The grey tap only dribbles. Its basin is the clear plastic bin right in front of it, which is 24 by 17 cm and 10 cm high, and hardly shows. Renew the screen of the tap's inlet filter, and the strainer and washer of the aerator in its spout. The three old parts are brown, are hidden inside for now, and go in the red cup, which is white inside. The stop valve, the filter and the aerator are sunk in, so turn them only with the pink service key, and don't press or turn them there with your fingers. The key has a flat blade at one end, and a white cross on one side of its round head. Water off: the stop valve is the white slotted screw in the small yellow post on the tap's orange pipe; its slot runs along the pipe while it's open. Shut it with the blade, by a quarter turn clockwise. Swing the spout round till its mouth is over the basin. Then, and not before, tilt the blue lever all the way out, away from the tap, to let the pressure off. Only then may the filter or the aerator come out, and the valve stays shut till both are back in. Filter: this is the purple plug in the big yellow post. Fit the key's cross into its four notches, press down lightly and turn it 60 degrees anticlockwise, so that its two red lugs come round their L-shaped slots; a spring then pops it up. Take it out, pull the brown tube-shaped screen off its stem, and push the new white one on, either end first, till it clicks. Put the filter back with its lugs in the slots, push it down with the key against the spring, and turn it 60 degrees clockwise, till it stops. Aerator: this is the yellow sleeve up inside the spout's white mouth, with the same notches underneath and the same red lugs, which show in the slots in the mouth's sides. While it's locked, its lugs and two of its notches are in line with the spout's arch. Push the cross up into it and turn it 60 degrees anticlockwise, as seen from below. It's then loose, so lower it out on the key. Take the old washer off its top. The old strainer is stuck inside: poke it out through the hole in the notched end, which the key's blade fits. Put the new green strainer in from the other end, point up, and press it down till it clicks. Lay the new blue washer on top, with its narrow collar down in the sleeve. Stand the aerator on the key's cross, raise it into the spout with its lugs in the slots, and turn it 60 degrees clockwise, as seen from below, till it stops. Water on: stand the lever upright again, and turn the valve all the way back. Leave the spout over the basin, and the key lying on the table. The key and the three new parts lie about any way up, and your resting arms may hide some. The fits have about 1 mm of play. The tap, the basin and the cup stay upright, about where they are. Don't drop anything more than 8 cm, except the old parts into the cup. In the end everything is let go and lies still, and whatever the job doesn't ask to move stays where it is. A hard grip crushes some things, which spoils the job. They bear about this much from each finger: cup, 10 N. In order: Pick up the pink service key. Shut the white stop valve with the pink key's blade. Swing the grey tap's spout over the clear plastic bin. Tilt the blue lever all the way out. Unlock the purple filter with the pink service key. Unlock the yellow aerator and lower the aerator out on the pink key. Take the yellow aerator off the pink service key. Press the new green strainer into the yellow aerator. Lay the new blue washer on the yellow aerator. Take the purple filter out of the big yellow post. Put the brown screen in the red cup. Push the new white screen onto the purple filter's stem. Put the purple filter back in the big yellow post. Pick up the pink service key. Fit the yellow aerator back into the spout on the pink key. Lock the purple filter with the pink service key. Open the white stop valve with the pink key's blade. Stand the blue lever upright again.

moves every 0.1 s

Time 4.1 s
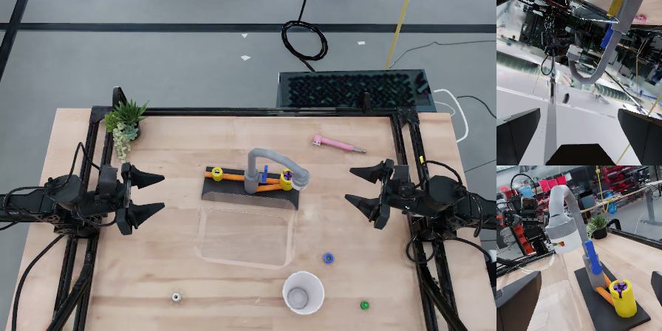C566 R558721337405504530529531590081 L453715328598496519484537591081

R502506508500499496460
R505513516500498491460
R506516519499497489464
R505515518499497489484
R507519527500496486494
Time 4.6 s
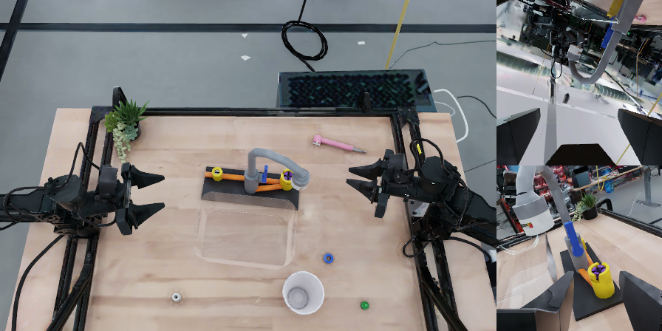C566 R560728346406520527532528591033 L453715328598496519484537591081

R510523535502495483500
R511525538502494481500
R510526538502495480500
R510529539501495479500
R511531539500495478500
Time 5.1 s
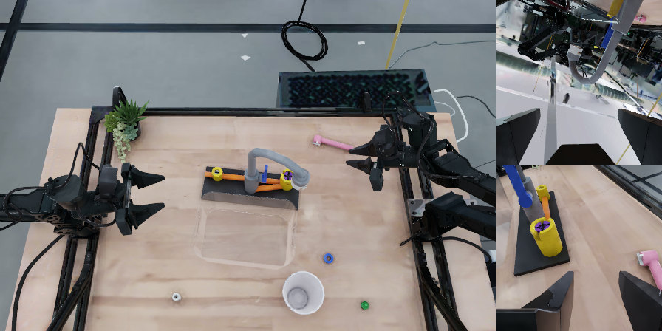C566 R566742365417552520532515594033 L453715328598496519484537591081

R512532540500495478500
R511530540501495478500
R512532540500496478500
R511531539500496478500
R507519524500497487500
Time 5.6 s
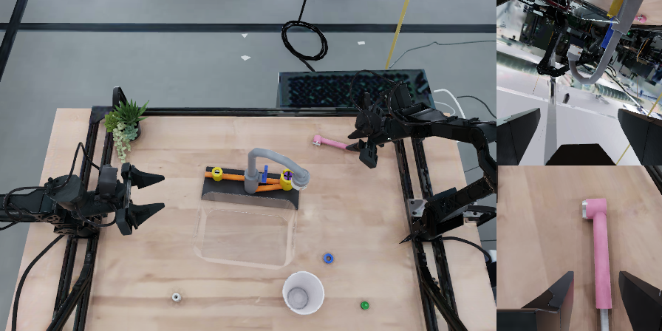C566 R571758383440579514527504596033 L453715328598496519484537591081

R503506508500499496500
hold
hold
hold
hold
R499502501
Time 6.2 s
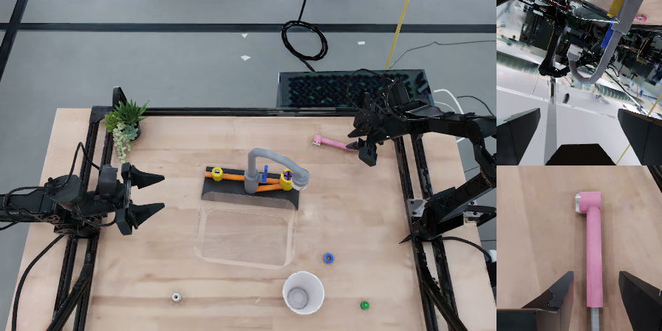C566 R572759384441580513527504596033 L453715328598496519484537591081

R499504500
R499505501
R499505500
R499505500
R499504500500500499500
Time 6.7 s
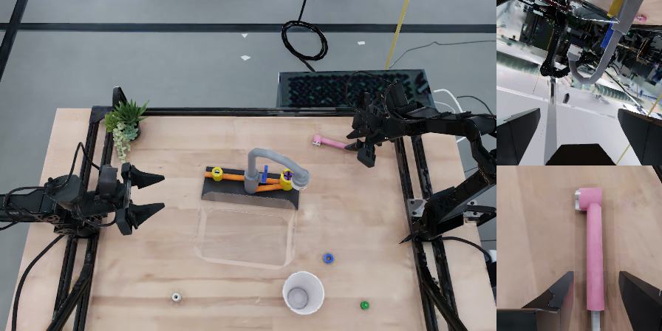C566 R571761384441580513527504596033 L453715328598496519484537591081

R499505501
R499505501
R499504501
R499505500
R499505500
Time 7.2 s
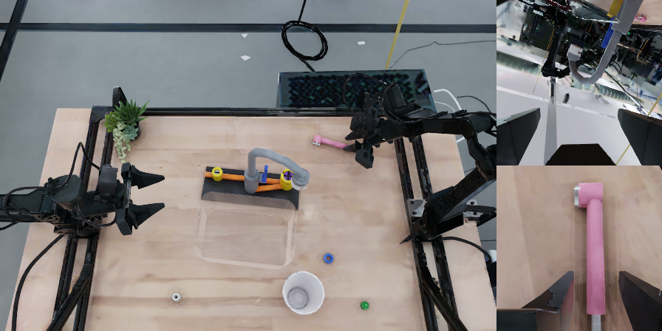C566 R571763384442580513527504596033 L453715328598496519484537591081

R499504501500501499500
R499504500
R498505501
R498505501
R498504501
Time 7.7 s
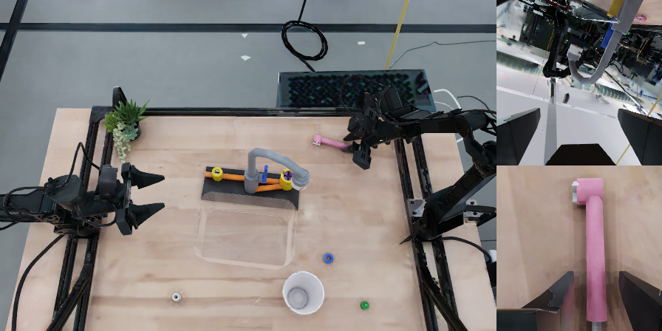C566 R570765385443581513527504596033 L453715328598496519484537591081

R498504501
R498504500
R497504501
R498503501
R500501501500500500467
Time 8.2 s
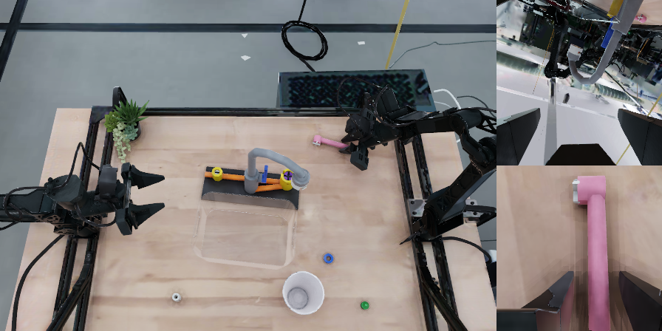C566 R569767385443581513527504596027 L453715328598496519484537591081

R500500500500500500467
R500500500500500500480
R500500500500500500487
R500500501500500500487
R500500500500500500487
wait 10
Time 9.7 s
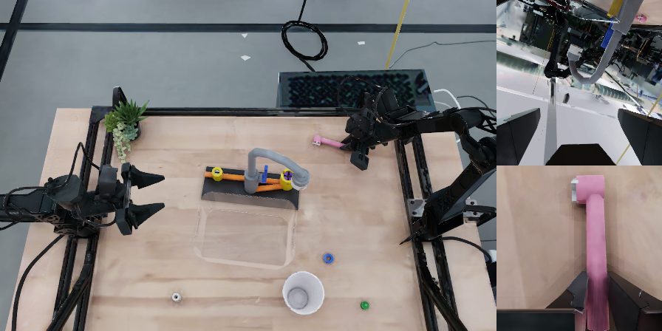C566 R569767385443581513528504596014 L453715328598496519484537591081

R500486500 L511497496497496500460
R500472500 L521495491494492500460
R499463491501501502490 L525490490491489499464
R498461482502501504490 L525491491491489499484
R496460470504502507490 L536493486488486502494
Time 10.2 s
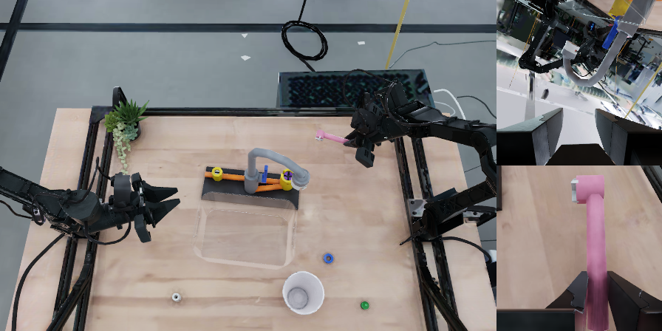C566 R568752380440578516528502596014 L464712324594500533470547583033

R495459463505503509490 L547494482485482504500
R495458459505503510490 L552494480483479505500
R496458460505503509490 L551495480484479505500
R493459459505503509490 L541495484488484504500
R490459459505503510490 L530497488490488503500
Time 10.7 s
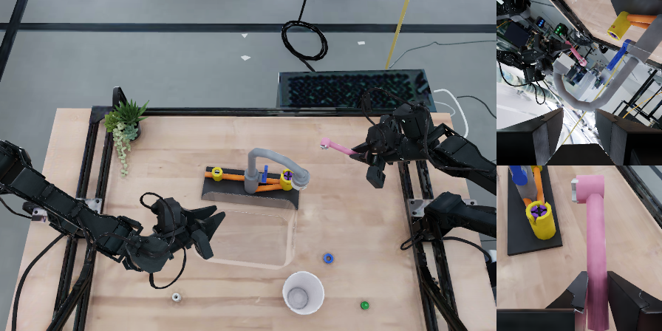C566 R566733362430567524532499595014 L485711316579518558444560558032

R486462460506504512490 L526497490492490503500
R482462460507505513490 L525497490492490503500
R475466461507505513490 L515497493495494501500
R470469463507505514490 L505499498
R462475465507505514490
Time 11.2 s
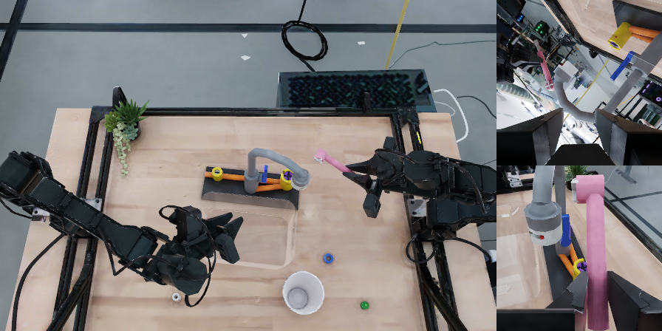C566 R553713340418543538540495592014 L495710312571526565436563545032

R457480467507505514490
R453489470507504513490
R452495472506504512490
R450504476505504510490
R449509477505503509490
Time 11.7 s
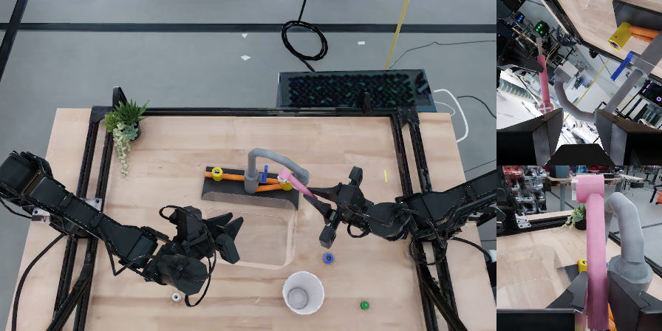C566 R529712326415523547547493588014 L495710312571526565436563545032

R448513479504502509490
R448514479504503509490
R448514480504503508490
R448514480505503508490
R469508488503502505490
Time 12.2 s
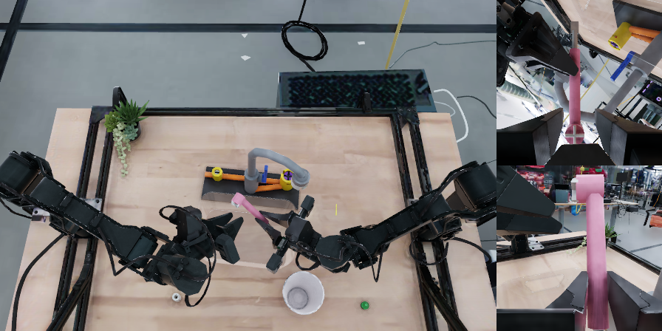C566 R504720315415508552551493586014 L495710312571526565436563545032

R490503496
hold
hold
hold
hold
L508502507501502500500
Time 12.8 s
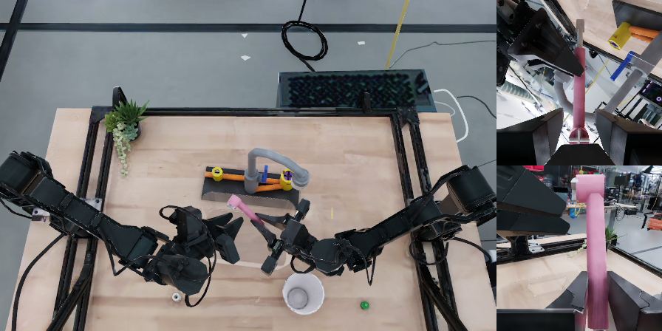C566 R503720315415507552552493585014 L495710312571526565436563545032

L515504514501503499500
L516505515501503499500
L512503511
L507503507
L505502504
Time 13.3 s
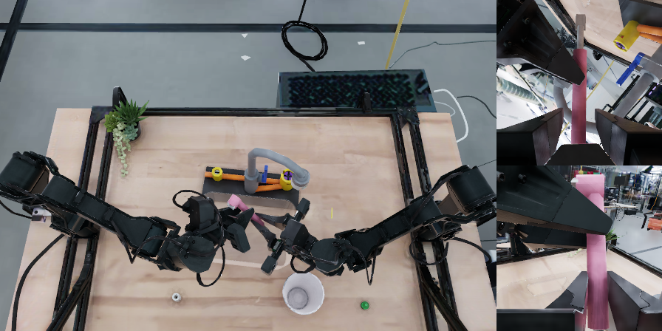C566 R503720315415507552552493585014 L501712318574525563438563547032

L503500502501500500468
L501500501501500500468
L500500500500500500481
L500501500500500500487
L500500501500500500488
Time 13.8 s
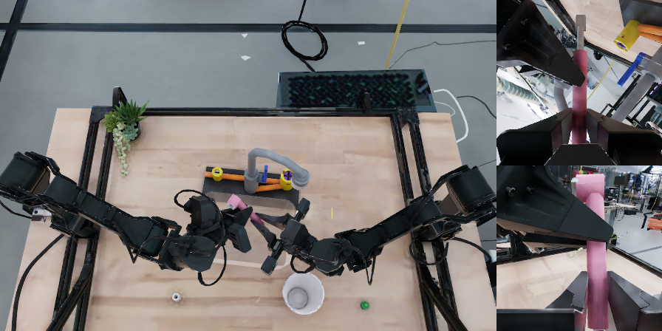C566 R503720315415507552552493585014 L501713318574525563438562548014

L500500501500500500488
hold
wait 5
R500500499500499500518
R500500499500500500518
R500501499500500499515
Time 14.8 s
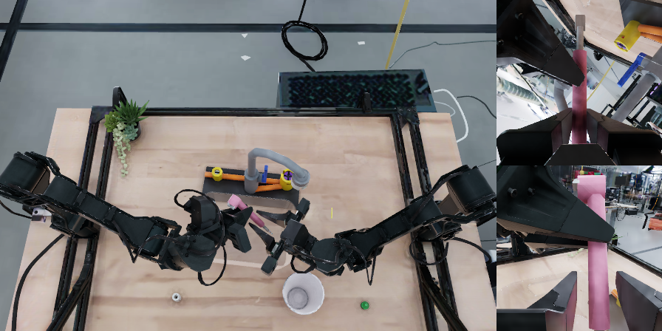C566 R503720315415507552552493585029 L501713318574525563438562548014

hold
R508501496
R515499490
R522499492500500501528 L491500518502494508490
R527499497500501501528 L483499535504489516490
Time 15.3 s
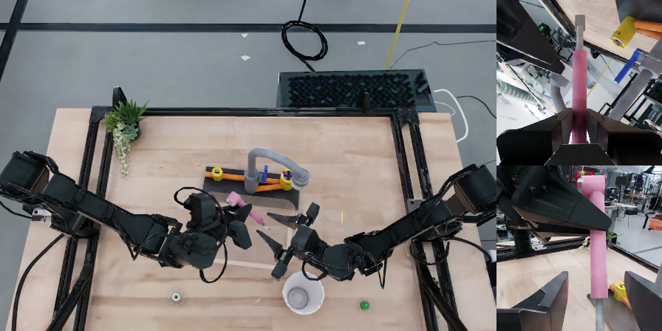C566 R509720312415507552551493586048 L499712322569529566432557546014

R534499510500502502516 L477500547505485520490
R540499521500503502500 L475502550505484522490
R544499529499503503500 L474506551505484522490
R545499531499503503500 L475510550505484522490
R542499535499504504500 L476516548505484521490
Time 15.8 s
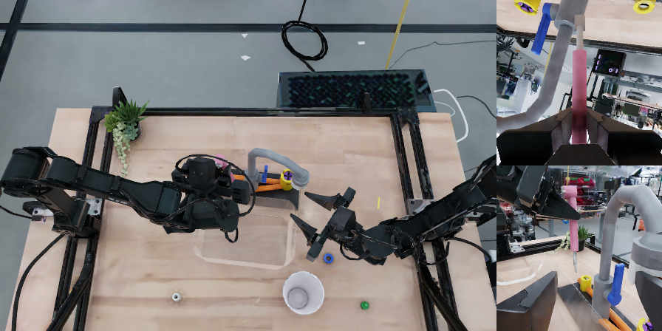C566 R530719325417503556556498583057 L487715347535542584406523527014

R538499540499504504500 L477519547505484521490
R521499525499503502500 L481521538505488517490
R507500507 L486520529504491513490
R499499499 L493523515502495507490
L498523505500498502490
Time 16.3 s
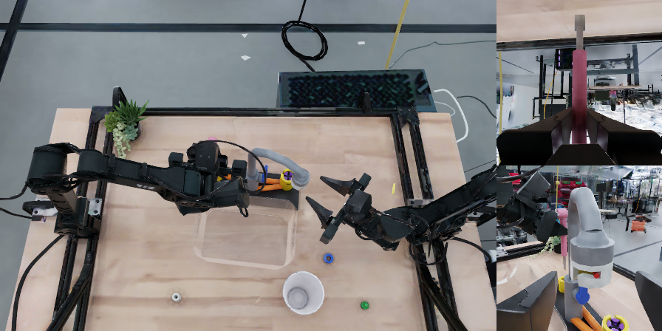C566 R537718333419502559559499581057 L479726362510542590401499511014

L500514500
L500504500
hold
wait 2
L500502499
L500504499
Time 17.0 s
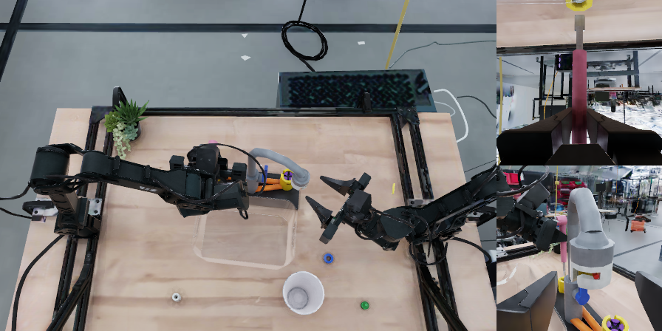C566 R537718333419502559559500581057 L479728361510542590401500511014

L500504499499500499490
L500505499
L500505499
L500504499499500500490
L500505499
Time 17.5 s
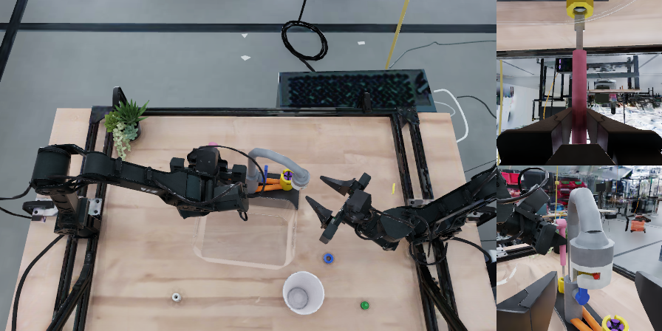C566 R537718333419502559559500581057 L479730361511543589401500511014

L500506500
L500505500
L500504500
L500505500
L500505500
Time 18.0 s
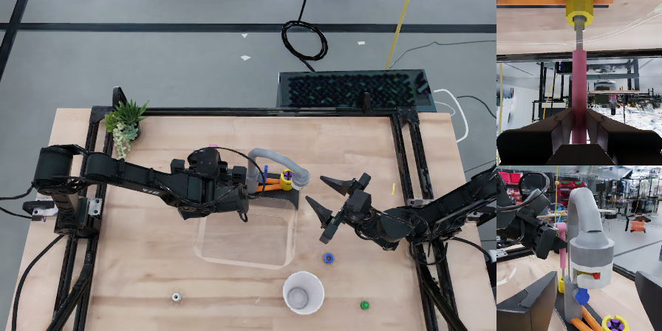C566 R537718333419502559559500581057 L479733361510544589401500511014

L500505500
L500506500
L501504500
L500502500
hold
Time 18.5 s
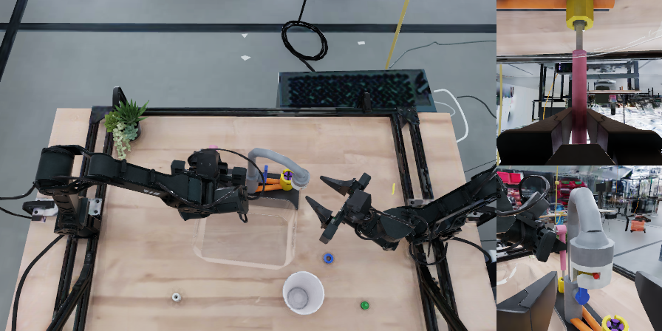C566 R537718333419502559559499581057 L479734361511543590401501511014

L500500500
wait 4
L501500499500508500490
L501499498500516499490
L502499499501520499490
L502499499501520500490
L502500499501520500490
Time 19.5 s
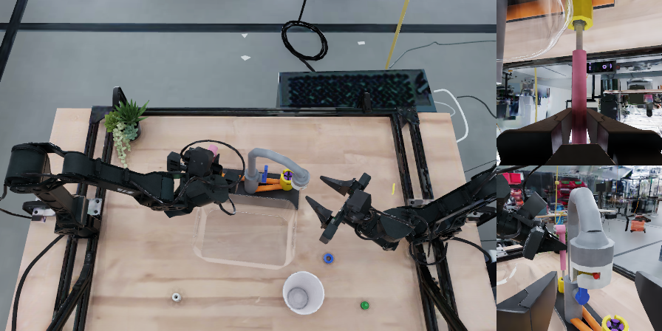C566 R537718333419502559559499581057 L480734361531543585406501534014

L502499499501520500490
L502499499501520500490
L502499499501520500490
L501500499501520500490
L501500498500520500490
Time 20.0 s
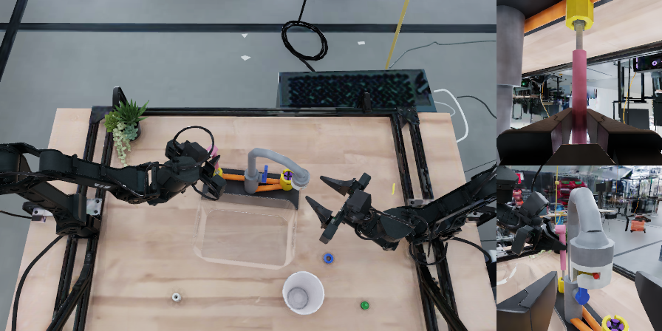C566 R537718333419502559559499581057 L480734361560543567426501567014

L501500498500520500490
L501500498501520500490
L501500498501520500490
L501501497501520501490
L501499498501520500490
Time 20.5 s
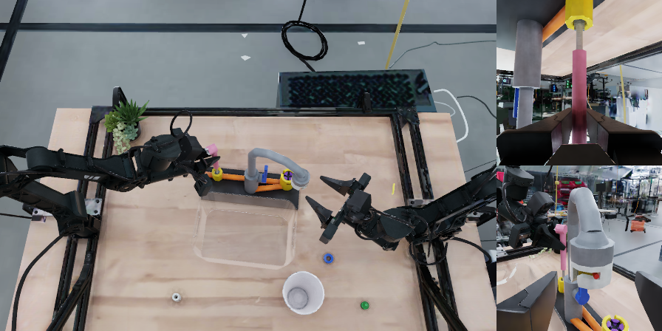C566 R537718333419502559559499581057 L481734360579544542452502588014

L500500497501520500490
L500499497501520500490
L500501497501520500490
L500501498500520500490
L500500498500520500490
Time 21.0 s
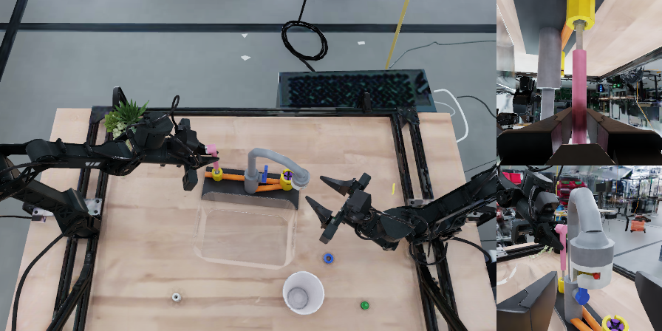C566 R537718333419502559559500581057 L481734359589543513485502599014

L501499497501520500490
L500499498501520500490
L500500498501518500490
L499500498500516500490
L500499499500512500490
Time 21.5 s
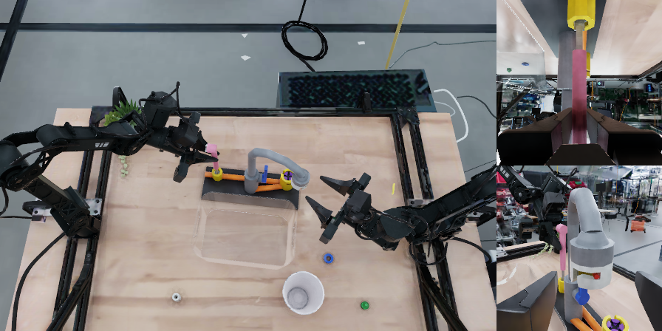C566 R537718333419502559559500581057 L481734359589543485515502599014

L500500499500509500490
L500500499500507500490
L500499499501506500490
L500500499501506500490
L500500499500506500490
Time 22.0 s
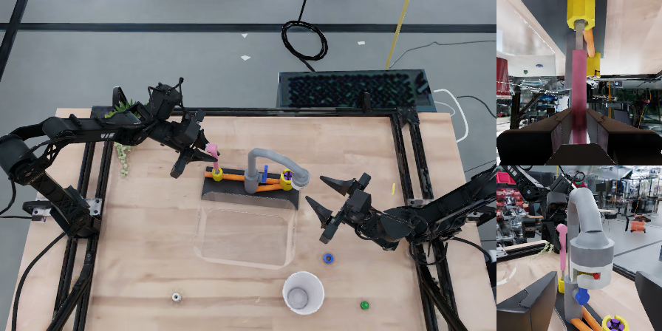C566 R537718333419502559559500581057 L481734358587543475527503596014

L500500500500500500490
L500500500500500500490
hold
hold
hold
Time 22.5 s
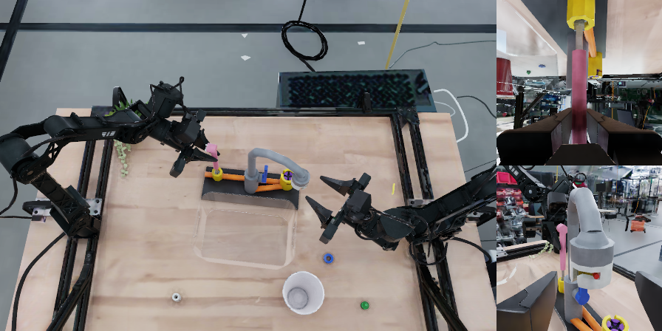C566 R537718333419502559559500581057 L481734358586543474528502596014

hold
R495500503 L500498499500498500490
R491501507 L500495500500495500490
R488500509 L500494501500494500490
R488500508500499501500 L500493500500494500490
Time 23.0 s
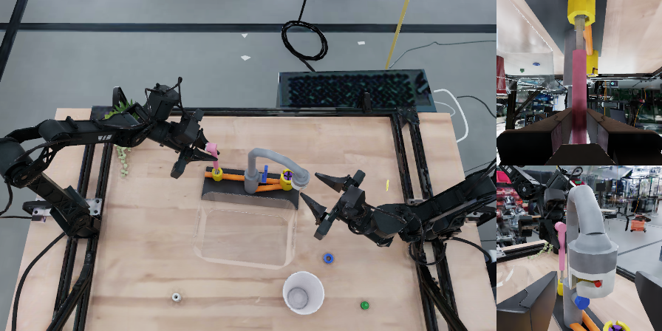C566 R534719336419502559559500581057 L481732358588543479522502598014

R488500508 L500491500500495500490
R487499507 L500489500499496500490
R486499507 L500489500499496500490
R490500506 L500491501500496500490
R493500500 L500490501
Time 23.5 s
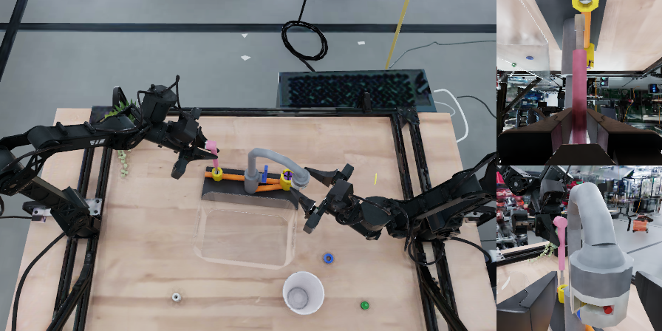C566 R528719339419502558558500581057 L481728358589543485515503599014

R495500496 L499487501
R495500495 L500484501
R496500496 L500487501
R494499492 L500493501
R493499490 L500498501
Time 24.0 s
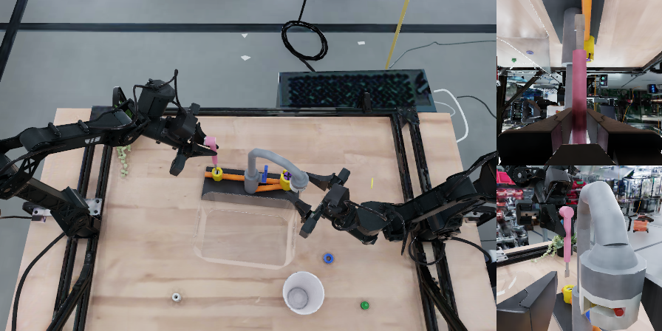C566 R526719336419502558558500581057 L481723358589543485515504599014

R492499488500501501500
R492499488
R492500487500502500500
R492500487
R492499487
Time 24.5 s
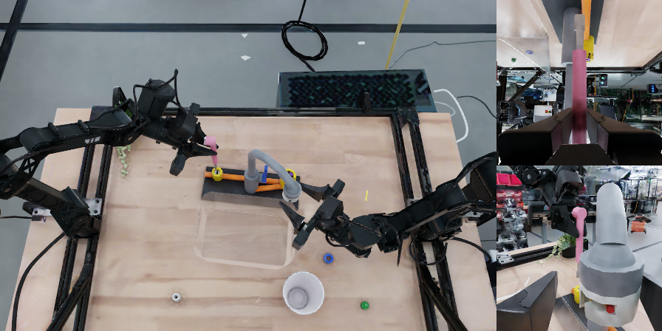C566 R522719330420501560560500580057 L481723358589543485515504599014

R495499492500501500500
R494499493
R491499491500502500500
R490499489
R490499489
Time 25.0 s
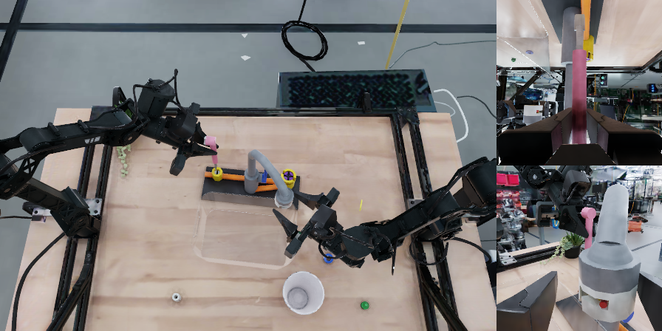C566 R518719325421501562562500579057 L481723358589543485515503599014

R492499492500501500500
R490500493
R489500493500502500500
R487500492
R487499492
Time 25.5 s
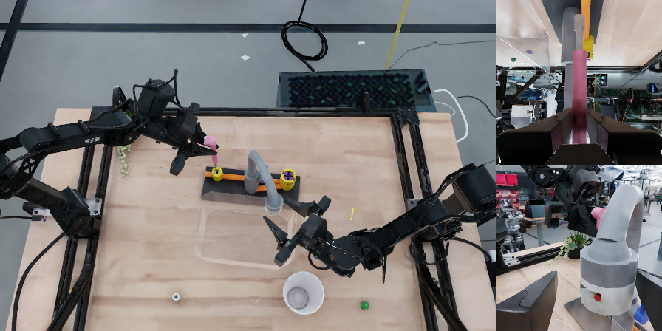C566 R514719321423501563563500577057 L481723358589543485515503599014

R490500494500501500500
R489499495
R487499495500501500500
R486499496
R486499495500502500500
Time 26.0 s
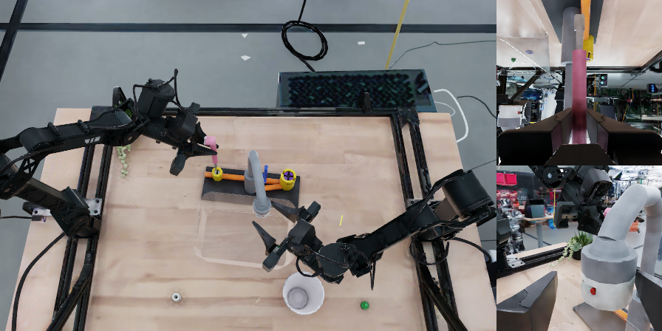C566 R507719318423501564564500577057 L481723358589543485515503599014

R489500496
R488500497
R487499498
R486499497500501500500
R487500497
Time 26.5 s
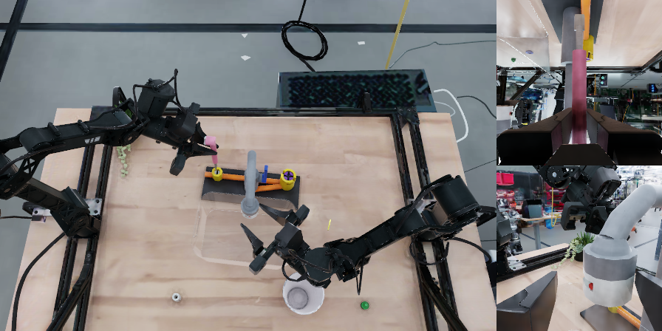C566 R501719317425501566566500575057 L481723358589543485515503599014

R489500499
R492500500
R492499500
R492499501500501500500
R492500500
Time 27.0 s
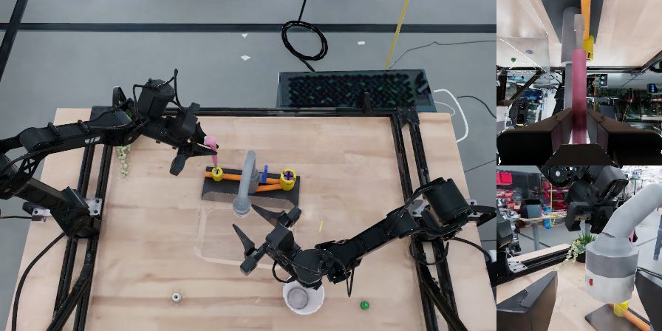C566 R497719316426501567567500574057 L481723358589543485515503599014

R493500501
R493499500500501500500
R494500500
R494500500
R495500500
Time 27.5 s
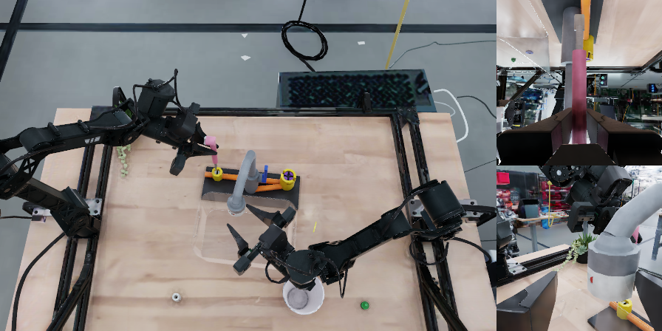C566 R494719316427501568568500573057 L481723358589543485515503599014

R495500501
R495500501
R495499501500501501500
R495500500
R495500501
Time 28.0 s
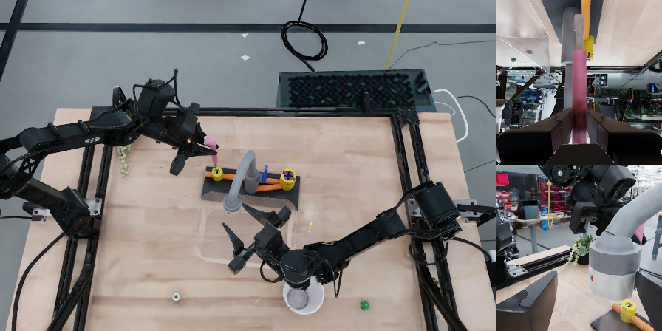C566 R491719317427501568568501573057 L481723358589543485515503599014

R495498500
R494500501
R495500500
R497499501
hold
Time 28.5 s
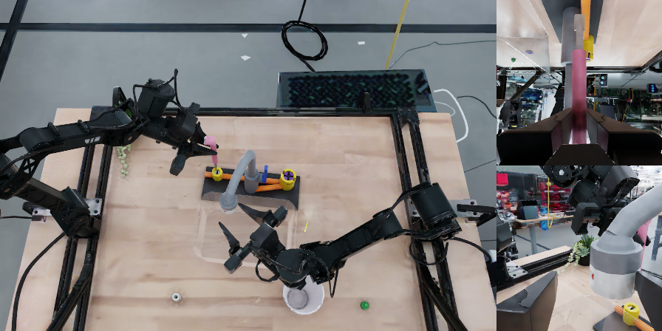C566 R489719317427501569569501573057 L481723358589543485515503599014

hold
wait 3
R508500495500501499500
R517499490
R522500485499499498500
R523501485
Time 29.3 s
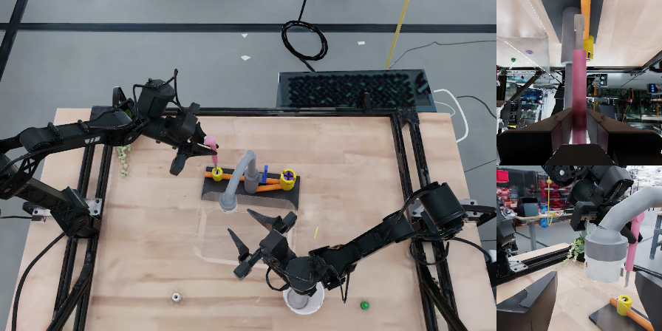C566 R495719313427502568568499573057 L481723358589543485515503599014

R521504501496494492475
R519507516493490486475
R517511532491485480484
R517511539490483478500
R517510542489481477500
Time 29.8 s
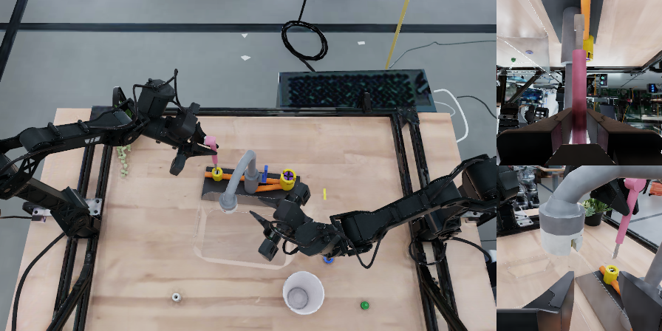C566 R505723325419533549550493587032 L481723358589543485515503599014

R517511541488481477500
R517511541489481476500
R518510541489481476500
R518509540489481477500
R518509541489481477500
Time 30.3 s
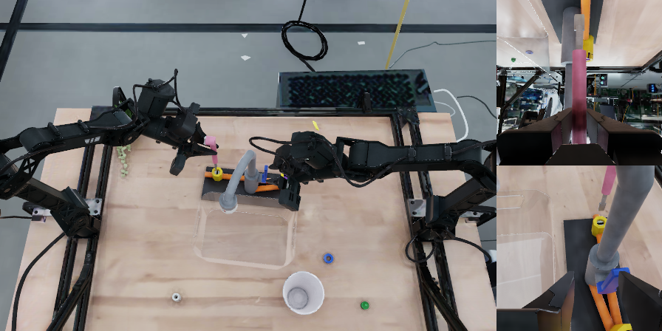C566 R513728346432572513518499598032 L481723358589543485515503599014

R511505524493489486500
R504501507497496496500
hold
hold
hold
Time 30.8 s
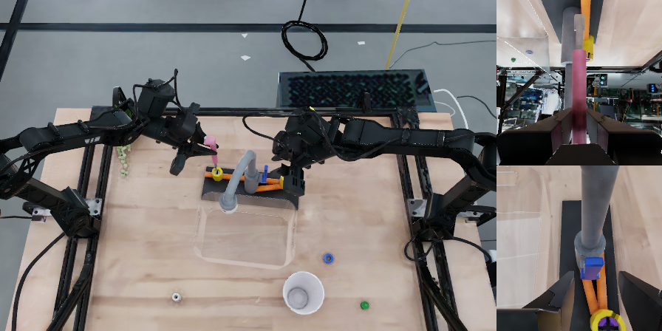C566 R515729350437578505511502599032 L481723358589543485515503599014

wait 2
R495506501
R489511502
R487514502501500500500
R488513501
R493508501501500500476
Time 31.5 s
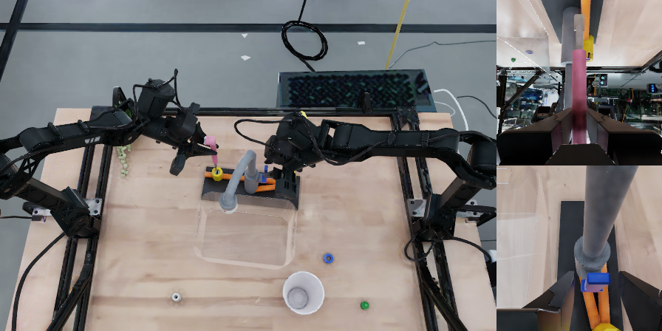C566 R511734350437578506510501599027 L481723358589543485515503599014

R497503501500500500476
R500500500500500501487
R500500500500500500493
R500500499500500500493
R499500500500500500493
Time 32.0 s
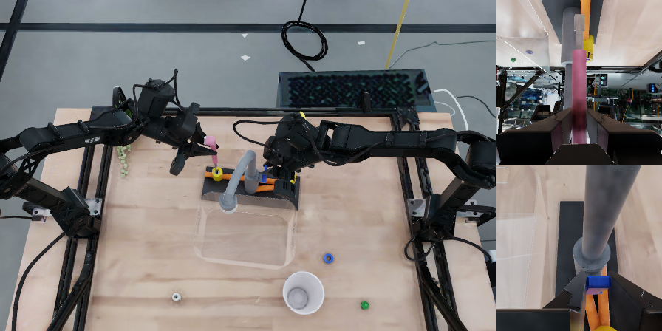C566 R510735350437578506510500599016 L481723358589543485515503599014

hold
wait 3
R503501500500500506490
R506501499501500512490
R508502499502500517490
R508502499502500518490
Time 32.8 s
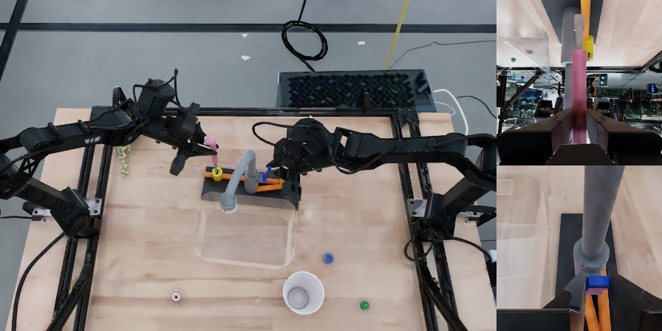C566 R512735350425565508510500599016 L481723358589543485515503599014

R509504500502500518490
R509503500502500519490
R508504499502500517490
R506504499502500514490
R505504500501500511490
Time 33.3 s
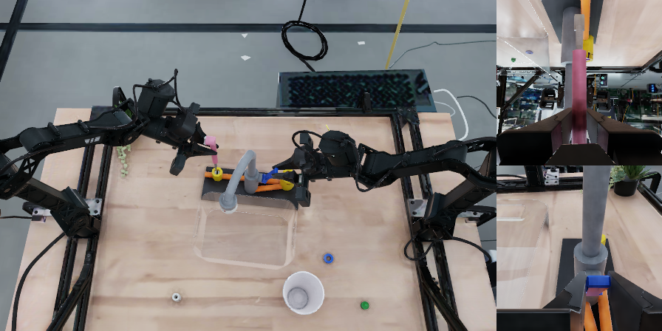C566 R516736350409541509510500599016 L481723358589543485515503599014

R503502500500500506490
R503502500500500506490
R503503500501501507490
R504504500501500508490
R504504500501500508490
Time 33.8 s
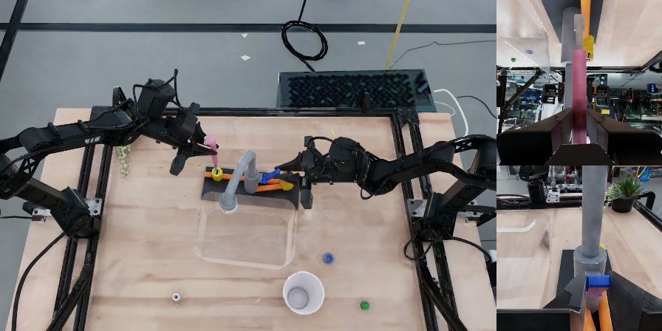C566 R517737350405528510510500599016 L481723358589543485515503599014

R503502500500500506490
R502502500
hold
hold
R501502500
hold
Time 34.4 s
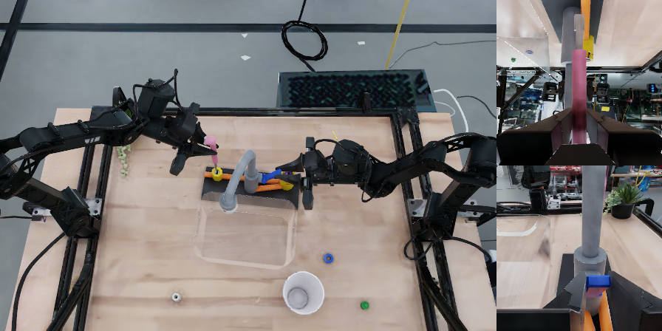C566 R517737350404525510510500599016 L481723358589543485515503599014

R501501500500500500517 L495492481503502497490
R500501499500500500517 L489483463506503494490
R500501500500500500513 L486480453506503493490
L486479455506502493490
R509496499 L489481455506502491490
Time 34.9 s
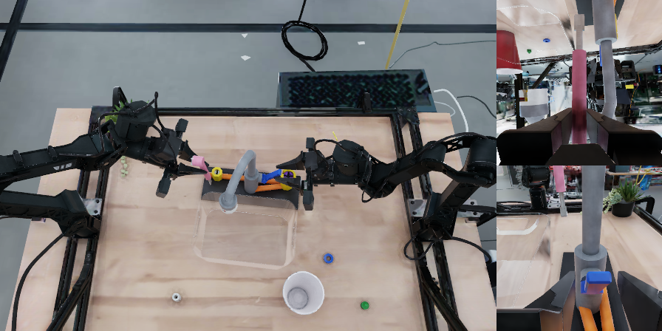C566 R518738350404525509510501599031 L476714340592535485519491598014

R519495497 L493482453506503489490
R514490487502501499500 L497485452506504487490
R503485478503501498500 L500485452506503486490
R490478465505502497500 L505486452505503485490
R482474459506504497500 L509486454504503485490
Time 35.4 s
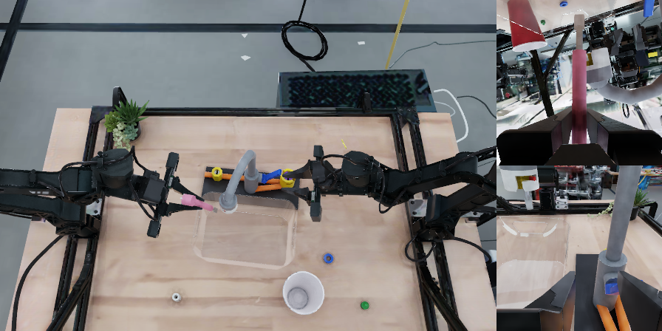C566 R520731338405527512511496599031 L477706315597515481522475594014

R477472453507503497500 L518485458501503486490
R477473456507504497500 L524484460499503488490
R477472454507503497500 L529484463498502489490
R478473454507503497500 L532482464497502489490
R478473454507503497500 L520490479498501494490
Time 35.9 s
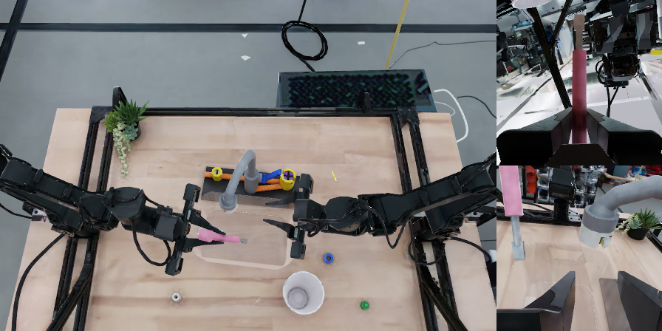C566 R508717315407530520515481597031 L490699296597495477521472594014

R477473455507503497500 L506496493
R477473454507503496500
R478473455507504496500
R487484473504502498500
R496495491
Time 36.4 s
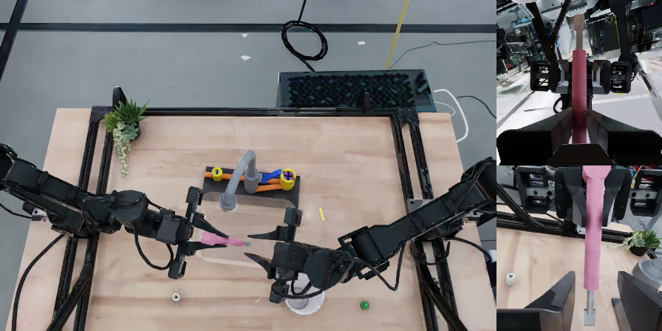C566 R500707296409532528518471594031 L490699295597495477521472594014

hold
hold
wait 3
R490504503499500500500
R481507505498500500500
R480507505497500501500
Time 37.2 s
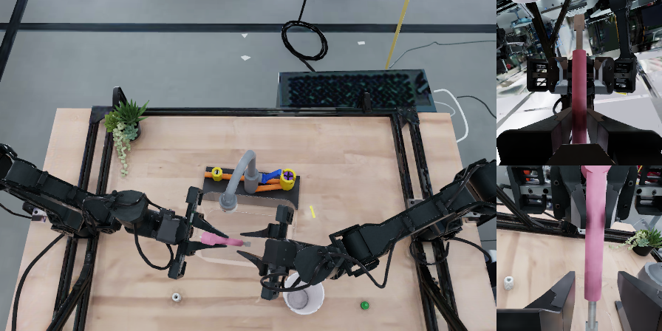C566 R495709298409533527518472594031 L490699295597495477521472594014

R485505504
R490503503
R494501501
R497501501500500500469
R499500500500500500469
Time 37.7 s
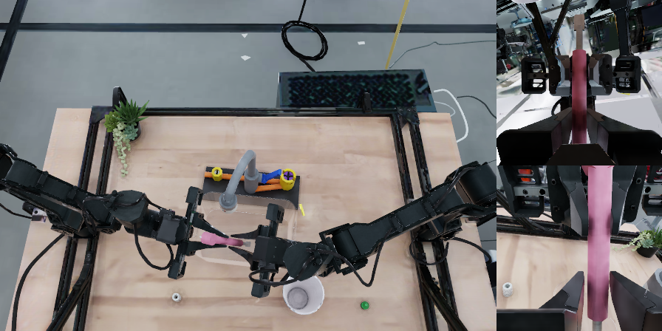C566 R491710299409533526518474595017 L490699295597495477521472594014

R500499500500500500481
R500500500500500500487
R500499500500500500487
R500501500500500499487
hold
hold
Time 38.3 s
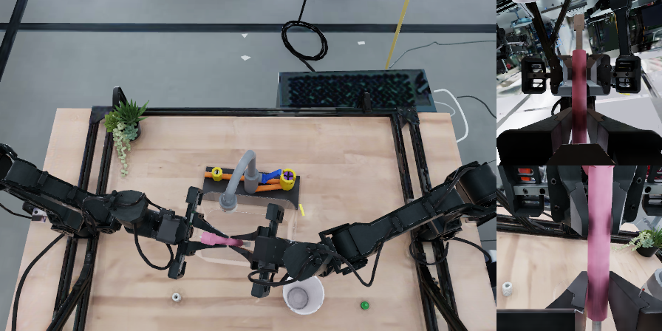C566 R491710299409533527518474595014 L490699295597495477521472594014

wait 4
L501500500500500500519
L501501501500500500518
L500500500500500500515
hold
L493501502
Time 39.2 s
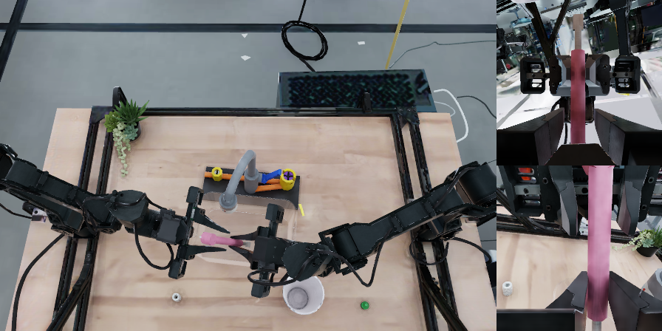C566 R491710299409533526518474595014 L490699296597495477521472594030

L485501504
R518500505499500497490 L479502505
R536501509497500494490 L477503505
R546503517498500489490 L486501504
R547507522498501485490 L496501501
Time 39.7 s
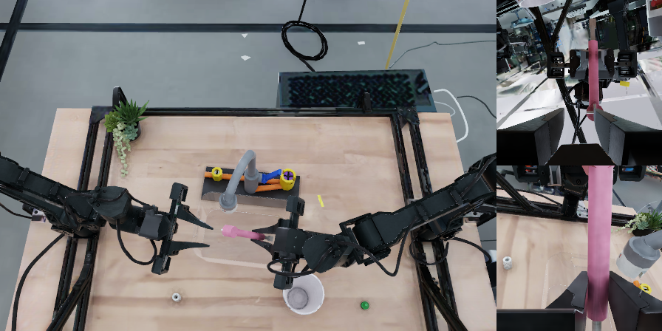C566 R505711304414544526515474595014 L482699298597495477521472594030

R544512530500502481490
R541517534501502479490
R539520537500501478490
R539520537498501478490
R539520537495502478490
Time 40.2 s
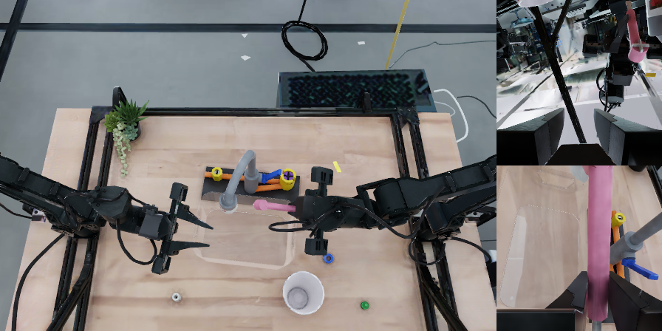C566 R524718320434569528509471595014 L482699298597495477521472594030

R539519536493502479490
R539518537490502480490
R539518537488503482490
R538518536486504484490
R538518535484504485490
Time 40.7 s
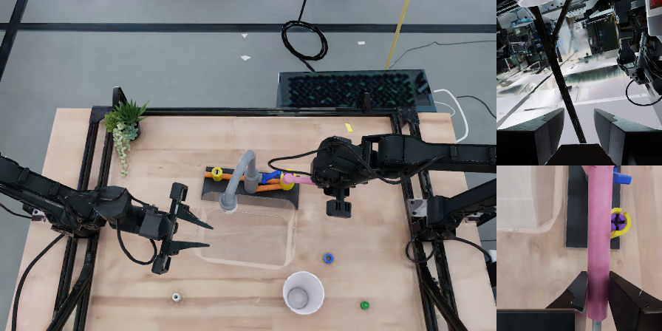C566 R545729340465593514508488599014 L482699298597495477521472594030

R527525534486503485490
R515531532489503485490
R503533523493501489490
R495530514496501494490
R491526505
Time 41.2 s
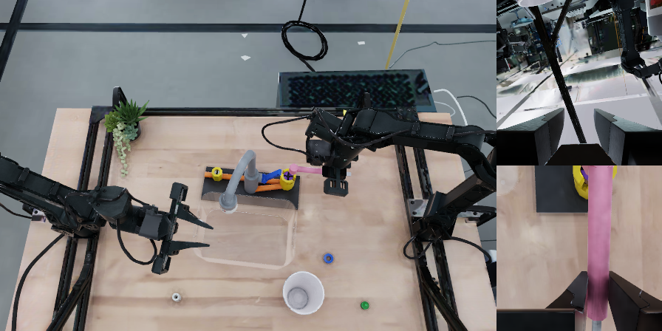C566 R550742352483599501510501600014 L482699298597494477521472594030

R491523502
R496513501
R498504500
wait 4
R500501501
R500504500499500500490
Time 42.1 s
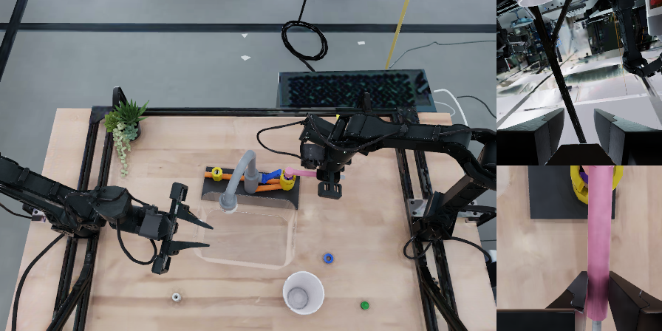C566 R548748352484599500510501599014 L482699298597494477521472594030

R500504500
R500504500
R500504500
R501504499
R500504500
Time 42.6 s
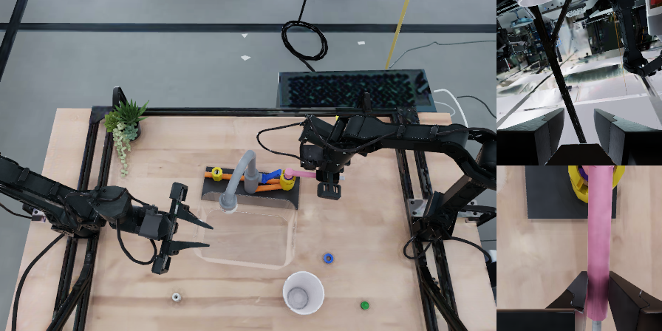C566 R548750352484599500510502599014 L482699298597494477521472594030

R501505499499500500490
R501504499
R500504500
R500505500
R501505499
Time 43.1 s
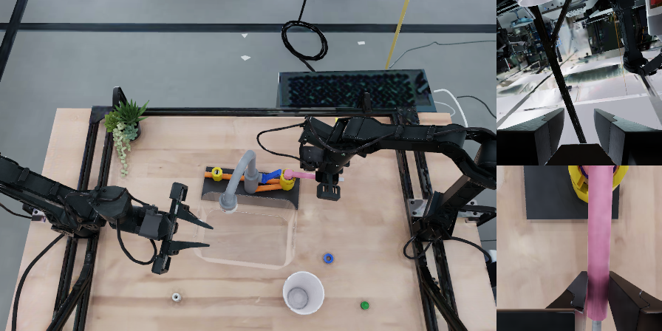C566 R548751352484599499510502599014 L482699298597494477521472594030

R501503499
R500500500
hold
hold
hold
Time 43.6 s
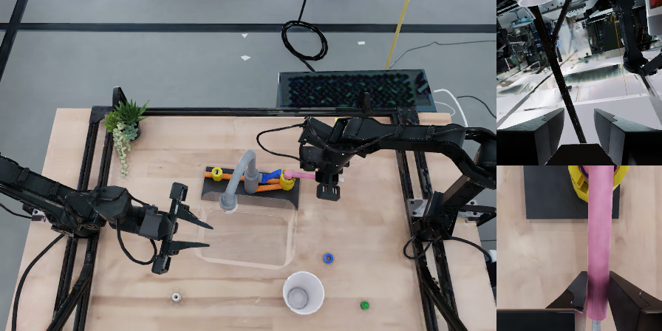C566 R548752352484599499510502599014 L482699298597494477521472594030

hold
R501500505500493500490
R501500509500486500490
R501500513501483500490
R500499513501483501490
R499500512500483500490
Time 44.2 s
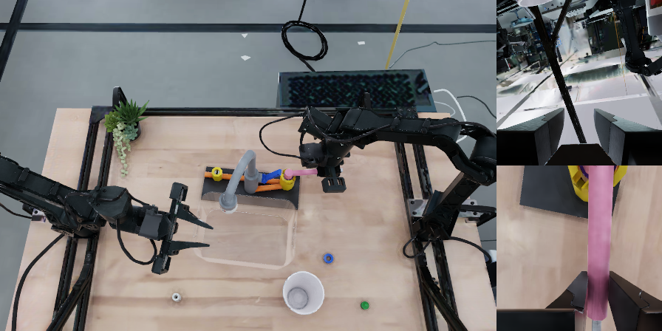C566 R548752357484599495487502599014 L482699298597494477521472594030

R498500511500483500490
R497500512500483500490
R497500512500483500490
R496499511500483500490
R495499511501483501490
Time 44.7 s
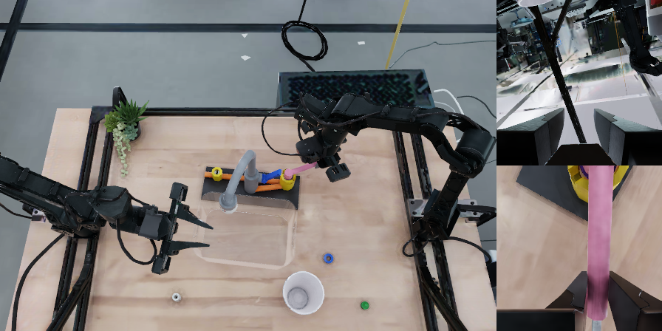C566 R546752363486599491459503591014 L482699298597494477521472594030

R495500511500483500490
R494500510500482500490
R494500510500483500490
R493499509501483500490
R492499509500483500490
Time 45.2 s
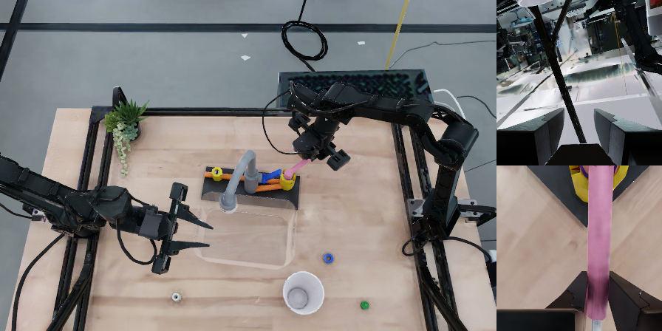C566 R543752368489598487436503577014 L482699298597494477521472594030

R492500509500483500490
R492500508500483500490
R491500508501483500490
R494500505500489500490
R498500501500496500490
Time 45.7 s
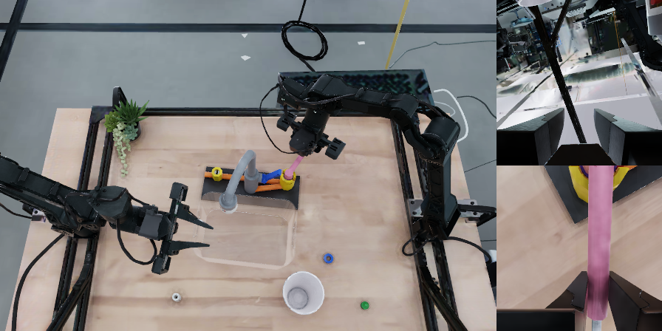C566 R539752372493598484417503556014 L482699298597494477521472594030

R501495499
R501491500
R500487500
R500486500
R501482499
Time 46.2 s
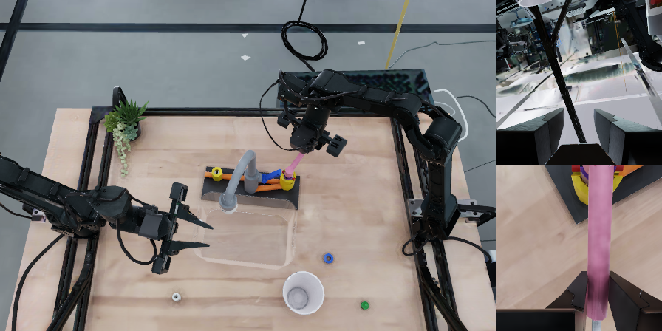C566 R539747371493598484417503556014 L482699298597494477521472594030

R500478500
R500485501
R500494500
hold
hold
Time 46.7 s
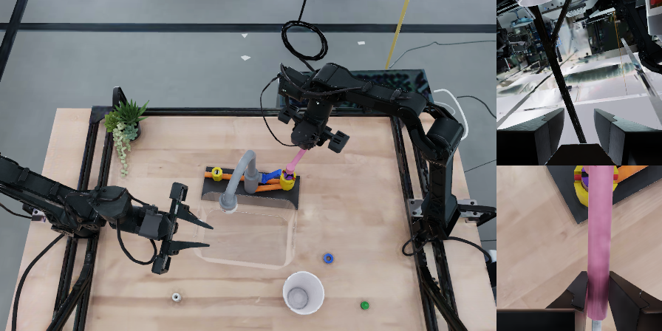C566 R539742371493598484418503556014 L482699298597494477521472594030

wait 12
R498488496500498503490 L507502498513500496500
R495475490501496506490 L515504496525499493500
R487472473505490515490 L518503496532499490500
R481477458507484523490 L518503496531499490500
R477479451508481527490 L518503496531498490500
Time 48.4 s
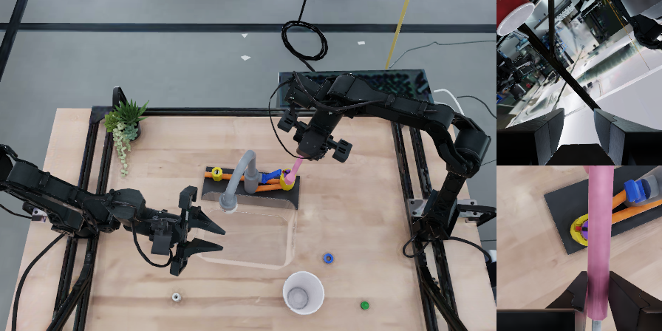C566 R534732359472595487412480542014 L489701296596493474515433573030

R478478451508481527490 L518504496531498491500
R479478452508482526490 L518505496532498491500
R479479451508482526490 L518504496532499490500
R479479451508482526490 L518503496532499490500
R479478450508481527490 L518504496531499491500
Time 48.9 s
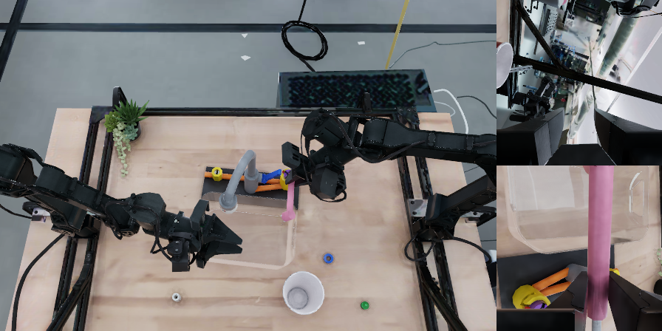C566 R523721334436575484423437509014 L498704294595493471501403526030

R479477451508482527490 L519504496531499491500
R479477451508482527490 L519505496532499491500
R480478451508482526490 L518504497532498490500
R481478451508482526490 L518504496531498490500
R480476450508482527490 L511502498519499494500
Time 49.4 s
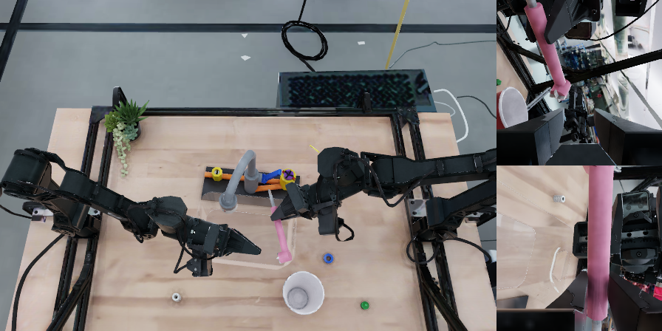C566 R512710309416543467462410480014 L507706292595495468486405473030

R480478450508482527490 L503500499506500498500
R489487471505489516490
R497496491502496505490
hold
hold
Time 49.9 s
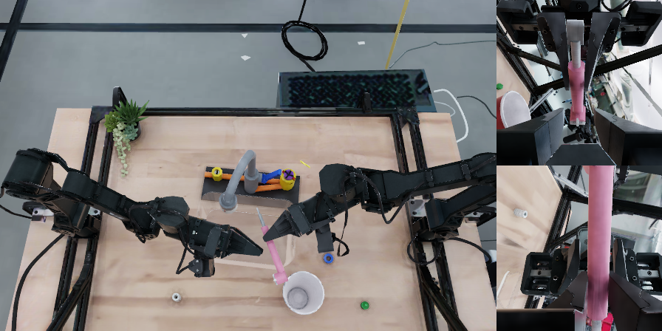C566 R508706299414529458482406471014 L507706292595495468486405471030

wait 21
L511500498501498499500
L521499495500496499500
L522498494500496499500
L517499496500497500500
L511500497
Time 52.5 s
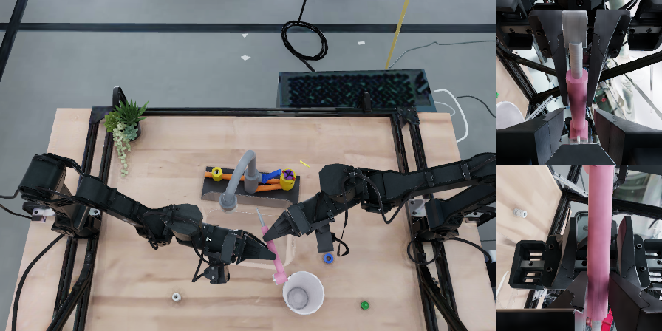C566 R508706299414529458482406471014 L515706290596495472486405470030

L507500497
L503501499501499500469
L501501500500500500469
L500500500500500500482
L500500500500500500487
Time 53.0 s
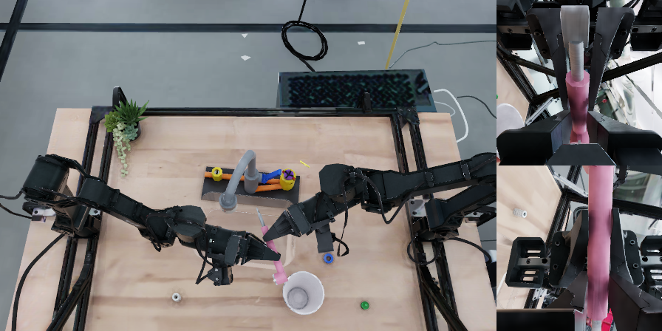C566 R508705299414529457483406471014 L517706290596495473486406470014

L500501500500500500487
L500500500500500500487
L500502500
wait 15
R500500499500500500518
R500500500500500501518
R500500500500500500515 L500501500
hold
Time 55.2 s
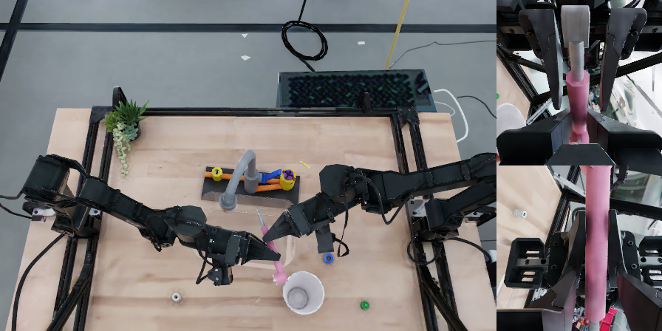C566 R508706299414529457483406471030 L517706290596495473487406470014

R507496504
R515494508 L500500500
R519496510497502499513 L496505505489492500490
R519498509494504498513 L491509509478484499490
R514504510486510495507 L488513512471479499490
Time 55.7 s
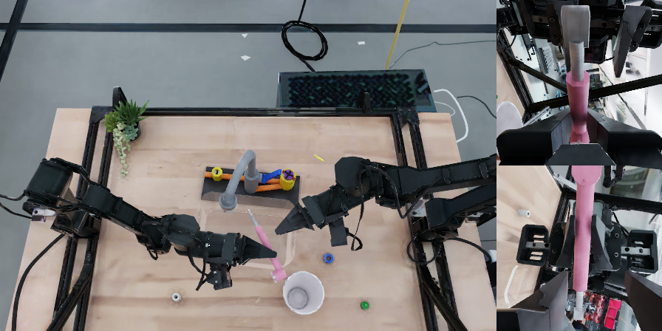C566 R515704303413528459480405478042 L514709292599490489489402486014

R510508509480514492500 L488513512471479499490
R507511509476516490500 L488512512471480499490
R506512509474517490500 L487512512471480499490
R506512508474517490500 L487513512471480499490
R507512508474517490500 L487514512472479499490
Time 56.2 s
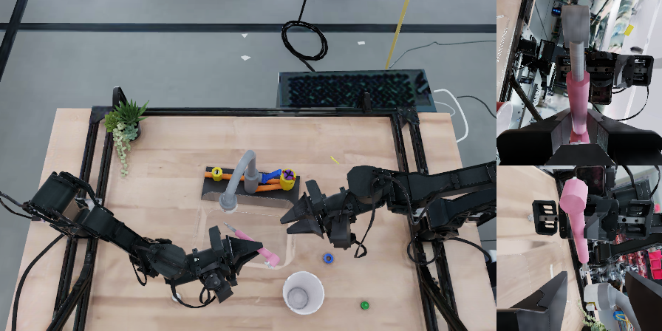C566 R519709307408530474464410526042 L508714297595492530483406529014

R507512509474517490500 L487514512472479499490
R506513508474518490500 L487513512472480499490
R506513508474518490500 L487514512472479499490
R507513509474517490500 L487513512471479498490
R507513509474517490500 L489510509477483498490
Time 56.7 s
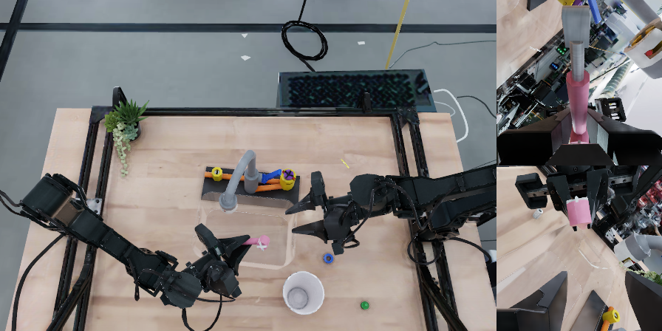C566 R523716312408538488466439571042 L501721303578511562464428559014

R507512508474517490500 L492507506483488499490
R504507505485511494500 L493506505487490500490
R501502503495504498500 L493506505486489499490
L493507506486489499490
L493506506486489499490
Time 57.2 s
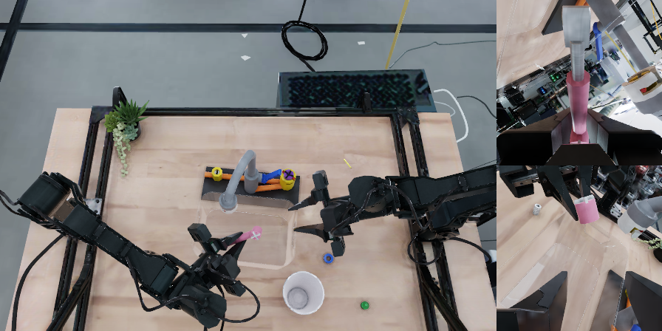C566 R524718313410543493472455585042 L498724306565527571450444567014

L493507505486490499490
L493507504486490499490
R500498499 L490510508481486499490
L488512509475482499490
L487514510472479499490
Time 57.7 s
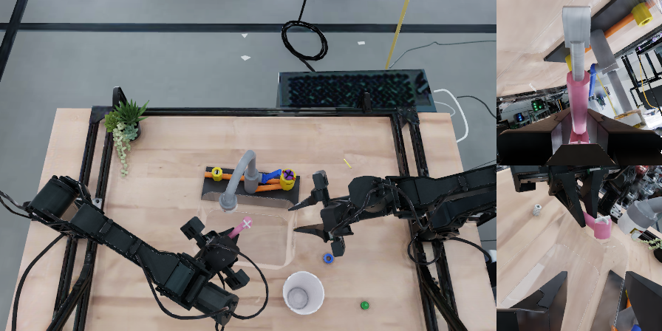C566 R524718313410543493472455585042 L493728309550546573435465567014

L487514509472479499490
L487514508472480498490
L486514508472480498490
L489508507476483498490
L491503505481486499490
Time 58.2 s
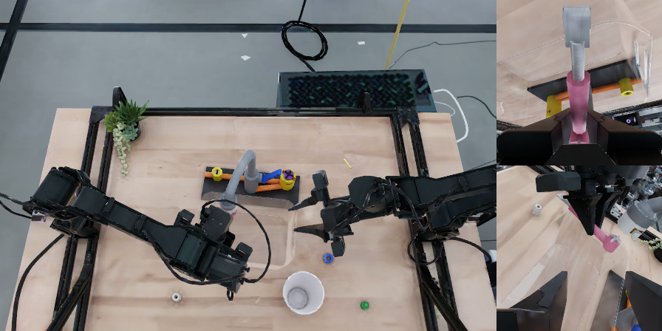C566 R524718313410543493472455585042 L486734313527578557412497547014

L495494502490492499490
L498486501496497499490
L500489500
L501496500
hold
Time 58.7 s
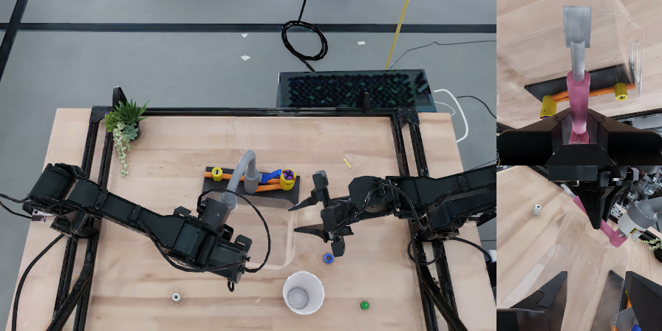C566 R524718313410543493472455585042 L486731314525581553410500543014

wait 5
L500497500
L500496500
L500496501
L501496500
L500495500
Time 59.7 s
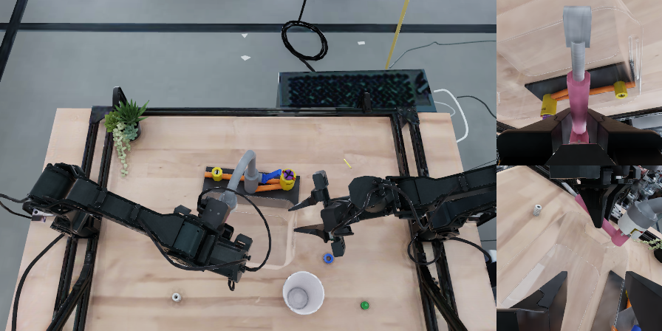C566 R524718313410543493472455585042 L486729314525581553410500543014

L500495500
L500495500
L500494500
L500495500
L500495500
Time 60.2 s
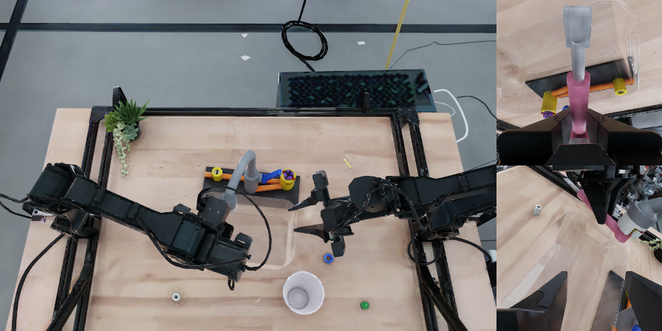C566 R524718313410543493472455585042 L486727314525581553410500543014

L500494500
L500494500
L501496500
L500500500
L500500500
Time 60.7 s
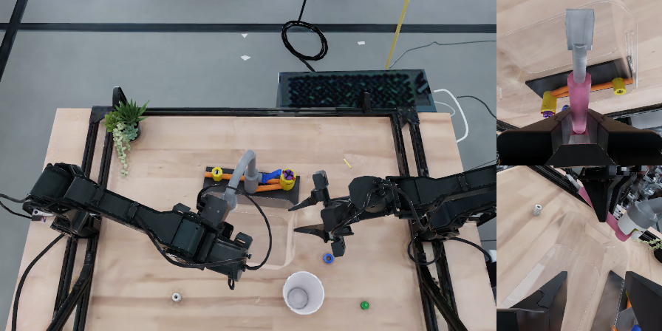C566 R524718313410543493472455585042 L485726314525582552410500543014

L500498501
L501498501
hold
L499499502500507500490
L497500503500514500490
L496500504501517500490
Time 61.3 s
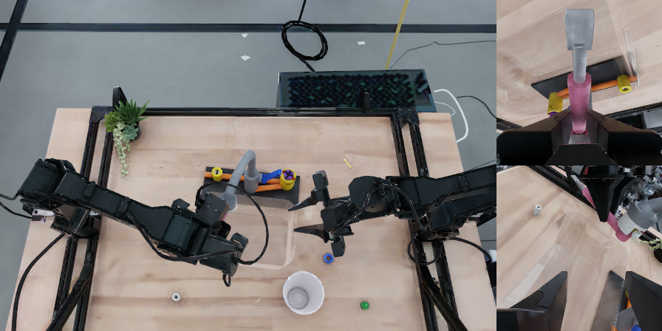C566 R524718313410543493472455585042 L485726314531582549416499554014

L496500504501517499490
L496500504500517499490
L496500503500517500490
L497500504501517500490
L497500505501517500490
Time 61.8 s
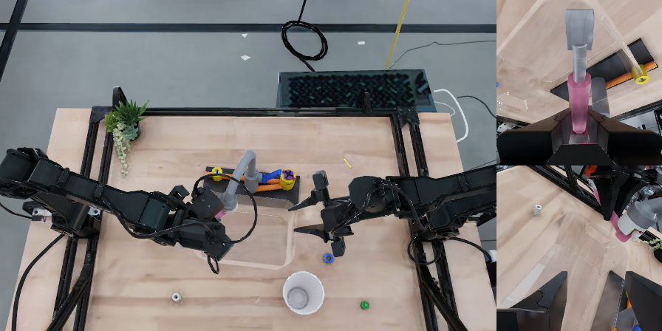C566 R524718313410543493472455585042 L483726316544582538435500576014

L496500504501517500490
L497499505501517499490
L497500505501517499490
L498500505500517500490
L498500505501518500490
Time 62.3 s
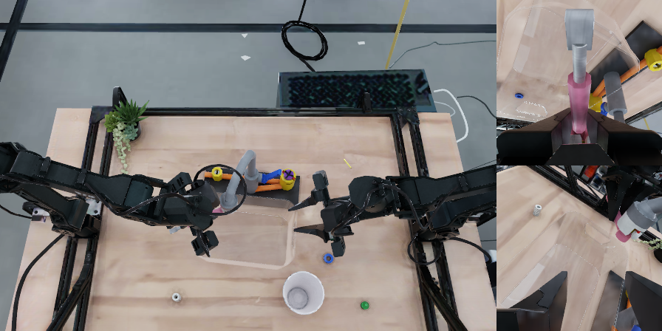C566 R524718313410543493472455585042 L481726319553582523460500592014

L498499505501518500490
L499499505501517499490
L499500506501517500490
L499501506501517500490
L499500505501518500490
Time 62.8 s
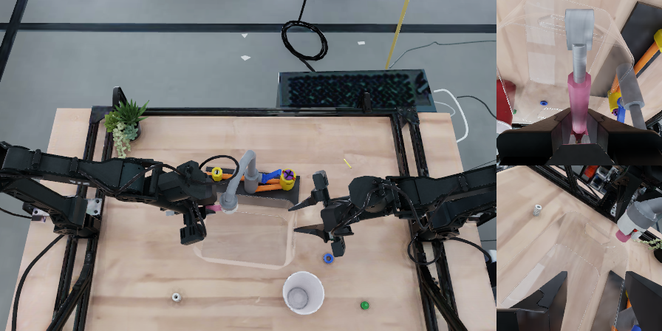C566 R524718313410543493472455585042 L480726322558582506489500599014

L499500503500510500490
L499500501500503500490
L500503500
L500505500
L500508500
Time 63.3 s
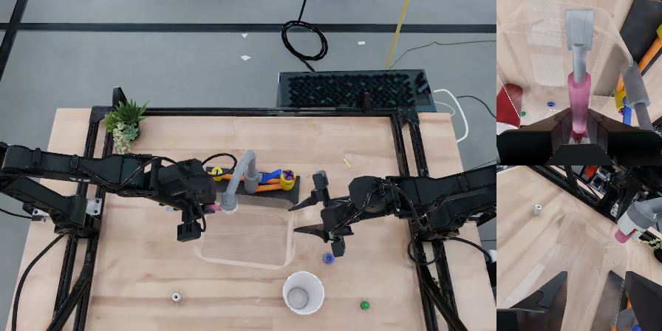C566 R524718313410543493472455585042 L480728322558581503495500600014

L500509500
L500506500
L500506500
L500506500
L500507501
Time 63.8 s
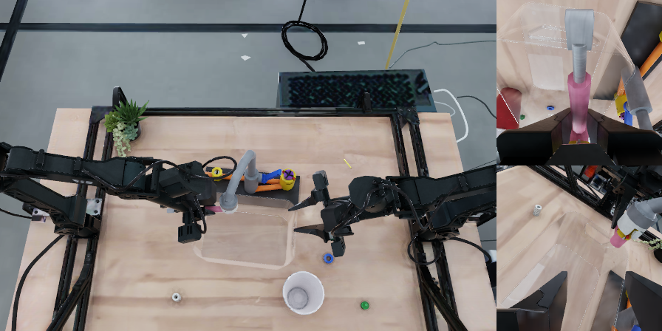C566 R524718313410543493472455585042 L480731322558581503495500600014

L500505500
L500505500
L501505500
L500506500
L500505500
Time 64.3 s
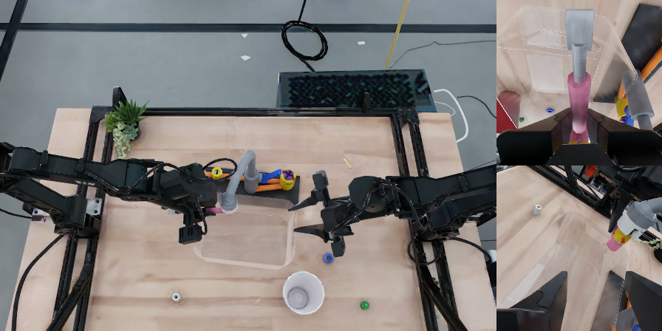C566 R524718313410543493472455585042 L480733322558581503495500600014

L500505500
L500504500
L500503500
L500505501
L500506501
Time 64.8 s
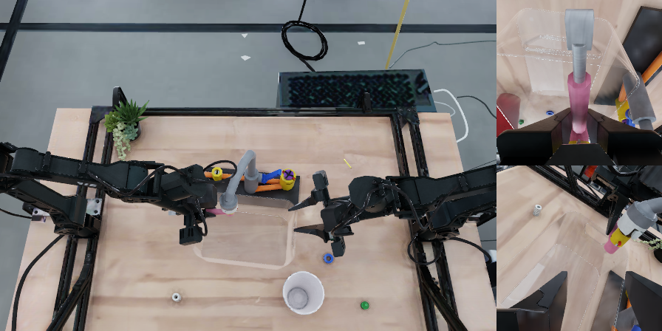C566 R524718313410543493472455585042 L480735322558581503495500600014

L500505500
L500505500
L500503500
hold
hold
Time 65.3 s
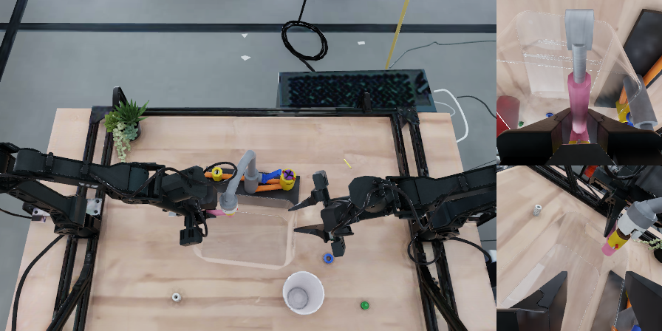C566 R524718313410543493472455585042 L480737322558581503495500600014

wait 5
R486497496491508499500 L488499495499497500490
R474496491482516499500 L477497488499496500490
R468494489477520499500 L471498485499495500490
R468496490477520498500 L471497485499496500490
R468496490477519498500 L471497486499496500490
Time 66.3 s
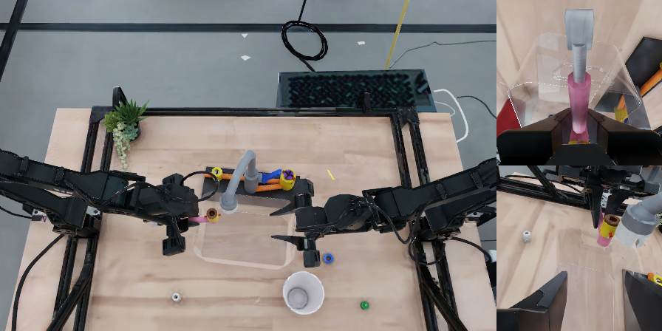C566 R511716308411545505497484599042 L469735316558581506489501599014

R468496490477519498500 L471497486499496500490
R481498495486512499500 L491495486499494500490
R494500498496504499500 L510493487498492500490
L524490489498492500490
L527491490499494500490
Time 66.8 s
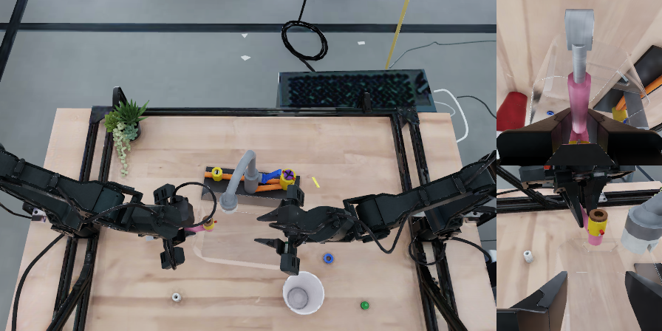C566 R505716306413548510511500599042 L470731310557581511478503597014

L529490490499494499490
L528491490499494499490
L529490490499494500490
L529490491499494500490
L529490491499495500490
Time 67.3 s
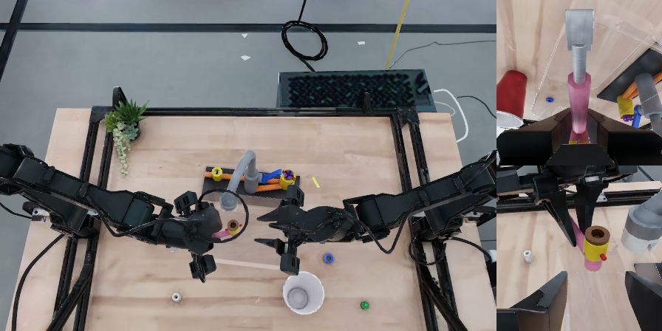C566 R505716306413548510511500599042 L485727305556581516468504595014

L529491490499495500490
L517495494500497500490
L505499498
hold
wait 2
R490505502498500500500
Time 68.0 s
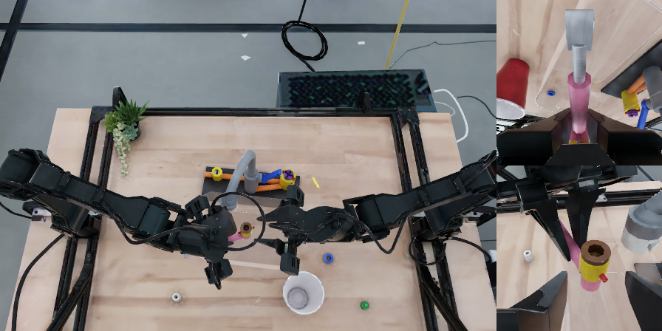C566 R505716306413548510511500599042 L491726303556581517465504593014

R479509502496501500500
R480509503497501501500
R486506501
R494503500500500500460
R498501501500500500460
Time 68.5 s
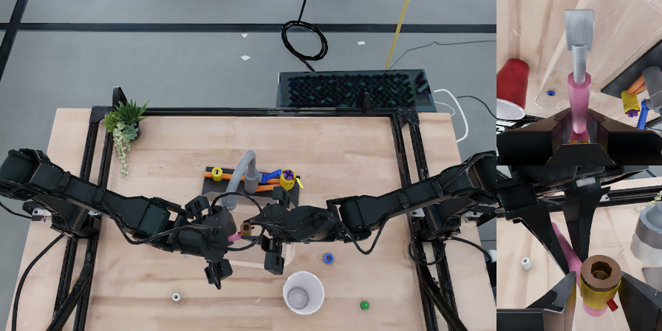C566 R498720307413548509512504599028 L491726303556581517465504593014

R500500501500500500471
R500501500500500500475
R500500500500500500475
R500499500500500500475
hold
hold
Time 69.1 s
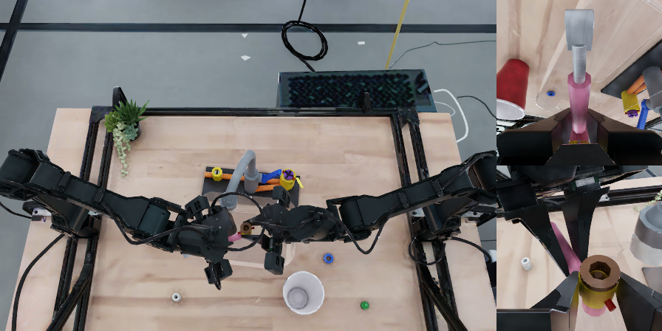C566 R498720307413548509512504599026 L491726303556581518465504593014

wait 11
R500494500
R500489499
R501482499
R503480499500499499490
R512492489498498496490
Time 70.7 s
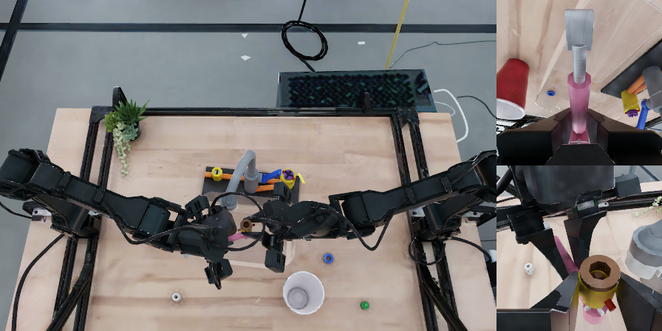C566 R498713307413549509512503599026 L491726303556581518465504593014

R519504480497498494490
R523511476496497492490
R524512477496497492490
R525512477496497492490
R524511477496498492490
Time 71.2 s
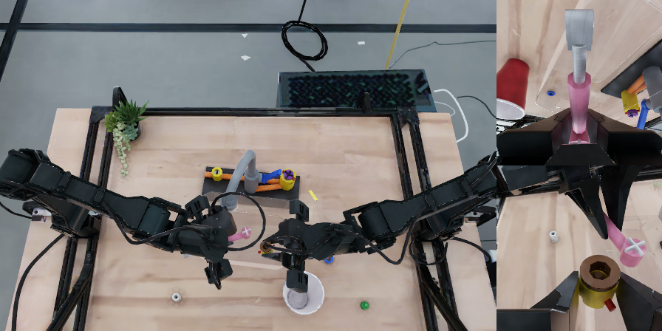C566 R510717295420560501507509599026 L491726303556581518465504593014

R524511478496498492490
R524511477496498492490
R524511476496497492490
R525511476496497492490
R525510477496497492490
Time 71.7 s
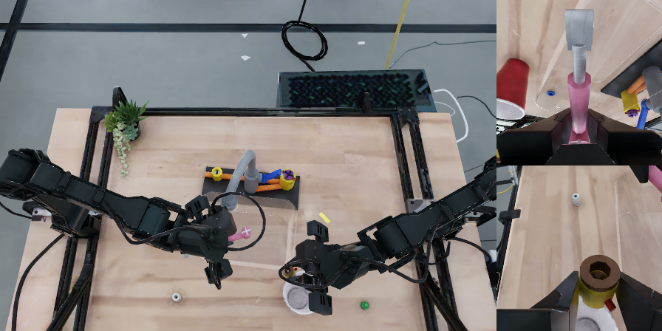C566 R522722283429570493505514599026 L491726303556581518465504593014

R524511478496498492490
R521510480495500491490
R518508482494503490490
R510504490496503493490
R504503498499501497490
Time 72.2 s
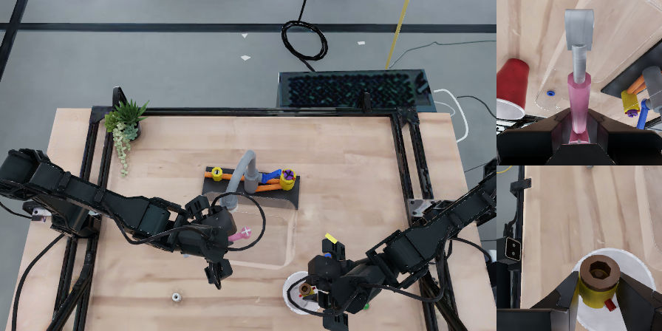C566 R531725275438578489509521597026 L491726303556581518465504593014

R500501500
hold
hold
hold
R504502497496505495490
R507503493492509489490
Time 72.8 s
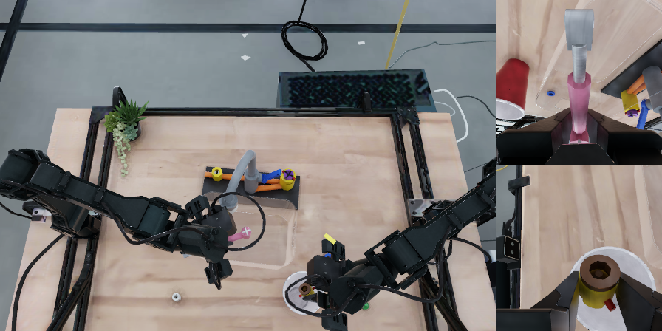C566 R531725275441580489513523597026 L491726303556581518465504593014

R506502493488514485490 L500501500
R504500495488516484490 L500504499
R502500497487517485490 L503501493501504495490
R501499497486517486490 L506497487504508491490
R500500497485517486490 L511489476507515484490
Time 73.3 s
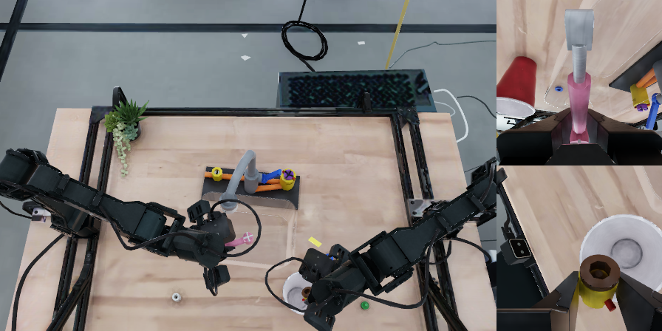C566 R533725272460590484546535581026 L492726299564575515473504596014

R500499497484518487490 L514484469509520480490
R500499497483518488490 L515482467510523478490
R499499497482517489490 L515482466511523477490
R499499498482517490490 L515482465511522477490
R499498497482517491490 L514482465511522477490
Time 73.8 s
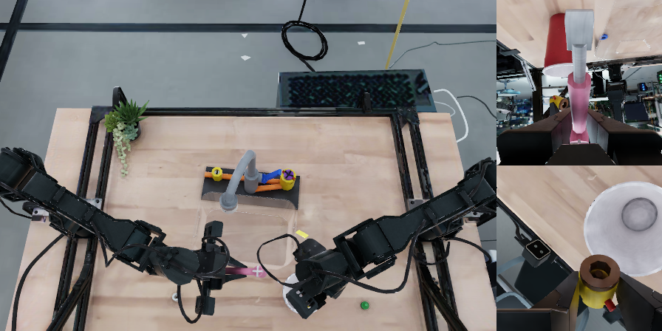C566 R533725271470590468575542551026 L500717282589544495511489599014

R498498498481517492490 L514481465510523477490
R498498497480517493490 L513483465510523477490
R498498498480517495490 L513482464511523477490
R498498498480517496490 L513483465511522477490
R498496499480517498490 L513482465511522477490
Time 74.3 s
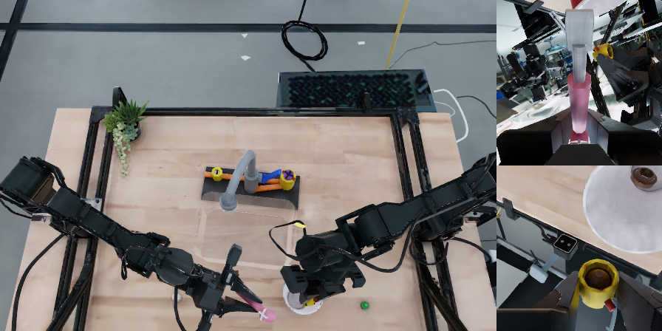C566 R531724270466579449589545510026 L507709265592512462540462584014

R497497500480517498490 L512482465511523476490
R497498500480517500490 L512482465511523476490
R497498500480517501490 L512483465511523476490
R497496501480518503490 L512482465511522477490
R497497502480518504490 L512483465511522477490
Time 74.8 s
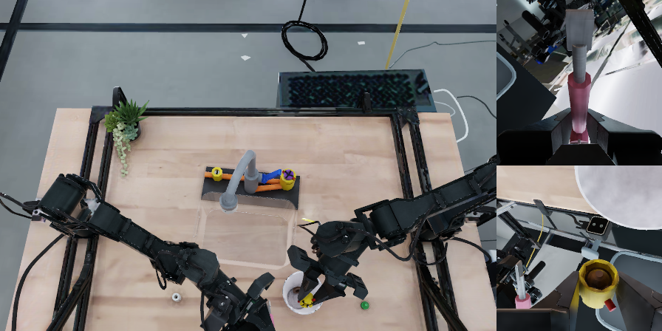C566 R530722270447558438584542467026 L514701247569490428547432556014

R497498502480518504490 L511488472509520480490
R497497502480517504490 L510491479508517483490
R499498501488510502490 L509498493505511489490
R500499501496504501490 L509503503503506494490
L509509512501502497490
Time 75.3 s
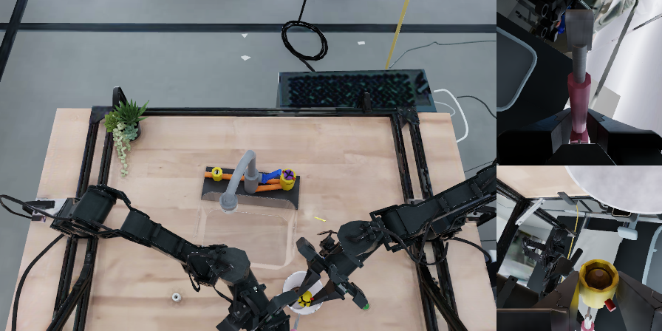C566 R529722271433543440574536443026 L519700242549485414542418538014

L508511515
L504507510
L501504503
hold
hold
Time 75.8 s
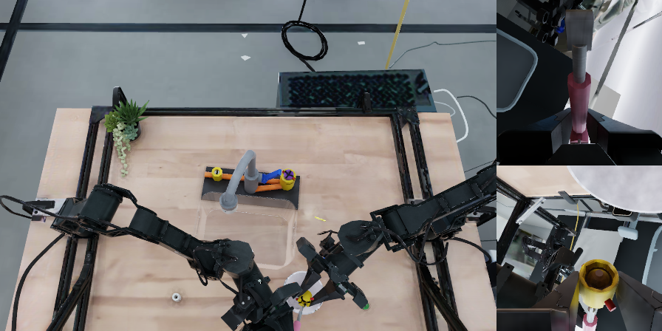C566 R529721271433543440574536443026 L521702245548484414541417538014

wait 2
L501501501
L502503502501499500490
L502504502
L502503501501499499490
L502503502
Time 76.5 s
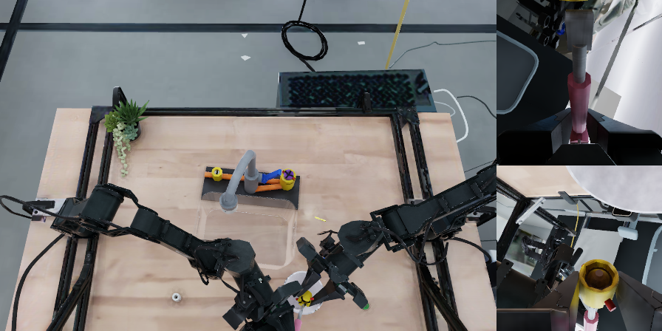C566 R529722271433543440574536443026 L522704246549485414541417538014

L502502502
L502503502501500500490
L501502502
L501503502
L502502503
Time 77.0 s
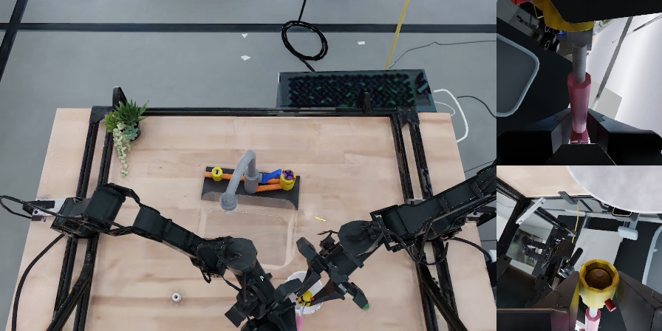C566 R529722271433543440574536443026 L522705247550486414541417537014

L502503504
L501502504
L501501503
L502502503
L502502504
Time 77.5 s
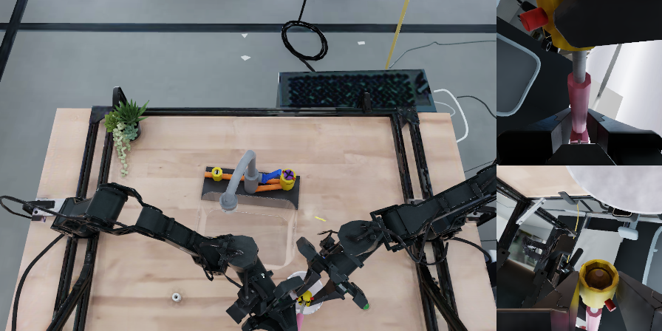C566 R529722271433543440574536443026 L523706249549486414541416537014

L502503504
L502503504
L502501503
L501502503
L501501503
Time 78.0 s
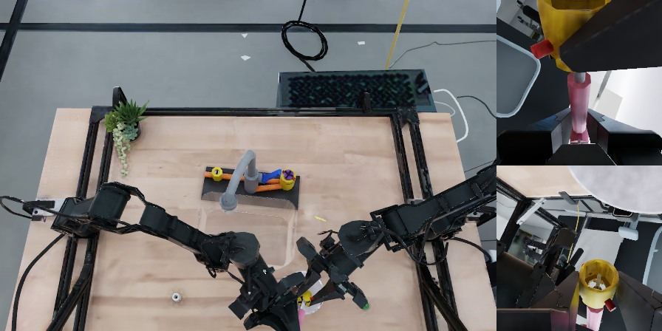C566 R529722271432543440574536443026 L524708251549486414541417537014

hold
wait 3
L499498498
L499497497
L498497496
L498497497
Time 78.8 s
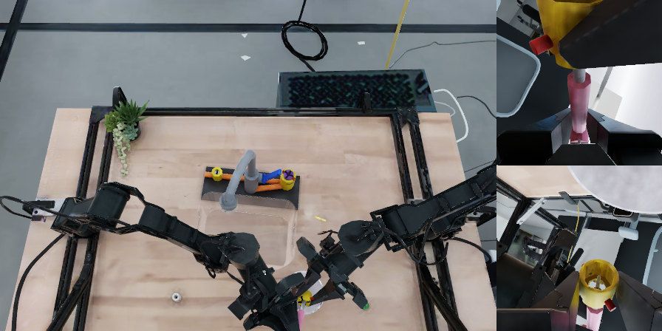C566 R529721271432543440574536443026 L524707250549486414541417537014

L499498497
L499498496
L499498496
L499497497
L498497497
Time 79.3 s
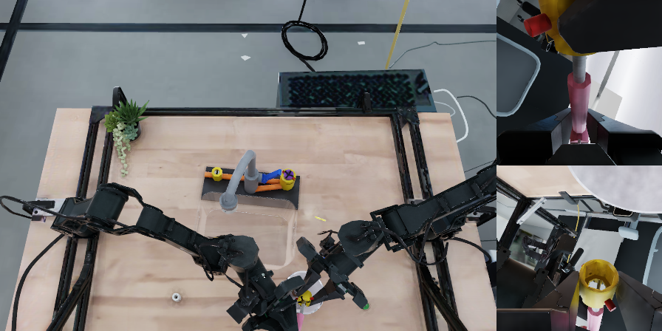C566 R529721271432543440574536443026 L523706249549486414541417537014

L498497496
L499497497
L499498497
L498497496
L498497496
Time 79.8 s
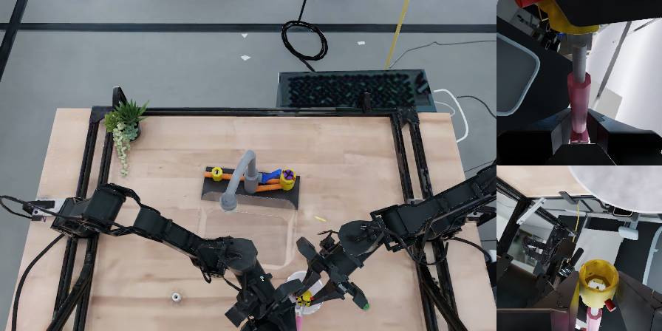C566 R529721271432543440574536443026 L522705247549486414541417537014

L498497496
L499497497
L499498498
L499498499
L499499499
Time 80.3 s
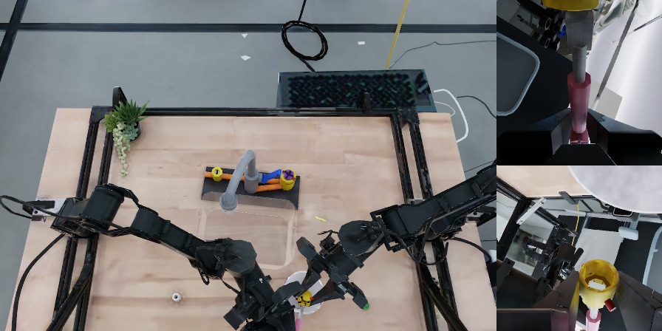C566 R529721271432543440574536443026 L522704246549486414541417537014

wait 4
L494495491
L488490482501500501490
R507509514512499496490 L476504490505500508490
R514518528524498492490 L466519503508500513490
R518522536531498491490 L460531514510500517490
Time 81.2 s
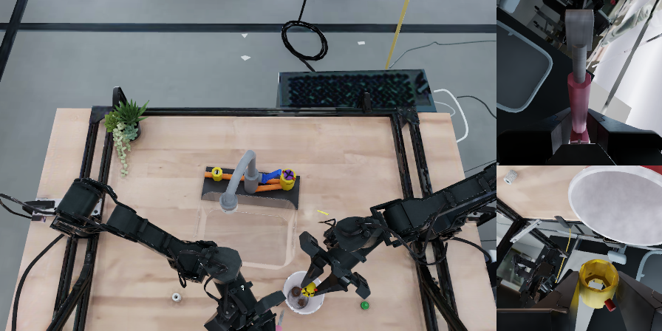C566 R532726278437559449578542453026 L511707243550498414551420531014

R517522536532499491490 L457532515511501519490
R517522537532499491490 L455534515512501519490
R518523538532499490490 L455535515511501519490
R519523538533499490490 L455535515511501519490
R518522538533499490490 L456533516511500519490
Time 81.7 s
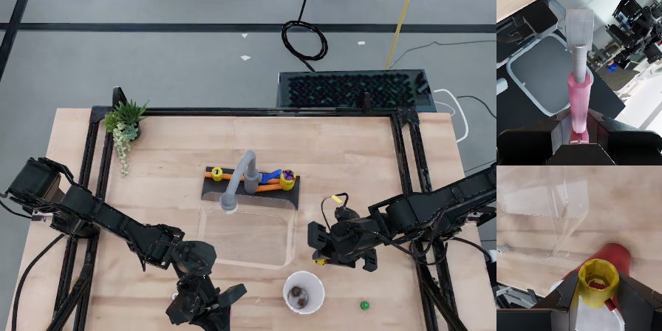C566 R541737297450586489586548482026 L488723251544531416575436516014

R518522538532498490490 L455534516512501519490
R517521538532498491490 L455533516511501519490
R518521537532498491490 L454533515511501519490
R519521538533498490490 L454535516511500519490
R519521539533499490490 L454534516511501519490
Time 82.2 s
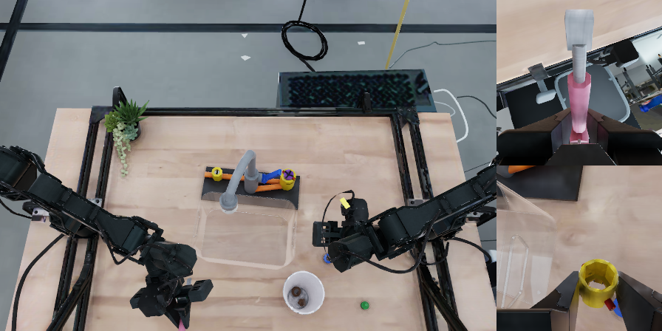C566 R550747316463585537593536510026 L464739259528559424592462505014

R519520538532499490490 L454534516511501519490
R519520538532499490490 L455532515511501519490
R518520537532498490490 L454533516512501519490
R517520534530498491490 L457532515511500518490
R515519532527499492490 L462530514509500516490
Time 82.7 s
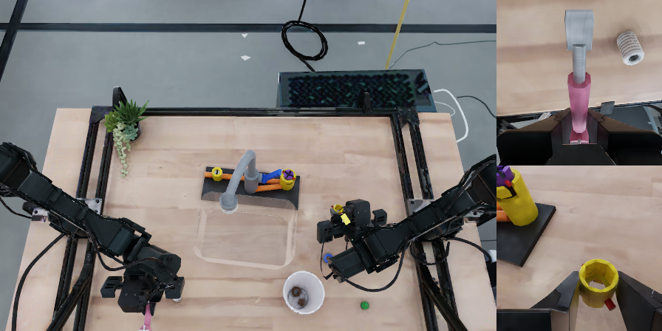C566 R558756333473562573596513525026 L443753266507577436599490498014

R510518522519499494490 L474526509506500511490
R506518513512499496490 L484524505504500506490
R503519505505500498490 L494521502502500503490
R502519502 L499520501
R500512500 L501511500
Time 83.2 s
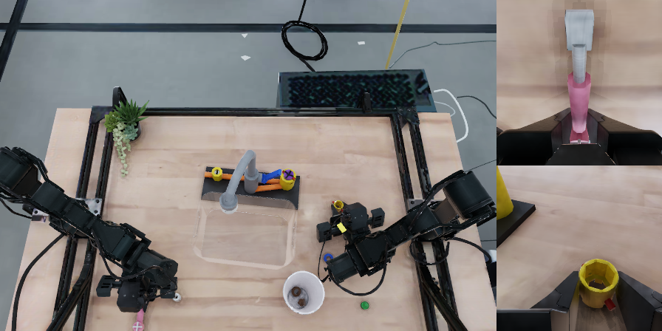C566 R561766339475548584596502527026 L436765269498581441600501499014

R500504500 L500504499
hold
hold
hold
hold
R500501500500500500517 L500500500500500500518
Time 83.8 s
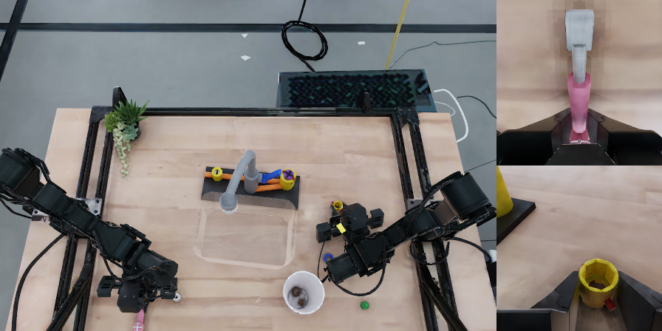C566 R561766339475548584596502527026 L436765269498581441600501498014

R501501500500500500517 L500500501500500500518
R501500500500500500515 L501499500500500499515
hold
R502491495 L499492504
R504484488 L501483507
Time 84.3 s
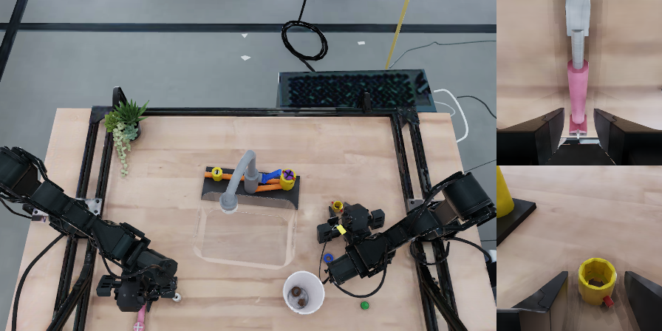C566 R562764338475548584596502527041 L436763269499581441600501499030

R505483477498498499494 L501478509
R507486470495498498494 L499477510
R509491458491496496500 L500486506
R510495449489494495500 L500495502
R511498443487493493500
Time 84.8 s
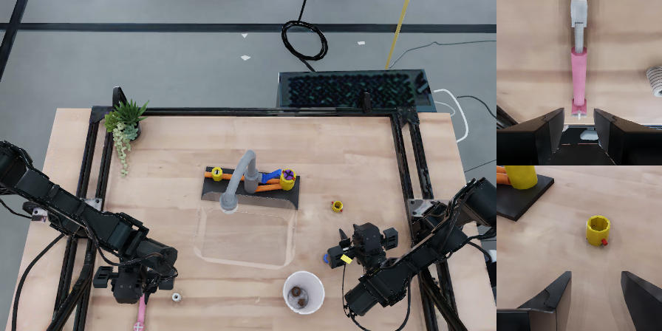C566 R566760318473560575594501533036 L436757273498581441600501498030

R512498442487493493500
R512498441487493494500
R512498441487493494500
R511498442486493494500
R511498442486493494500
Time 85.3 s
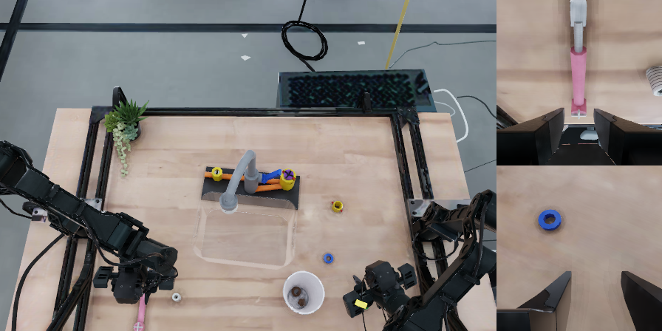C566 R571759289472578556590500544036 L436757272498581441600501498030

R511498442487493493500
R512498442487493493500
R507499465492496496500
R503500489498499499500
hold
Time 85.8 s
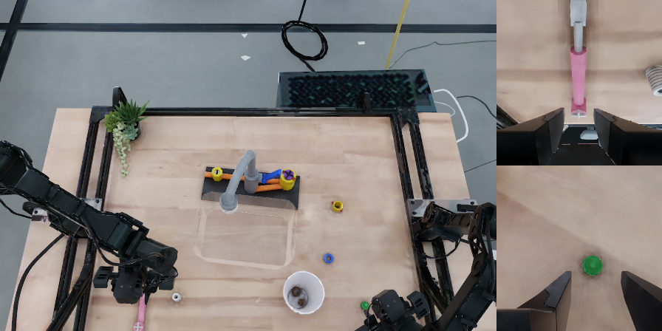C566 R575759271475587542586500550036 L436757272498581441600501498030

hold
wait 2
R499508503
R497515505500499500500
R496516505
R496514504
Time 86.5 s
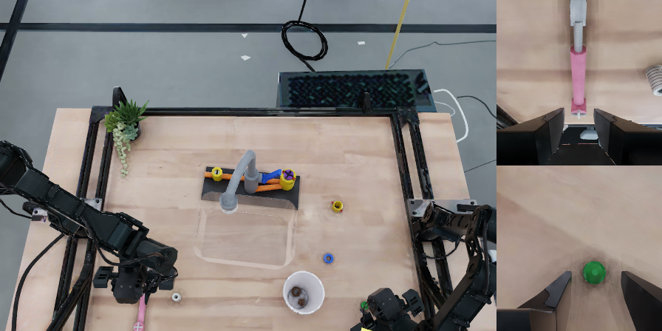C566 R574764273475587542586500551036 L436757272498581441600501498030

R497510504
R498507504
R500503501500499500464
R500501500500499500464
R500500500500500500477
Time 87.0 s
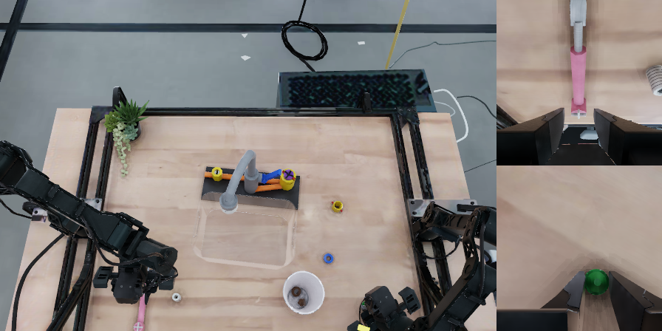C566 R573766274474587542586500551018 L436757272498581441600501498030

R500500500500500500484
R500500500500500500484
R500500499500500500484
R500500500
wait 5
R500487500
R500473500
R498472512500501500490
R496478523500503500490
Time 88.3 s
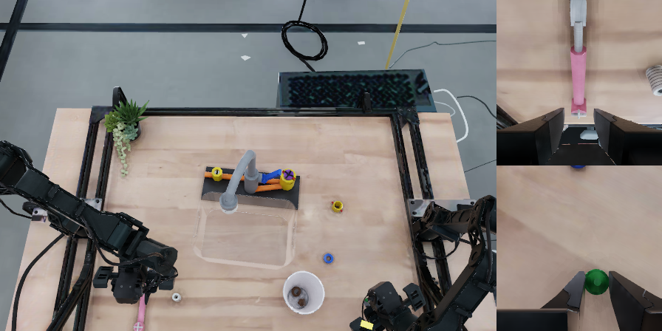C566 R573757276475587543586500550018 L436757272498581441600501498030

R493488540501505500490
R491494550500506500490
R490497557500507500490
R490496556500507500490
R490496556501507500490
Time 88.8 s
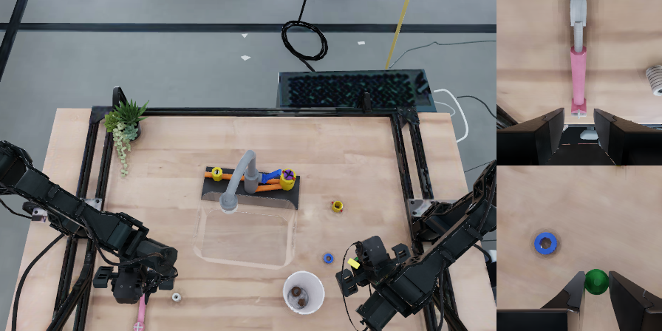C566 R568754302480587545592500540018 L436757272498581441600501498030

R490496556501507500490
R490496557501507500490
R491496556501507500490
R492497554500507500490
R491498552500507500490
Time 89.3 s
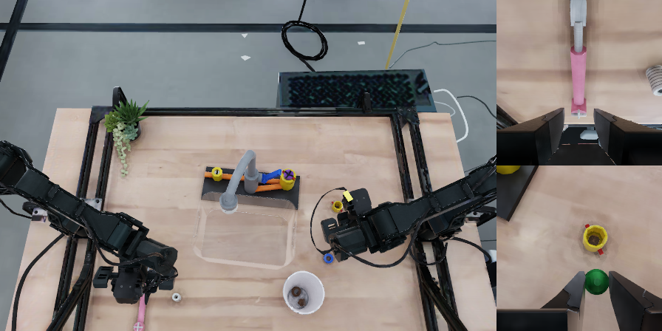C566 R563752329487587548596499528018 L436757272498581441600501498030

R493504539501505500490
R495510525
R499516511
R500520504
R500513499
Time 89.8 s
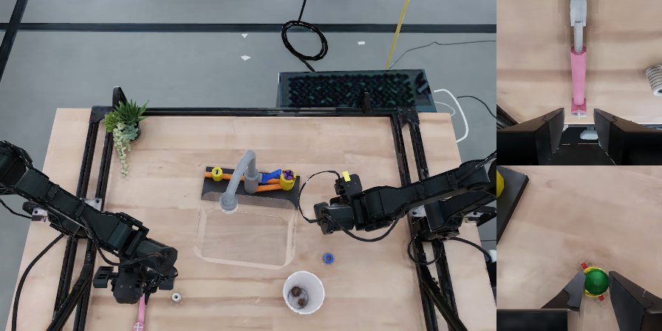C566 R561758338488587548597499526018 L436757272498581441600501498030

R501505500
hold
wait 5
R500502500500501500490
R499504500500502500490
R499505500501502501490
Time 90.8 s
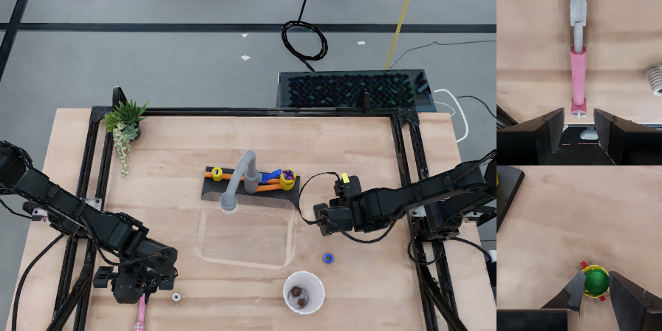C566 R561760338489587549597499524018 L436757272498581441600501498030

R499503500
R500503500
R500504500
R499503500
hold
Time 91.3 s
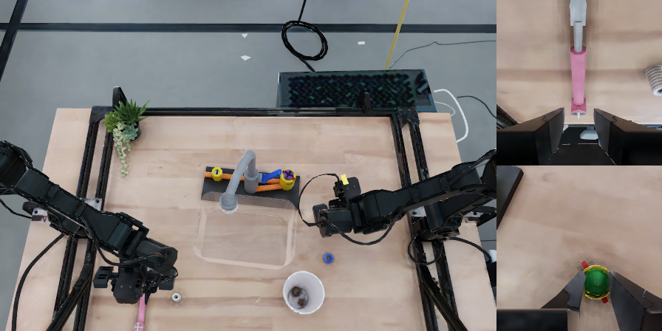C566 R561761338488586549597500523018 L436757272498581441600501498030

hold
hold
R500501499500500499514
R500500499500500500513
R500499500500500500510
hold
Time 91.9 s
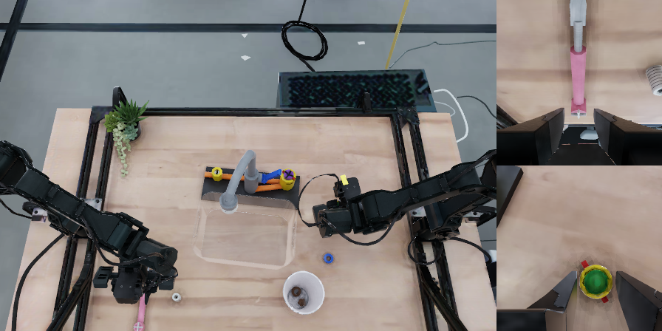C566 R561761338488586549597500524028 L436757272498581441600501498030

R500496500500500500495
R500493500500500500495
R500493500500500500473
R500495500500500500475
R499497500500500500488
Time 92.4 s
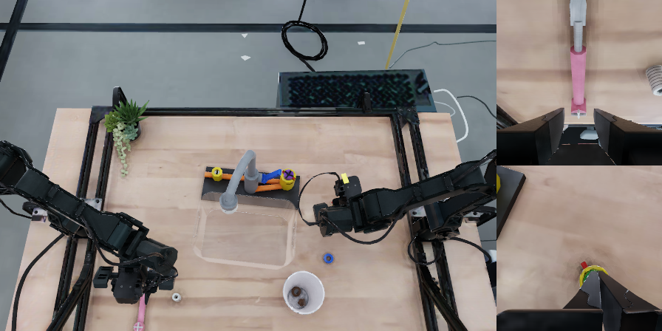C566 R561759338489586549597499524000 L436757272498581441600501498030

hold
hold
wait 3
R500502500
R500504500
R500505500
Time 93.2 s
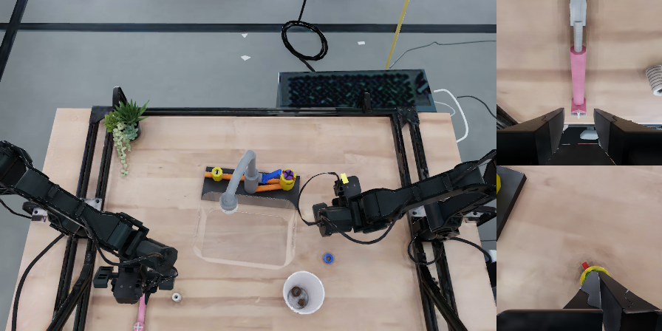C566 R561760338489586549597500523000 L436757272498581441600501498030

R501504500
R500504500
R500504500
R501504500
R501504500
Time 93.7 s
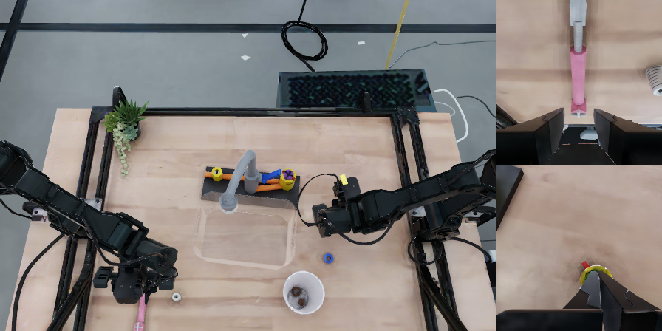C566 R561761338489586549597500523000 L436757272498581441600501498030

R501505500
R500505500
R500500500
R500500500
hold
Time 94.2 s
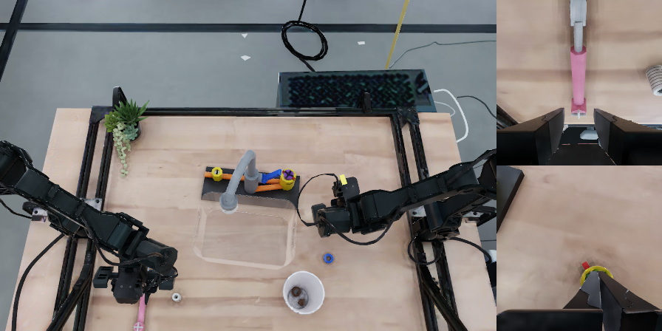C566 R560762338488586550597500523000 L436757272498581441600501498030

hold
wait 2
R500493499
R501486500
R499480496500498502540
R500478493501495502540
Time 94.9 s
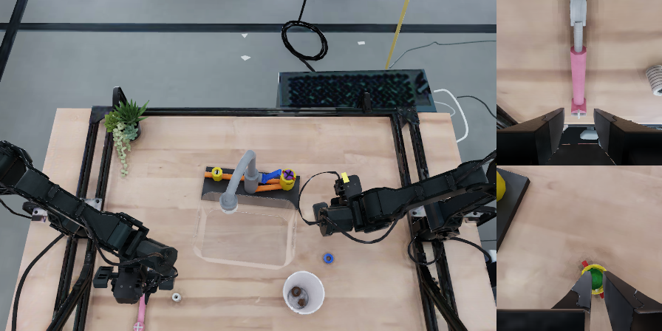C566 R560756337487586549597500525019 L436757272498581441600501498030

R497489477504486503533
R496501463506477504513
R496507456507472505500
R495507455507472505500
R495507454507472505500
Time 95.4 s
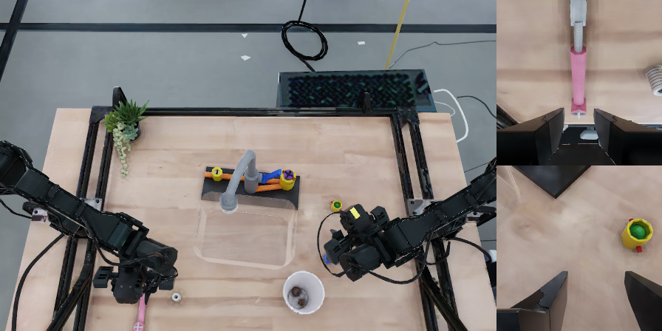C566 R558757318460579547578503562042 L436757272498581441600501498030

R495507454507472506500
R495507455507472506500
R496507454507472505500
R498504473504483503500
R500501492502495501500
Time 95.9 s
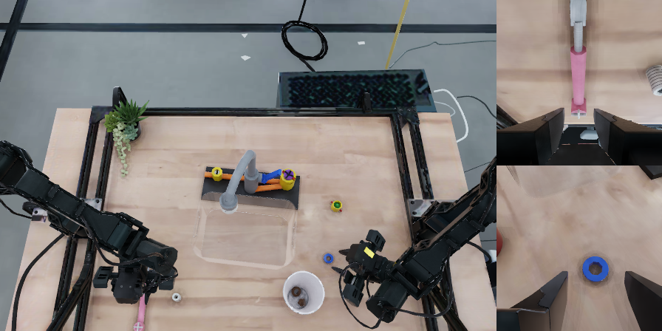C566 R557760300438571533548500588042 L436757272498581441600501498030

hold
hold
hold
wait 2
R496508502
R492514503
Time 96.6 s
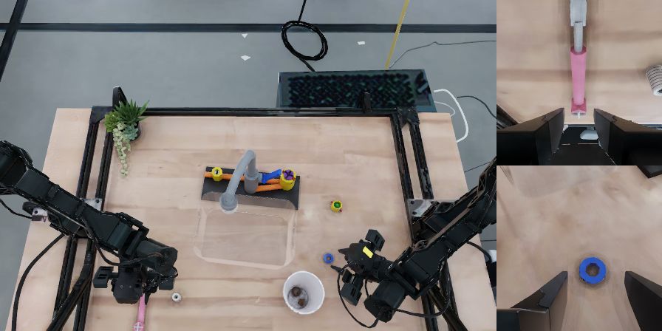C566 R556761301438571534549500587042 L436757272498581441600501498030

R492515504
R493513504
R495510504
R496507504
R498503502500500500460
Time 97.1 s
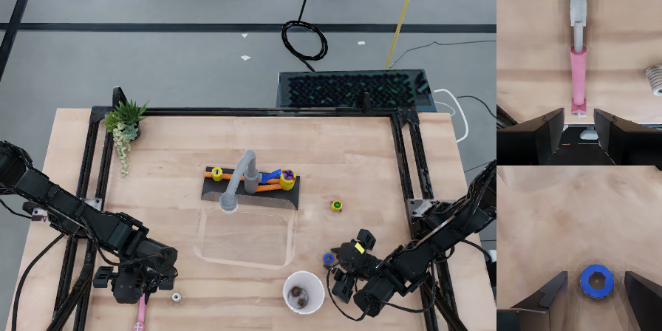C566 R553766302438571534549500587035 L436757272498581441600501498030

R500501501500500500460
R500501500500500500471
R500501501500500499477
R501501501500500500477
R501500500500500500477
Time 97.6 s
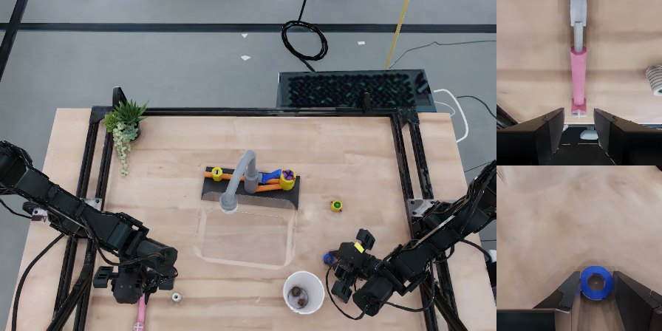C566 R552767302438571534549500587024 L436757272498581441600501498030

hold
hold
hold
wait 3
R500488500
R500476501
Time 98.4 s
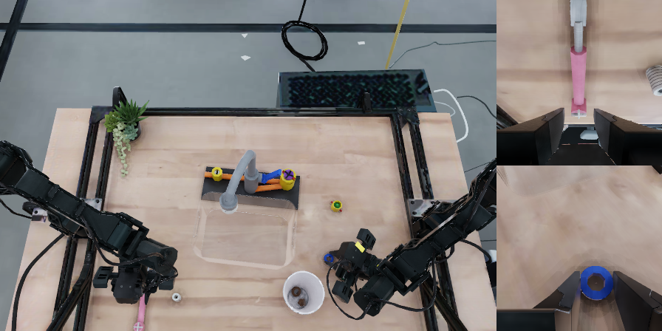C566 R553764302439571534549500587024 L436757272498581441600501498030

R502473509500505500490
R504476517500509500490
R507483532500519500490
R510488543500526500490
R512491549500530501490
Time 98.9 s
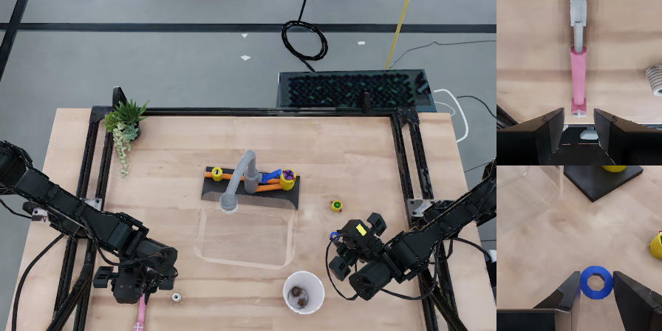C566 R556755317452571551572499570024 L436757272498581441600501498030

R512492550500530501490
R511494547501527501490
R510496544501525500490
R507503530500518500490
R504509519500511500490
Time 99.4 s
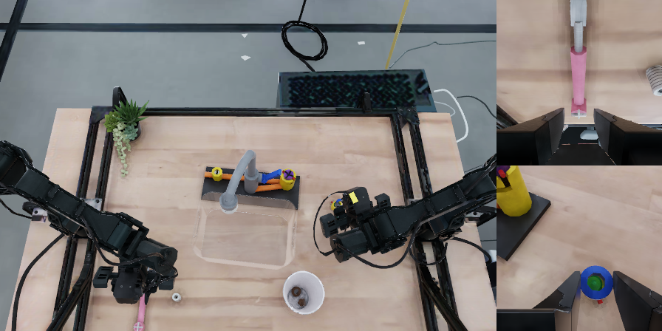C566 R561754337476571566594499535024 L436757272498581441600501498030

R502516507500504500490
R500518502
R499511500
R499503500
hold
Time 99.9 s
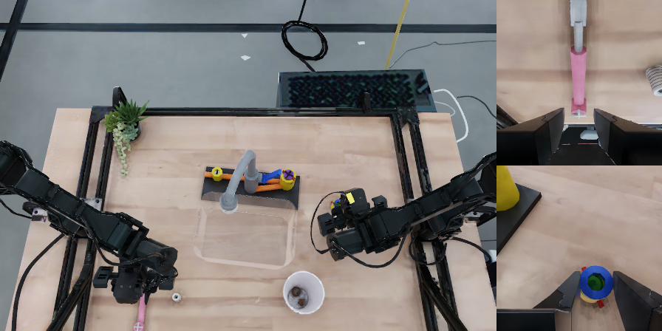C566 R561759338477571567595500533024 L436757272498581441600501498030

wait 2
R499502500
R499504501
R499503501
R499503501
R499504500
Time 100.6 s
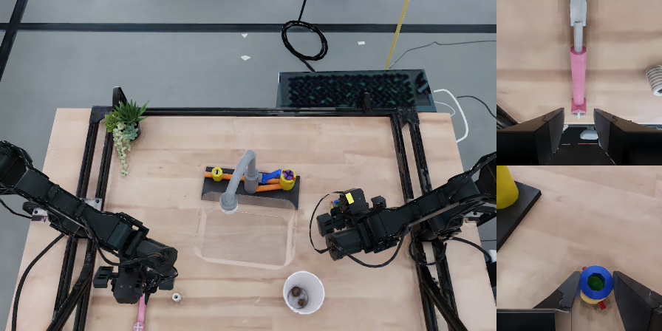C566 R561761338477571567594500533024 L436757272498581441600501498030

R500503500
hold
hold
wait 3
R500500500500500500519
R500500500500501500519
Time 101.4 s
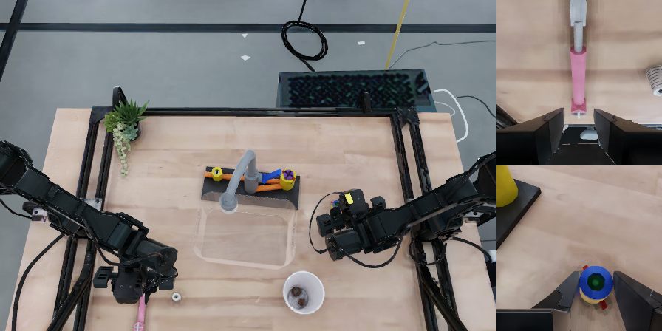C566 R561761338477571567594500533032 L436757272498581441600501498030

R500500500500500500516
hold
R501492496
R503485492
R501481492500498500500
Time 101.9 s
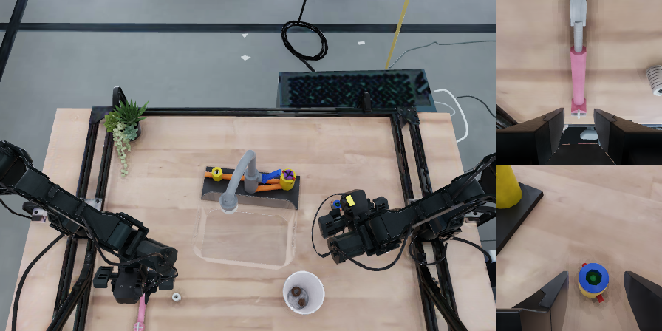C566 R561758336477571567594500533041 L436757272498581441600501498030

R498480495501495500500
R487483503502485502500
R480486511503477503500
R480491514503478503500
R483494511502482503500
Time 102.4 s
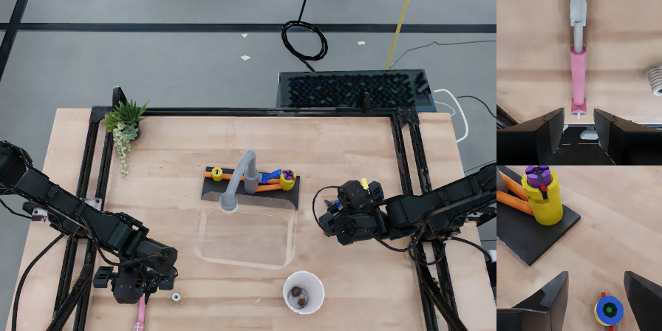C566 R554751339457568559581501558041 L436757272498581441600501498030

R486496510501484503500
R485495510502484503500
R479493514503477503500
R473491518504471504500
R471491519504467504500
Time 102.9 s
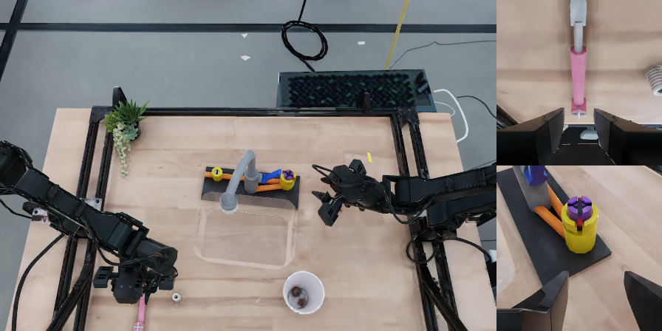C566 R544748346434564539553502585041 L436757272498581441600501498030

R472491519505467504500
R472491519504467505500
R472491519504467504500
R483494511502480503500
R494497503501494501500
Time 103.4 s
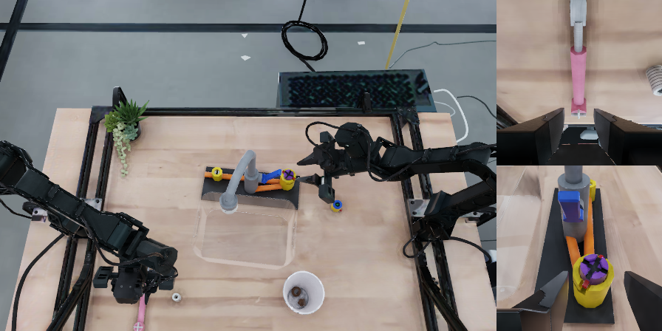C566 R532745354419558507508500600041 L436757272498581441600501498030

hold
hold
hold
hold
R495505501
R491508502
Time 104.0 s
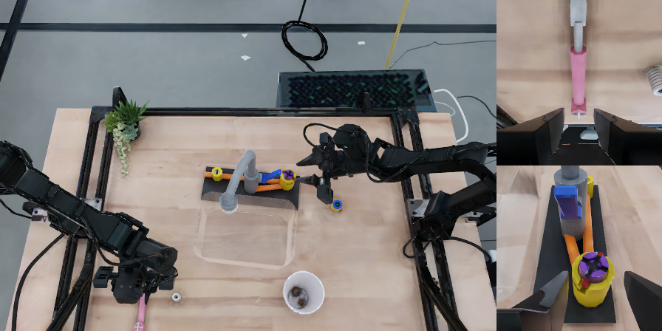C566 R531746354419558508510501599041 L436757272498581441600501498030

R491508501
R493506501
R494505501
R494504501
R495505501
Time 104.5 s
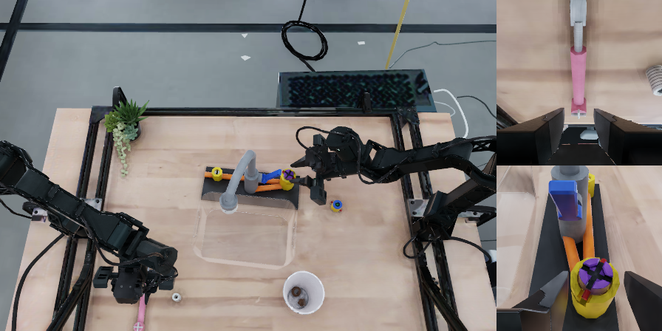C566 R528749354419558508510500599041 L436757272498581441600501498030

R497503500
R497503500
R496503501
R495503500
R498502501
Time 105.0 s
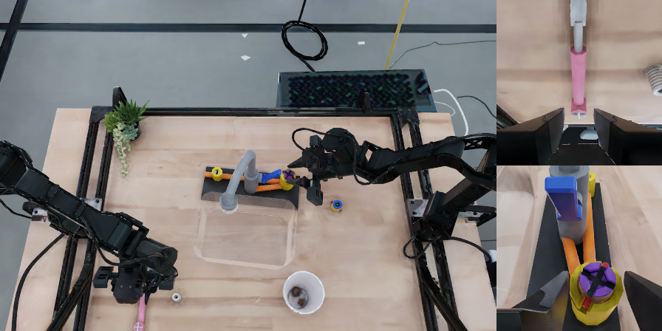C566 R527751354419558508510500599041 L436757272498581441600501498030

R499500500499499500460
R499500500500499500460
R500500500500500500472
R500500500500500500476
R500500500500500500476
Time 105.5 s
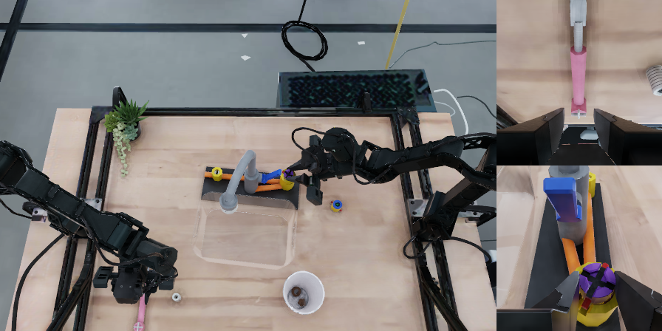C566 R526751354419558508510501599025 L436757272498581441600501498030

R500501499500500500476
hold
hold
hold
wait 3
R500493500 L521489503504495489513
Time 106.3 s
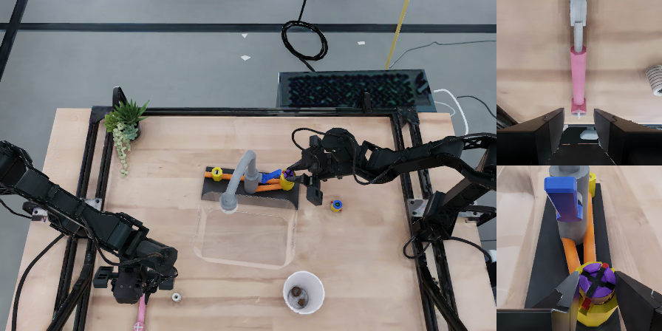C566 R526751354419558508510501599025 L436757272498581441600501498030

R500485501 L542478506508489478513
R500482500 L555471507510486472508
R499481499 L555471508510486473500
R499481500 L554470508509486473500
R500482501 L554470508509486472500
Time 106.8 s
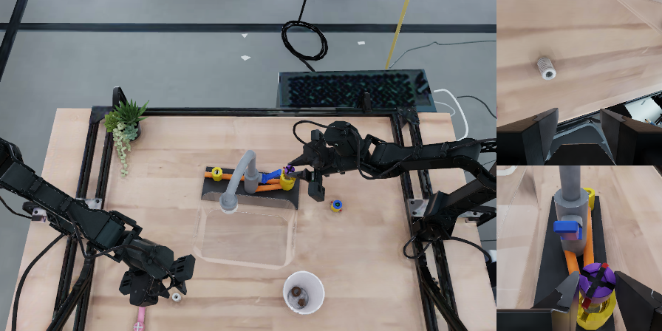C566 R526742354419558508510501599025 L463743276548578461587454516043

R500481495503498501490 L554469508510486472500
R500479491506496502490 L554470509510485472500
R499477474516490504490 L554470509510486472500
R498476462525485506490 L553470509510486472500
R499478455529483506490 L553469508510486472500
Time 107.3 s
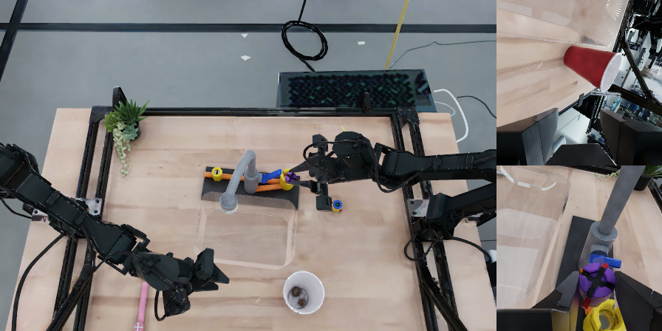C566 R526732343414551507494477597025 L490729280586549489551416520043

R499477457529483507490 L552470509510486473500
R499477456529483507490 L552468510509486473500
R499478456529483507490 L552468510509486473500
R498481456528483507490 L530482505506491483500
R498485456528483507490 L509494501503497494500
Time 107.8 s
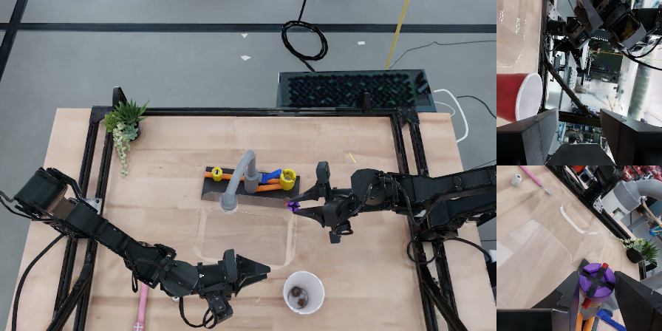C566 R525722321407538501473432568025 L511717284599512512511401512043

R499490456529483507490
R499493456529483507490
R499496455529483507490
R499500455529483506490
R499501456529483506490
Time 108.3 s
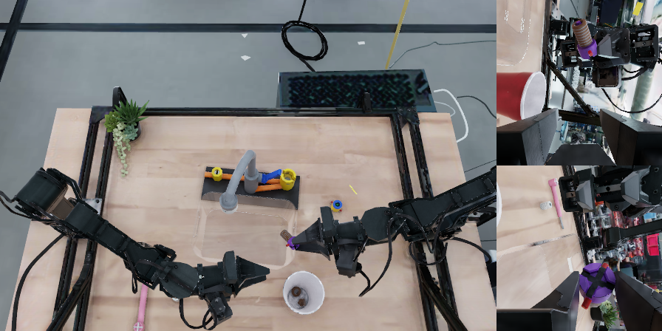C566 R525719298405529487469406517025 L511717283599513511512401512043

R498501455529482507490
R498501455528482507490
R499502455528483507490
R499500473517490505490
R499500491506497502490
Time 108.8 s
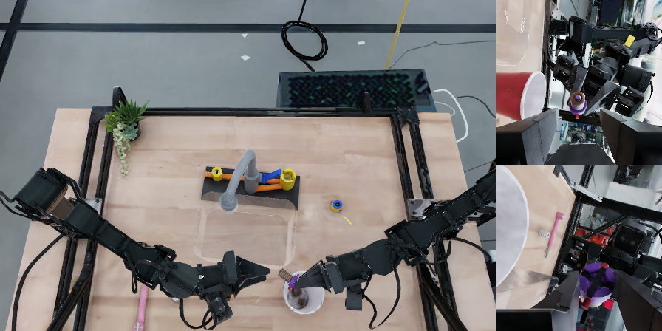C566 R525720280407528474480406471025 L511717283599513511512401512043

hold
hold
hold
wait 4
L510501501499497499500
L520503500498494497500
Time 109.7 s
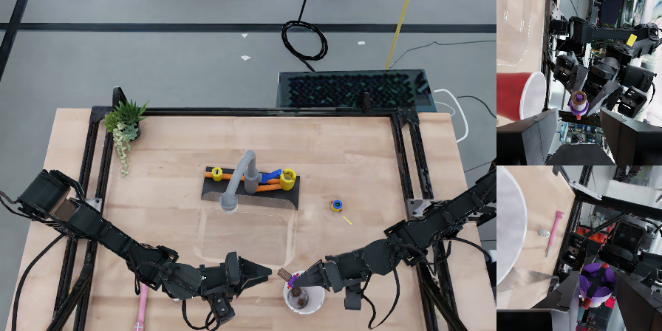C566 R524720280407527474480406472025 L513718283598512513511401513043

L521503502499494497500
L516501502499496498500
L509501502
L506501501
L503499500500500499460
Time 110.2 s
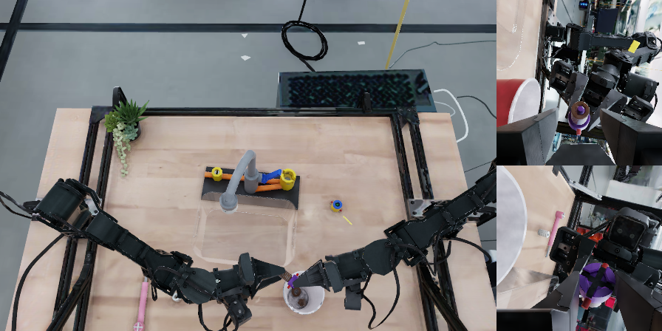C566 R524720280407527474480406472025 L519719284598510518508401514043

L501499500500500499460
L500499500500500500470
L500499500500500500484
L500501500500500500484
L500500500501500500484
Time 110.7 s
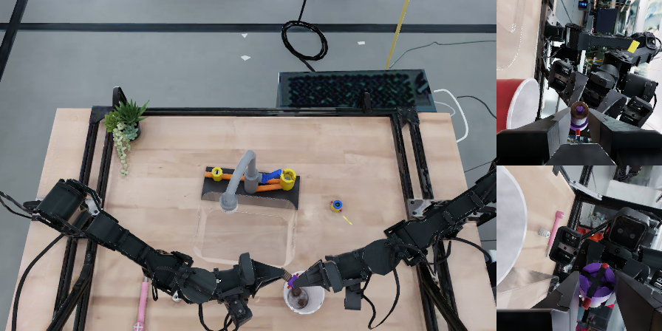C566 R524720280407527474480406472025 L519719284598510518507401514017

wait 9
R500500501
hold
hold
hold
hold
hold
hold
R500493500
R501486500
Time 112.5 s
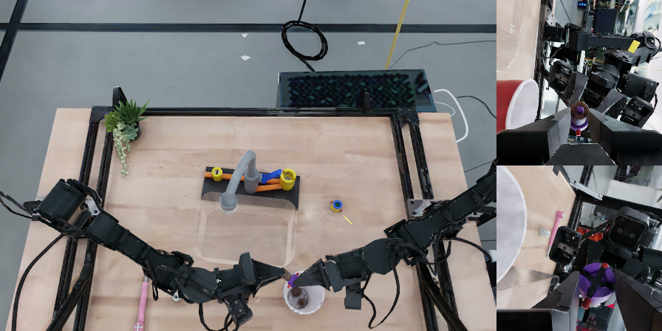C566 R524719280408528474479406471025 L520718284598509518506401514017

R501465499 L495501503
R501448500 L490502506
R500460499 L488507508
R500480499 L487512508501500503490
R499487498498499503490 L487515509502500504490
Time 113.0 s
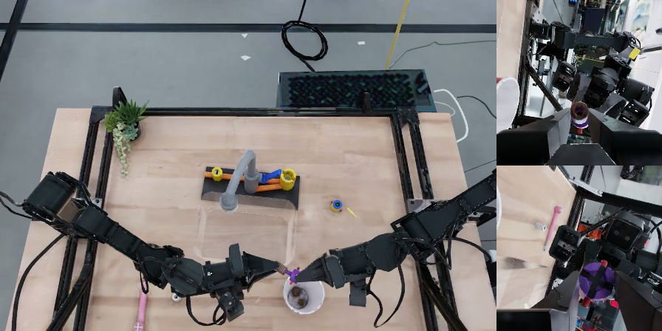C566 R525711281409534477474408470026 L515712286599503517500402518017

R499488498499499503490 L487515509502500504490
R499487498499499503490 L490516508506500506490
R500486498498499504490 L493516507510500508490
R499492500 L503515501520501512490
R500510501502501497490 L511505492525503513490
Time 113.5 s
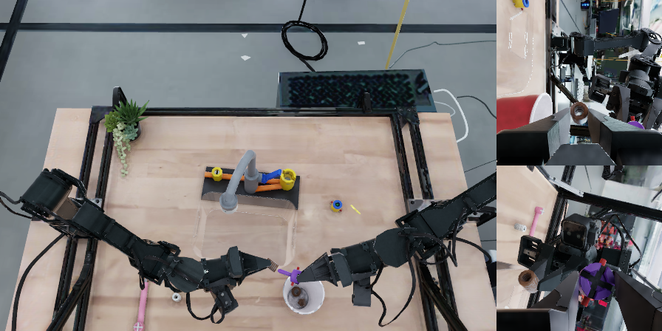C566 R524704280407526474481406472026 L513720289597515518516401497017

R500507500 L515505490528503515490
R500503500 L515508490528503515490
L515506491528503514490
L515507491528503515490
L515508491528503515490
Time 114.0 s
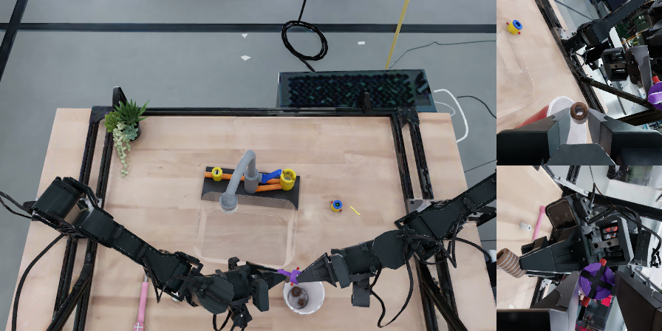C566 R524705280407528475480406471026 L520724284592531523539422451017

L515507490528503515490
L515507491528503515490
L514506491528503515490
L515506492528503515490
L515506492528503514490
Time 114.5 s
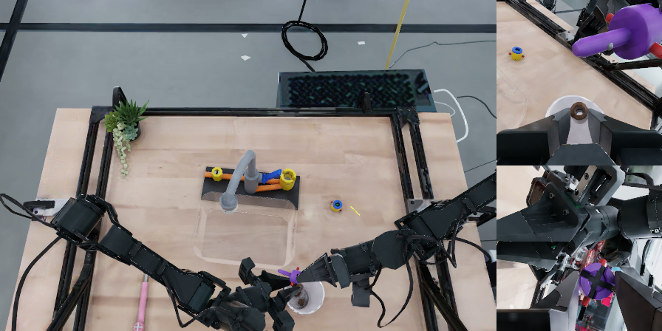C566 R524705280407528475480406471026 L528728279584541535550466420017

L515507492528503515490
L514506492528503515490
L508504494517502509490
L503501498505501502490
hold
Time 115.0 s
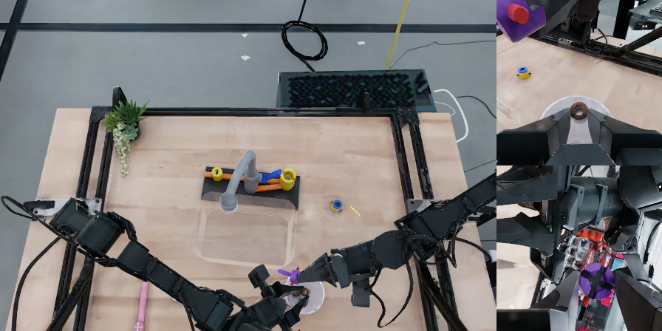C566 R524705280407528475480406471026 L532730276579543544549499413017

hold
hold
hold
L500500500501500500524
L500500499500500500524
L500500501500499500519
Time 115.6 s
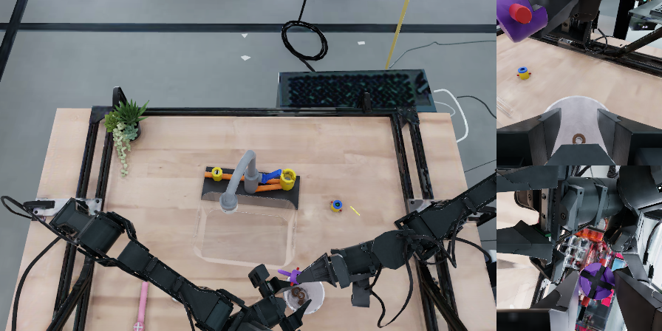C566 R524705280407528475480406471026 L532730276579542544549499413037

hold
hold
hold
R480498502502495504490 L492492497
R461496505505490508490 L485485494500501501500
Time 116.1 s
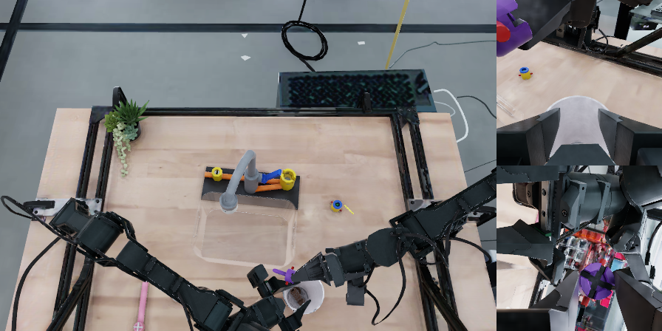C566 R519705281408526472483406470026 L531729276579543544549500413039

R452495506507488511490 L471491495499504506500
R452495505507488512490 L461504498498507510500
R452494506508489512490 L452518500498510514500
R452495505509489513490 L448523500497512516500
R453495505510489514490 L446524501496513517500
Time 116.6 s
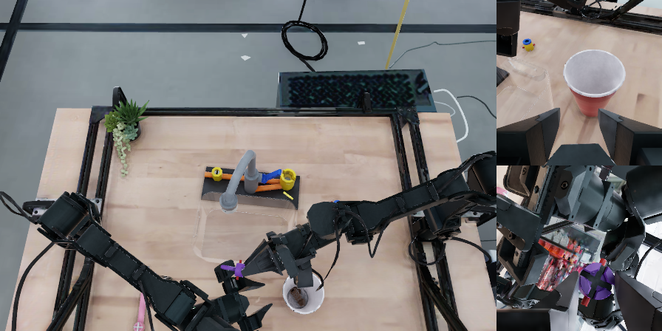C566 R494703283411512455510410457026 L509733275574560531535505406039

R453494505511490515490 L446523501496512516500
R472497504507494509490 L446523501497512516500
R491499501502498503490 L446523501497512516500
L446524501497513516500
L446524501497513516500
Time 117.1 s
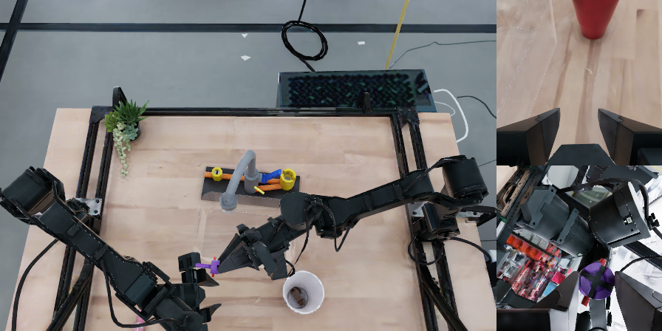C566 R485702284414506449523415452026 L482744276558580512514505401039

L446523501497513516500
L445523500497512517500
L445523501497512517500
L445523501497512516500
L467514501498508510500
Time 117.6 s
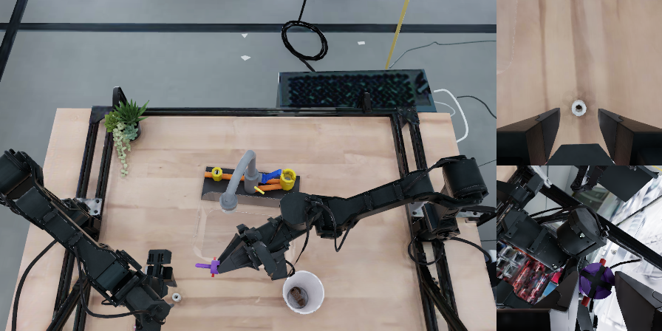C566 R485702284414506449523415452026 L455754276535594498493500400039

L490503500499502503500
L501498501
hold
hold
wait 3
L502508499
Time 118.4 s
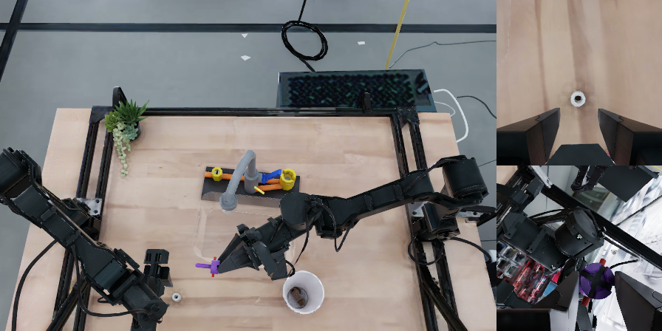C566 R485702284414506449522415452026 L454755276534594497492500400039

L505516499
L505518499
L505516500
L503512500
L502508500
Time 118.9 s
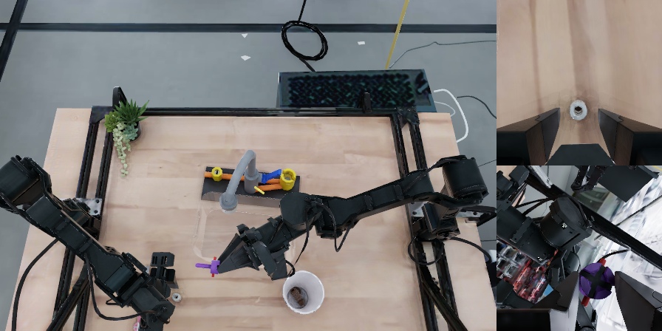C566 R485702284414506449522415452026 L456762276534594497493500400039

L501504499500501500461
L500502500500501500461
L500501500500501500474
L499501500500500500483
L499501500500500501484
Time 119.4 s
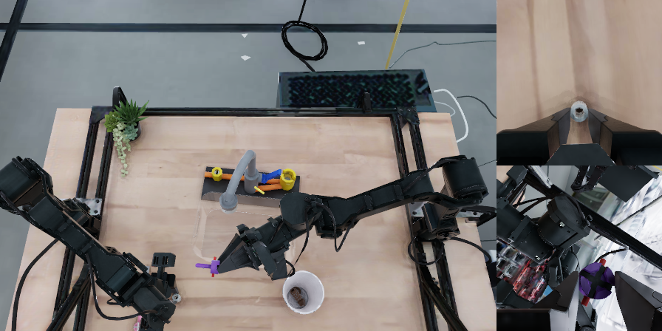C566 R485702284414506449522415452026 L457762276535594497492500400018

L499501500500500501484
hold
hold
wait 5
L499486500
L499472501
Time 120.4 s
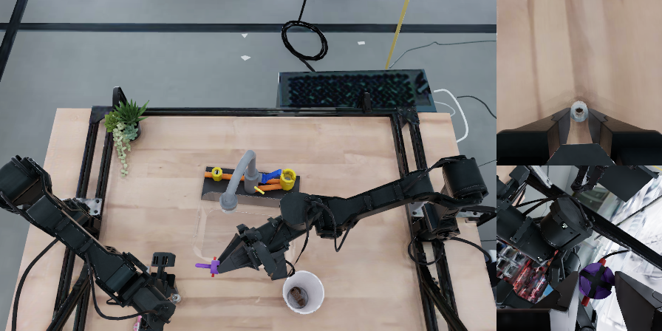C566 R485702284414506449522415452026 L457761276534594497492500400018

L502460502495496495490
L503458504491492490490
L506455508486486484490
L507452511482482481490
L507450512480480480490
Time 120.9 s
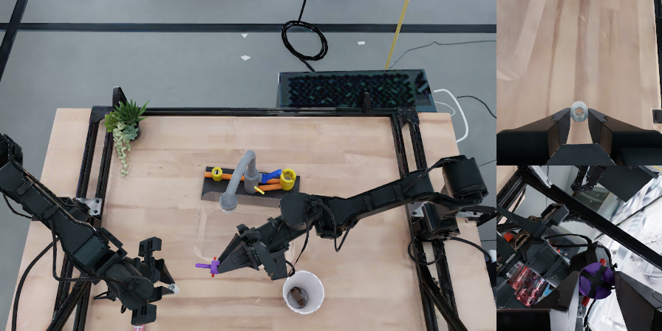C566 R485702284414506449522415452026 L459738279555582488509479403018

L507449512480480480490
R500499498 L507449513480480479490
L506450513480481479490
L506450513480481479490
L506448513480481479490
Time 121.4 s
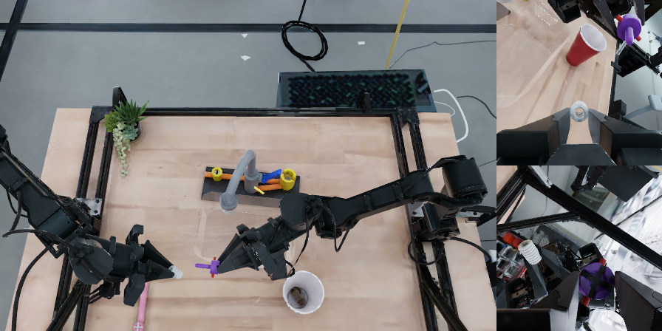C566 R485702284414506449522415452026 L462716284582555487524446419018

L506449513480480480490
L506449513479480480490
L508458511482483482490
L510468508486487485490
L516485502493493492490
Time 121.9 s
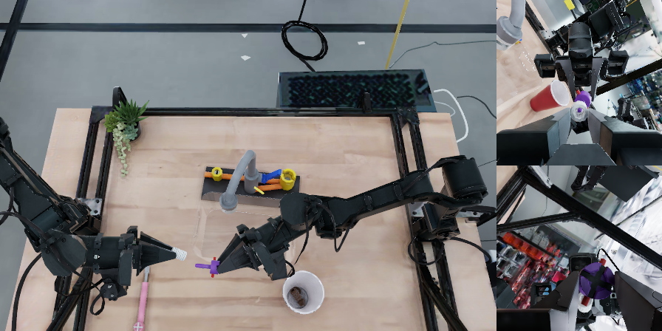C566 R485702284414506449522415452026 L467694289597523504521417449018

L519499497498497497490
L512501497
L504500499
L500498500
hold
hold
L500498501
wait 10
R501501503500500501490 L498500503
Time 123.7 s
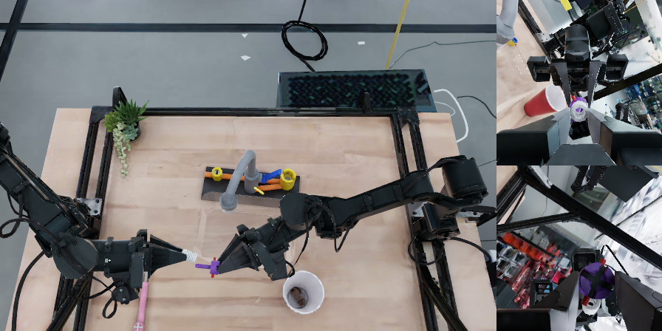C566 R485702284414506449523415452026 L471695288598521505521416450018

R503503504 L496500505500500501490
R506504509501501502490 L498502508501499501490
R507505511501501503490 L500504509502498500490
R508505512 L501505510503498498490
R505502508 L501503506
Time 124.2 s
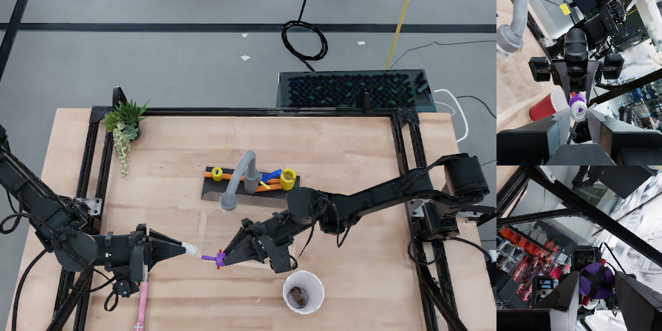C566 R487704288413504450525416451026 L470696292598521508521417448018

R505502507500500502490 L503504506502498499490
R506503510501501503490 L505506507503497498490
R507506512501501503490 L506507509503497497490
R507505511 L505507509504497498490
R506503508500500502490 L504504506502498498490
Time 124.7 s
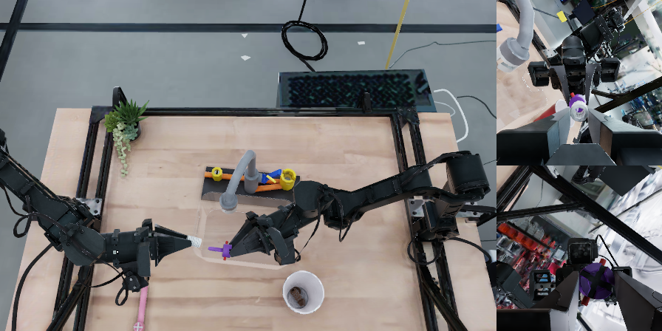C566 R490706293413501451527418450026 L472698296598517512521418446018

R505502508500500502490 L505505505502498499490
R506503507500500502490 L506506507503498499490
R505504509501501502490 L506506507503498499490
R505504508 L505505505502498499490
R505502507501500502490 L505504505502498499490
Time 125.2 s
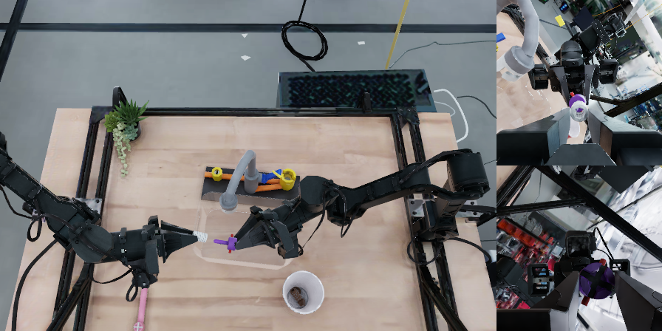C566 R493708297412499452529418450026 L475700298598514516521420444018

R504502506 L504505505
R503501505 L503503504502499499490
R503502504500501501490 L503503503
R503502505 L504503503
R503502504500500501490 L504503503501500500490
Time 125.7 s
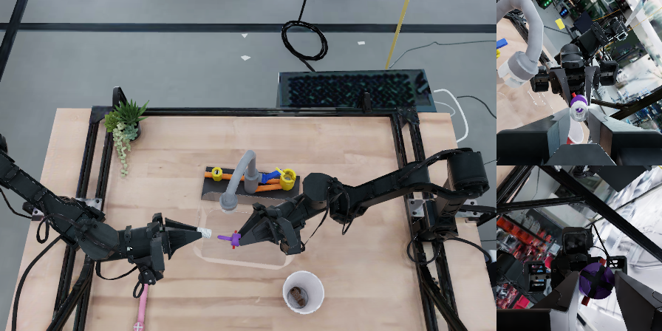C566 R494709300412497452531419450026 L477702301598512518521421443018

R502502505 L504504503502500500490
R503502504500500501490 L504503503
R502502503 L503503503501499500490
R502502503501500501490 L503502503
R502502504 L503502503501499499490
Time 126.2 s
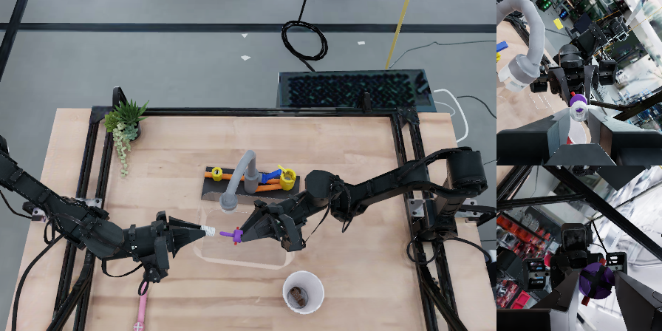C566 R495709301412495452532420449026 L479703302597511520521422441018

R502502503 L503503502
R502502503500501501490 L503502502
R502502502 L504502502
R502500503 L504503502500501501490
R501502502 L503502502
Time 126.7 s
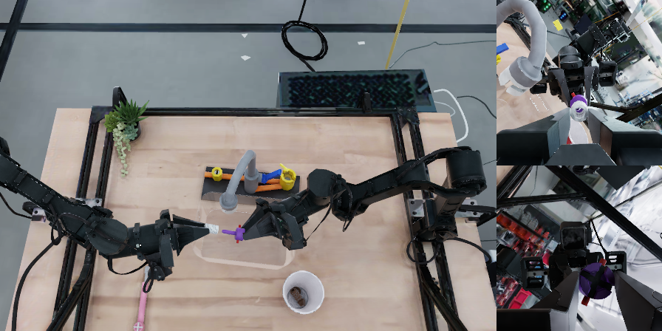C566 R496710303412495453533421449026 L480704304597511519521422441018

R500501502 L502501501
hold
hold
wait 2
L501502500501500498490
L502503500502500495490
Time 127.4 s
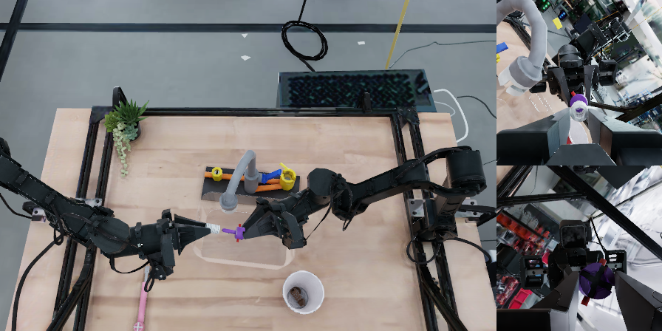C566 R496710303412494453533421449026 L481704304598509519519422441018

L502503500502500495490
L503502500502500497490
L504502500
L504502499
L504501500
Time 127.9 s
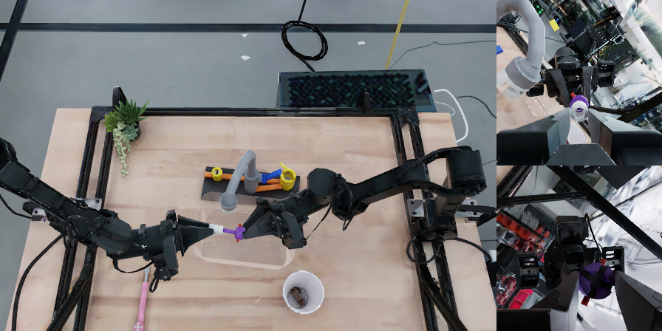C566 R496710303412494453533421449026 L483705304598505519516422439018

L505501500
L505501499
L504501499
L504500499
L504500499
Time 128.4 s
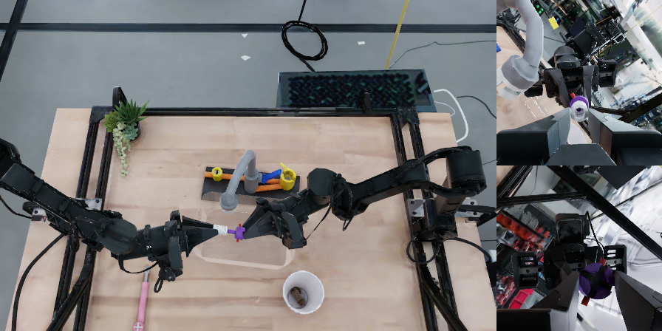C566 R496710303412494453533421449026 L485706304598505519516422439018

L504501500
L505501499
L505501500
L505501499
L505500499
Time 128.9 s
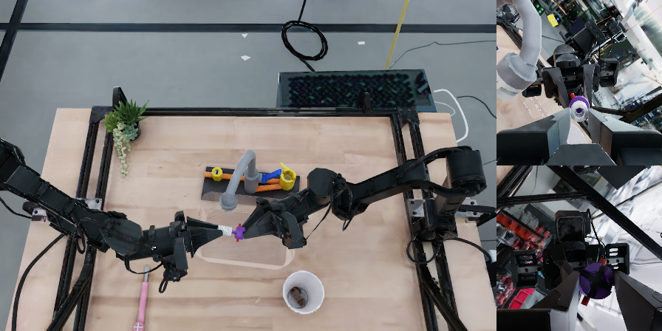C566 R496710303412494453533421449026 L487707303598505519516422439018

L504500499
L504501499
L504501499
L504501500
L504500499
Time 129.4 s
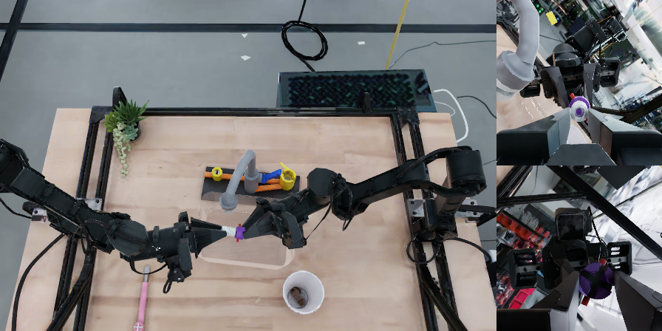C566 R496710303412495453533421449026 L489707303598505519516422439018

L504501500
L503501499
L503500500
L500500500
L500500500
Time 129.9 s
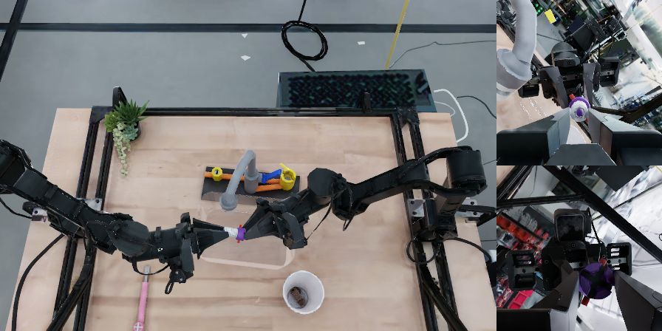C566 R497710302413495451533421449026 L490707303598505519516422439018

L499500500
L498499500
hold
hold
hold
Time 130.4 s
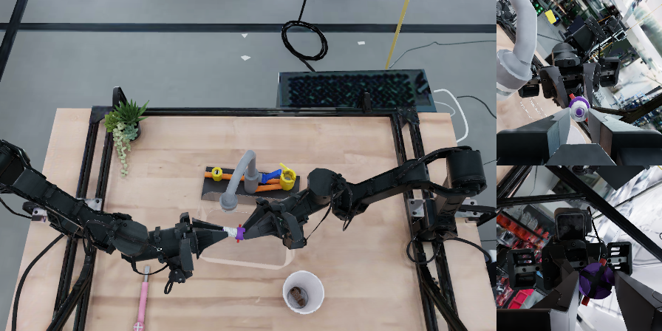C566 R496710303412494452533421449026 L490707303598505519516422439018

hold
R500501500500500500514
R500501500500500500510
R500500500500500500508
hold
R499500499501502496500
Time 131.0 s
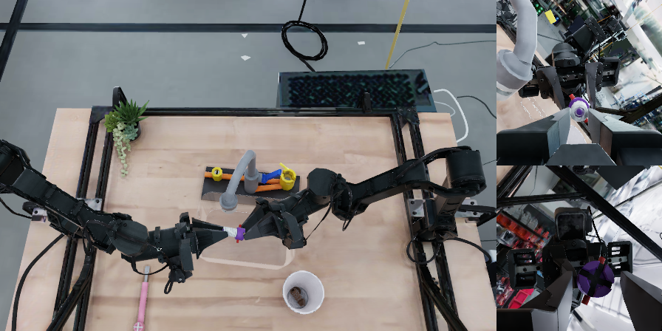C566 R496710303412495453532420449035 L490707303598505519516422439018

R498500499503505492500
R497499499504506490500
R497499500504506490500
R499500501502503494465
R500500501500501498465
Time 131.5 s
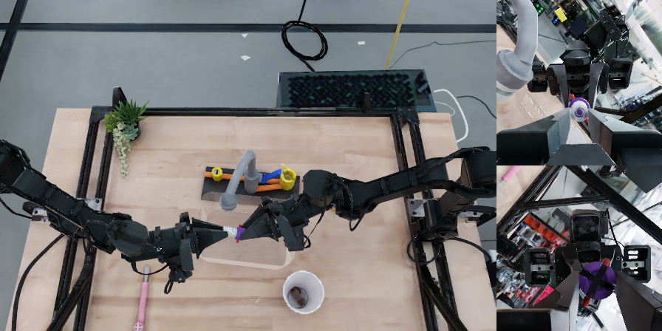C566 R495710303409510460517420442026 L490707303598505519516423439018

R500499500500500500475
R500500500500500500476
R500501500500500500476
hold
hold
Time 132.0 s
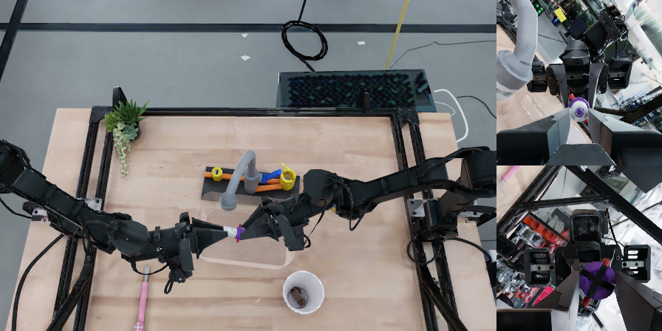C566 R495710303409510460517420442026 L490707303598505519516423439018

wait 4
L501501499499500500519
L501500500499500499519
L501501499500500500515
hold
L491500499
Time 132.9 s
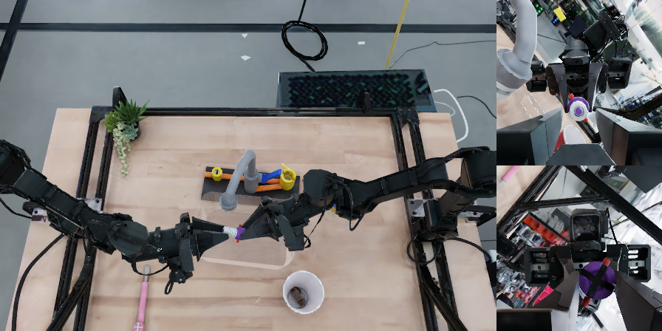C566 R495710303409510460517420442026 L489707303598505519516422439034

L482500497
R505501504497502498490 L476504494497501504500
R511503507494505497490 L475509493495501507500
R527507516485511494490 L475519488489501515500
R540510523478516491490 L474527486484501521500
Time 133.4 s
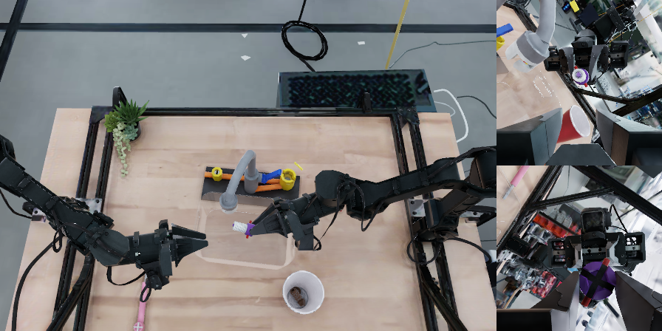C566 R503712307406510468507412452026 L477711299597520517526420446034

R542512525474518490490 L473531484481501525500
R538512524474518490490 L473533483480501526500
R530511523474518490490 L474532482480502527500
R524512522474518490490 L474533482480502527500
R518510521475518491490 L473532481480502527500
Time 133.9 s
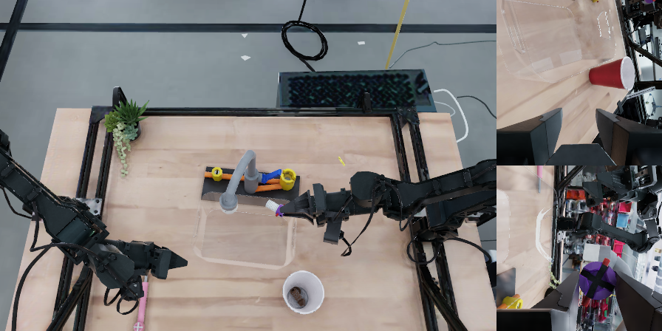C566 R519718319402519494481402497026 L464727290577564500562426473034

R515511520475518491490 L473533481480502527500
R513512521474518490490 L472533480481502527500
R512511521474519490490 L472532481481502527500
R511510521474519490490 L473531482481502526500
R510511521475518490490 L473531481480502526500
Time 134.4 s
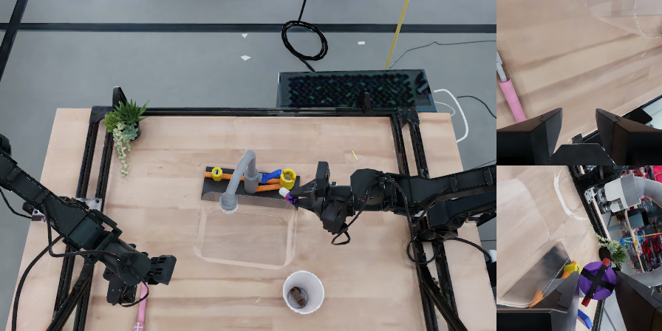C566 R525724330409539513471416546026 L450743281541587473589456492034

R509511522475518490490 L472533481481502527500
R508510521475518491490 L472532481480502527500
R508510521474519491490 L472532482480502527500
R507511521474518490490 L472531482481502527500
R504511522474518490490 L483518489489501516500
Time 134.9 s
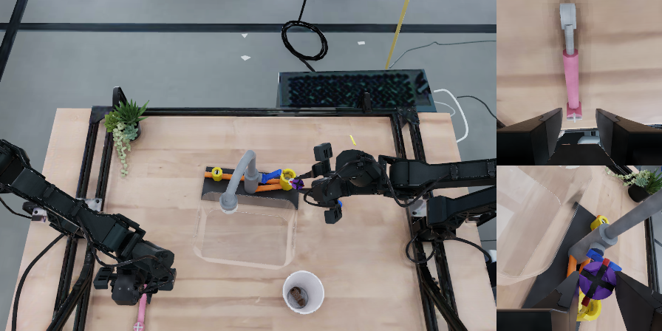C566 R530729340423561519482450585026 L436757272501582443600497498034

R501511523475518491490 L495506496496500506500
R498511524475518490490
R495511524474518490490
R493511524476517491490
R493512523477516492490
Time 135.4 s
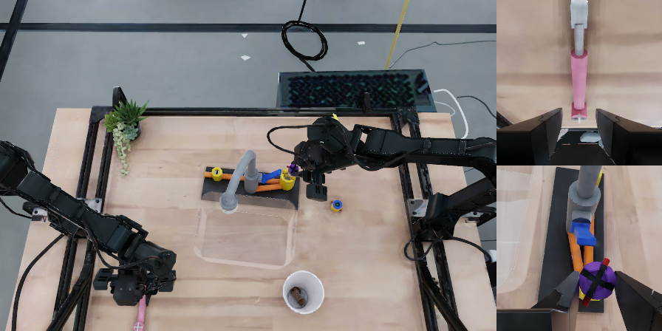C566 R528735352441580511507492599026 L436758272499582442600500498034

R496517514486510495490
R498520506494505498490
R499515501
R499505500
hold
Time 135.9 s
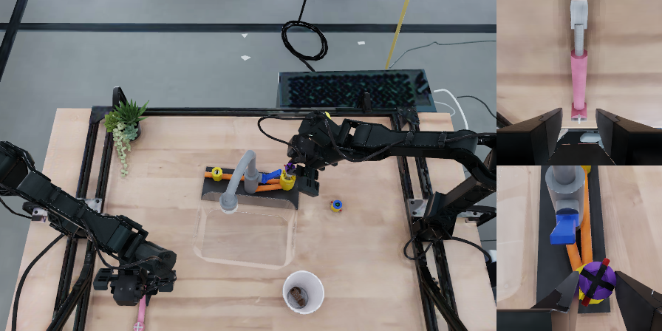C566 R527741354444583508514500599026 L436758272499582442600500498034

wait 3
R500501500 L500501499
R500503500499499501490 L500503499
R500505500 L499505498
R500505501 L499505498
R500505499 L499504497
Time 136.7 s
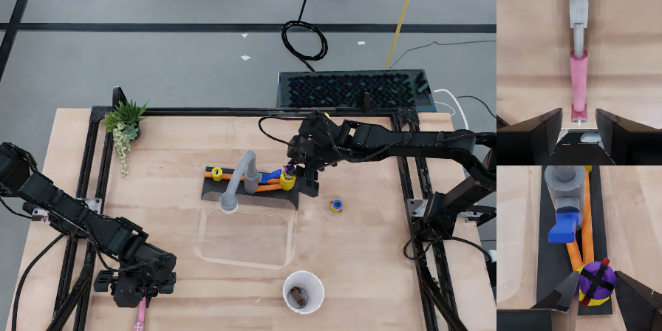C566 R527743354443582507514502599026 L436760271499581442600500498034

R500505500 L498505498
R500505500500500501490 L499505498
R500505500 L500505498
R500505500 L500505498500501500500
R500505499 L499505499
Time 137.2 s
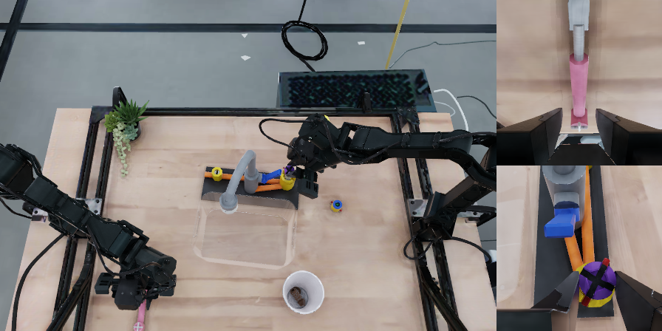C566 R527745354442582507514502599026 L436762270499581442600500498034

R500505500 L498505499
R500504500 L498504498
R500504500 L500503498
R500505500 L500504498
R500506499 L500504498
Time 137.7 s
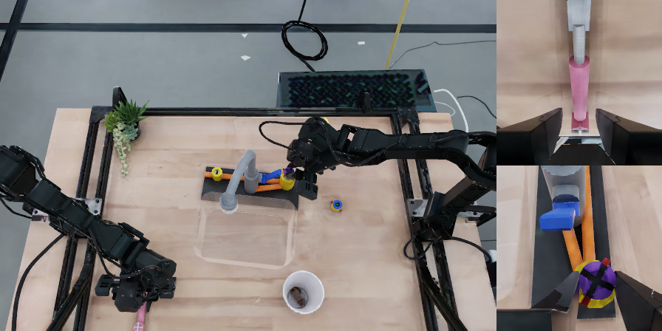C566 R527747354442582507514502599026 L435764269499581442600500497034

R500505500 L500503498
R500505500 L500504498
R500505501 L499505498
R500505500 L500504498
R500504500 L499503499
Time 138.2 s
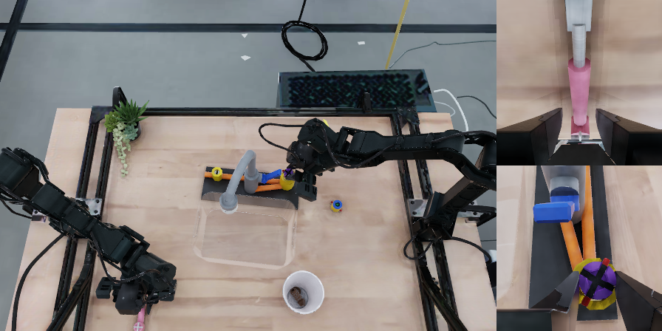C566 R527750354442582507514502599026 L435765268499581442600500497034

R501505500
R500504500
R500502500
hold
hold
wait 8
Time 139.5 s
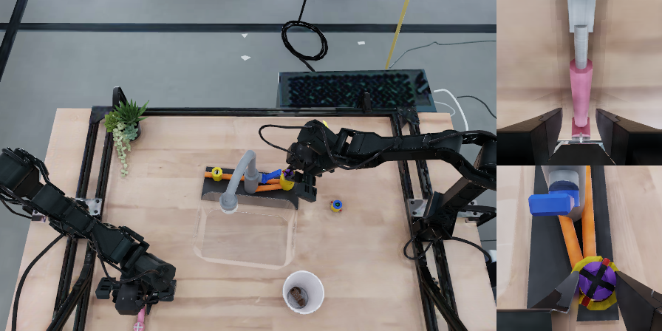C566 R527751354443582507514502599026 L435766268499581442600500497034

R501500500500500500518 L500499500500500500466
R500500500500500500518 L499500500500500500466
R501500500500500500515 L500500500500500500479
L501500500500500500488
R502497500 L501500500500500500488
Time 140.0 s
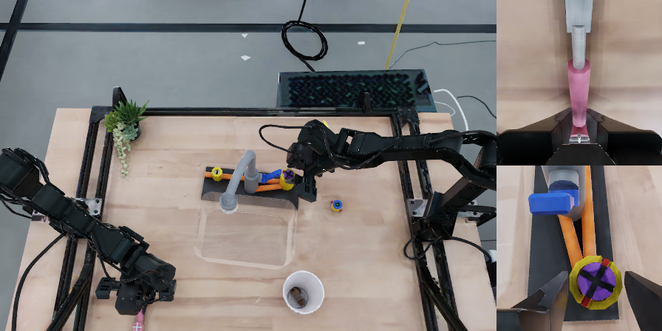C566 R527751354442582507514502599041 L435766268499582442600500498014

R503494499 L501499499500500499488
R504492499
R503493499
R502494500
R503495500
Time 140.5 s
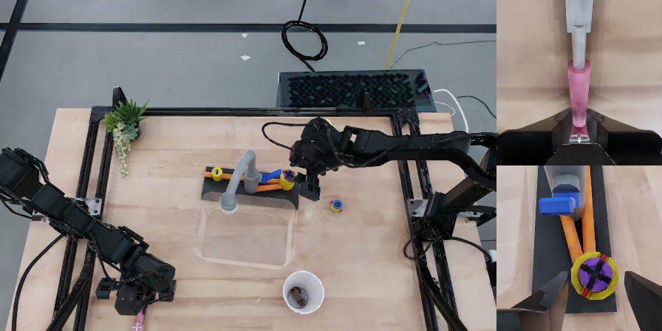C566 R529748354442582507514502599041 L435766268499582442600499497014

R503496499
R502495499
R502495500
R502495500
R502495500
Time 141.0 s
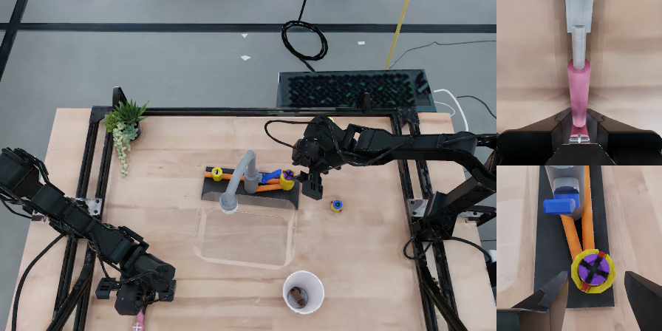C566 R530746354442582507514502599041 L435766268499582442600499497014

R502495499
R502495500
R503496499
R502496499
R502496500
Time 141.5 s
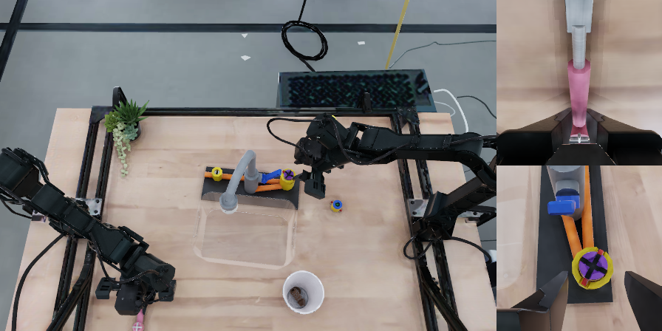C566 R531744354442582507514502599041 L435766268499582442600499497014

R502496500
R501498500
hold
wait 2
R512507492501511501500 L500487500
R524515484502523502500 L500474501
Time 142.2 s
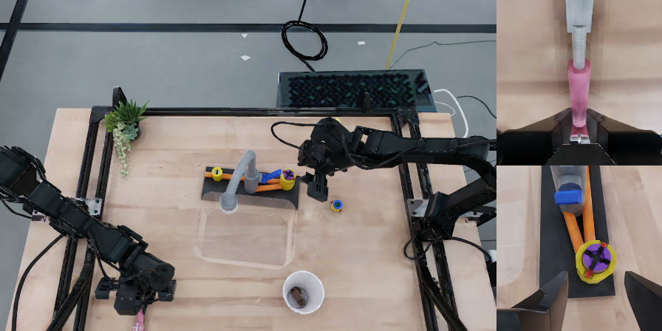C566 R534745352442581512522501598041 L435762268500581442600499498014

R530519481502531503500 L506470505500494501490
R530517483503532504500 L511473509500488501490
R530518482502531504500 L523477515500479500490
R531518481502530504500 L531480520499472500490
R531518481503530503500 L535481523499468500490
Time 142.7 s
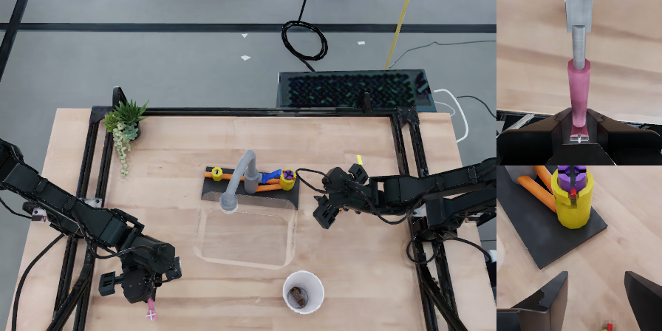C566 R549753342453576545568498573041 L445751274518582445596499530014

R531518481503530503500 L535481523499468501490
R525514484502524503500 L536480523499468500490
R519511489502518502500 L534482523500468501490
R516509491502515501500 L535481524500468500490
R515509490501515502500 L534481524499468500490
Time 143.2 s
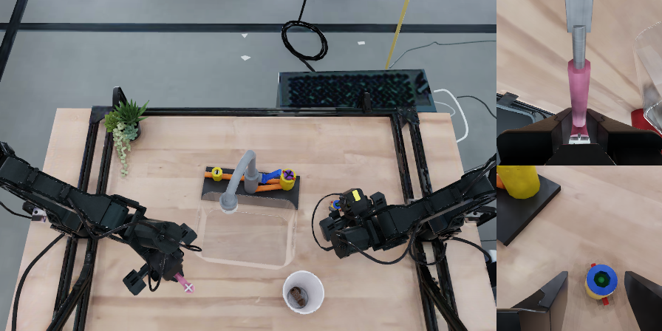C566 R561759336470572563590499544041 L463741286544582463565499576014

R509505494501510502500 L534482524498468500490
R503501498501503501500 L535481524499467501490
L534481524499467501490
L533481524499468500490
L534482524499468500490
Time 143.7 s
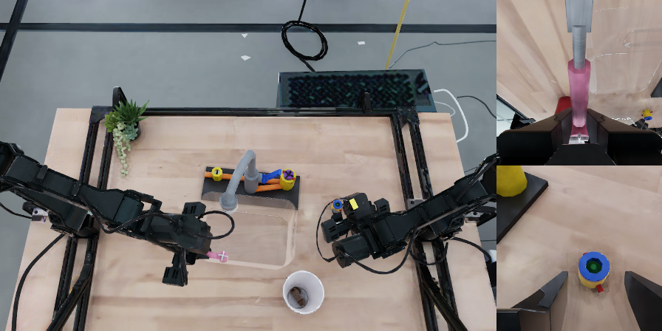C566 R562760335473571565592500538041 L480732298558581492514500599014

L534482523499468500490
L520488514499481500490
L506496504500494500490
hold
hold
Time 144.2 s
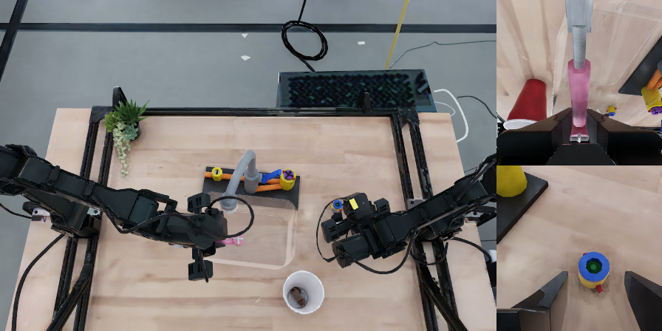C566 R562760335473571565592500538041 L487728303558581505492500600014

hold
hold
R499508504
R496514507
R496515508499499499500
R496512507
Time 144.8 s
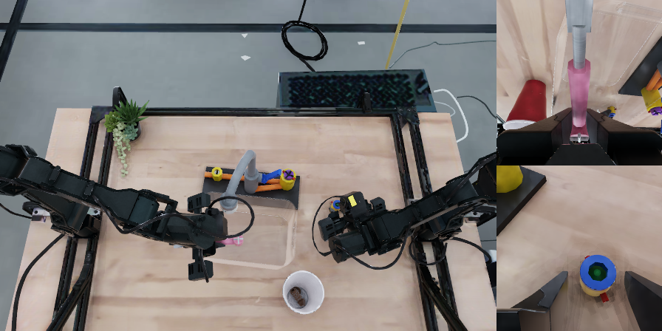C566 R561764338473571565592500539041 L487729303558581505492500600014

R497509507
R498507506
R499503503500500500460
R500502501500500500460
R499500500500500500472
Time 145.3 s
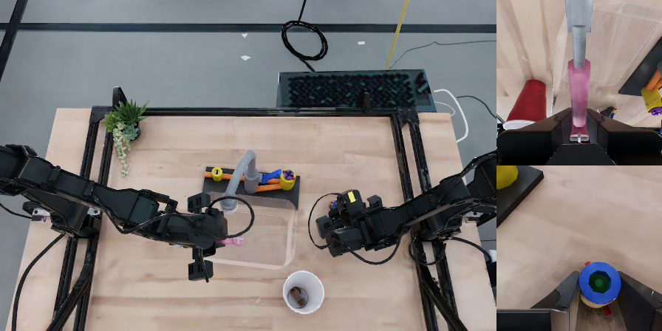C566 R560767339473571564592500539026 L487729303558581505492500600014

R501500500500500500475
R500500499500500500475
R500501500500500500475
hold
hold
hold
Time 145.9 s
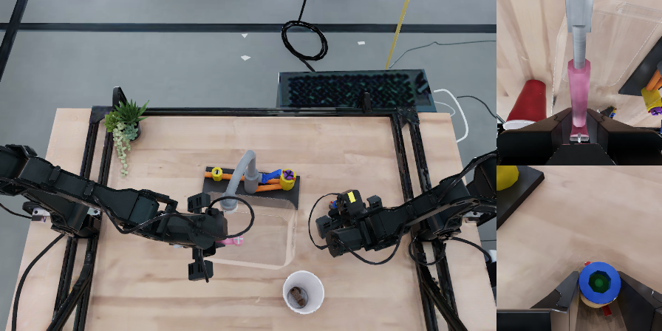C566 R560767339472571565592500539026 L487729303558581505492500600014

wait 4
R501486500 L508510499499495500490
R501472500 L515521498499491499490
R493468497500498500490 L511517499500494500490
R488472494500495500490 L503506500
R479475490500492501490
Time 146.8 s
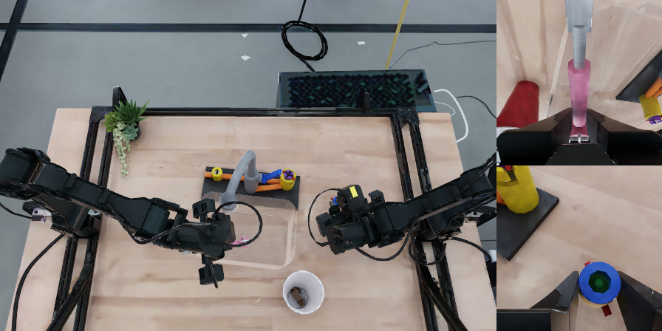C566 R557755338470572563590499543026 L490734302557581509484500599014

R475478488500490501490
R472479486500488501490
R473480486500488501490
R473480486500488501490
R472479486501489501490
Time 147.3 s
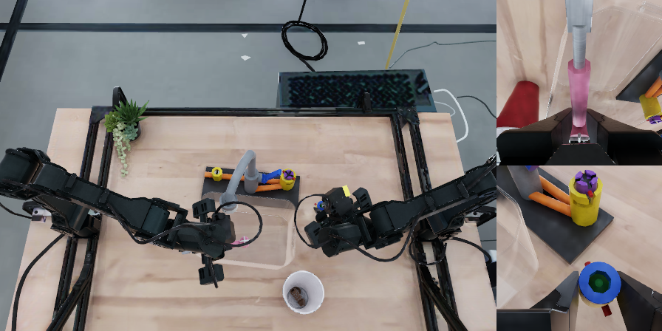C566 R544746331458572556580500560026 L490734302557581509484500599014

R473480486501489501490
R473480486500488501490
R473480486500488501490
R472480486500488501490
R472482486500488500490
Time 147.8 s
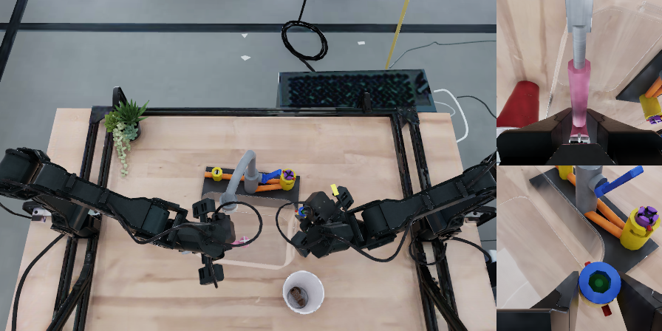C566 R531737323447571546566500575026 L490734302558581509484500599014

R471482485500488501490
R471483485500488501490
R471485485500488501490
R471485484500487501490
R471487485501487500490
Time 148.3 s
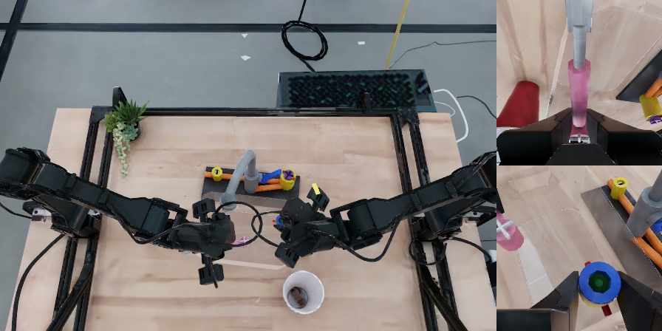C566 R516731315439572533548500588026 L490734302557581509484500599014

R470486484501487501490
R470485484500487501490
R470485484500487501490
R470486485500487501490
R474490487500489501490
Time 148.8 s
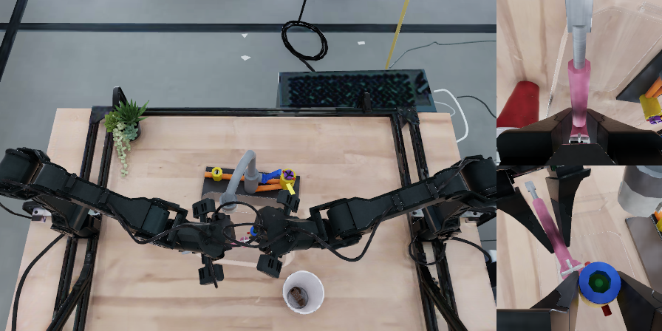C566 R503726308433572520529500596026 L490734302557581509484500599014

R477493488500490501490
R486504492500494500490
R493512497
R498509499
R499502500
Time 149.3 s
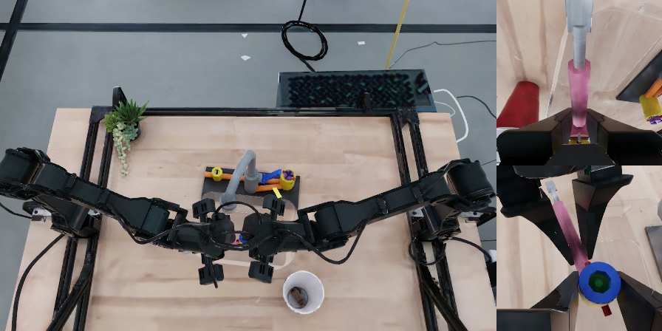C566 R497728304432572514520500598026 L490734302557581509484500599014

R500498501
R500498500
R500498500
R500497500
R500497500
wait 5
R499502500500499501490
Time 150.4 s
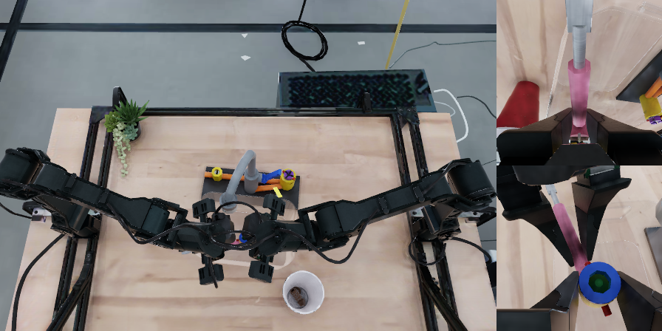C566 R497728304431571514520500598026 L490734302557581509484500599014

R499505501499498502490
R499505500500498502490
R500504501
R500504500
R500505500
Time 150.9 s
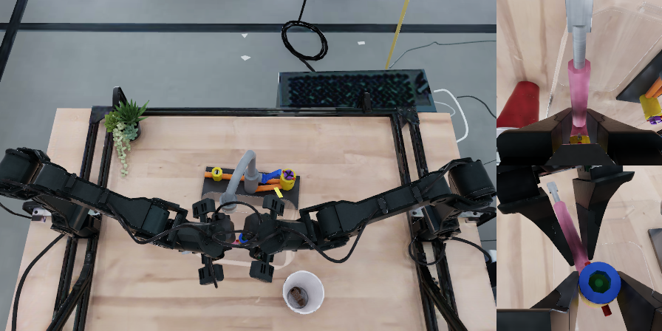C566 R497730305430570512518501598026 L490734302557581509484500599014

R500505500
R500503500
R500504500
R501502500
R501503500
hold
R500500500
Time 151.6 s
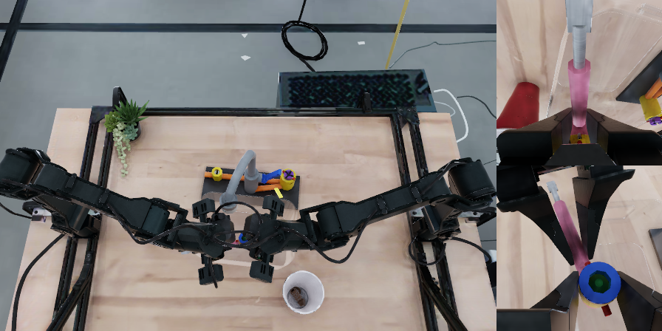C566 R497730305429570512518502598026 L490734302557582509484500599014

R500500500
hold
hold
hold
hold
R500501500500500500517
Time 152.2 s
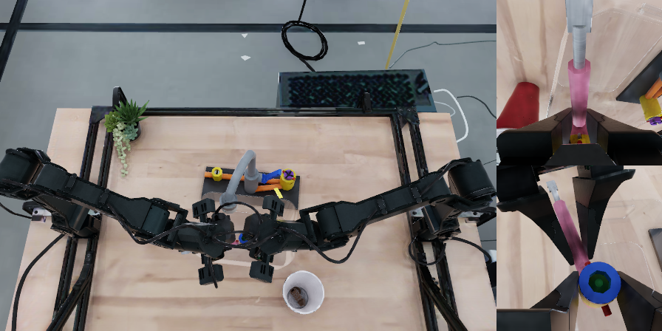C566 R497730305429570512518501598026 L490734302557582509484500599014

R500500500500500501517
R500501500500500500515
hold
R505492499
R510488498
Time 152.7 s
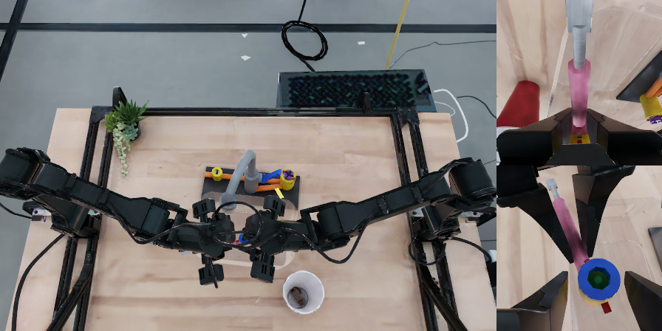C566 R498729304430570512518501598041 L490734302558581509484500599014

R514483497
R516483498501499501500
R519483502505495503500 L498501505
R521486505508491505500 L495502510
R525490509513485509500 L491502519500501499490
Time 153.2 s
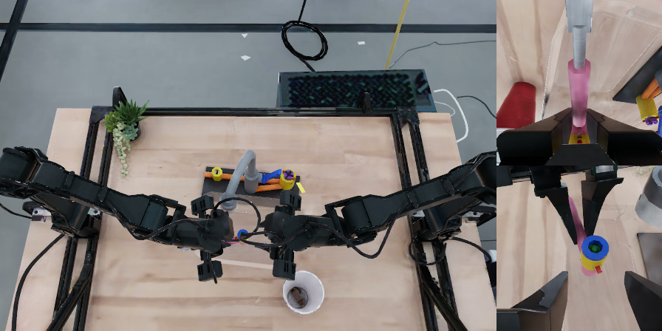C566 R507722305425565511509494599041 L489734305558581509484500599014

R527492512517482511500 L489501525500503499490
R529495513519480512500 L487503528500504500490
R529494513520479513500 L488501527500503500490
R530494514520478513500 L487502527500503500490
R530494513520478512500 L487502528
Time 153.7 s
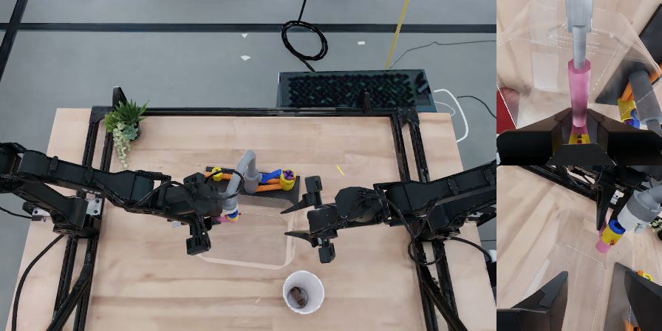C566 R521719312411546498478462590041 L482735319558581506489501599014

R518496508512487507500 L492502516
R506498502504495503500 L497501505
hold
hold
hold
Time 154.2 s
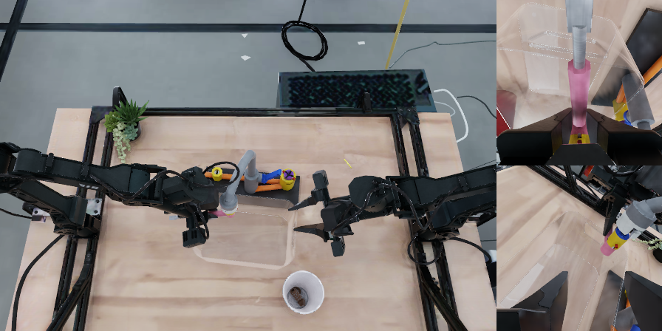C566 R524718313410543493472455585041 L481735321558581505490501599014

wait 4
L501498501
L500496499499501500490
L500495499
L499498500
L500497500
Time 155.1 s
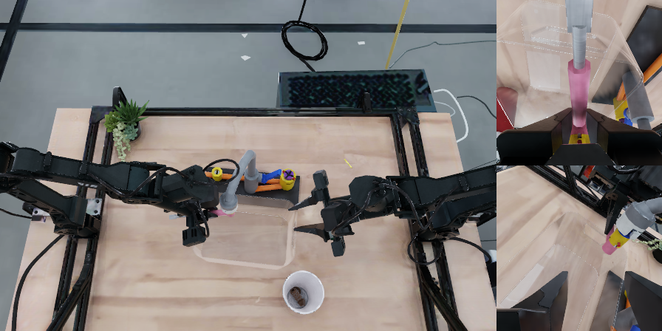C566 R524718313410543493472455585041 L481734321558581504490502599014

L499497499
L500496500
L499497500
L499497500
L500496500
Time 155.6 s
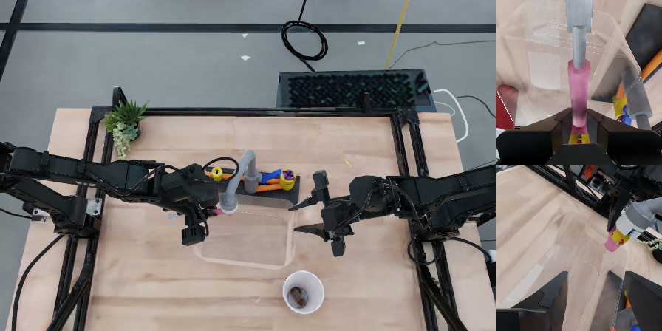C566 R524718313410543493472455585041 L481732321558581504490502599014

L501495500
L500497500
L499496499
L500495500
L500495500
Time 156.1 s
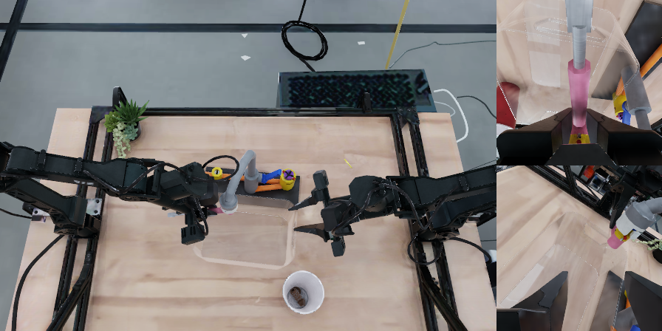C566 R524718313410543493472455585041 L481729321558581504490502599014

L500497500
L500496500
L499496500
L500494500
L500497499
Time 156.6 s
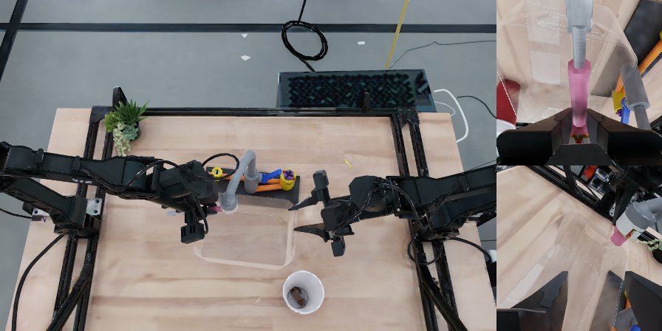C566 R524718313410543493472455585041 L481727322558581504490502599014

L500497500
L499496500
L499495500
L500496500
L500497500
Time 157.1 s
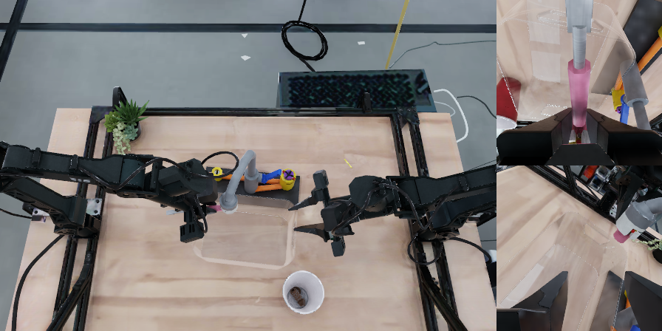C566 R524718313410543493472455585041 L481725322558581504490502599014

L500496500
L500495499
L500496500
L500500500
hold
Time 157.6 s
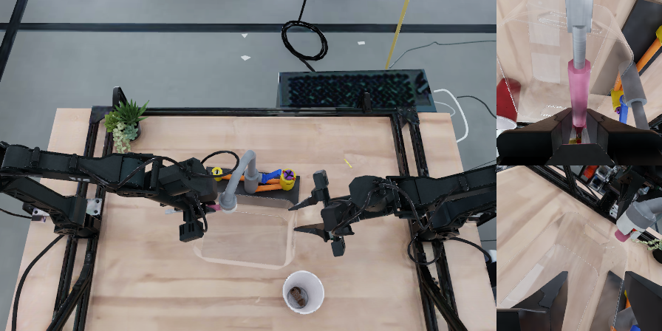C566 R524718313410543493472455585041 L481725322558582504490502599014

hold
hold
hold
L500500497500493501490
L500501496499487501490
L501501495499483500490
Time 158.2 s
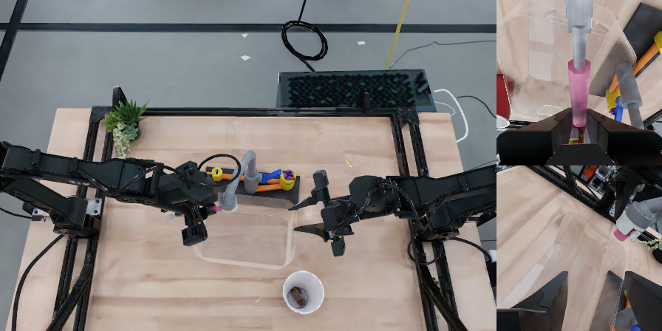C566 R524718313410543493472455585041 L481725320557582511479502598014

L502501495499483500490
L502500495499483500490
L501501495499483500490
L501501496499483500490
L502500497500483500490
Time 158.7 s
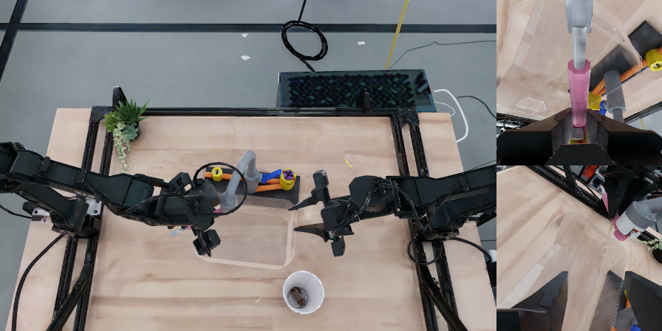C566 R524718313410543493472455585041 L482725318552581526452502588014

L503501496500483501490
L503500496499483501490
L503501497499483501490
L503500497500483500490
L503500497500483500490
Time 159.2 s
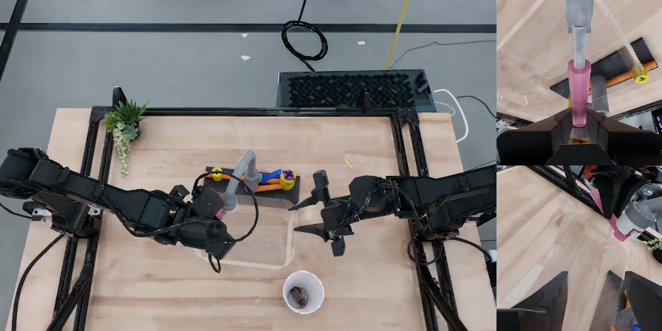C566 R524718313410543493472455585041 L483725316543582539431502572014

L503501497500483500490
L503501497499483500490
L504500498499484500490
L504500498499483501490
L504501498500483501490
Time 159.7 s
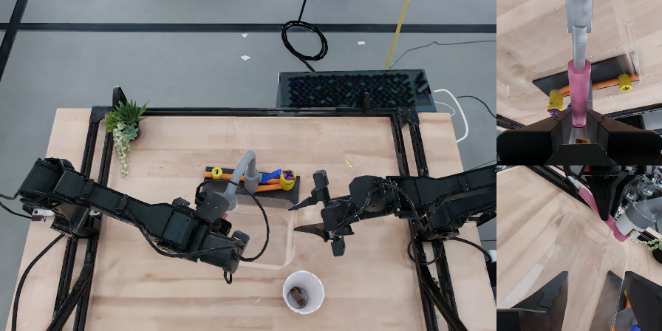C566 R524718313410543493472455585041 L486725315528582550412502547014

L503501498500487500490
L502500499500491500490
L501503500500497501490
L500505501
L500507501
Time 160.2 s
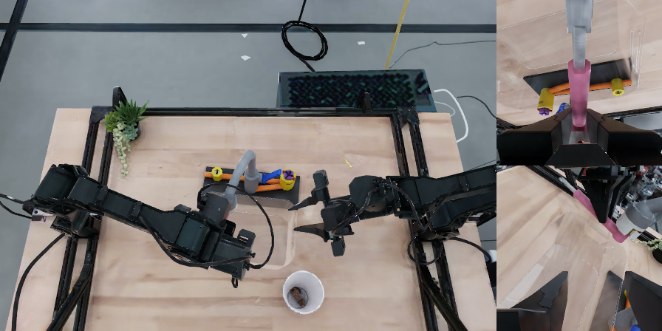C566 R524718313410543493472455585041 L486726314523582553407502537014

L499507500501501500490
L499506500
L499506501500501501490
L500504501
L500505500
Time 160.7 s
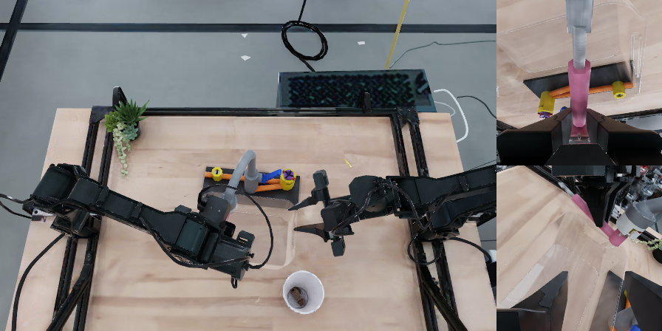C566 R524718313410543493472455585041 L486728314524582552408502538014

L499506500
L500506501
L500506501
L500506500
L500507500
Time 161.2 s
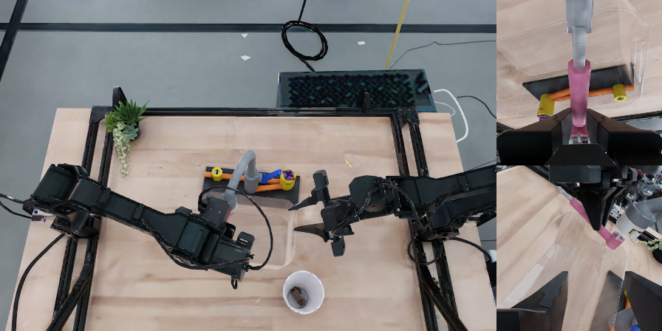C566 R524718313410543493472455585041 L486731314524582552408502539014

L500507501
L500506500
L499505501
L499503501
L499502501
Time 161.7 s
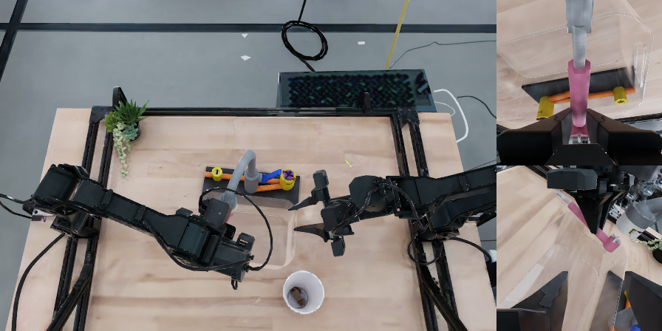C566 R524718313410543493472455585041 L486732314524582552408502538014

hold
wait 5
R494487489504504494490 L513500496496495488490
R488476478509508488490 L525500492492489475490
R485468473513510487494 L531498491490486469490
R485469475514510488500 L530497491489486470490
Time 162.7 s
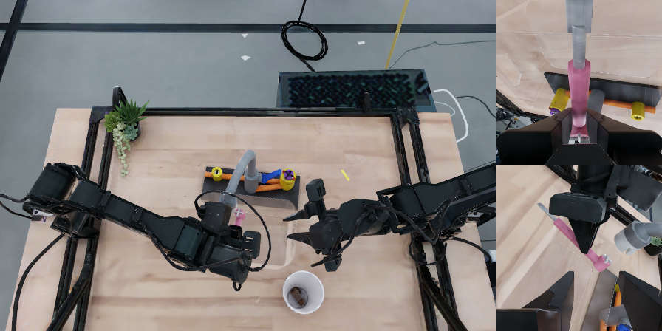C566 R520708305417555508473447581033 L495733311542577549409534524014

R485467474517509491500 L528494492487487471490
R486468474519508492500 L526493492486487471490
R492481485512504496500 L523490492486487471490
R497494495504501499500 L521488493485487472490
L518485494484488472490
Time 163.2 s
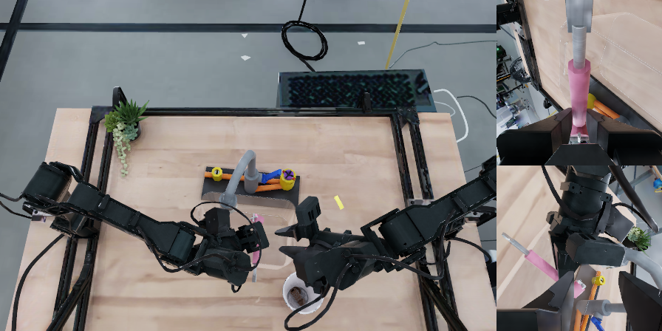C566 R515699297423558526475435571033 L507729308566560545436576492014

L516484495483489472490
L513482496482489472490
L511482496481490473490
L507480498480491473490
L505479499480491473490
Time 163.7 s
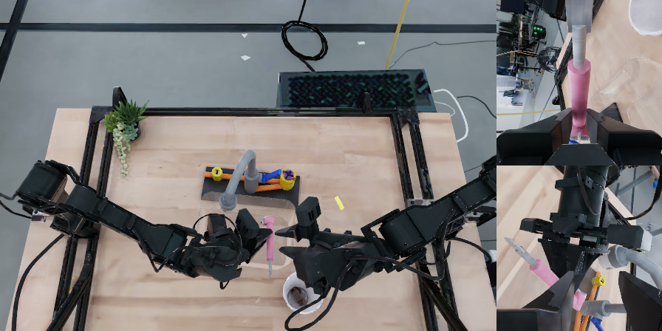C566 R515699297422558525475435571033 L513721306581540543477589460014

L502478499480492473490
L500478501479493474490
L498477501479494474490
L497478502478494474490
L498487501487496484490
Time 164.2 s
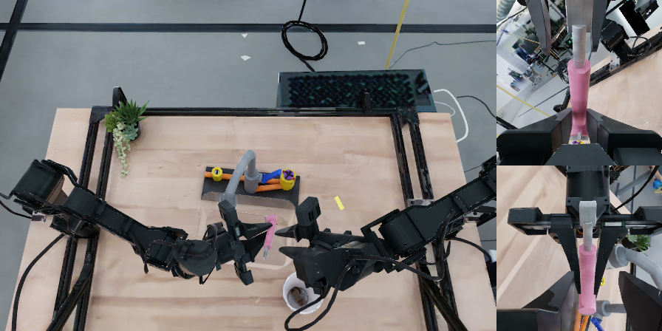C566 R515699297422558526475435571033 L513709306588514544525567430014

L499496501496498495490
hold
hold
hold
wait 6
R492506503
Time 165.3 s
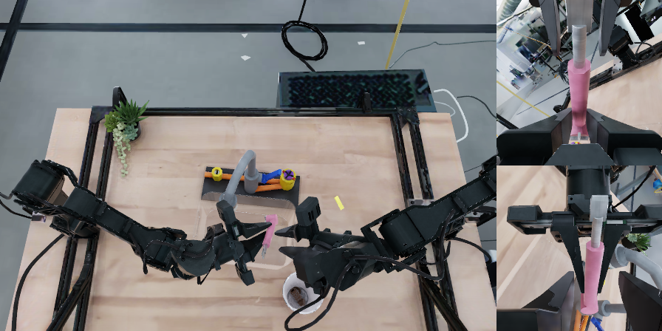C566 R515699297422558526475435571033 L513709306588513545526566429014

R484512506
R483512505
R487509504
R492505502
R496503502
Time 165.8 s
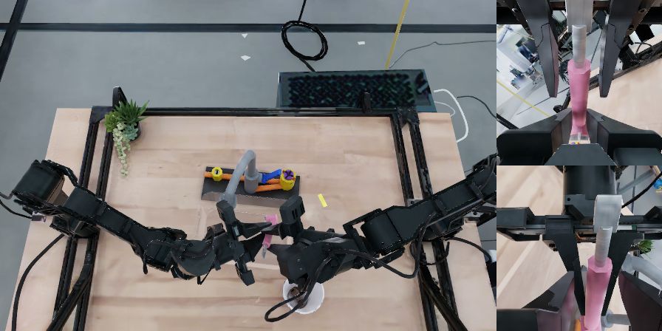C566 R509704299423558526475435571033 L513709306588513545526566429014

R499502500500500500468
R499501500500500500468
R499501500500500500481
R500500500500500500487
R500500501500500500487
R500499500500500501487
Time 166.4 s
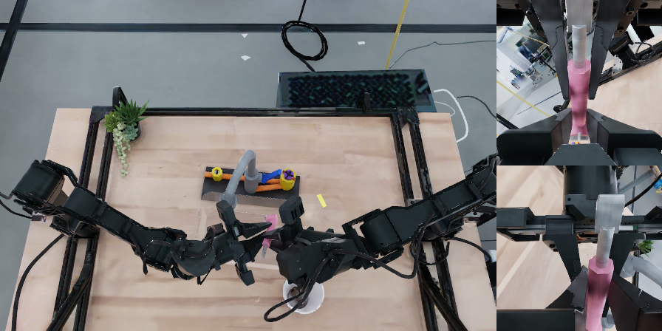C566 R509704299422558526475435571014 L513709306588513545526566429014

hold
hold
hold
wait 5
L500500499500500499519
L500500499500500500519
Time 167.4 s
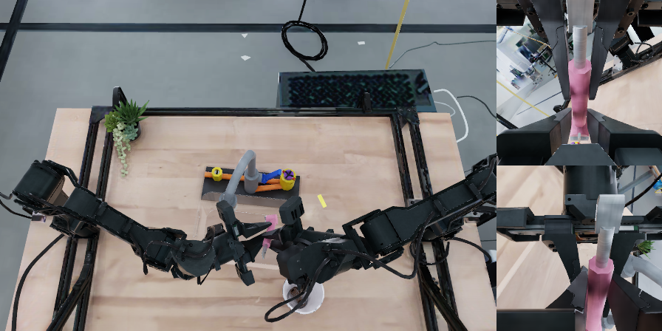C566 R509704299422558526475434571014 L513709306588513545527565429022

L500500500500500500515
hold
L493499496
L487499493
R504504509493509499490 L481499490
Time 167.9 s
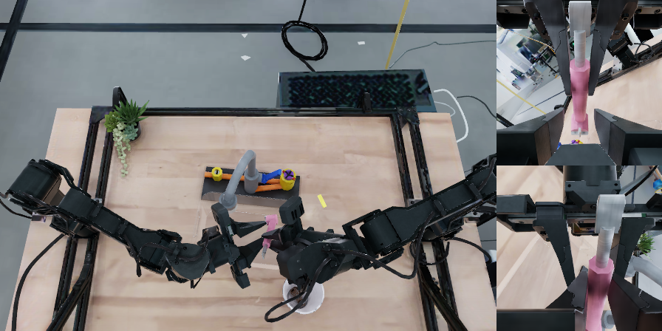C566 R509704299423558526475435572014 L510708304588513545527566430031

R508508519487518499490 L479499490
R512513526482524498490 L487499494
R513514527481526497490 L496500497
R513514528480527497490
R513513528480527498490
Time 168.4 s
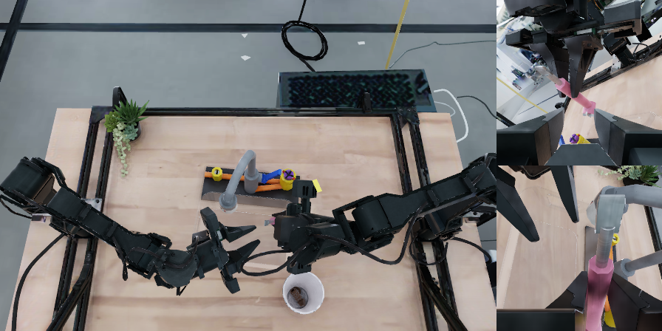C566 R515710312439570537510461591014 L505708302588513545527566430031

R513513527480526498490
R513513526480526498490
R513514527480526498490
R514514527480526498490
R514514527480526497490
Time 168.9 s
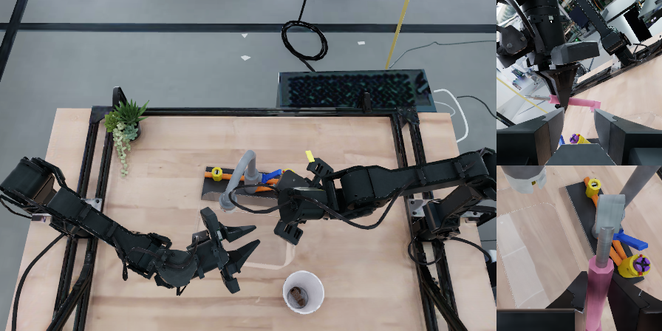C566 R521716326459584534551490586014 L505708302588513545527566430031

R514514526480526497490
R513513526480527498490
R513513526481527498490
R513514526481526497490
R513513526480526498490
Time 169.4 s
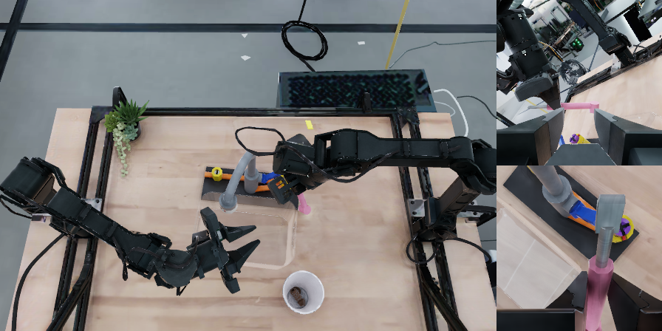C566 R528723339476595519584511553014 L505708302588513545527566430031

R513513525480526498490
R512512525480526498490
R512513526480526498490
R512512526480527498490
R513513525480527498490
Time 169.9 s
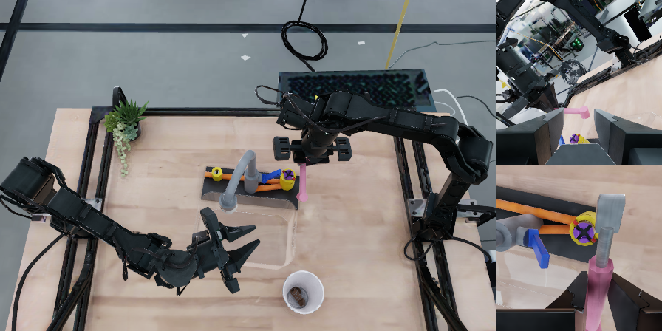C566 R533728351483599498598517509014 L505708302588513545527566430031

R513513525480526498490
R513512526480526498490
R512512526480527498490
R511512525481526498490
R510512524481525498490
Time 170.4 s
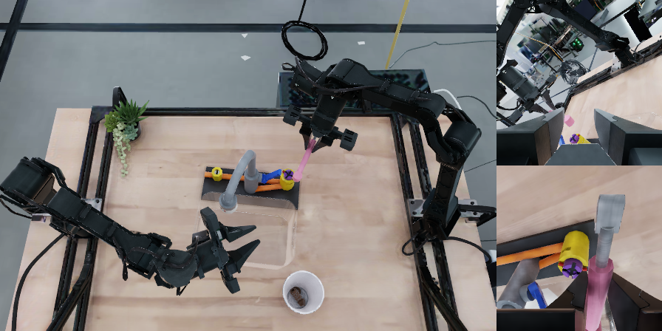C566 R539735366479594472589506455014 L505708302588513545527566430031

R505514519486518499490
R501517513490513499490
R496520506495506499490
R493521503
R495513500
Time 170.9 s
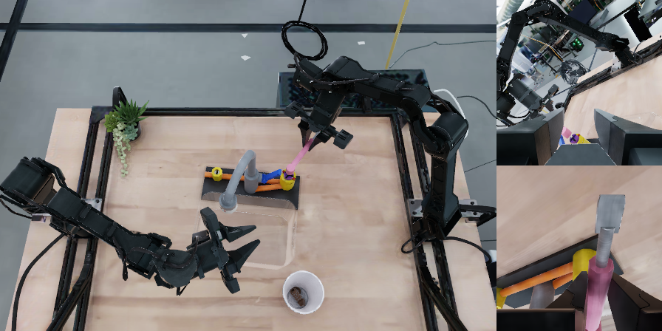C566 R538744370476590465581499441014 L505708302588513545527566430031

R499505499
R500499500
hold
hold
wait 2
R500502500501500500490
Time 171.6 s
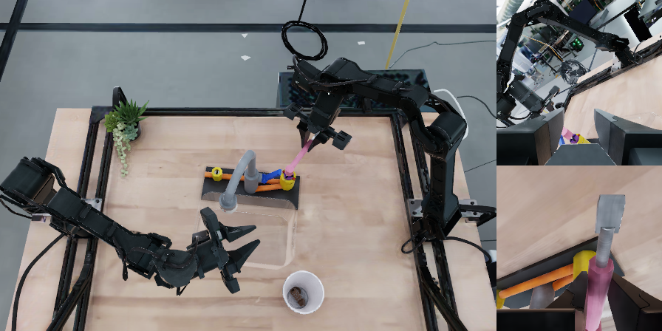C566 R538744370476590464581498441014 L505708302588513545527566430031

R501505501
R501504501502500500490
R501504501
R500505500
R500504500
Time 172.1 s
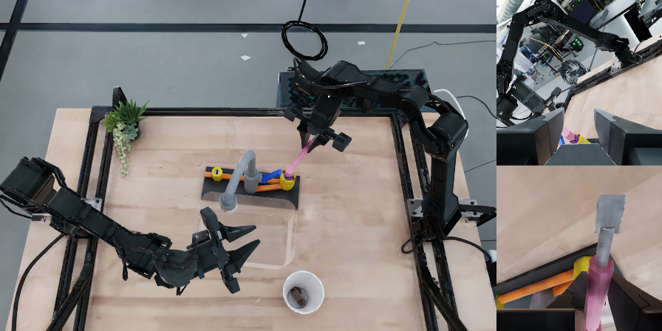C566 R539746370476591467581500441014 L505708302588513545527566430031

R500505500
R500505500
R500505500
R500505500
R500506501
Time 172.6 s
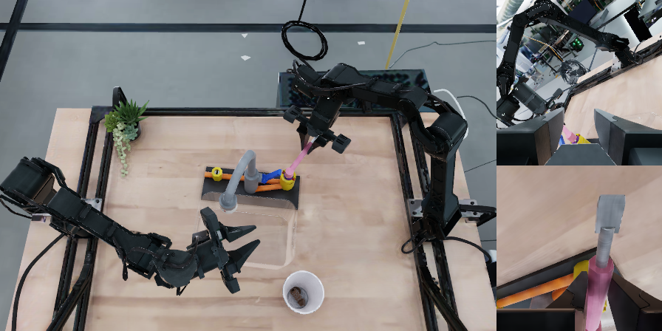C566 R539748370476591467581500441014 L505708302588513545527566430031

R500505500
R500505500
R500505499
R500505500
R500505500
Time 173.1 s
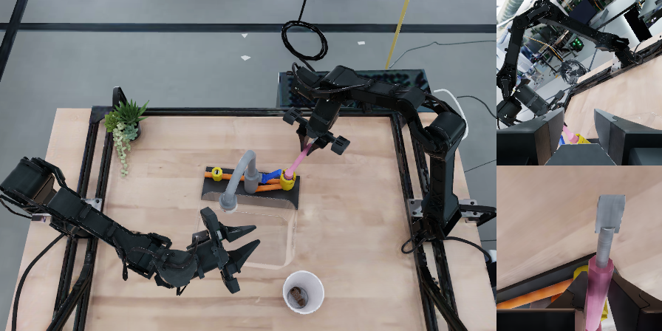C566 R538751370476591467581500441014 L505708302588513545527566430031

R500505500
R500504500
R500500500
R500500500
hold
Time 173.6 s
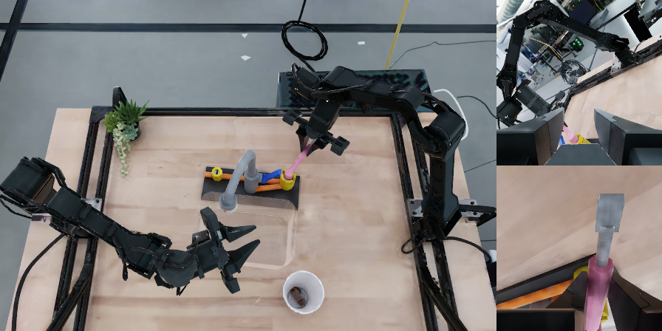C566 R538751370476591467581500441014 L505708302588513545527566430031

hold
hold
hold
R504501497500507500490
R508500495500513500490
R509500492499516500490
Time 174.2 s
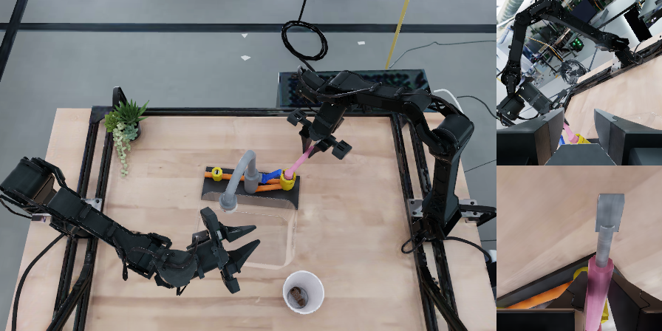C566 R540751369472591469574500432014 L505708302588513545527566430031

R509501492499516500490
R508501491499517500490
R507500491499517500490
R506500490500517500490
R506500490500516500490
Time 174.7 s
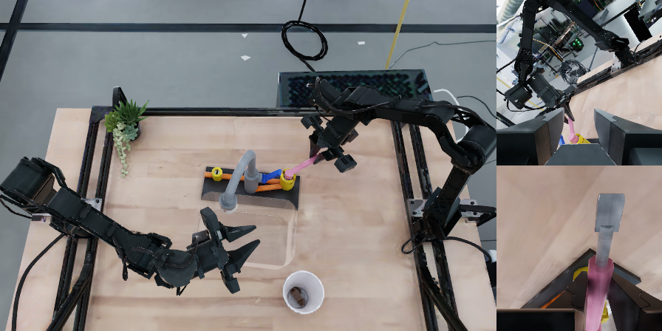C566 R544751364464591478551499414014 L505708302588513545527566430031

R505500489500516500490
R505500489499517500490
R504500489499516500490
R503500489499516500490
R503500489500517500490
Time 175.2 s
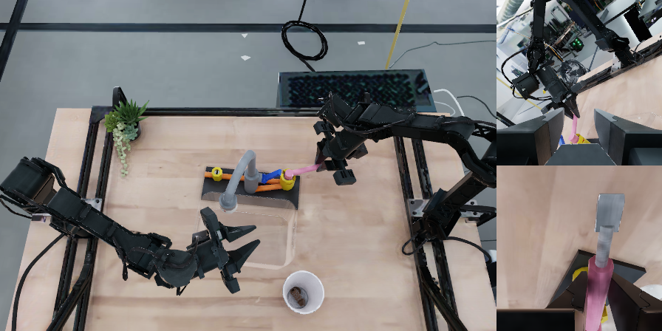C566 R546751359460591489525499403014 L505708302588513545527566430031

R502500488500517500490
R502500488499517500490
R501500489500517500490
R500499488500516500490
R500500488499516499490
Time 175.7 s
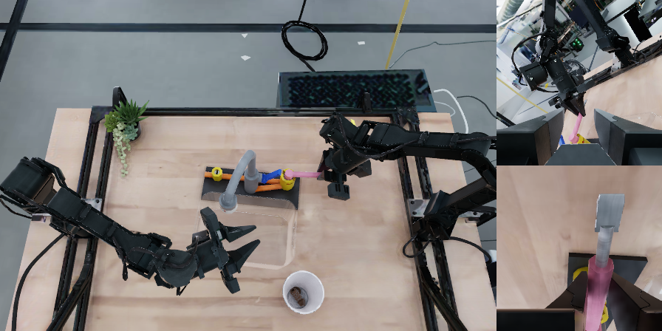C566 R547751354459591502495500400014 L505708302588513545527566430031

R500500493499510500490
R500500498500504500490
R501496499
R500491500
R500487500
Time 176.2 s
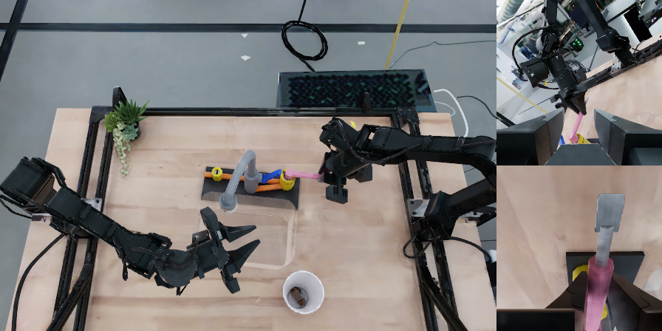C566 R547750352460591504489499401014 L505708302588513545527566430031

R500486500
R499481500
R500478500
R500485500
R500495499
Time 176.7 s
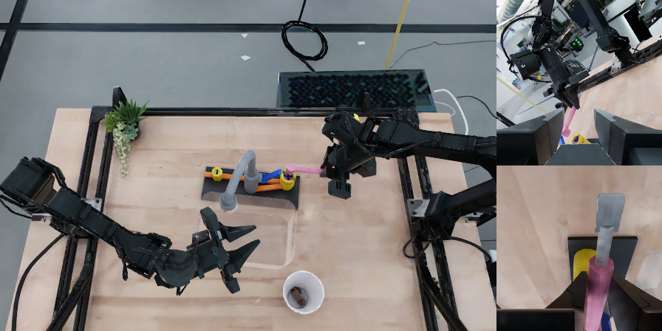C566 R547742353460591504489499401014 L505708302588513545527566430031

hold
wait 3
R498486497501498503490 L501499501511504507500
R495474494502496506490 L502497502523508513500
R487472482504490516490 L504496502530510516500
R480477473505485524490 L504497502530509516500
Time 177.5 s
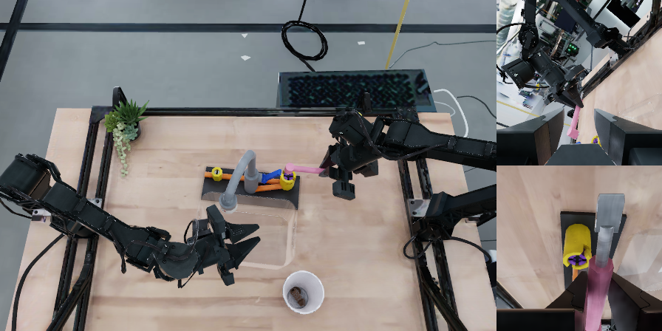C566 R543733348446584503497502400014 L506707303590515540507587450031

R477479468506482528490 L504496502529509515500
R478478468506482528490 L503497502529510515500
R479479467506482528490 L504496502530510515500
R479478468506482528490 L504496503530510514500
R479478468506482528490 L504497502530511514500
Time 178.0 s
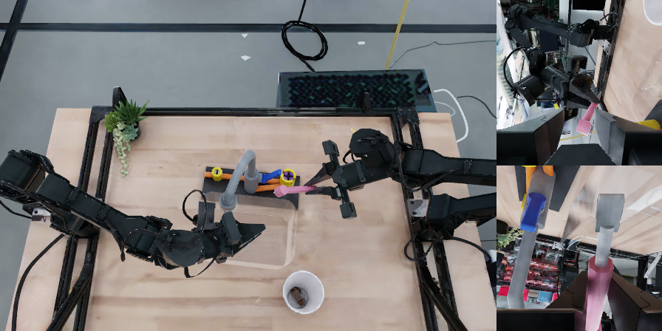C566 R532723332414549487524517404014 L508705304592522533477597500031

R480477467507482528490 L503497502530512513500
R480477467507482528490 L503496502530512513500
R480478468507482528490 L504496503530512512500
R480479468506482528490 L504496502529513512500
R481479467506482528490 L504496502529513511500
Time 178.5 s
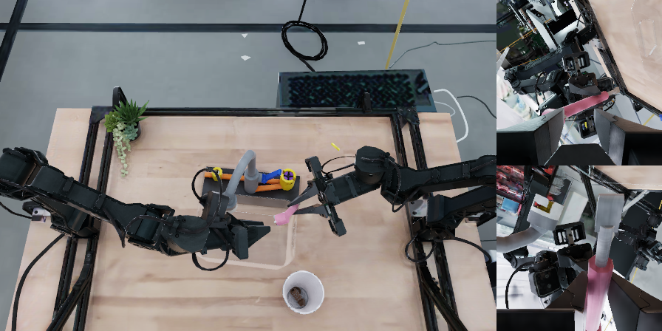C566 R521711315408506461538542418014 L510704305593529523463576553031

R489488480504489516490 L504496503530513510500
R496495494501496505490 L503497502530514510500
L503496502530515510500
L504496502529516509500
L504496503529516508500
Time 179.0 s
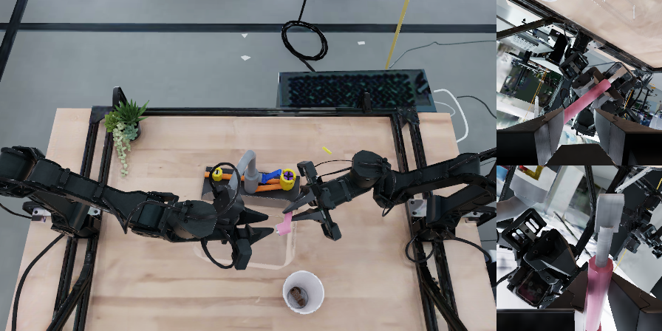C566 R520709312411499455539547421014 L512702306592535514473533590031

L504497502530516508500
L504497502530516508500
L503497502529517507500
L504498502529518506500
L504499502529518506500
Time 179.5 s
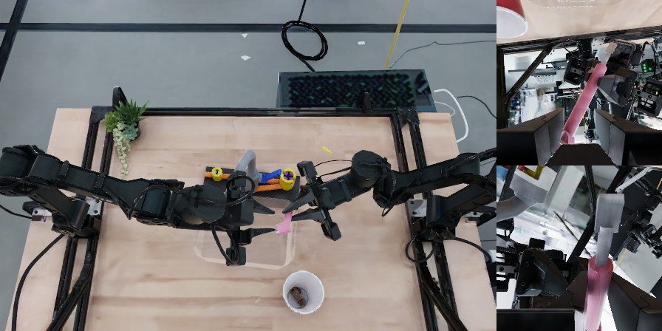C566 R520709312411499455539547421014 L514700306590542505503483598031

L504496502529519505500
L503496502528519504500
L503498502528520504500
L504498502528520505500
L502498502517511503500
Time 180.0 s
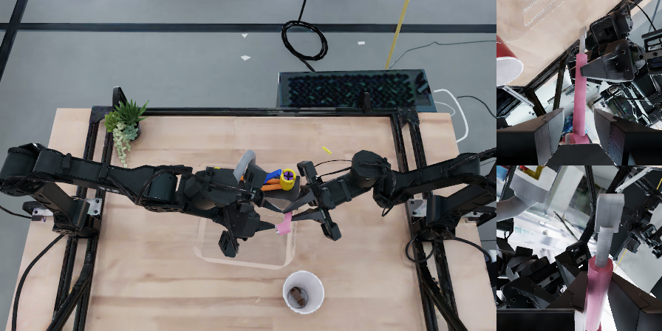C566 R520709312411499455539547421014 L515699308587550496536443574031

L501500500506504501500
hold
hold
hold
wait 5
L509505500
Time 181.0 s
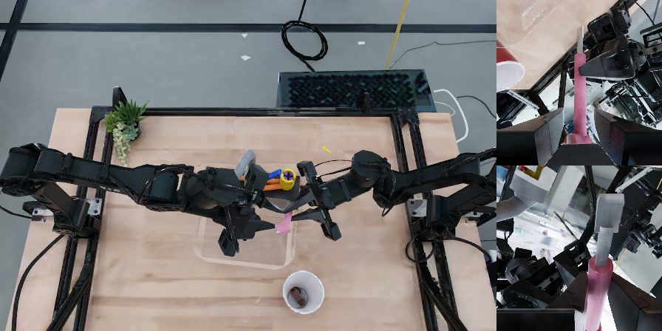C566 R520709312411499455539547421014 L516699308586550496537442572031

L517509501
L518511501
L514508500
L509504499
L505503499
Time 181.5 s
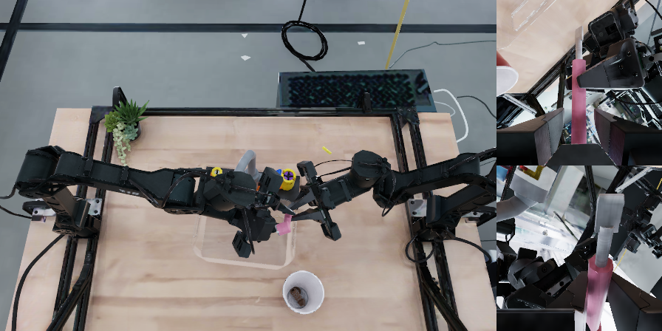C566 R520709312411499455539547421014 L523703308586551496537442572031

L501501500500500500469
L500500499500500500469
L500500500500499500482
L500501500500499500488
L500500500500500500488
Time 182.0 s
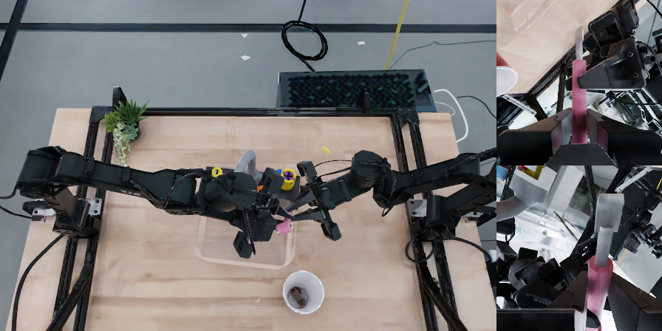C566 R520709312411499455539547421014 L523703308586550496537442572014

L500500501500500500488
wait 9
R500500500500500500518
R500500500500500500518
R500500500500500500515
hold
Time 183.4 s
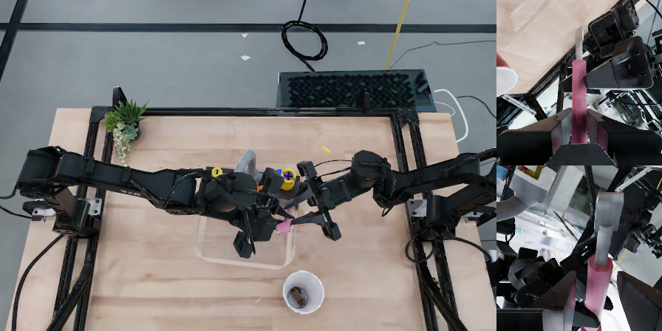C566 R520709312411499455539547421030 L523703308586550496537442572014

R508501504
R516501508
R519506515499501498470 L487486508497503501490
R518509518498501496470 L475472517495505503490
R511519528494502491482 L467463522493506504490
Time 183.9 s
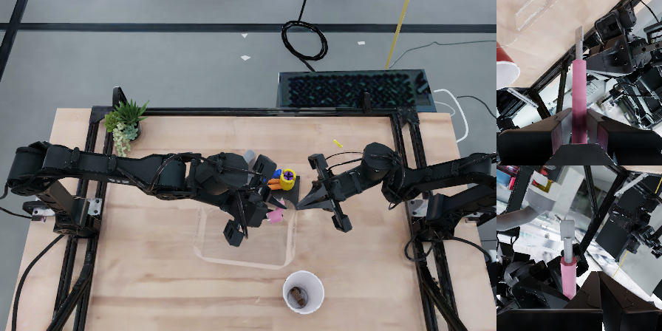C566 R526711318410500456539545420000 L518698311585552492540446574014

R506527536491502488500 L465462522493507505490
R502532542489503486500 L464463523493507505490
R501535544488503484500 L464464524492507505490
R500535544488503484500 L462470526491508505490
R500535544488503484500 L461475529490509506490
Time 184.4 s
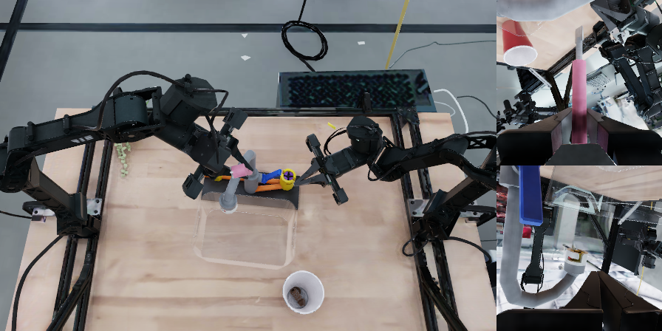C566 R527728340410516460543516411000 L499678325578556472554462575014

R498532539489502485500 L464492531490510506490
R496531536490503486500 L467506532489510506490
R488522517494502492500 L474525533489509507490
R481513501498501497500 L477536532490509507490
R486504496 L485545528491508505490
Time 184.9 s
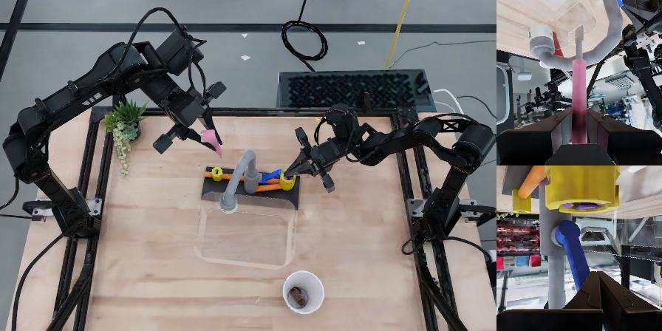C566 R522739350412526460541500409000 L484686342566557450569483571014

R495502500 L491549526492506504490
L495552523493505504490
L496553522495505503490
L497553522495505503490
L497554522494505503490
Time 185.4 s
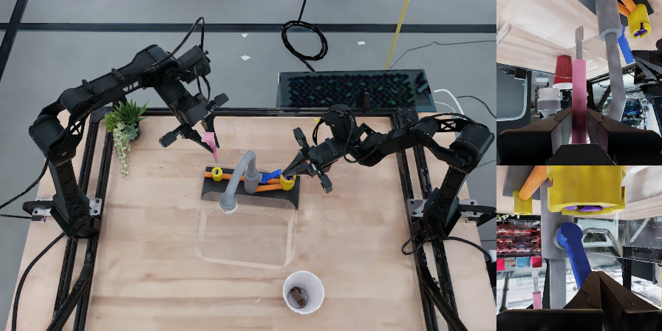C566 R522740350412526460541499409000 L481712353557554438576495565014

L497548518495503503490
L498543514497502502490
L500533507
L500528503
L500515500
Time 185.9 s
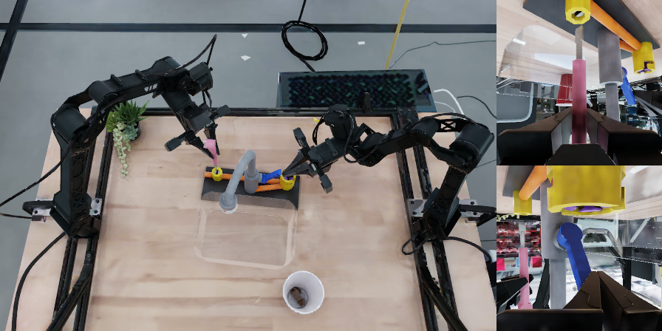C566 R522740350412526460541499409000 L480730357554553435578498563014

L500505500
hold
hold
R496496500
R491492501
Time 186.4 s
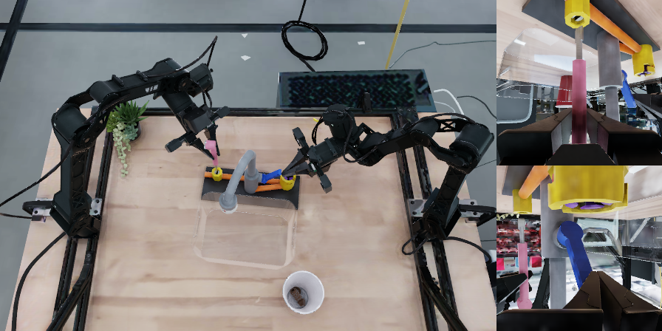C566 R521739350412526460541500409000 L480731357554553435578499563014

R489490502
R489490502
R489491501
R490493502
R492495501
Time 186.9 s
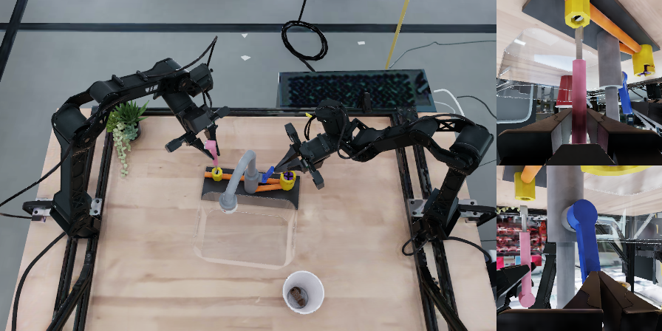C566 R516735350412526460541500409000 L480731357554553435578499563014

R493496501
R493495500
R494495500
R495494500
R497497500
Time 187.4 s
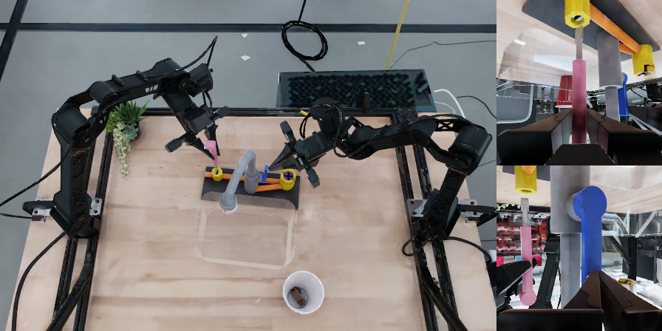C566 R513733351412526460541500409000 L480731357554553435578499563014

R499498499
hold
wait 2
R501498501 L500501500
R503498502 L500502500499501500490
R504498502 L500503500
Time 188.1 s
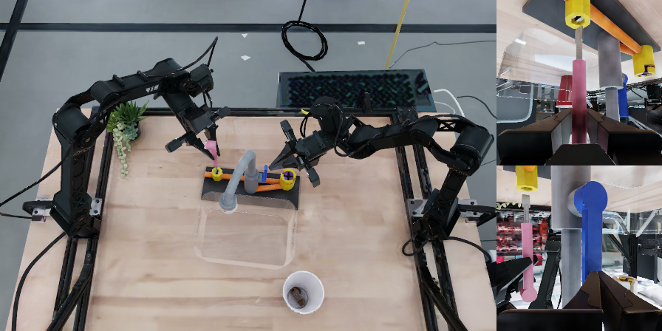C566 R513732351412526460541500409000 L480731357554552434578500563014

R504498501 L500502500
R505499501 L500502500
R505499502 L500503500
R505498502 L500503500
R503498501
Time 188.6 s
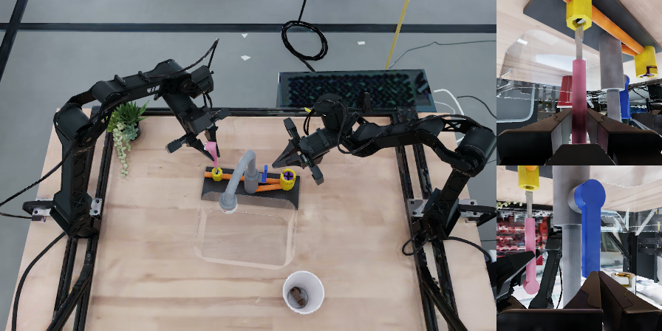C566 R515731352412526460541499409000 L480732357554552433578499562014

R503499501 L500502500
R504499501 L499503501
R505498502 L500503500
R504497502 L500503500
R504499501 L500503500
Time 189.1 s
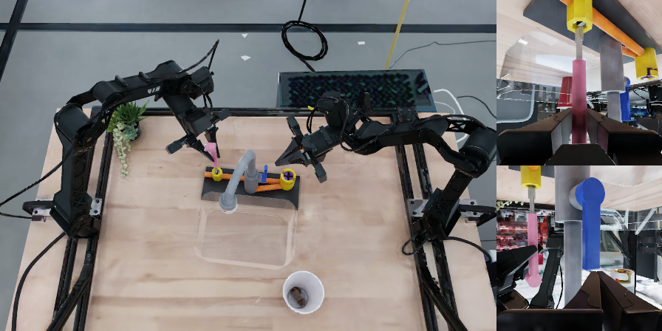C566 R517730353412526460541499409000 L480733357554552433578499562014

R504499501 L500502500
R504498501 L500502500
R503498501 L500502500
R504499502 L500502500
R504498501 L500503500
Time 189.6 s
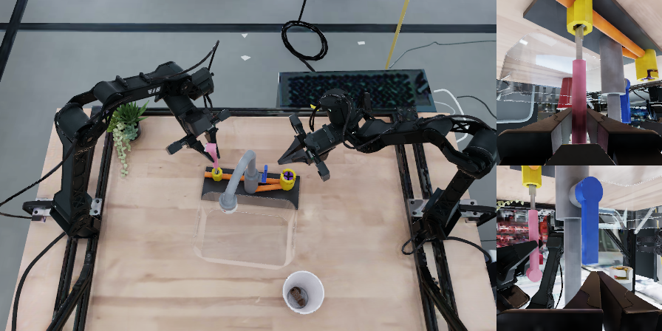C566 R518729353412526460541499409000 L480734357554552433578499562014

R505499501 L500503501
R505499501 L500503500
R505499502 L500502501
R504498502 L500503500
R504498502 L500503500
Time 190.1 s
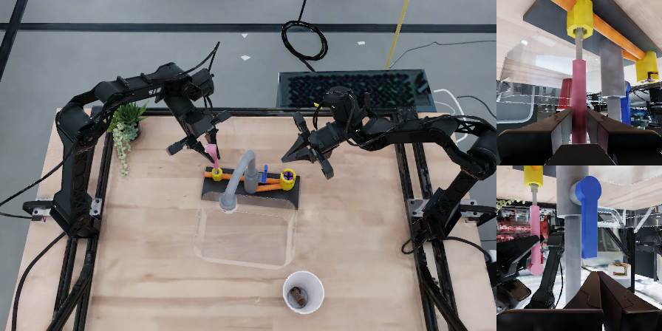C566 R520728354412526460541499409000 L480735357553552433578500562014

R503499502 L500502500
L500503501
L501504501
L500505500
L500504500
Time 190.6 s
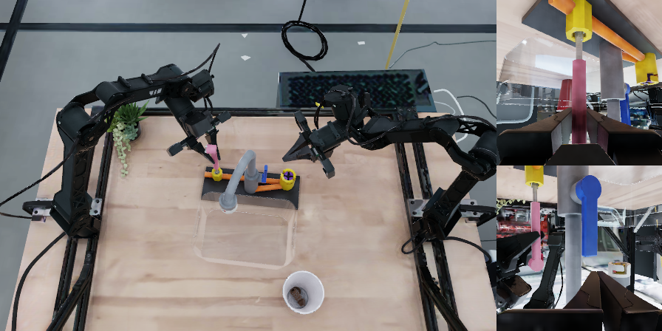C566 R521727355412526460541499409000 L480736357554552433578499563014

L500500500
hold
hold
hold
hold
L500500501500492500490
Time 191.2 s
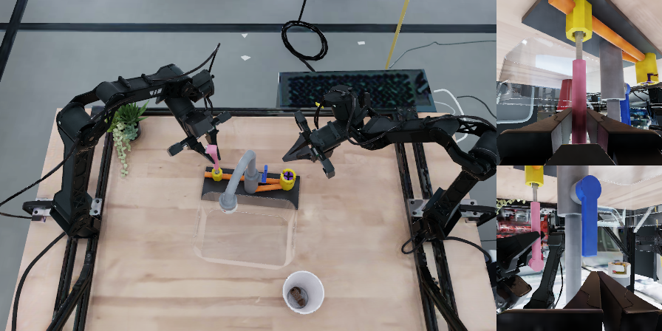C566 R521727355412526460541499409000 L480736357555552434577499563014

L500500502499484500490
L500501501499480500490
L501500502499481499490
L500500501499481500490
L501500502499480500490
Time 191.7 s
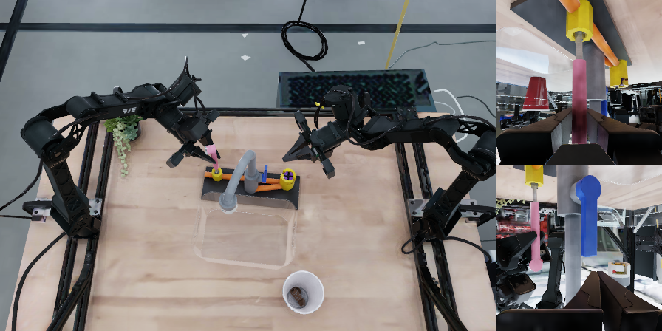C566 R521727355412526460541499409000 L481736358573551455553500585014

L501500501500480500490
L500501502499480500490
L500501502499481500490
L500501502499481500490
L500500501499480500490
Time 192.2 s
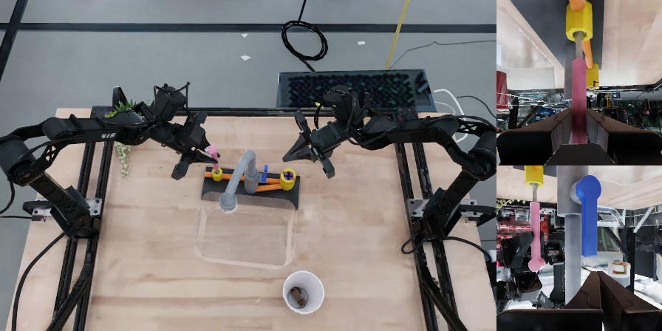C566 R521727355412526460541499409000 L481736358584551482521500598014

L500500501499480499490
L500500502499480499490
L500500502499480500490
L500500502499480500490
L500500502499480500490
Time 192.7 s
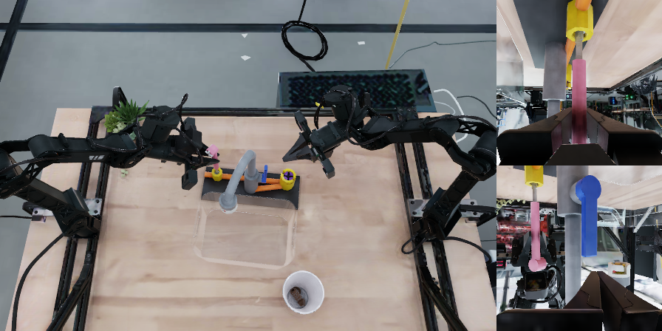C566 R521727355412526460541499409000 L481736359585551509490500599014

L499500502499480499490
L499501501499480499490
L499500502499480500490
L499501502499480500490
L498502502499480500490
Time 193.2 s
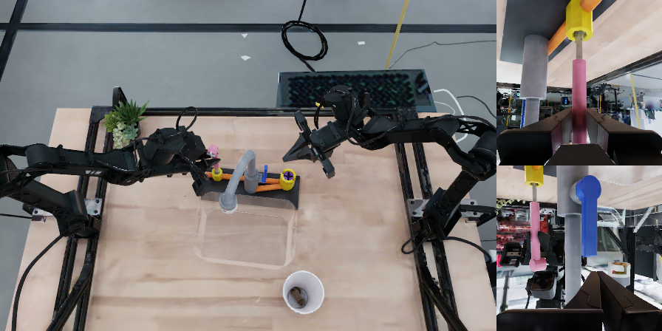C566 R521727355412526460541499409000 L481736360576551540454500589014

L498500502499480500490
L499500502499482500490
L499500501499484500490
L499501500499488500490
L500501501499491500490
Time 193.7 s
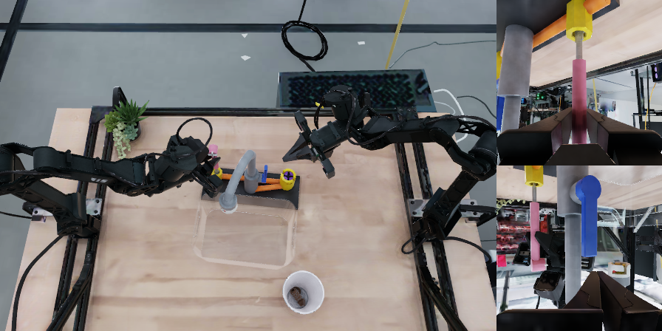C566 R521727355412526460541499409000 L480736360563551559431500573014

L500500501500494499490
L500500500500494499490
L499501500499494500490
L499501500499494500490
L500500500500500500490
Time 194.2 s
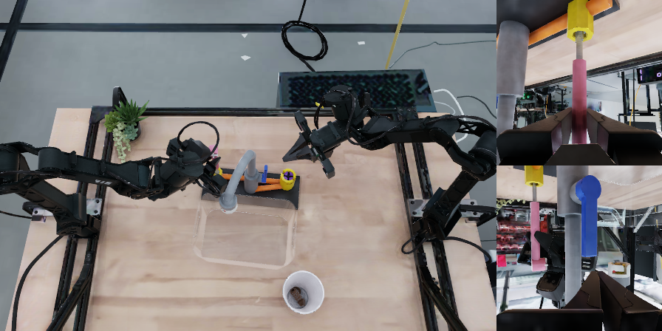C566 R521727355412526460541499409000 L480736360557551564425501566014

L500500500500500500490
hold
hold
hold
hold
L500495500500505500490
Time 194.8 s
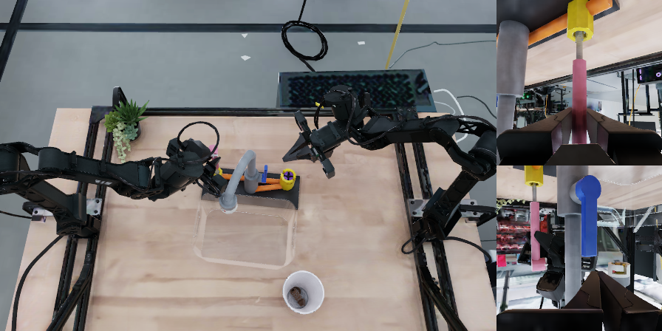C566 R521727355412526460541499409000 L480736360558552563426501567014

L500488500500511500490
L500480499500511500490
L499478500501507500490
L496482496502506504490
L492487493504507508490
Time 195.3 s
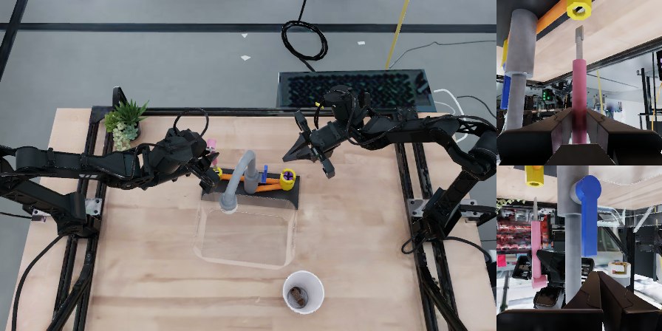C566 R521727355412526460541499409000 L480728360565552555435500576014

L486501488507512516490
L482511483510517521490
L480517481511519524490
L479519481511520525490
L479518481511519524490
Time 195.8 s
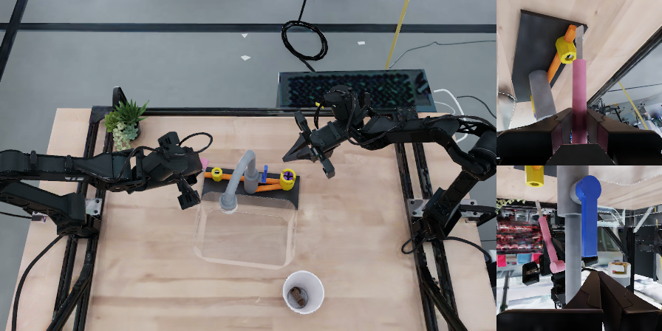C566 R521727355412526460541499409000 L470734351557569545469467589014

L478518481511519524490
L478518481511519524490
L478518482511519524490
L479517482511520524490
L479517482511520524490
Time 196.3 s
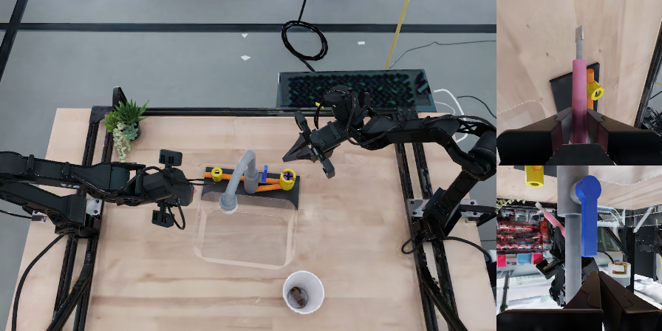C566 R521727355412526460541499409000 L460742341540582541519448584014

L478518481511519524490
L478517481511519524490
L478517482511519524490
L479518482510520525490
L479517482510520524490
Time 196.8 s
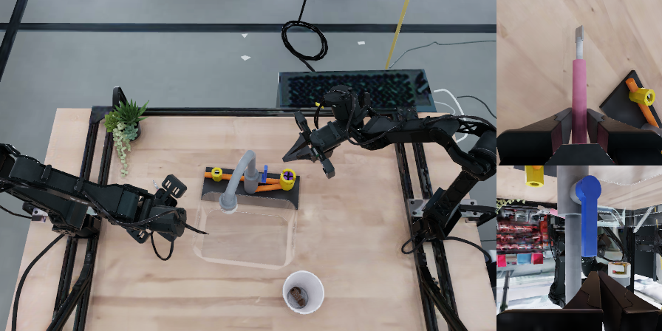C566 R521727355412526460541499409000 L449751332519587546566454560014

L478517482511519524490
L481517483510518522490
L483516485509516520490
L489517490506511513490
L494518494504507508490
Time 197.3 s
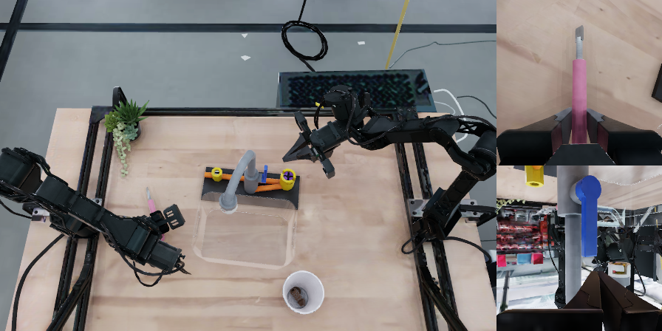C566 R521727355412526460541499409000 L440759325504583555590473534014

L498518498502503503490
L500518499
L500511500
L500504501
hold
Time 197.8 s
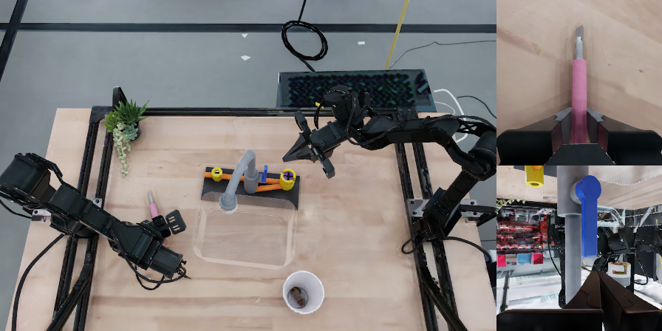C566 R521727355412526460541499409000 L440765325504583555591474532014

hold
hold
R514489506500500500535 L501499500500500500518
R527478511500500500535 L500499500500500500519
R520482509500500500526 L500500499500500500515
R506494503500500500507
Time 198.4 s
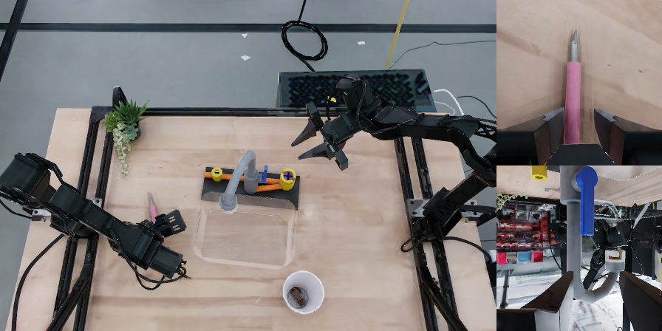C566 R528722358412526460541500409034 L440765325504583556591474532031

L500494498
L499488496
L499482493
L499479492
L499471490
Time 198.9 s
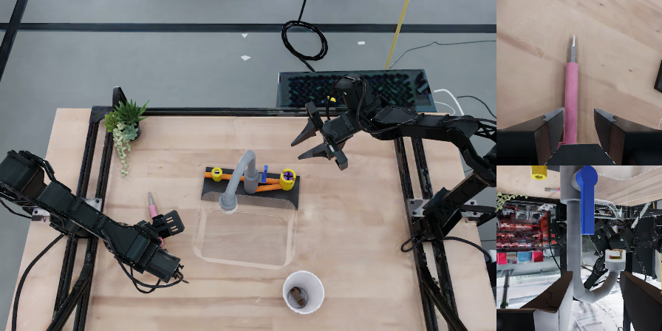C566 R528722358412526460541499409034 L440757322504583556591474532031

L497464490
L497457488
L497453488
L498470492
L499490497
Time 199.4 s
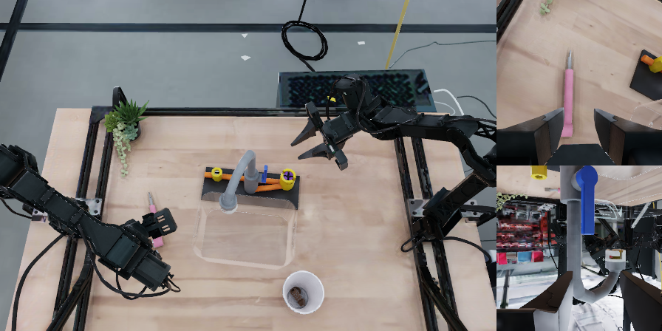C566 R528722358412526460541500409034 L439739317504583556591474532031

hold
hold
hold
hold
hold
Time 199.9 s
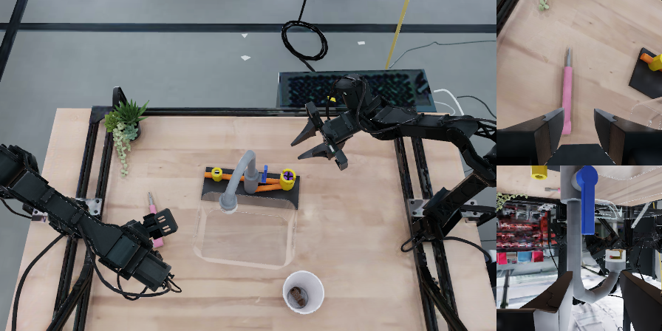C566 R528722358412526460541500409034 L440740317505583556591473532031

hold
hold
hold
hold
hold
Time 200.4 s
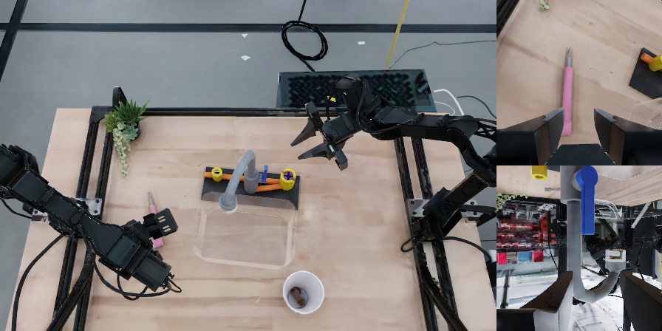C566 R528722358412526460541499409034 L440740317504583556591474532031

hold
hold
hold
hold
hold
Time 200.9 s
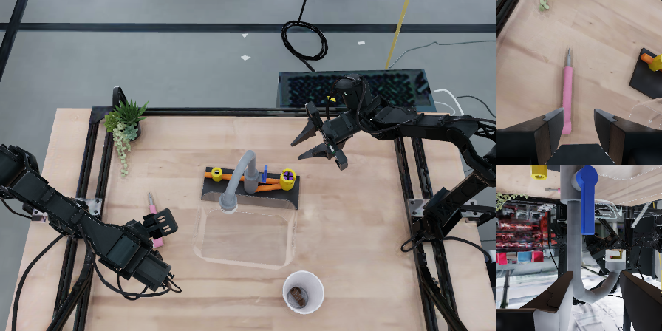C566 R528722358412526460541499409034 L440740317504583556591473532031

done
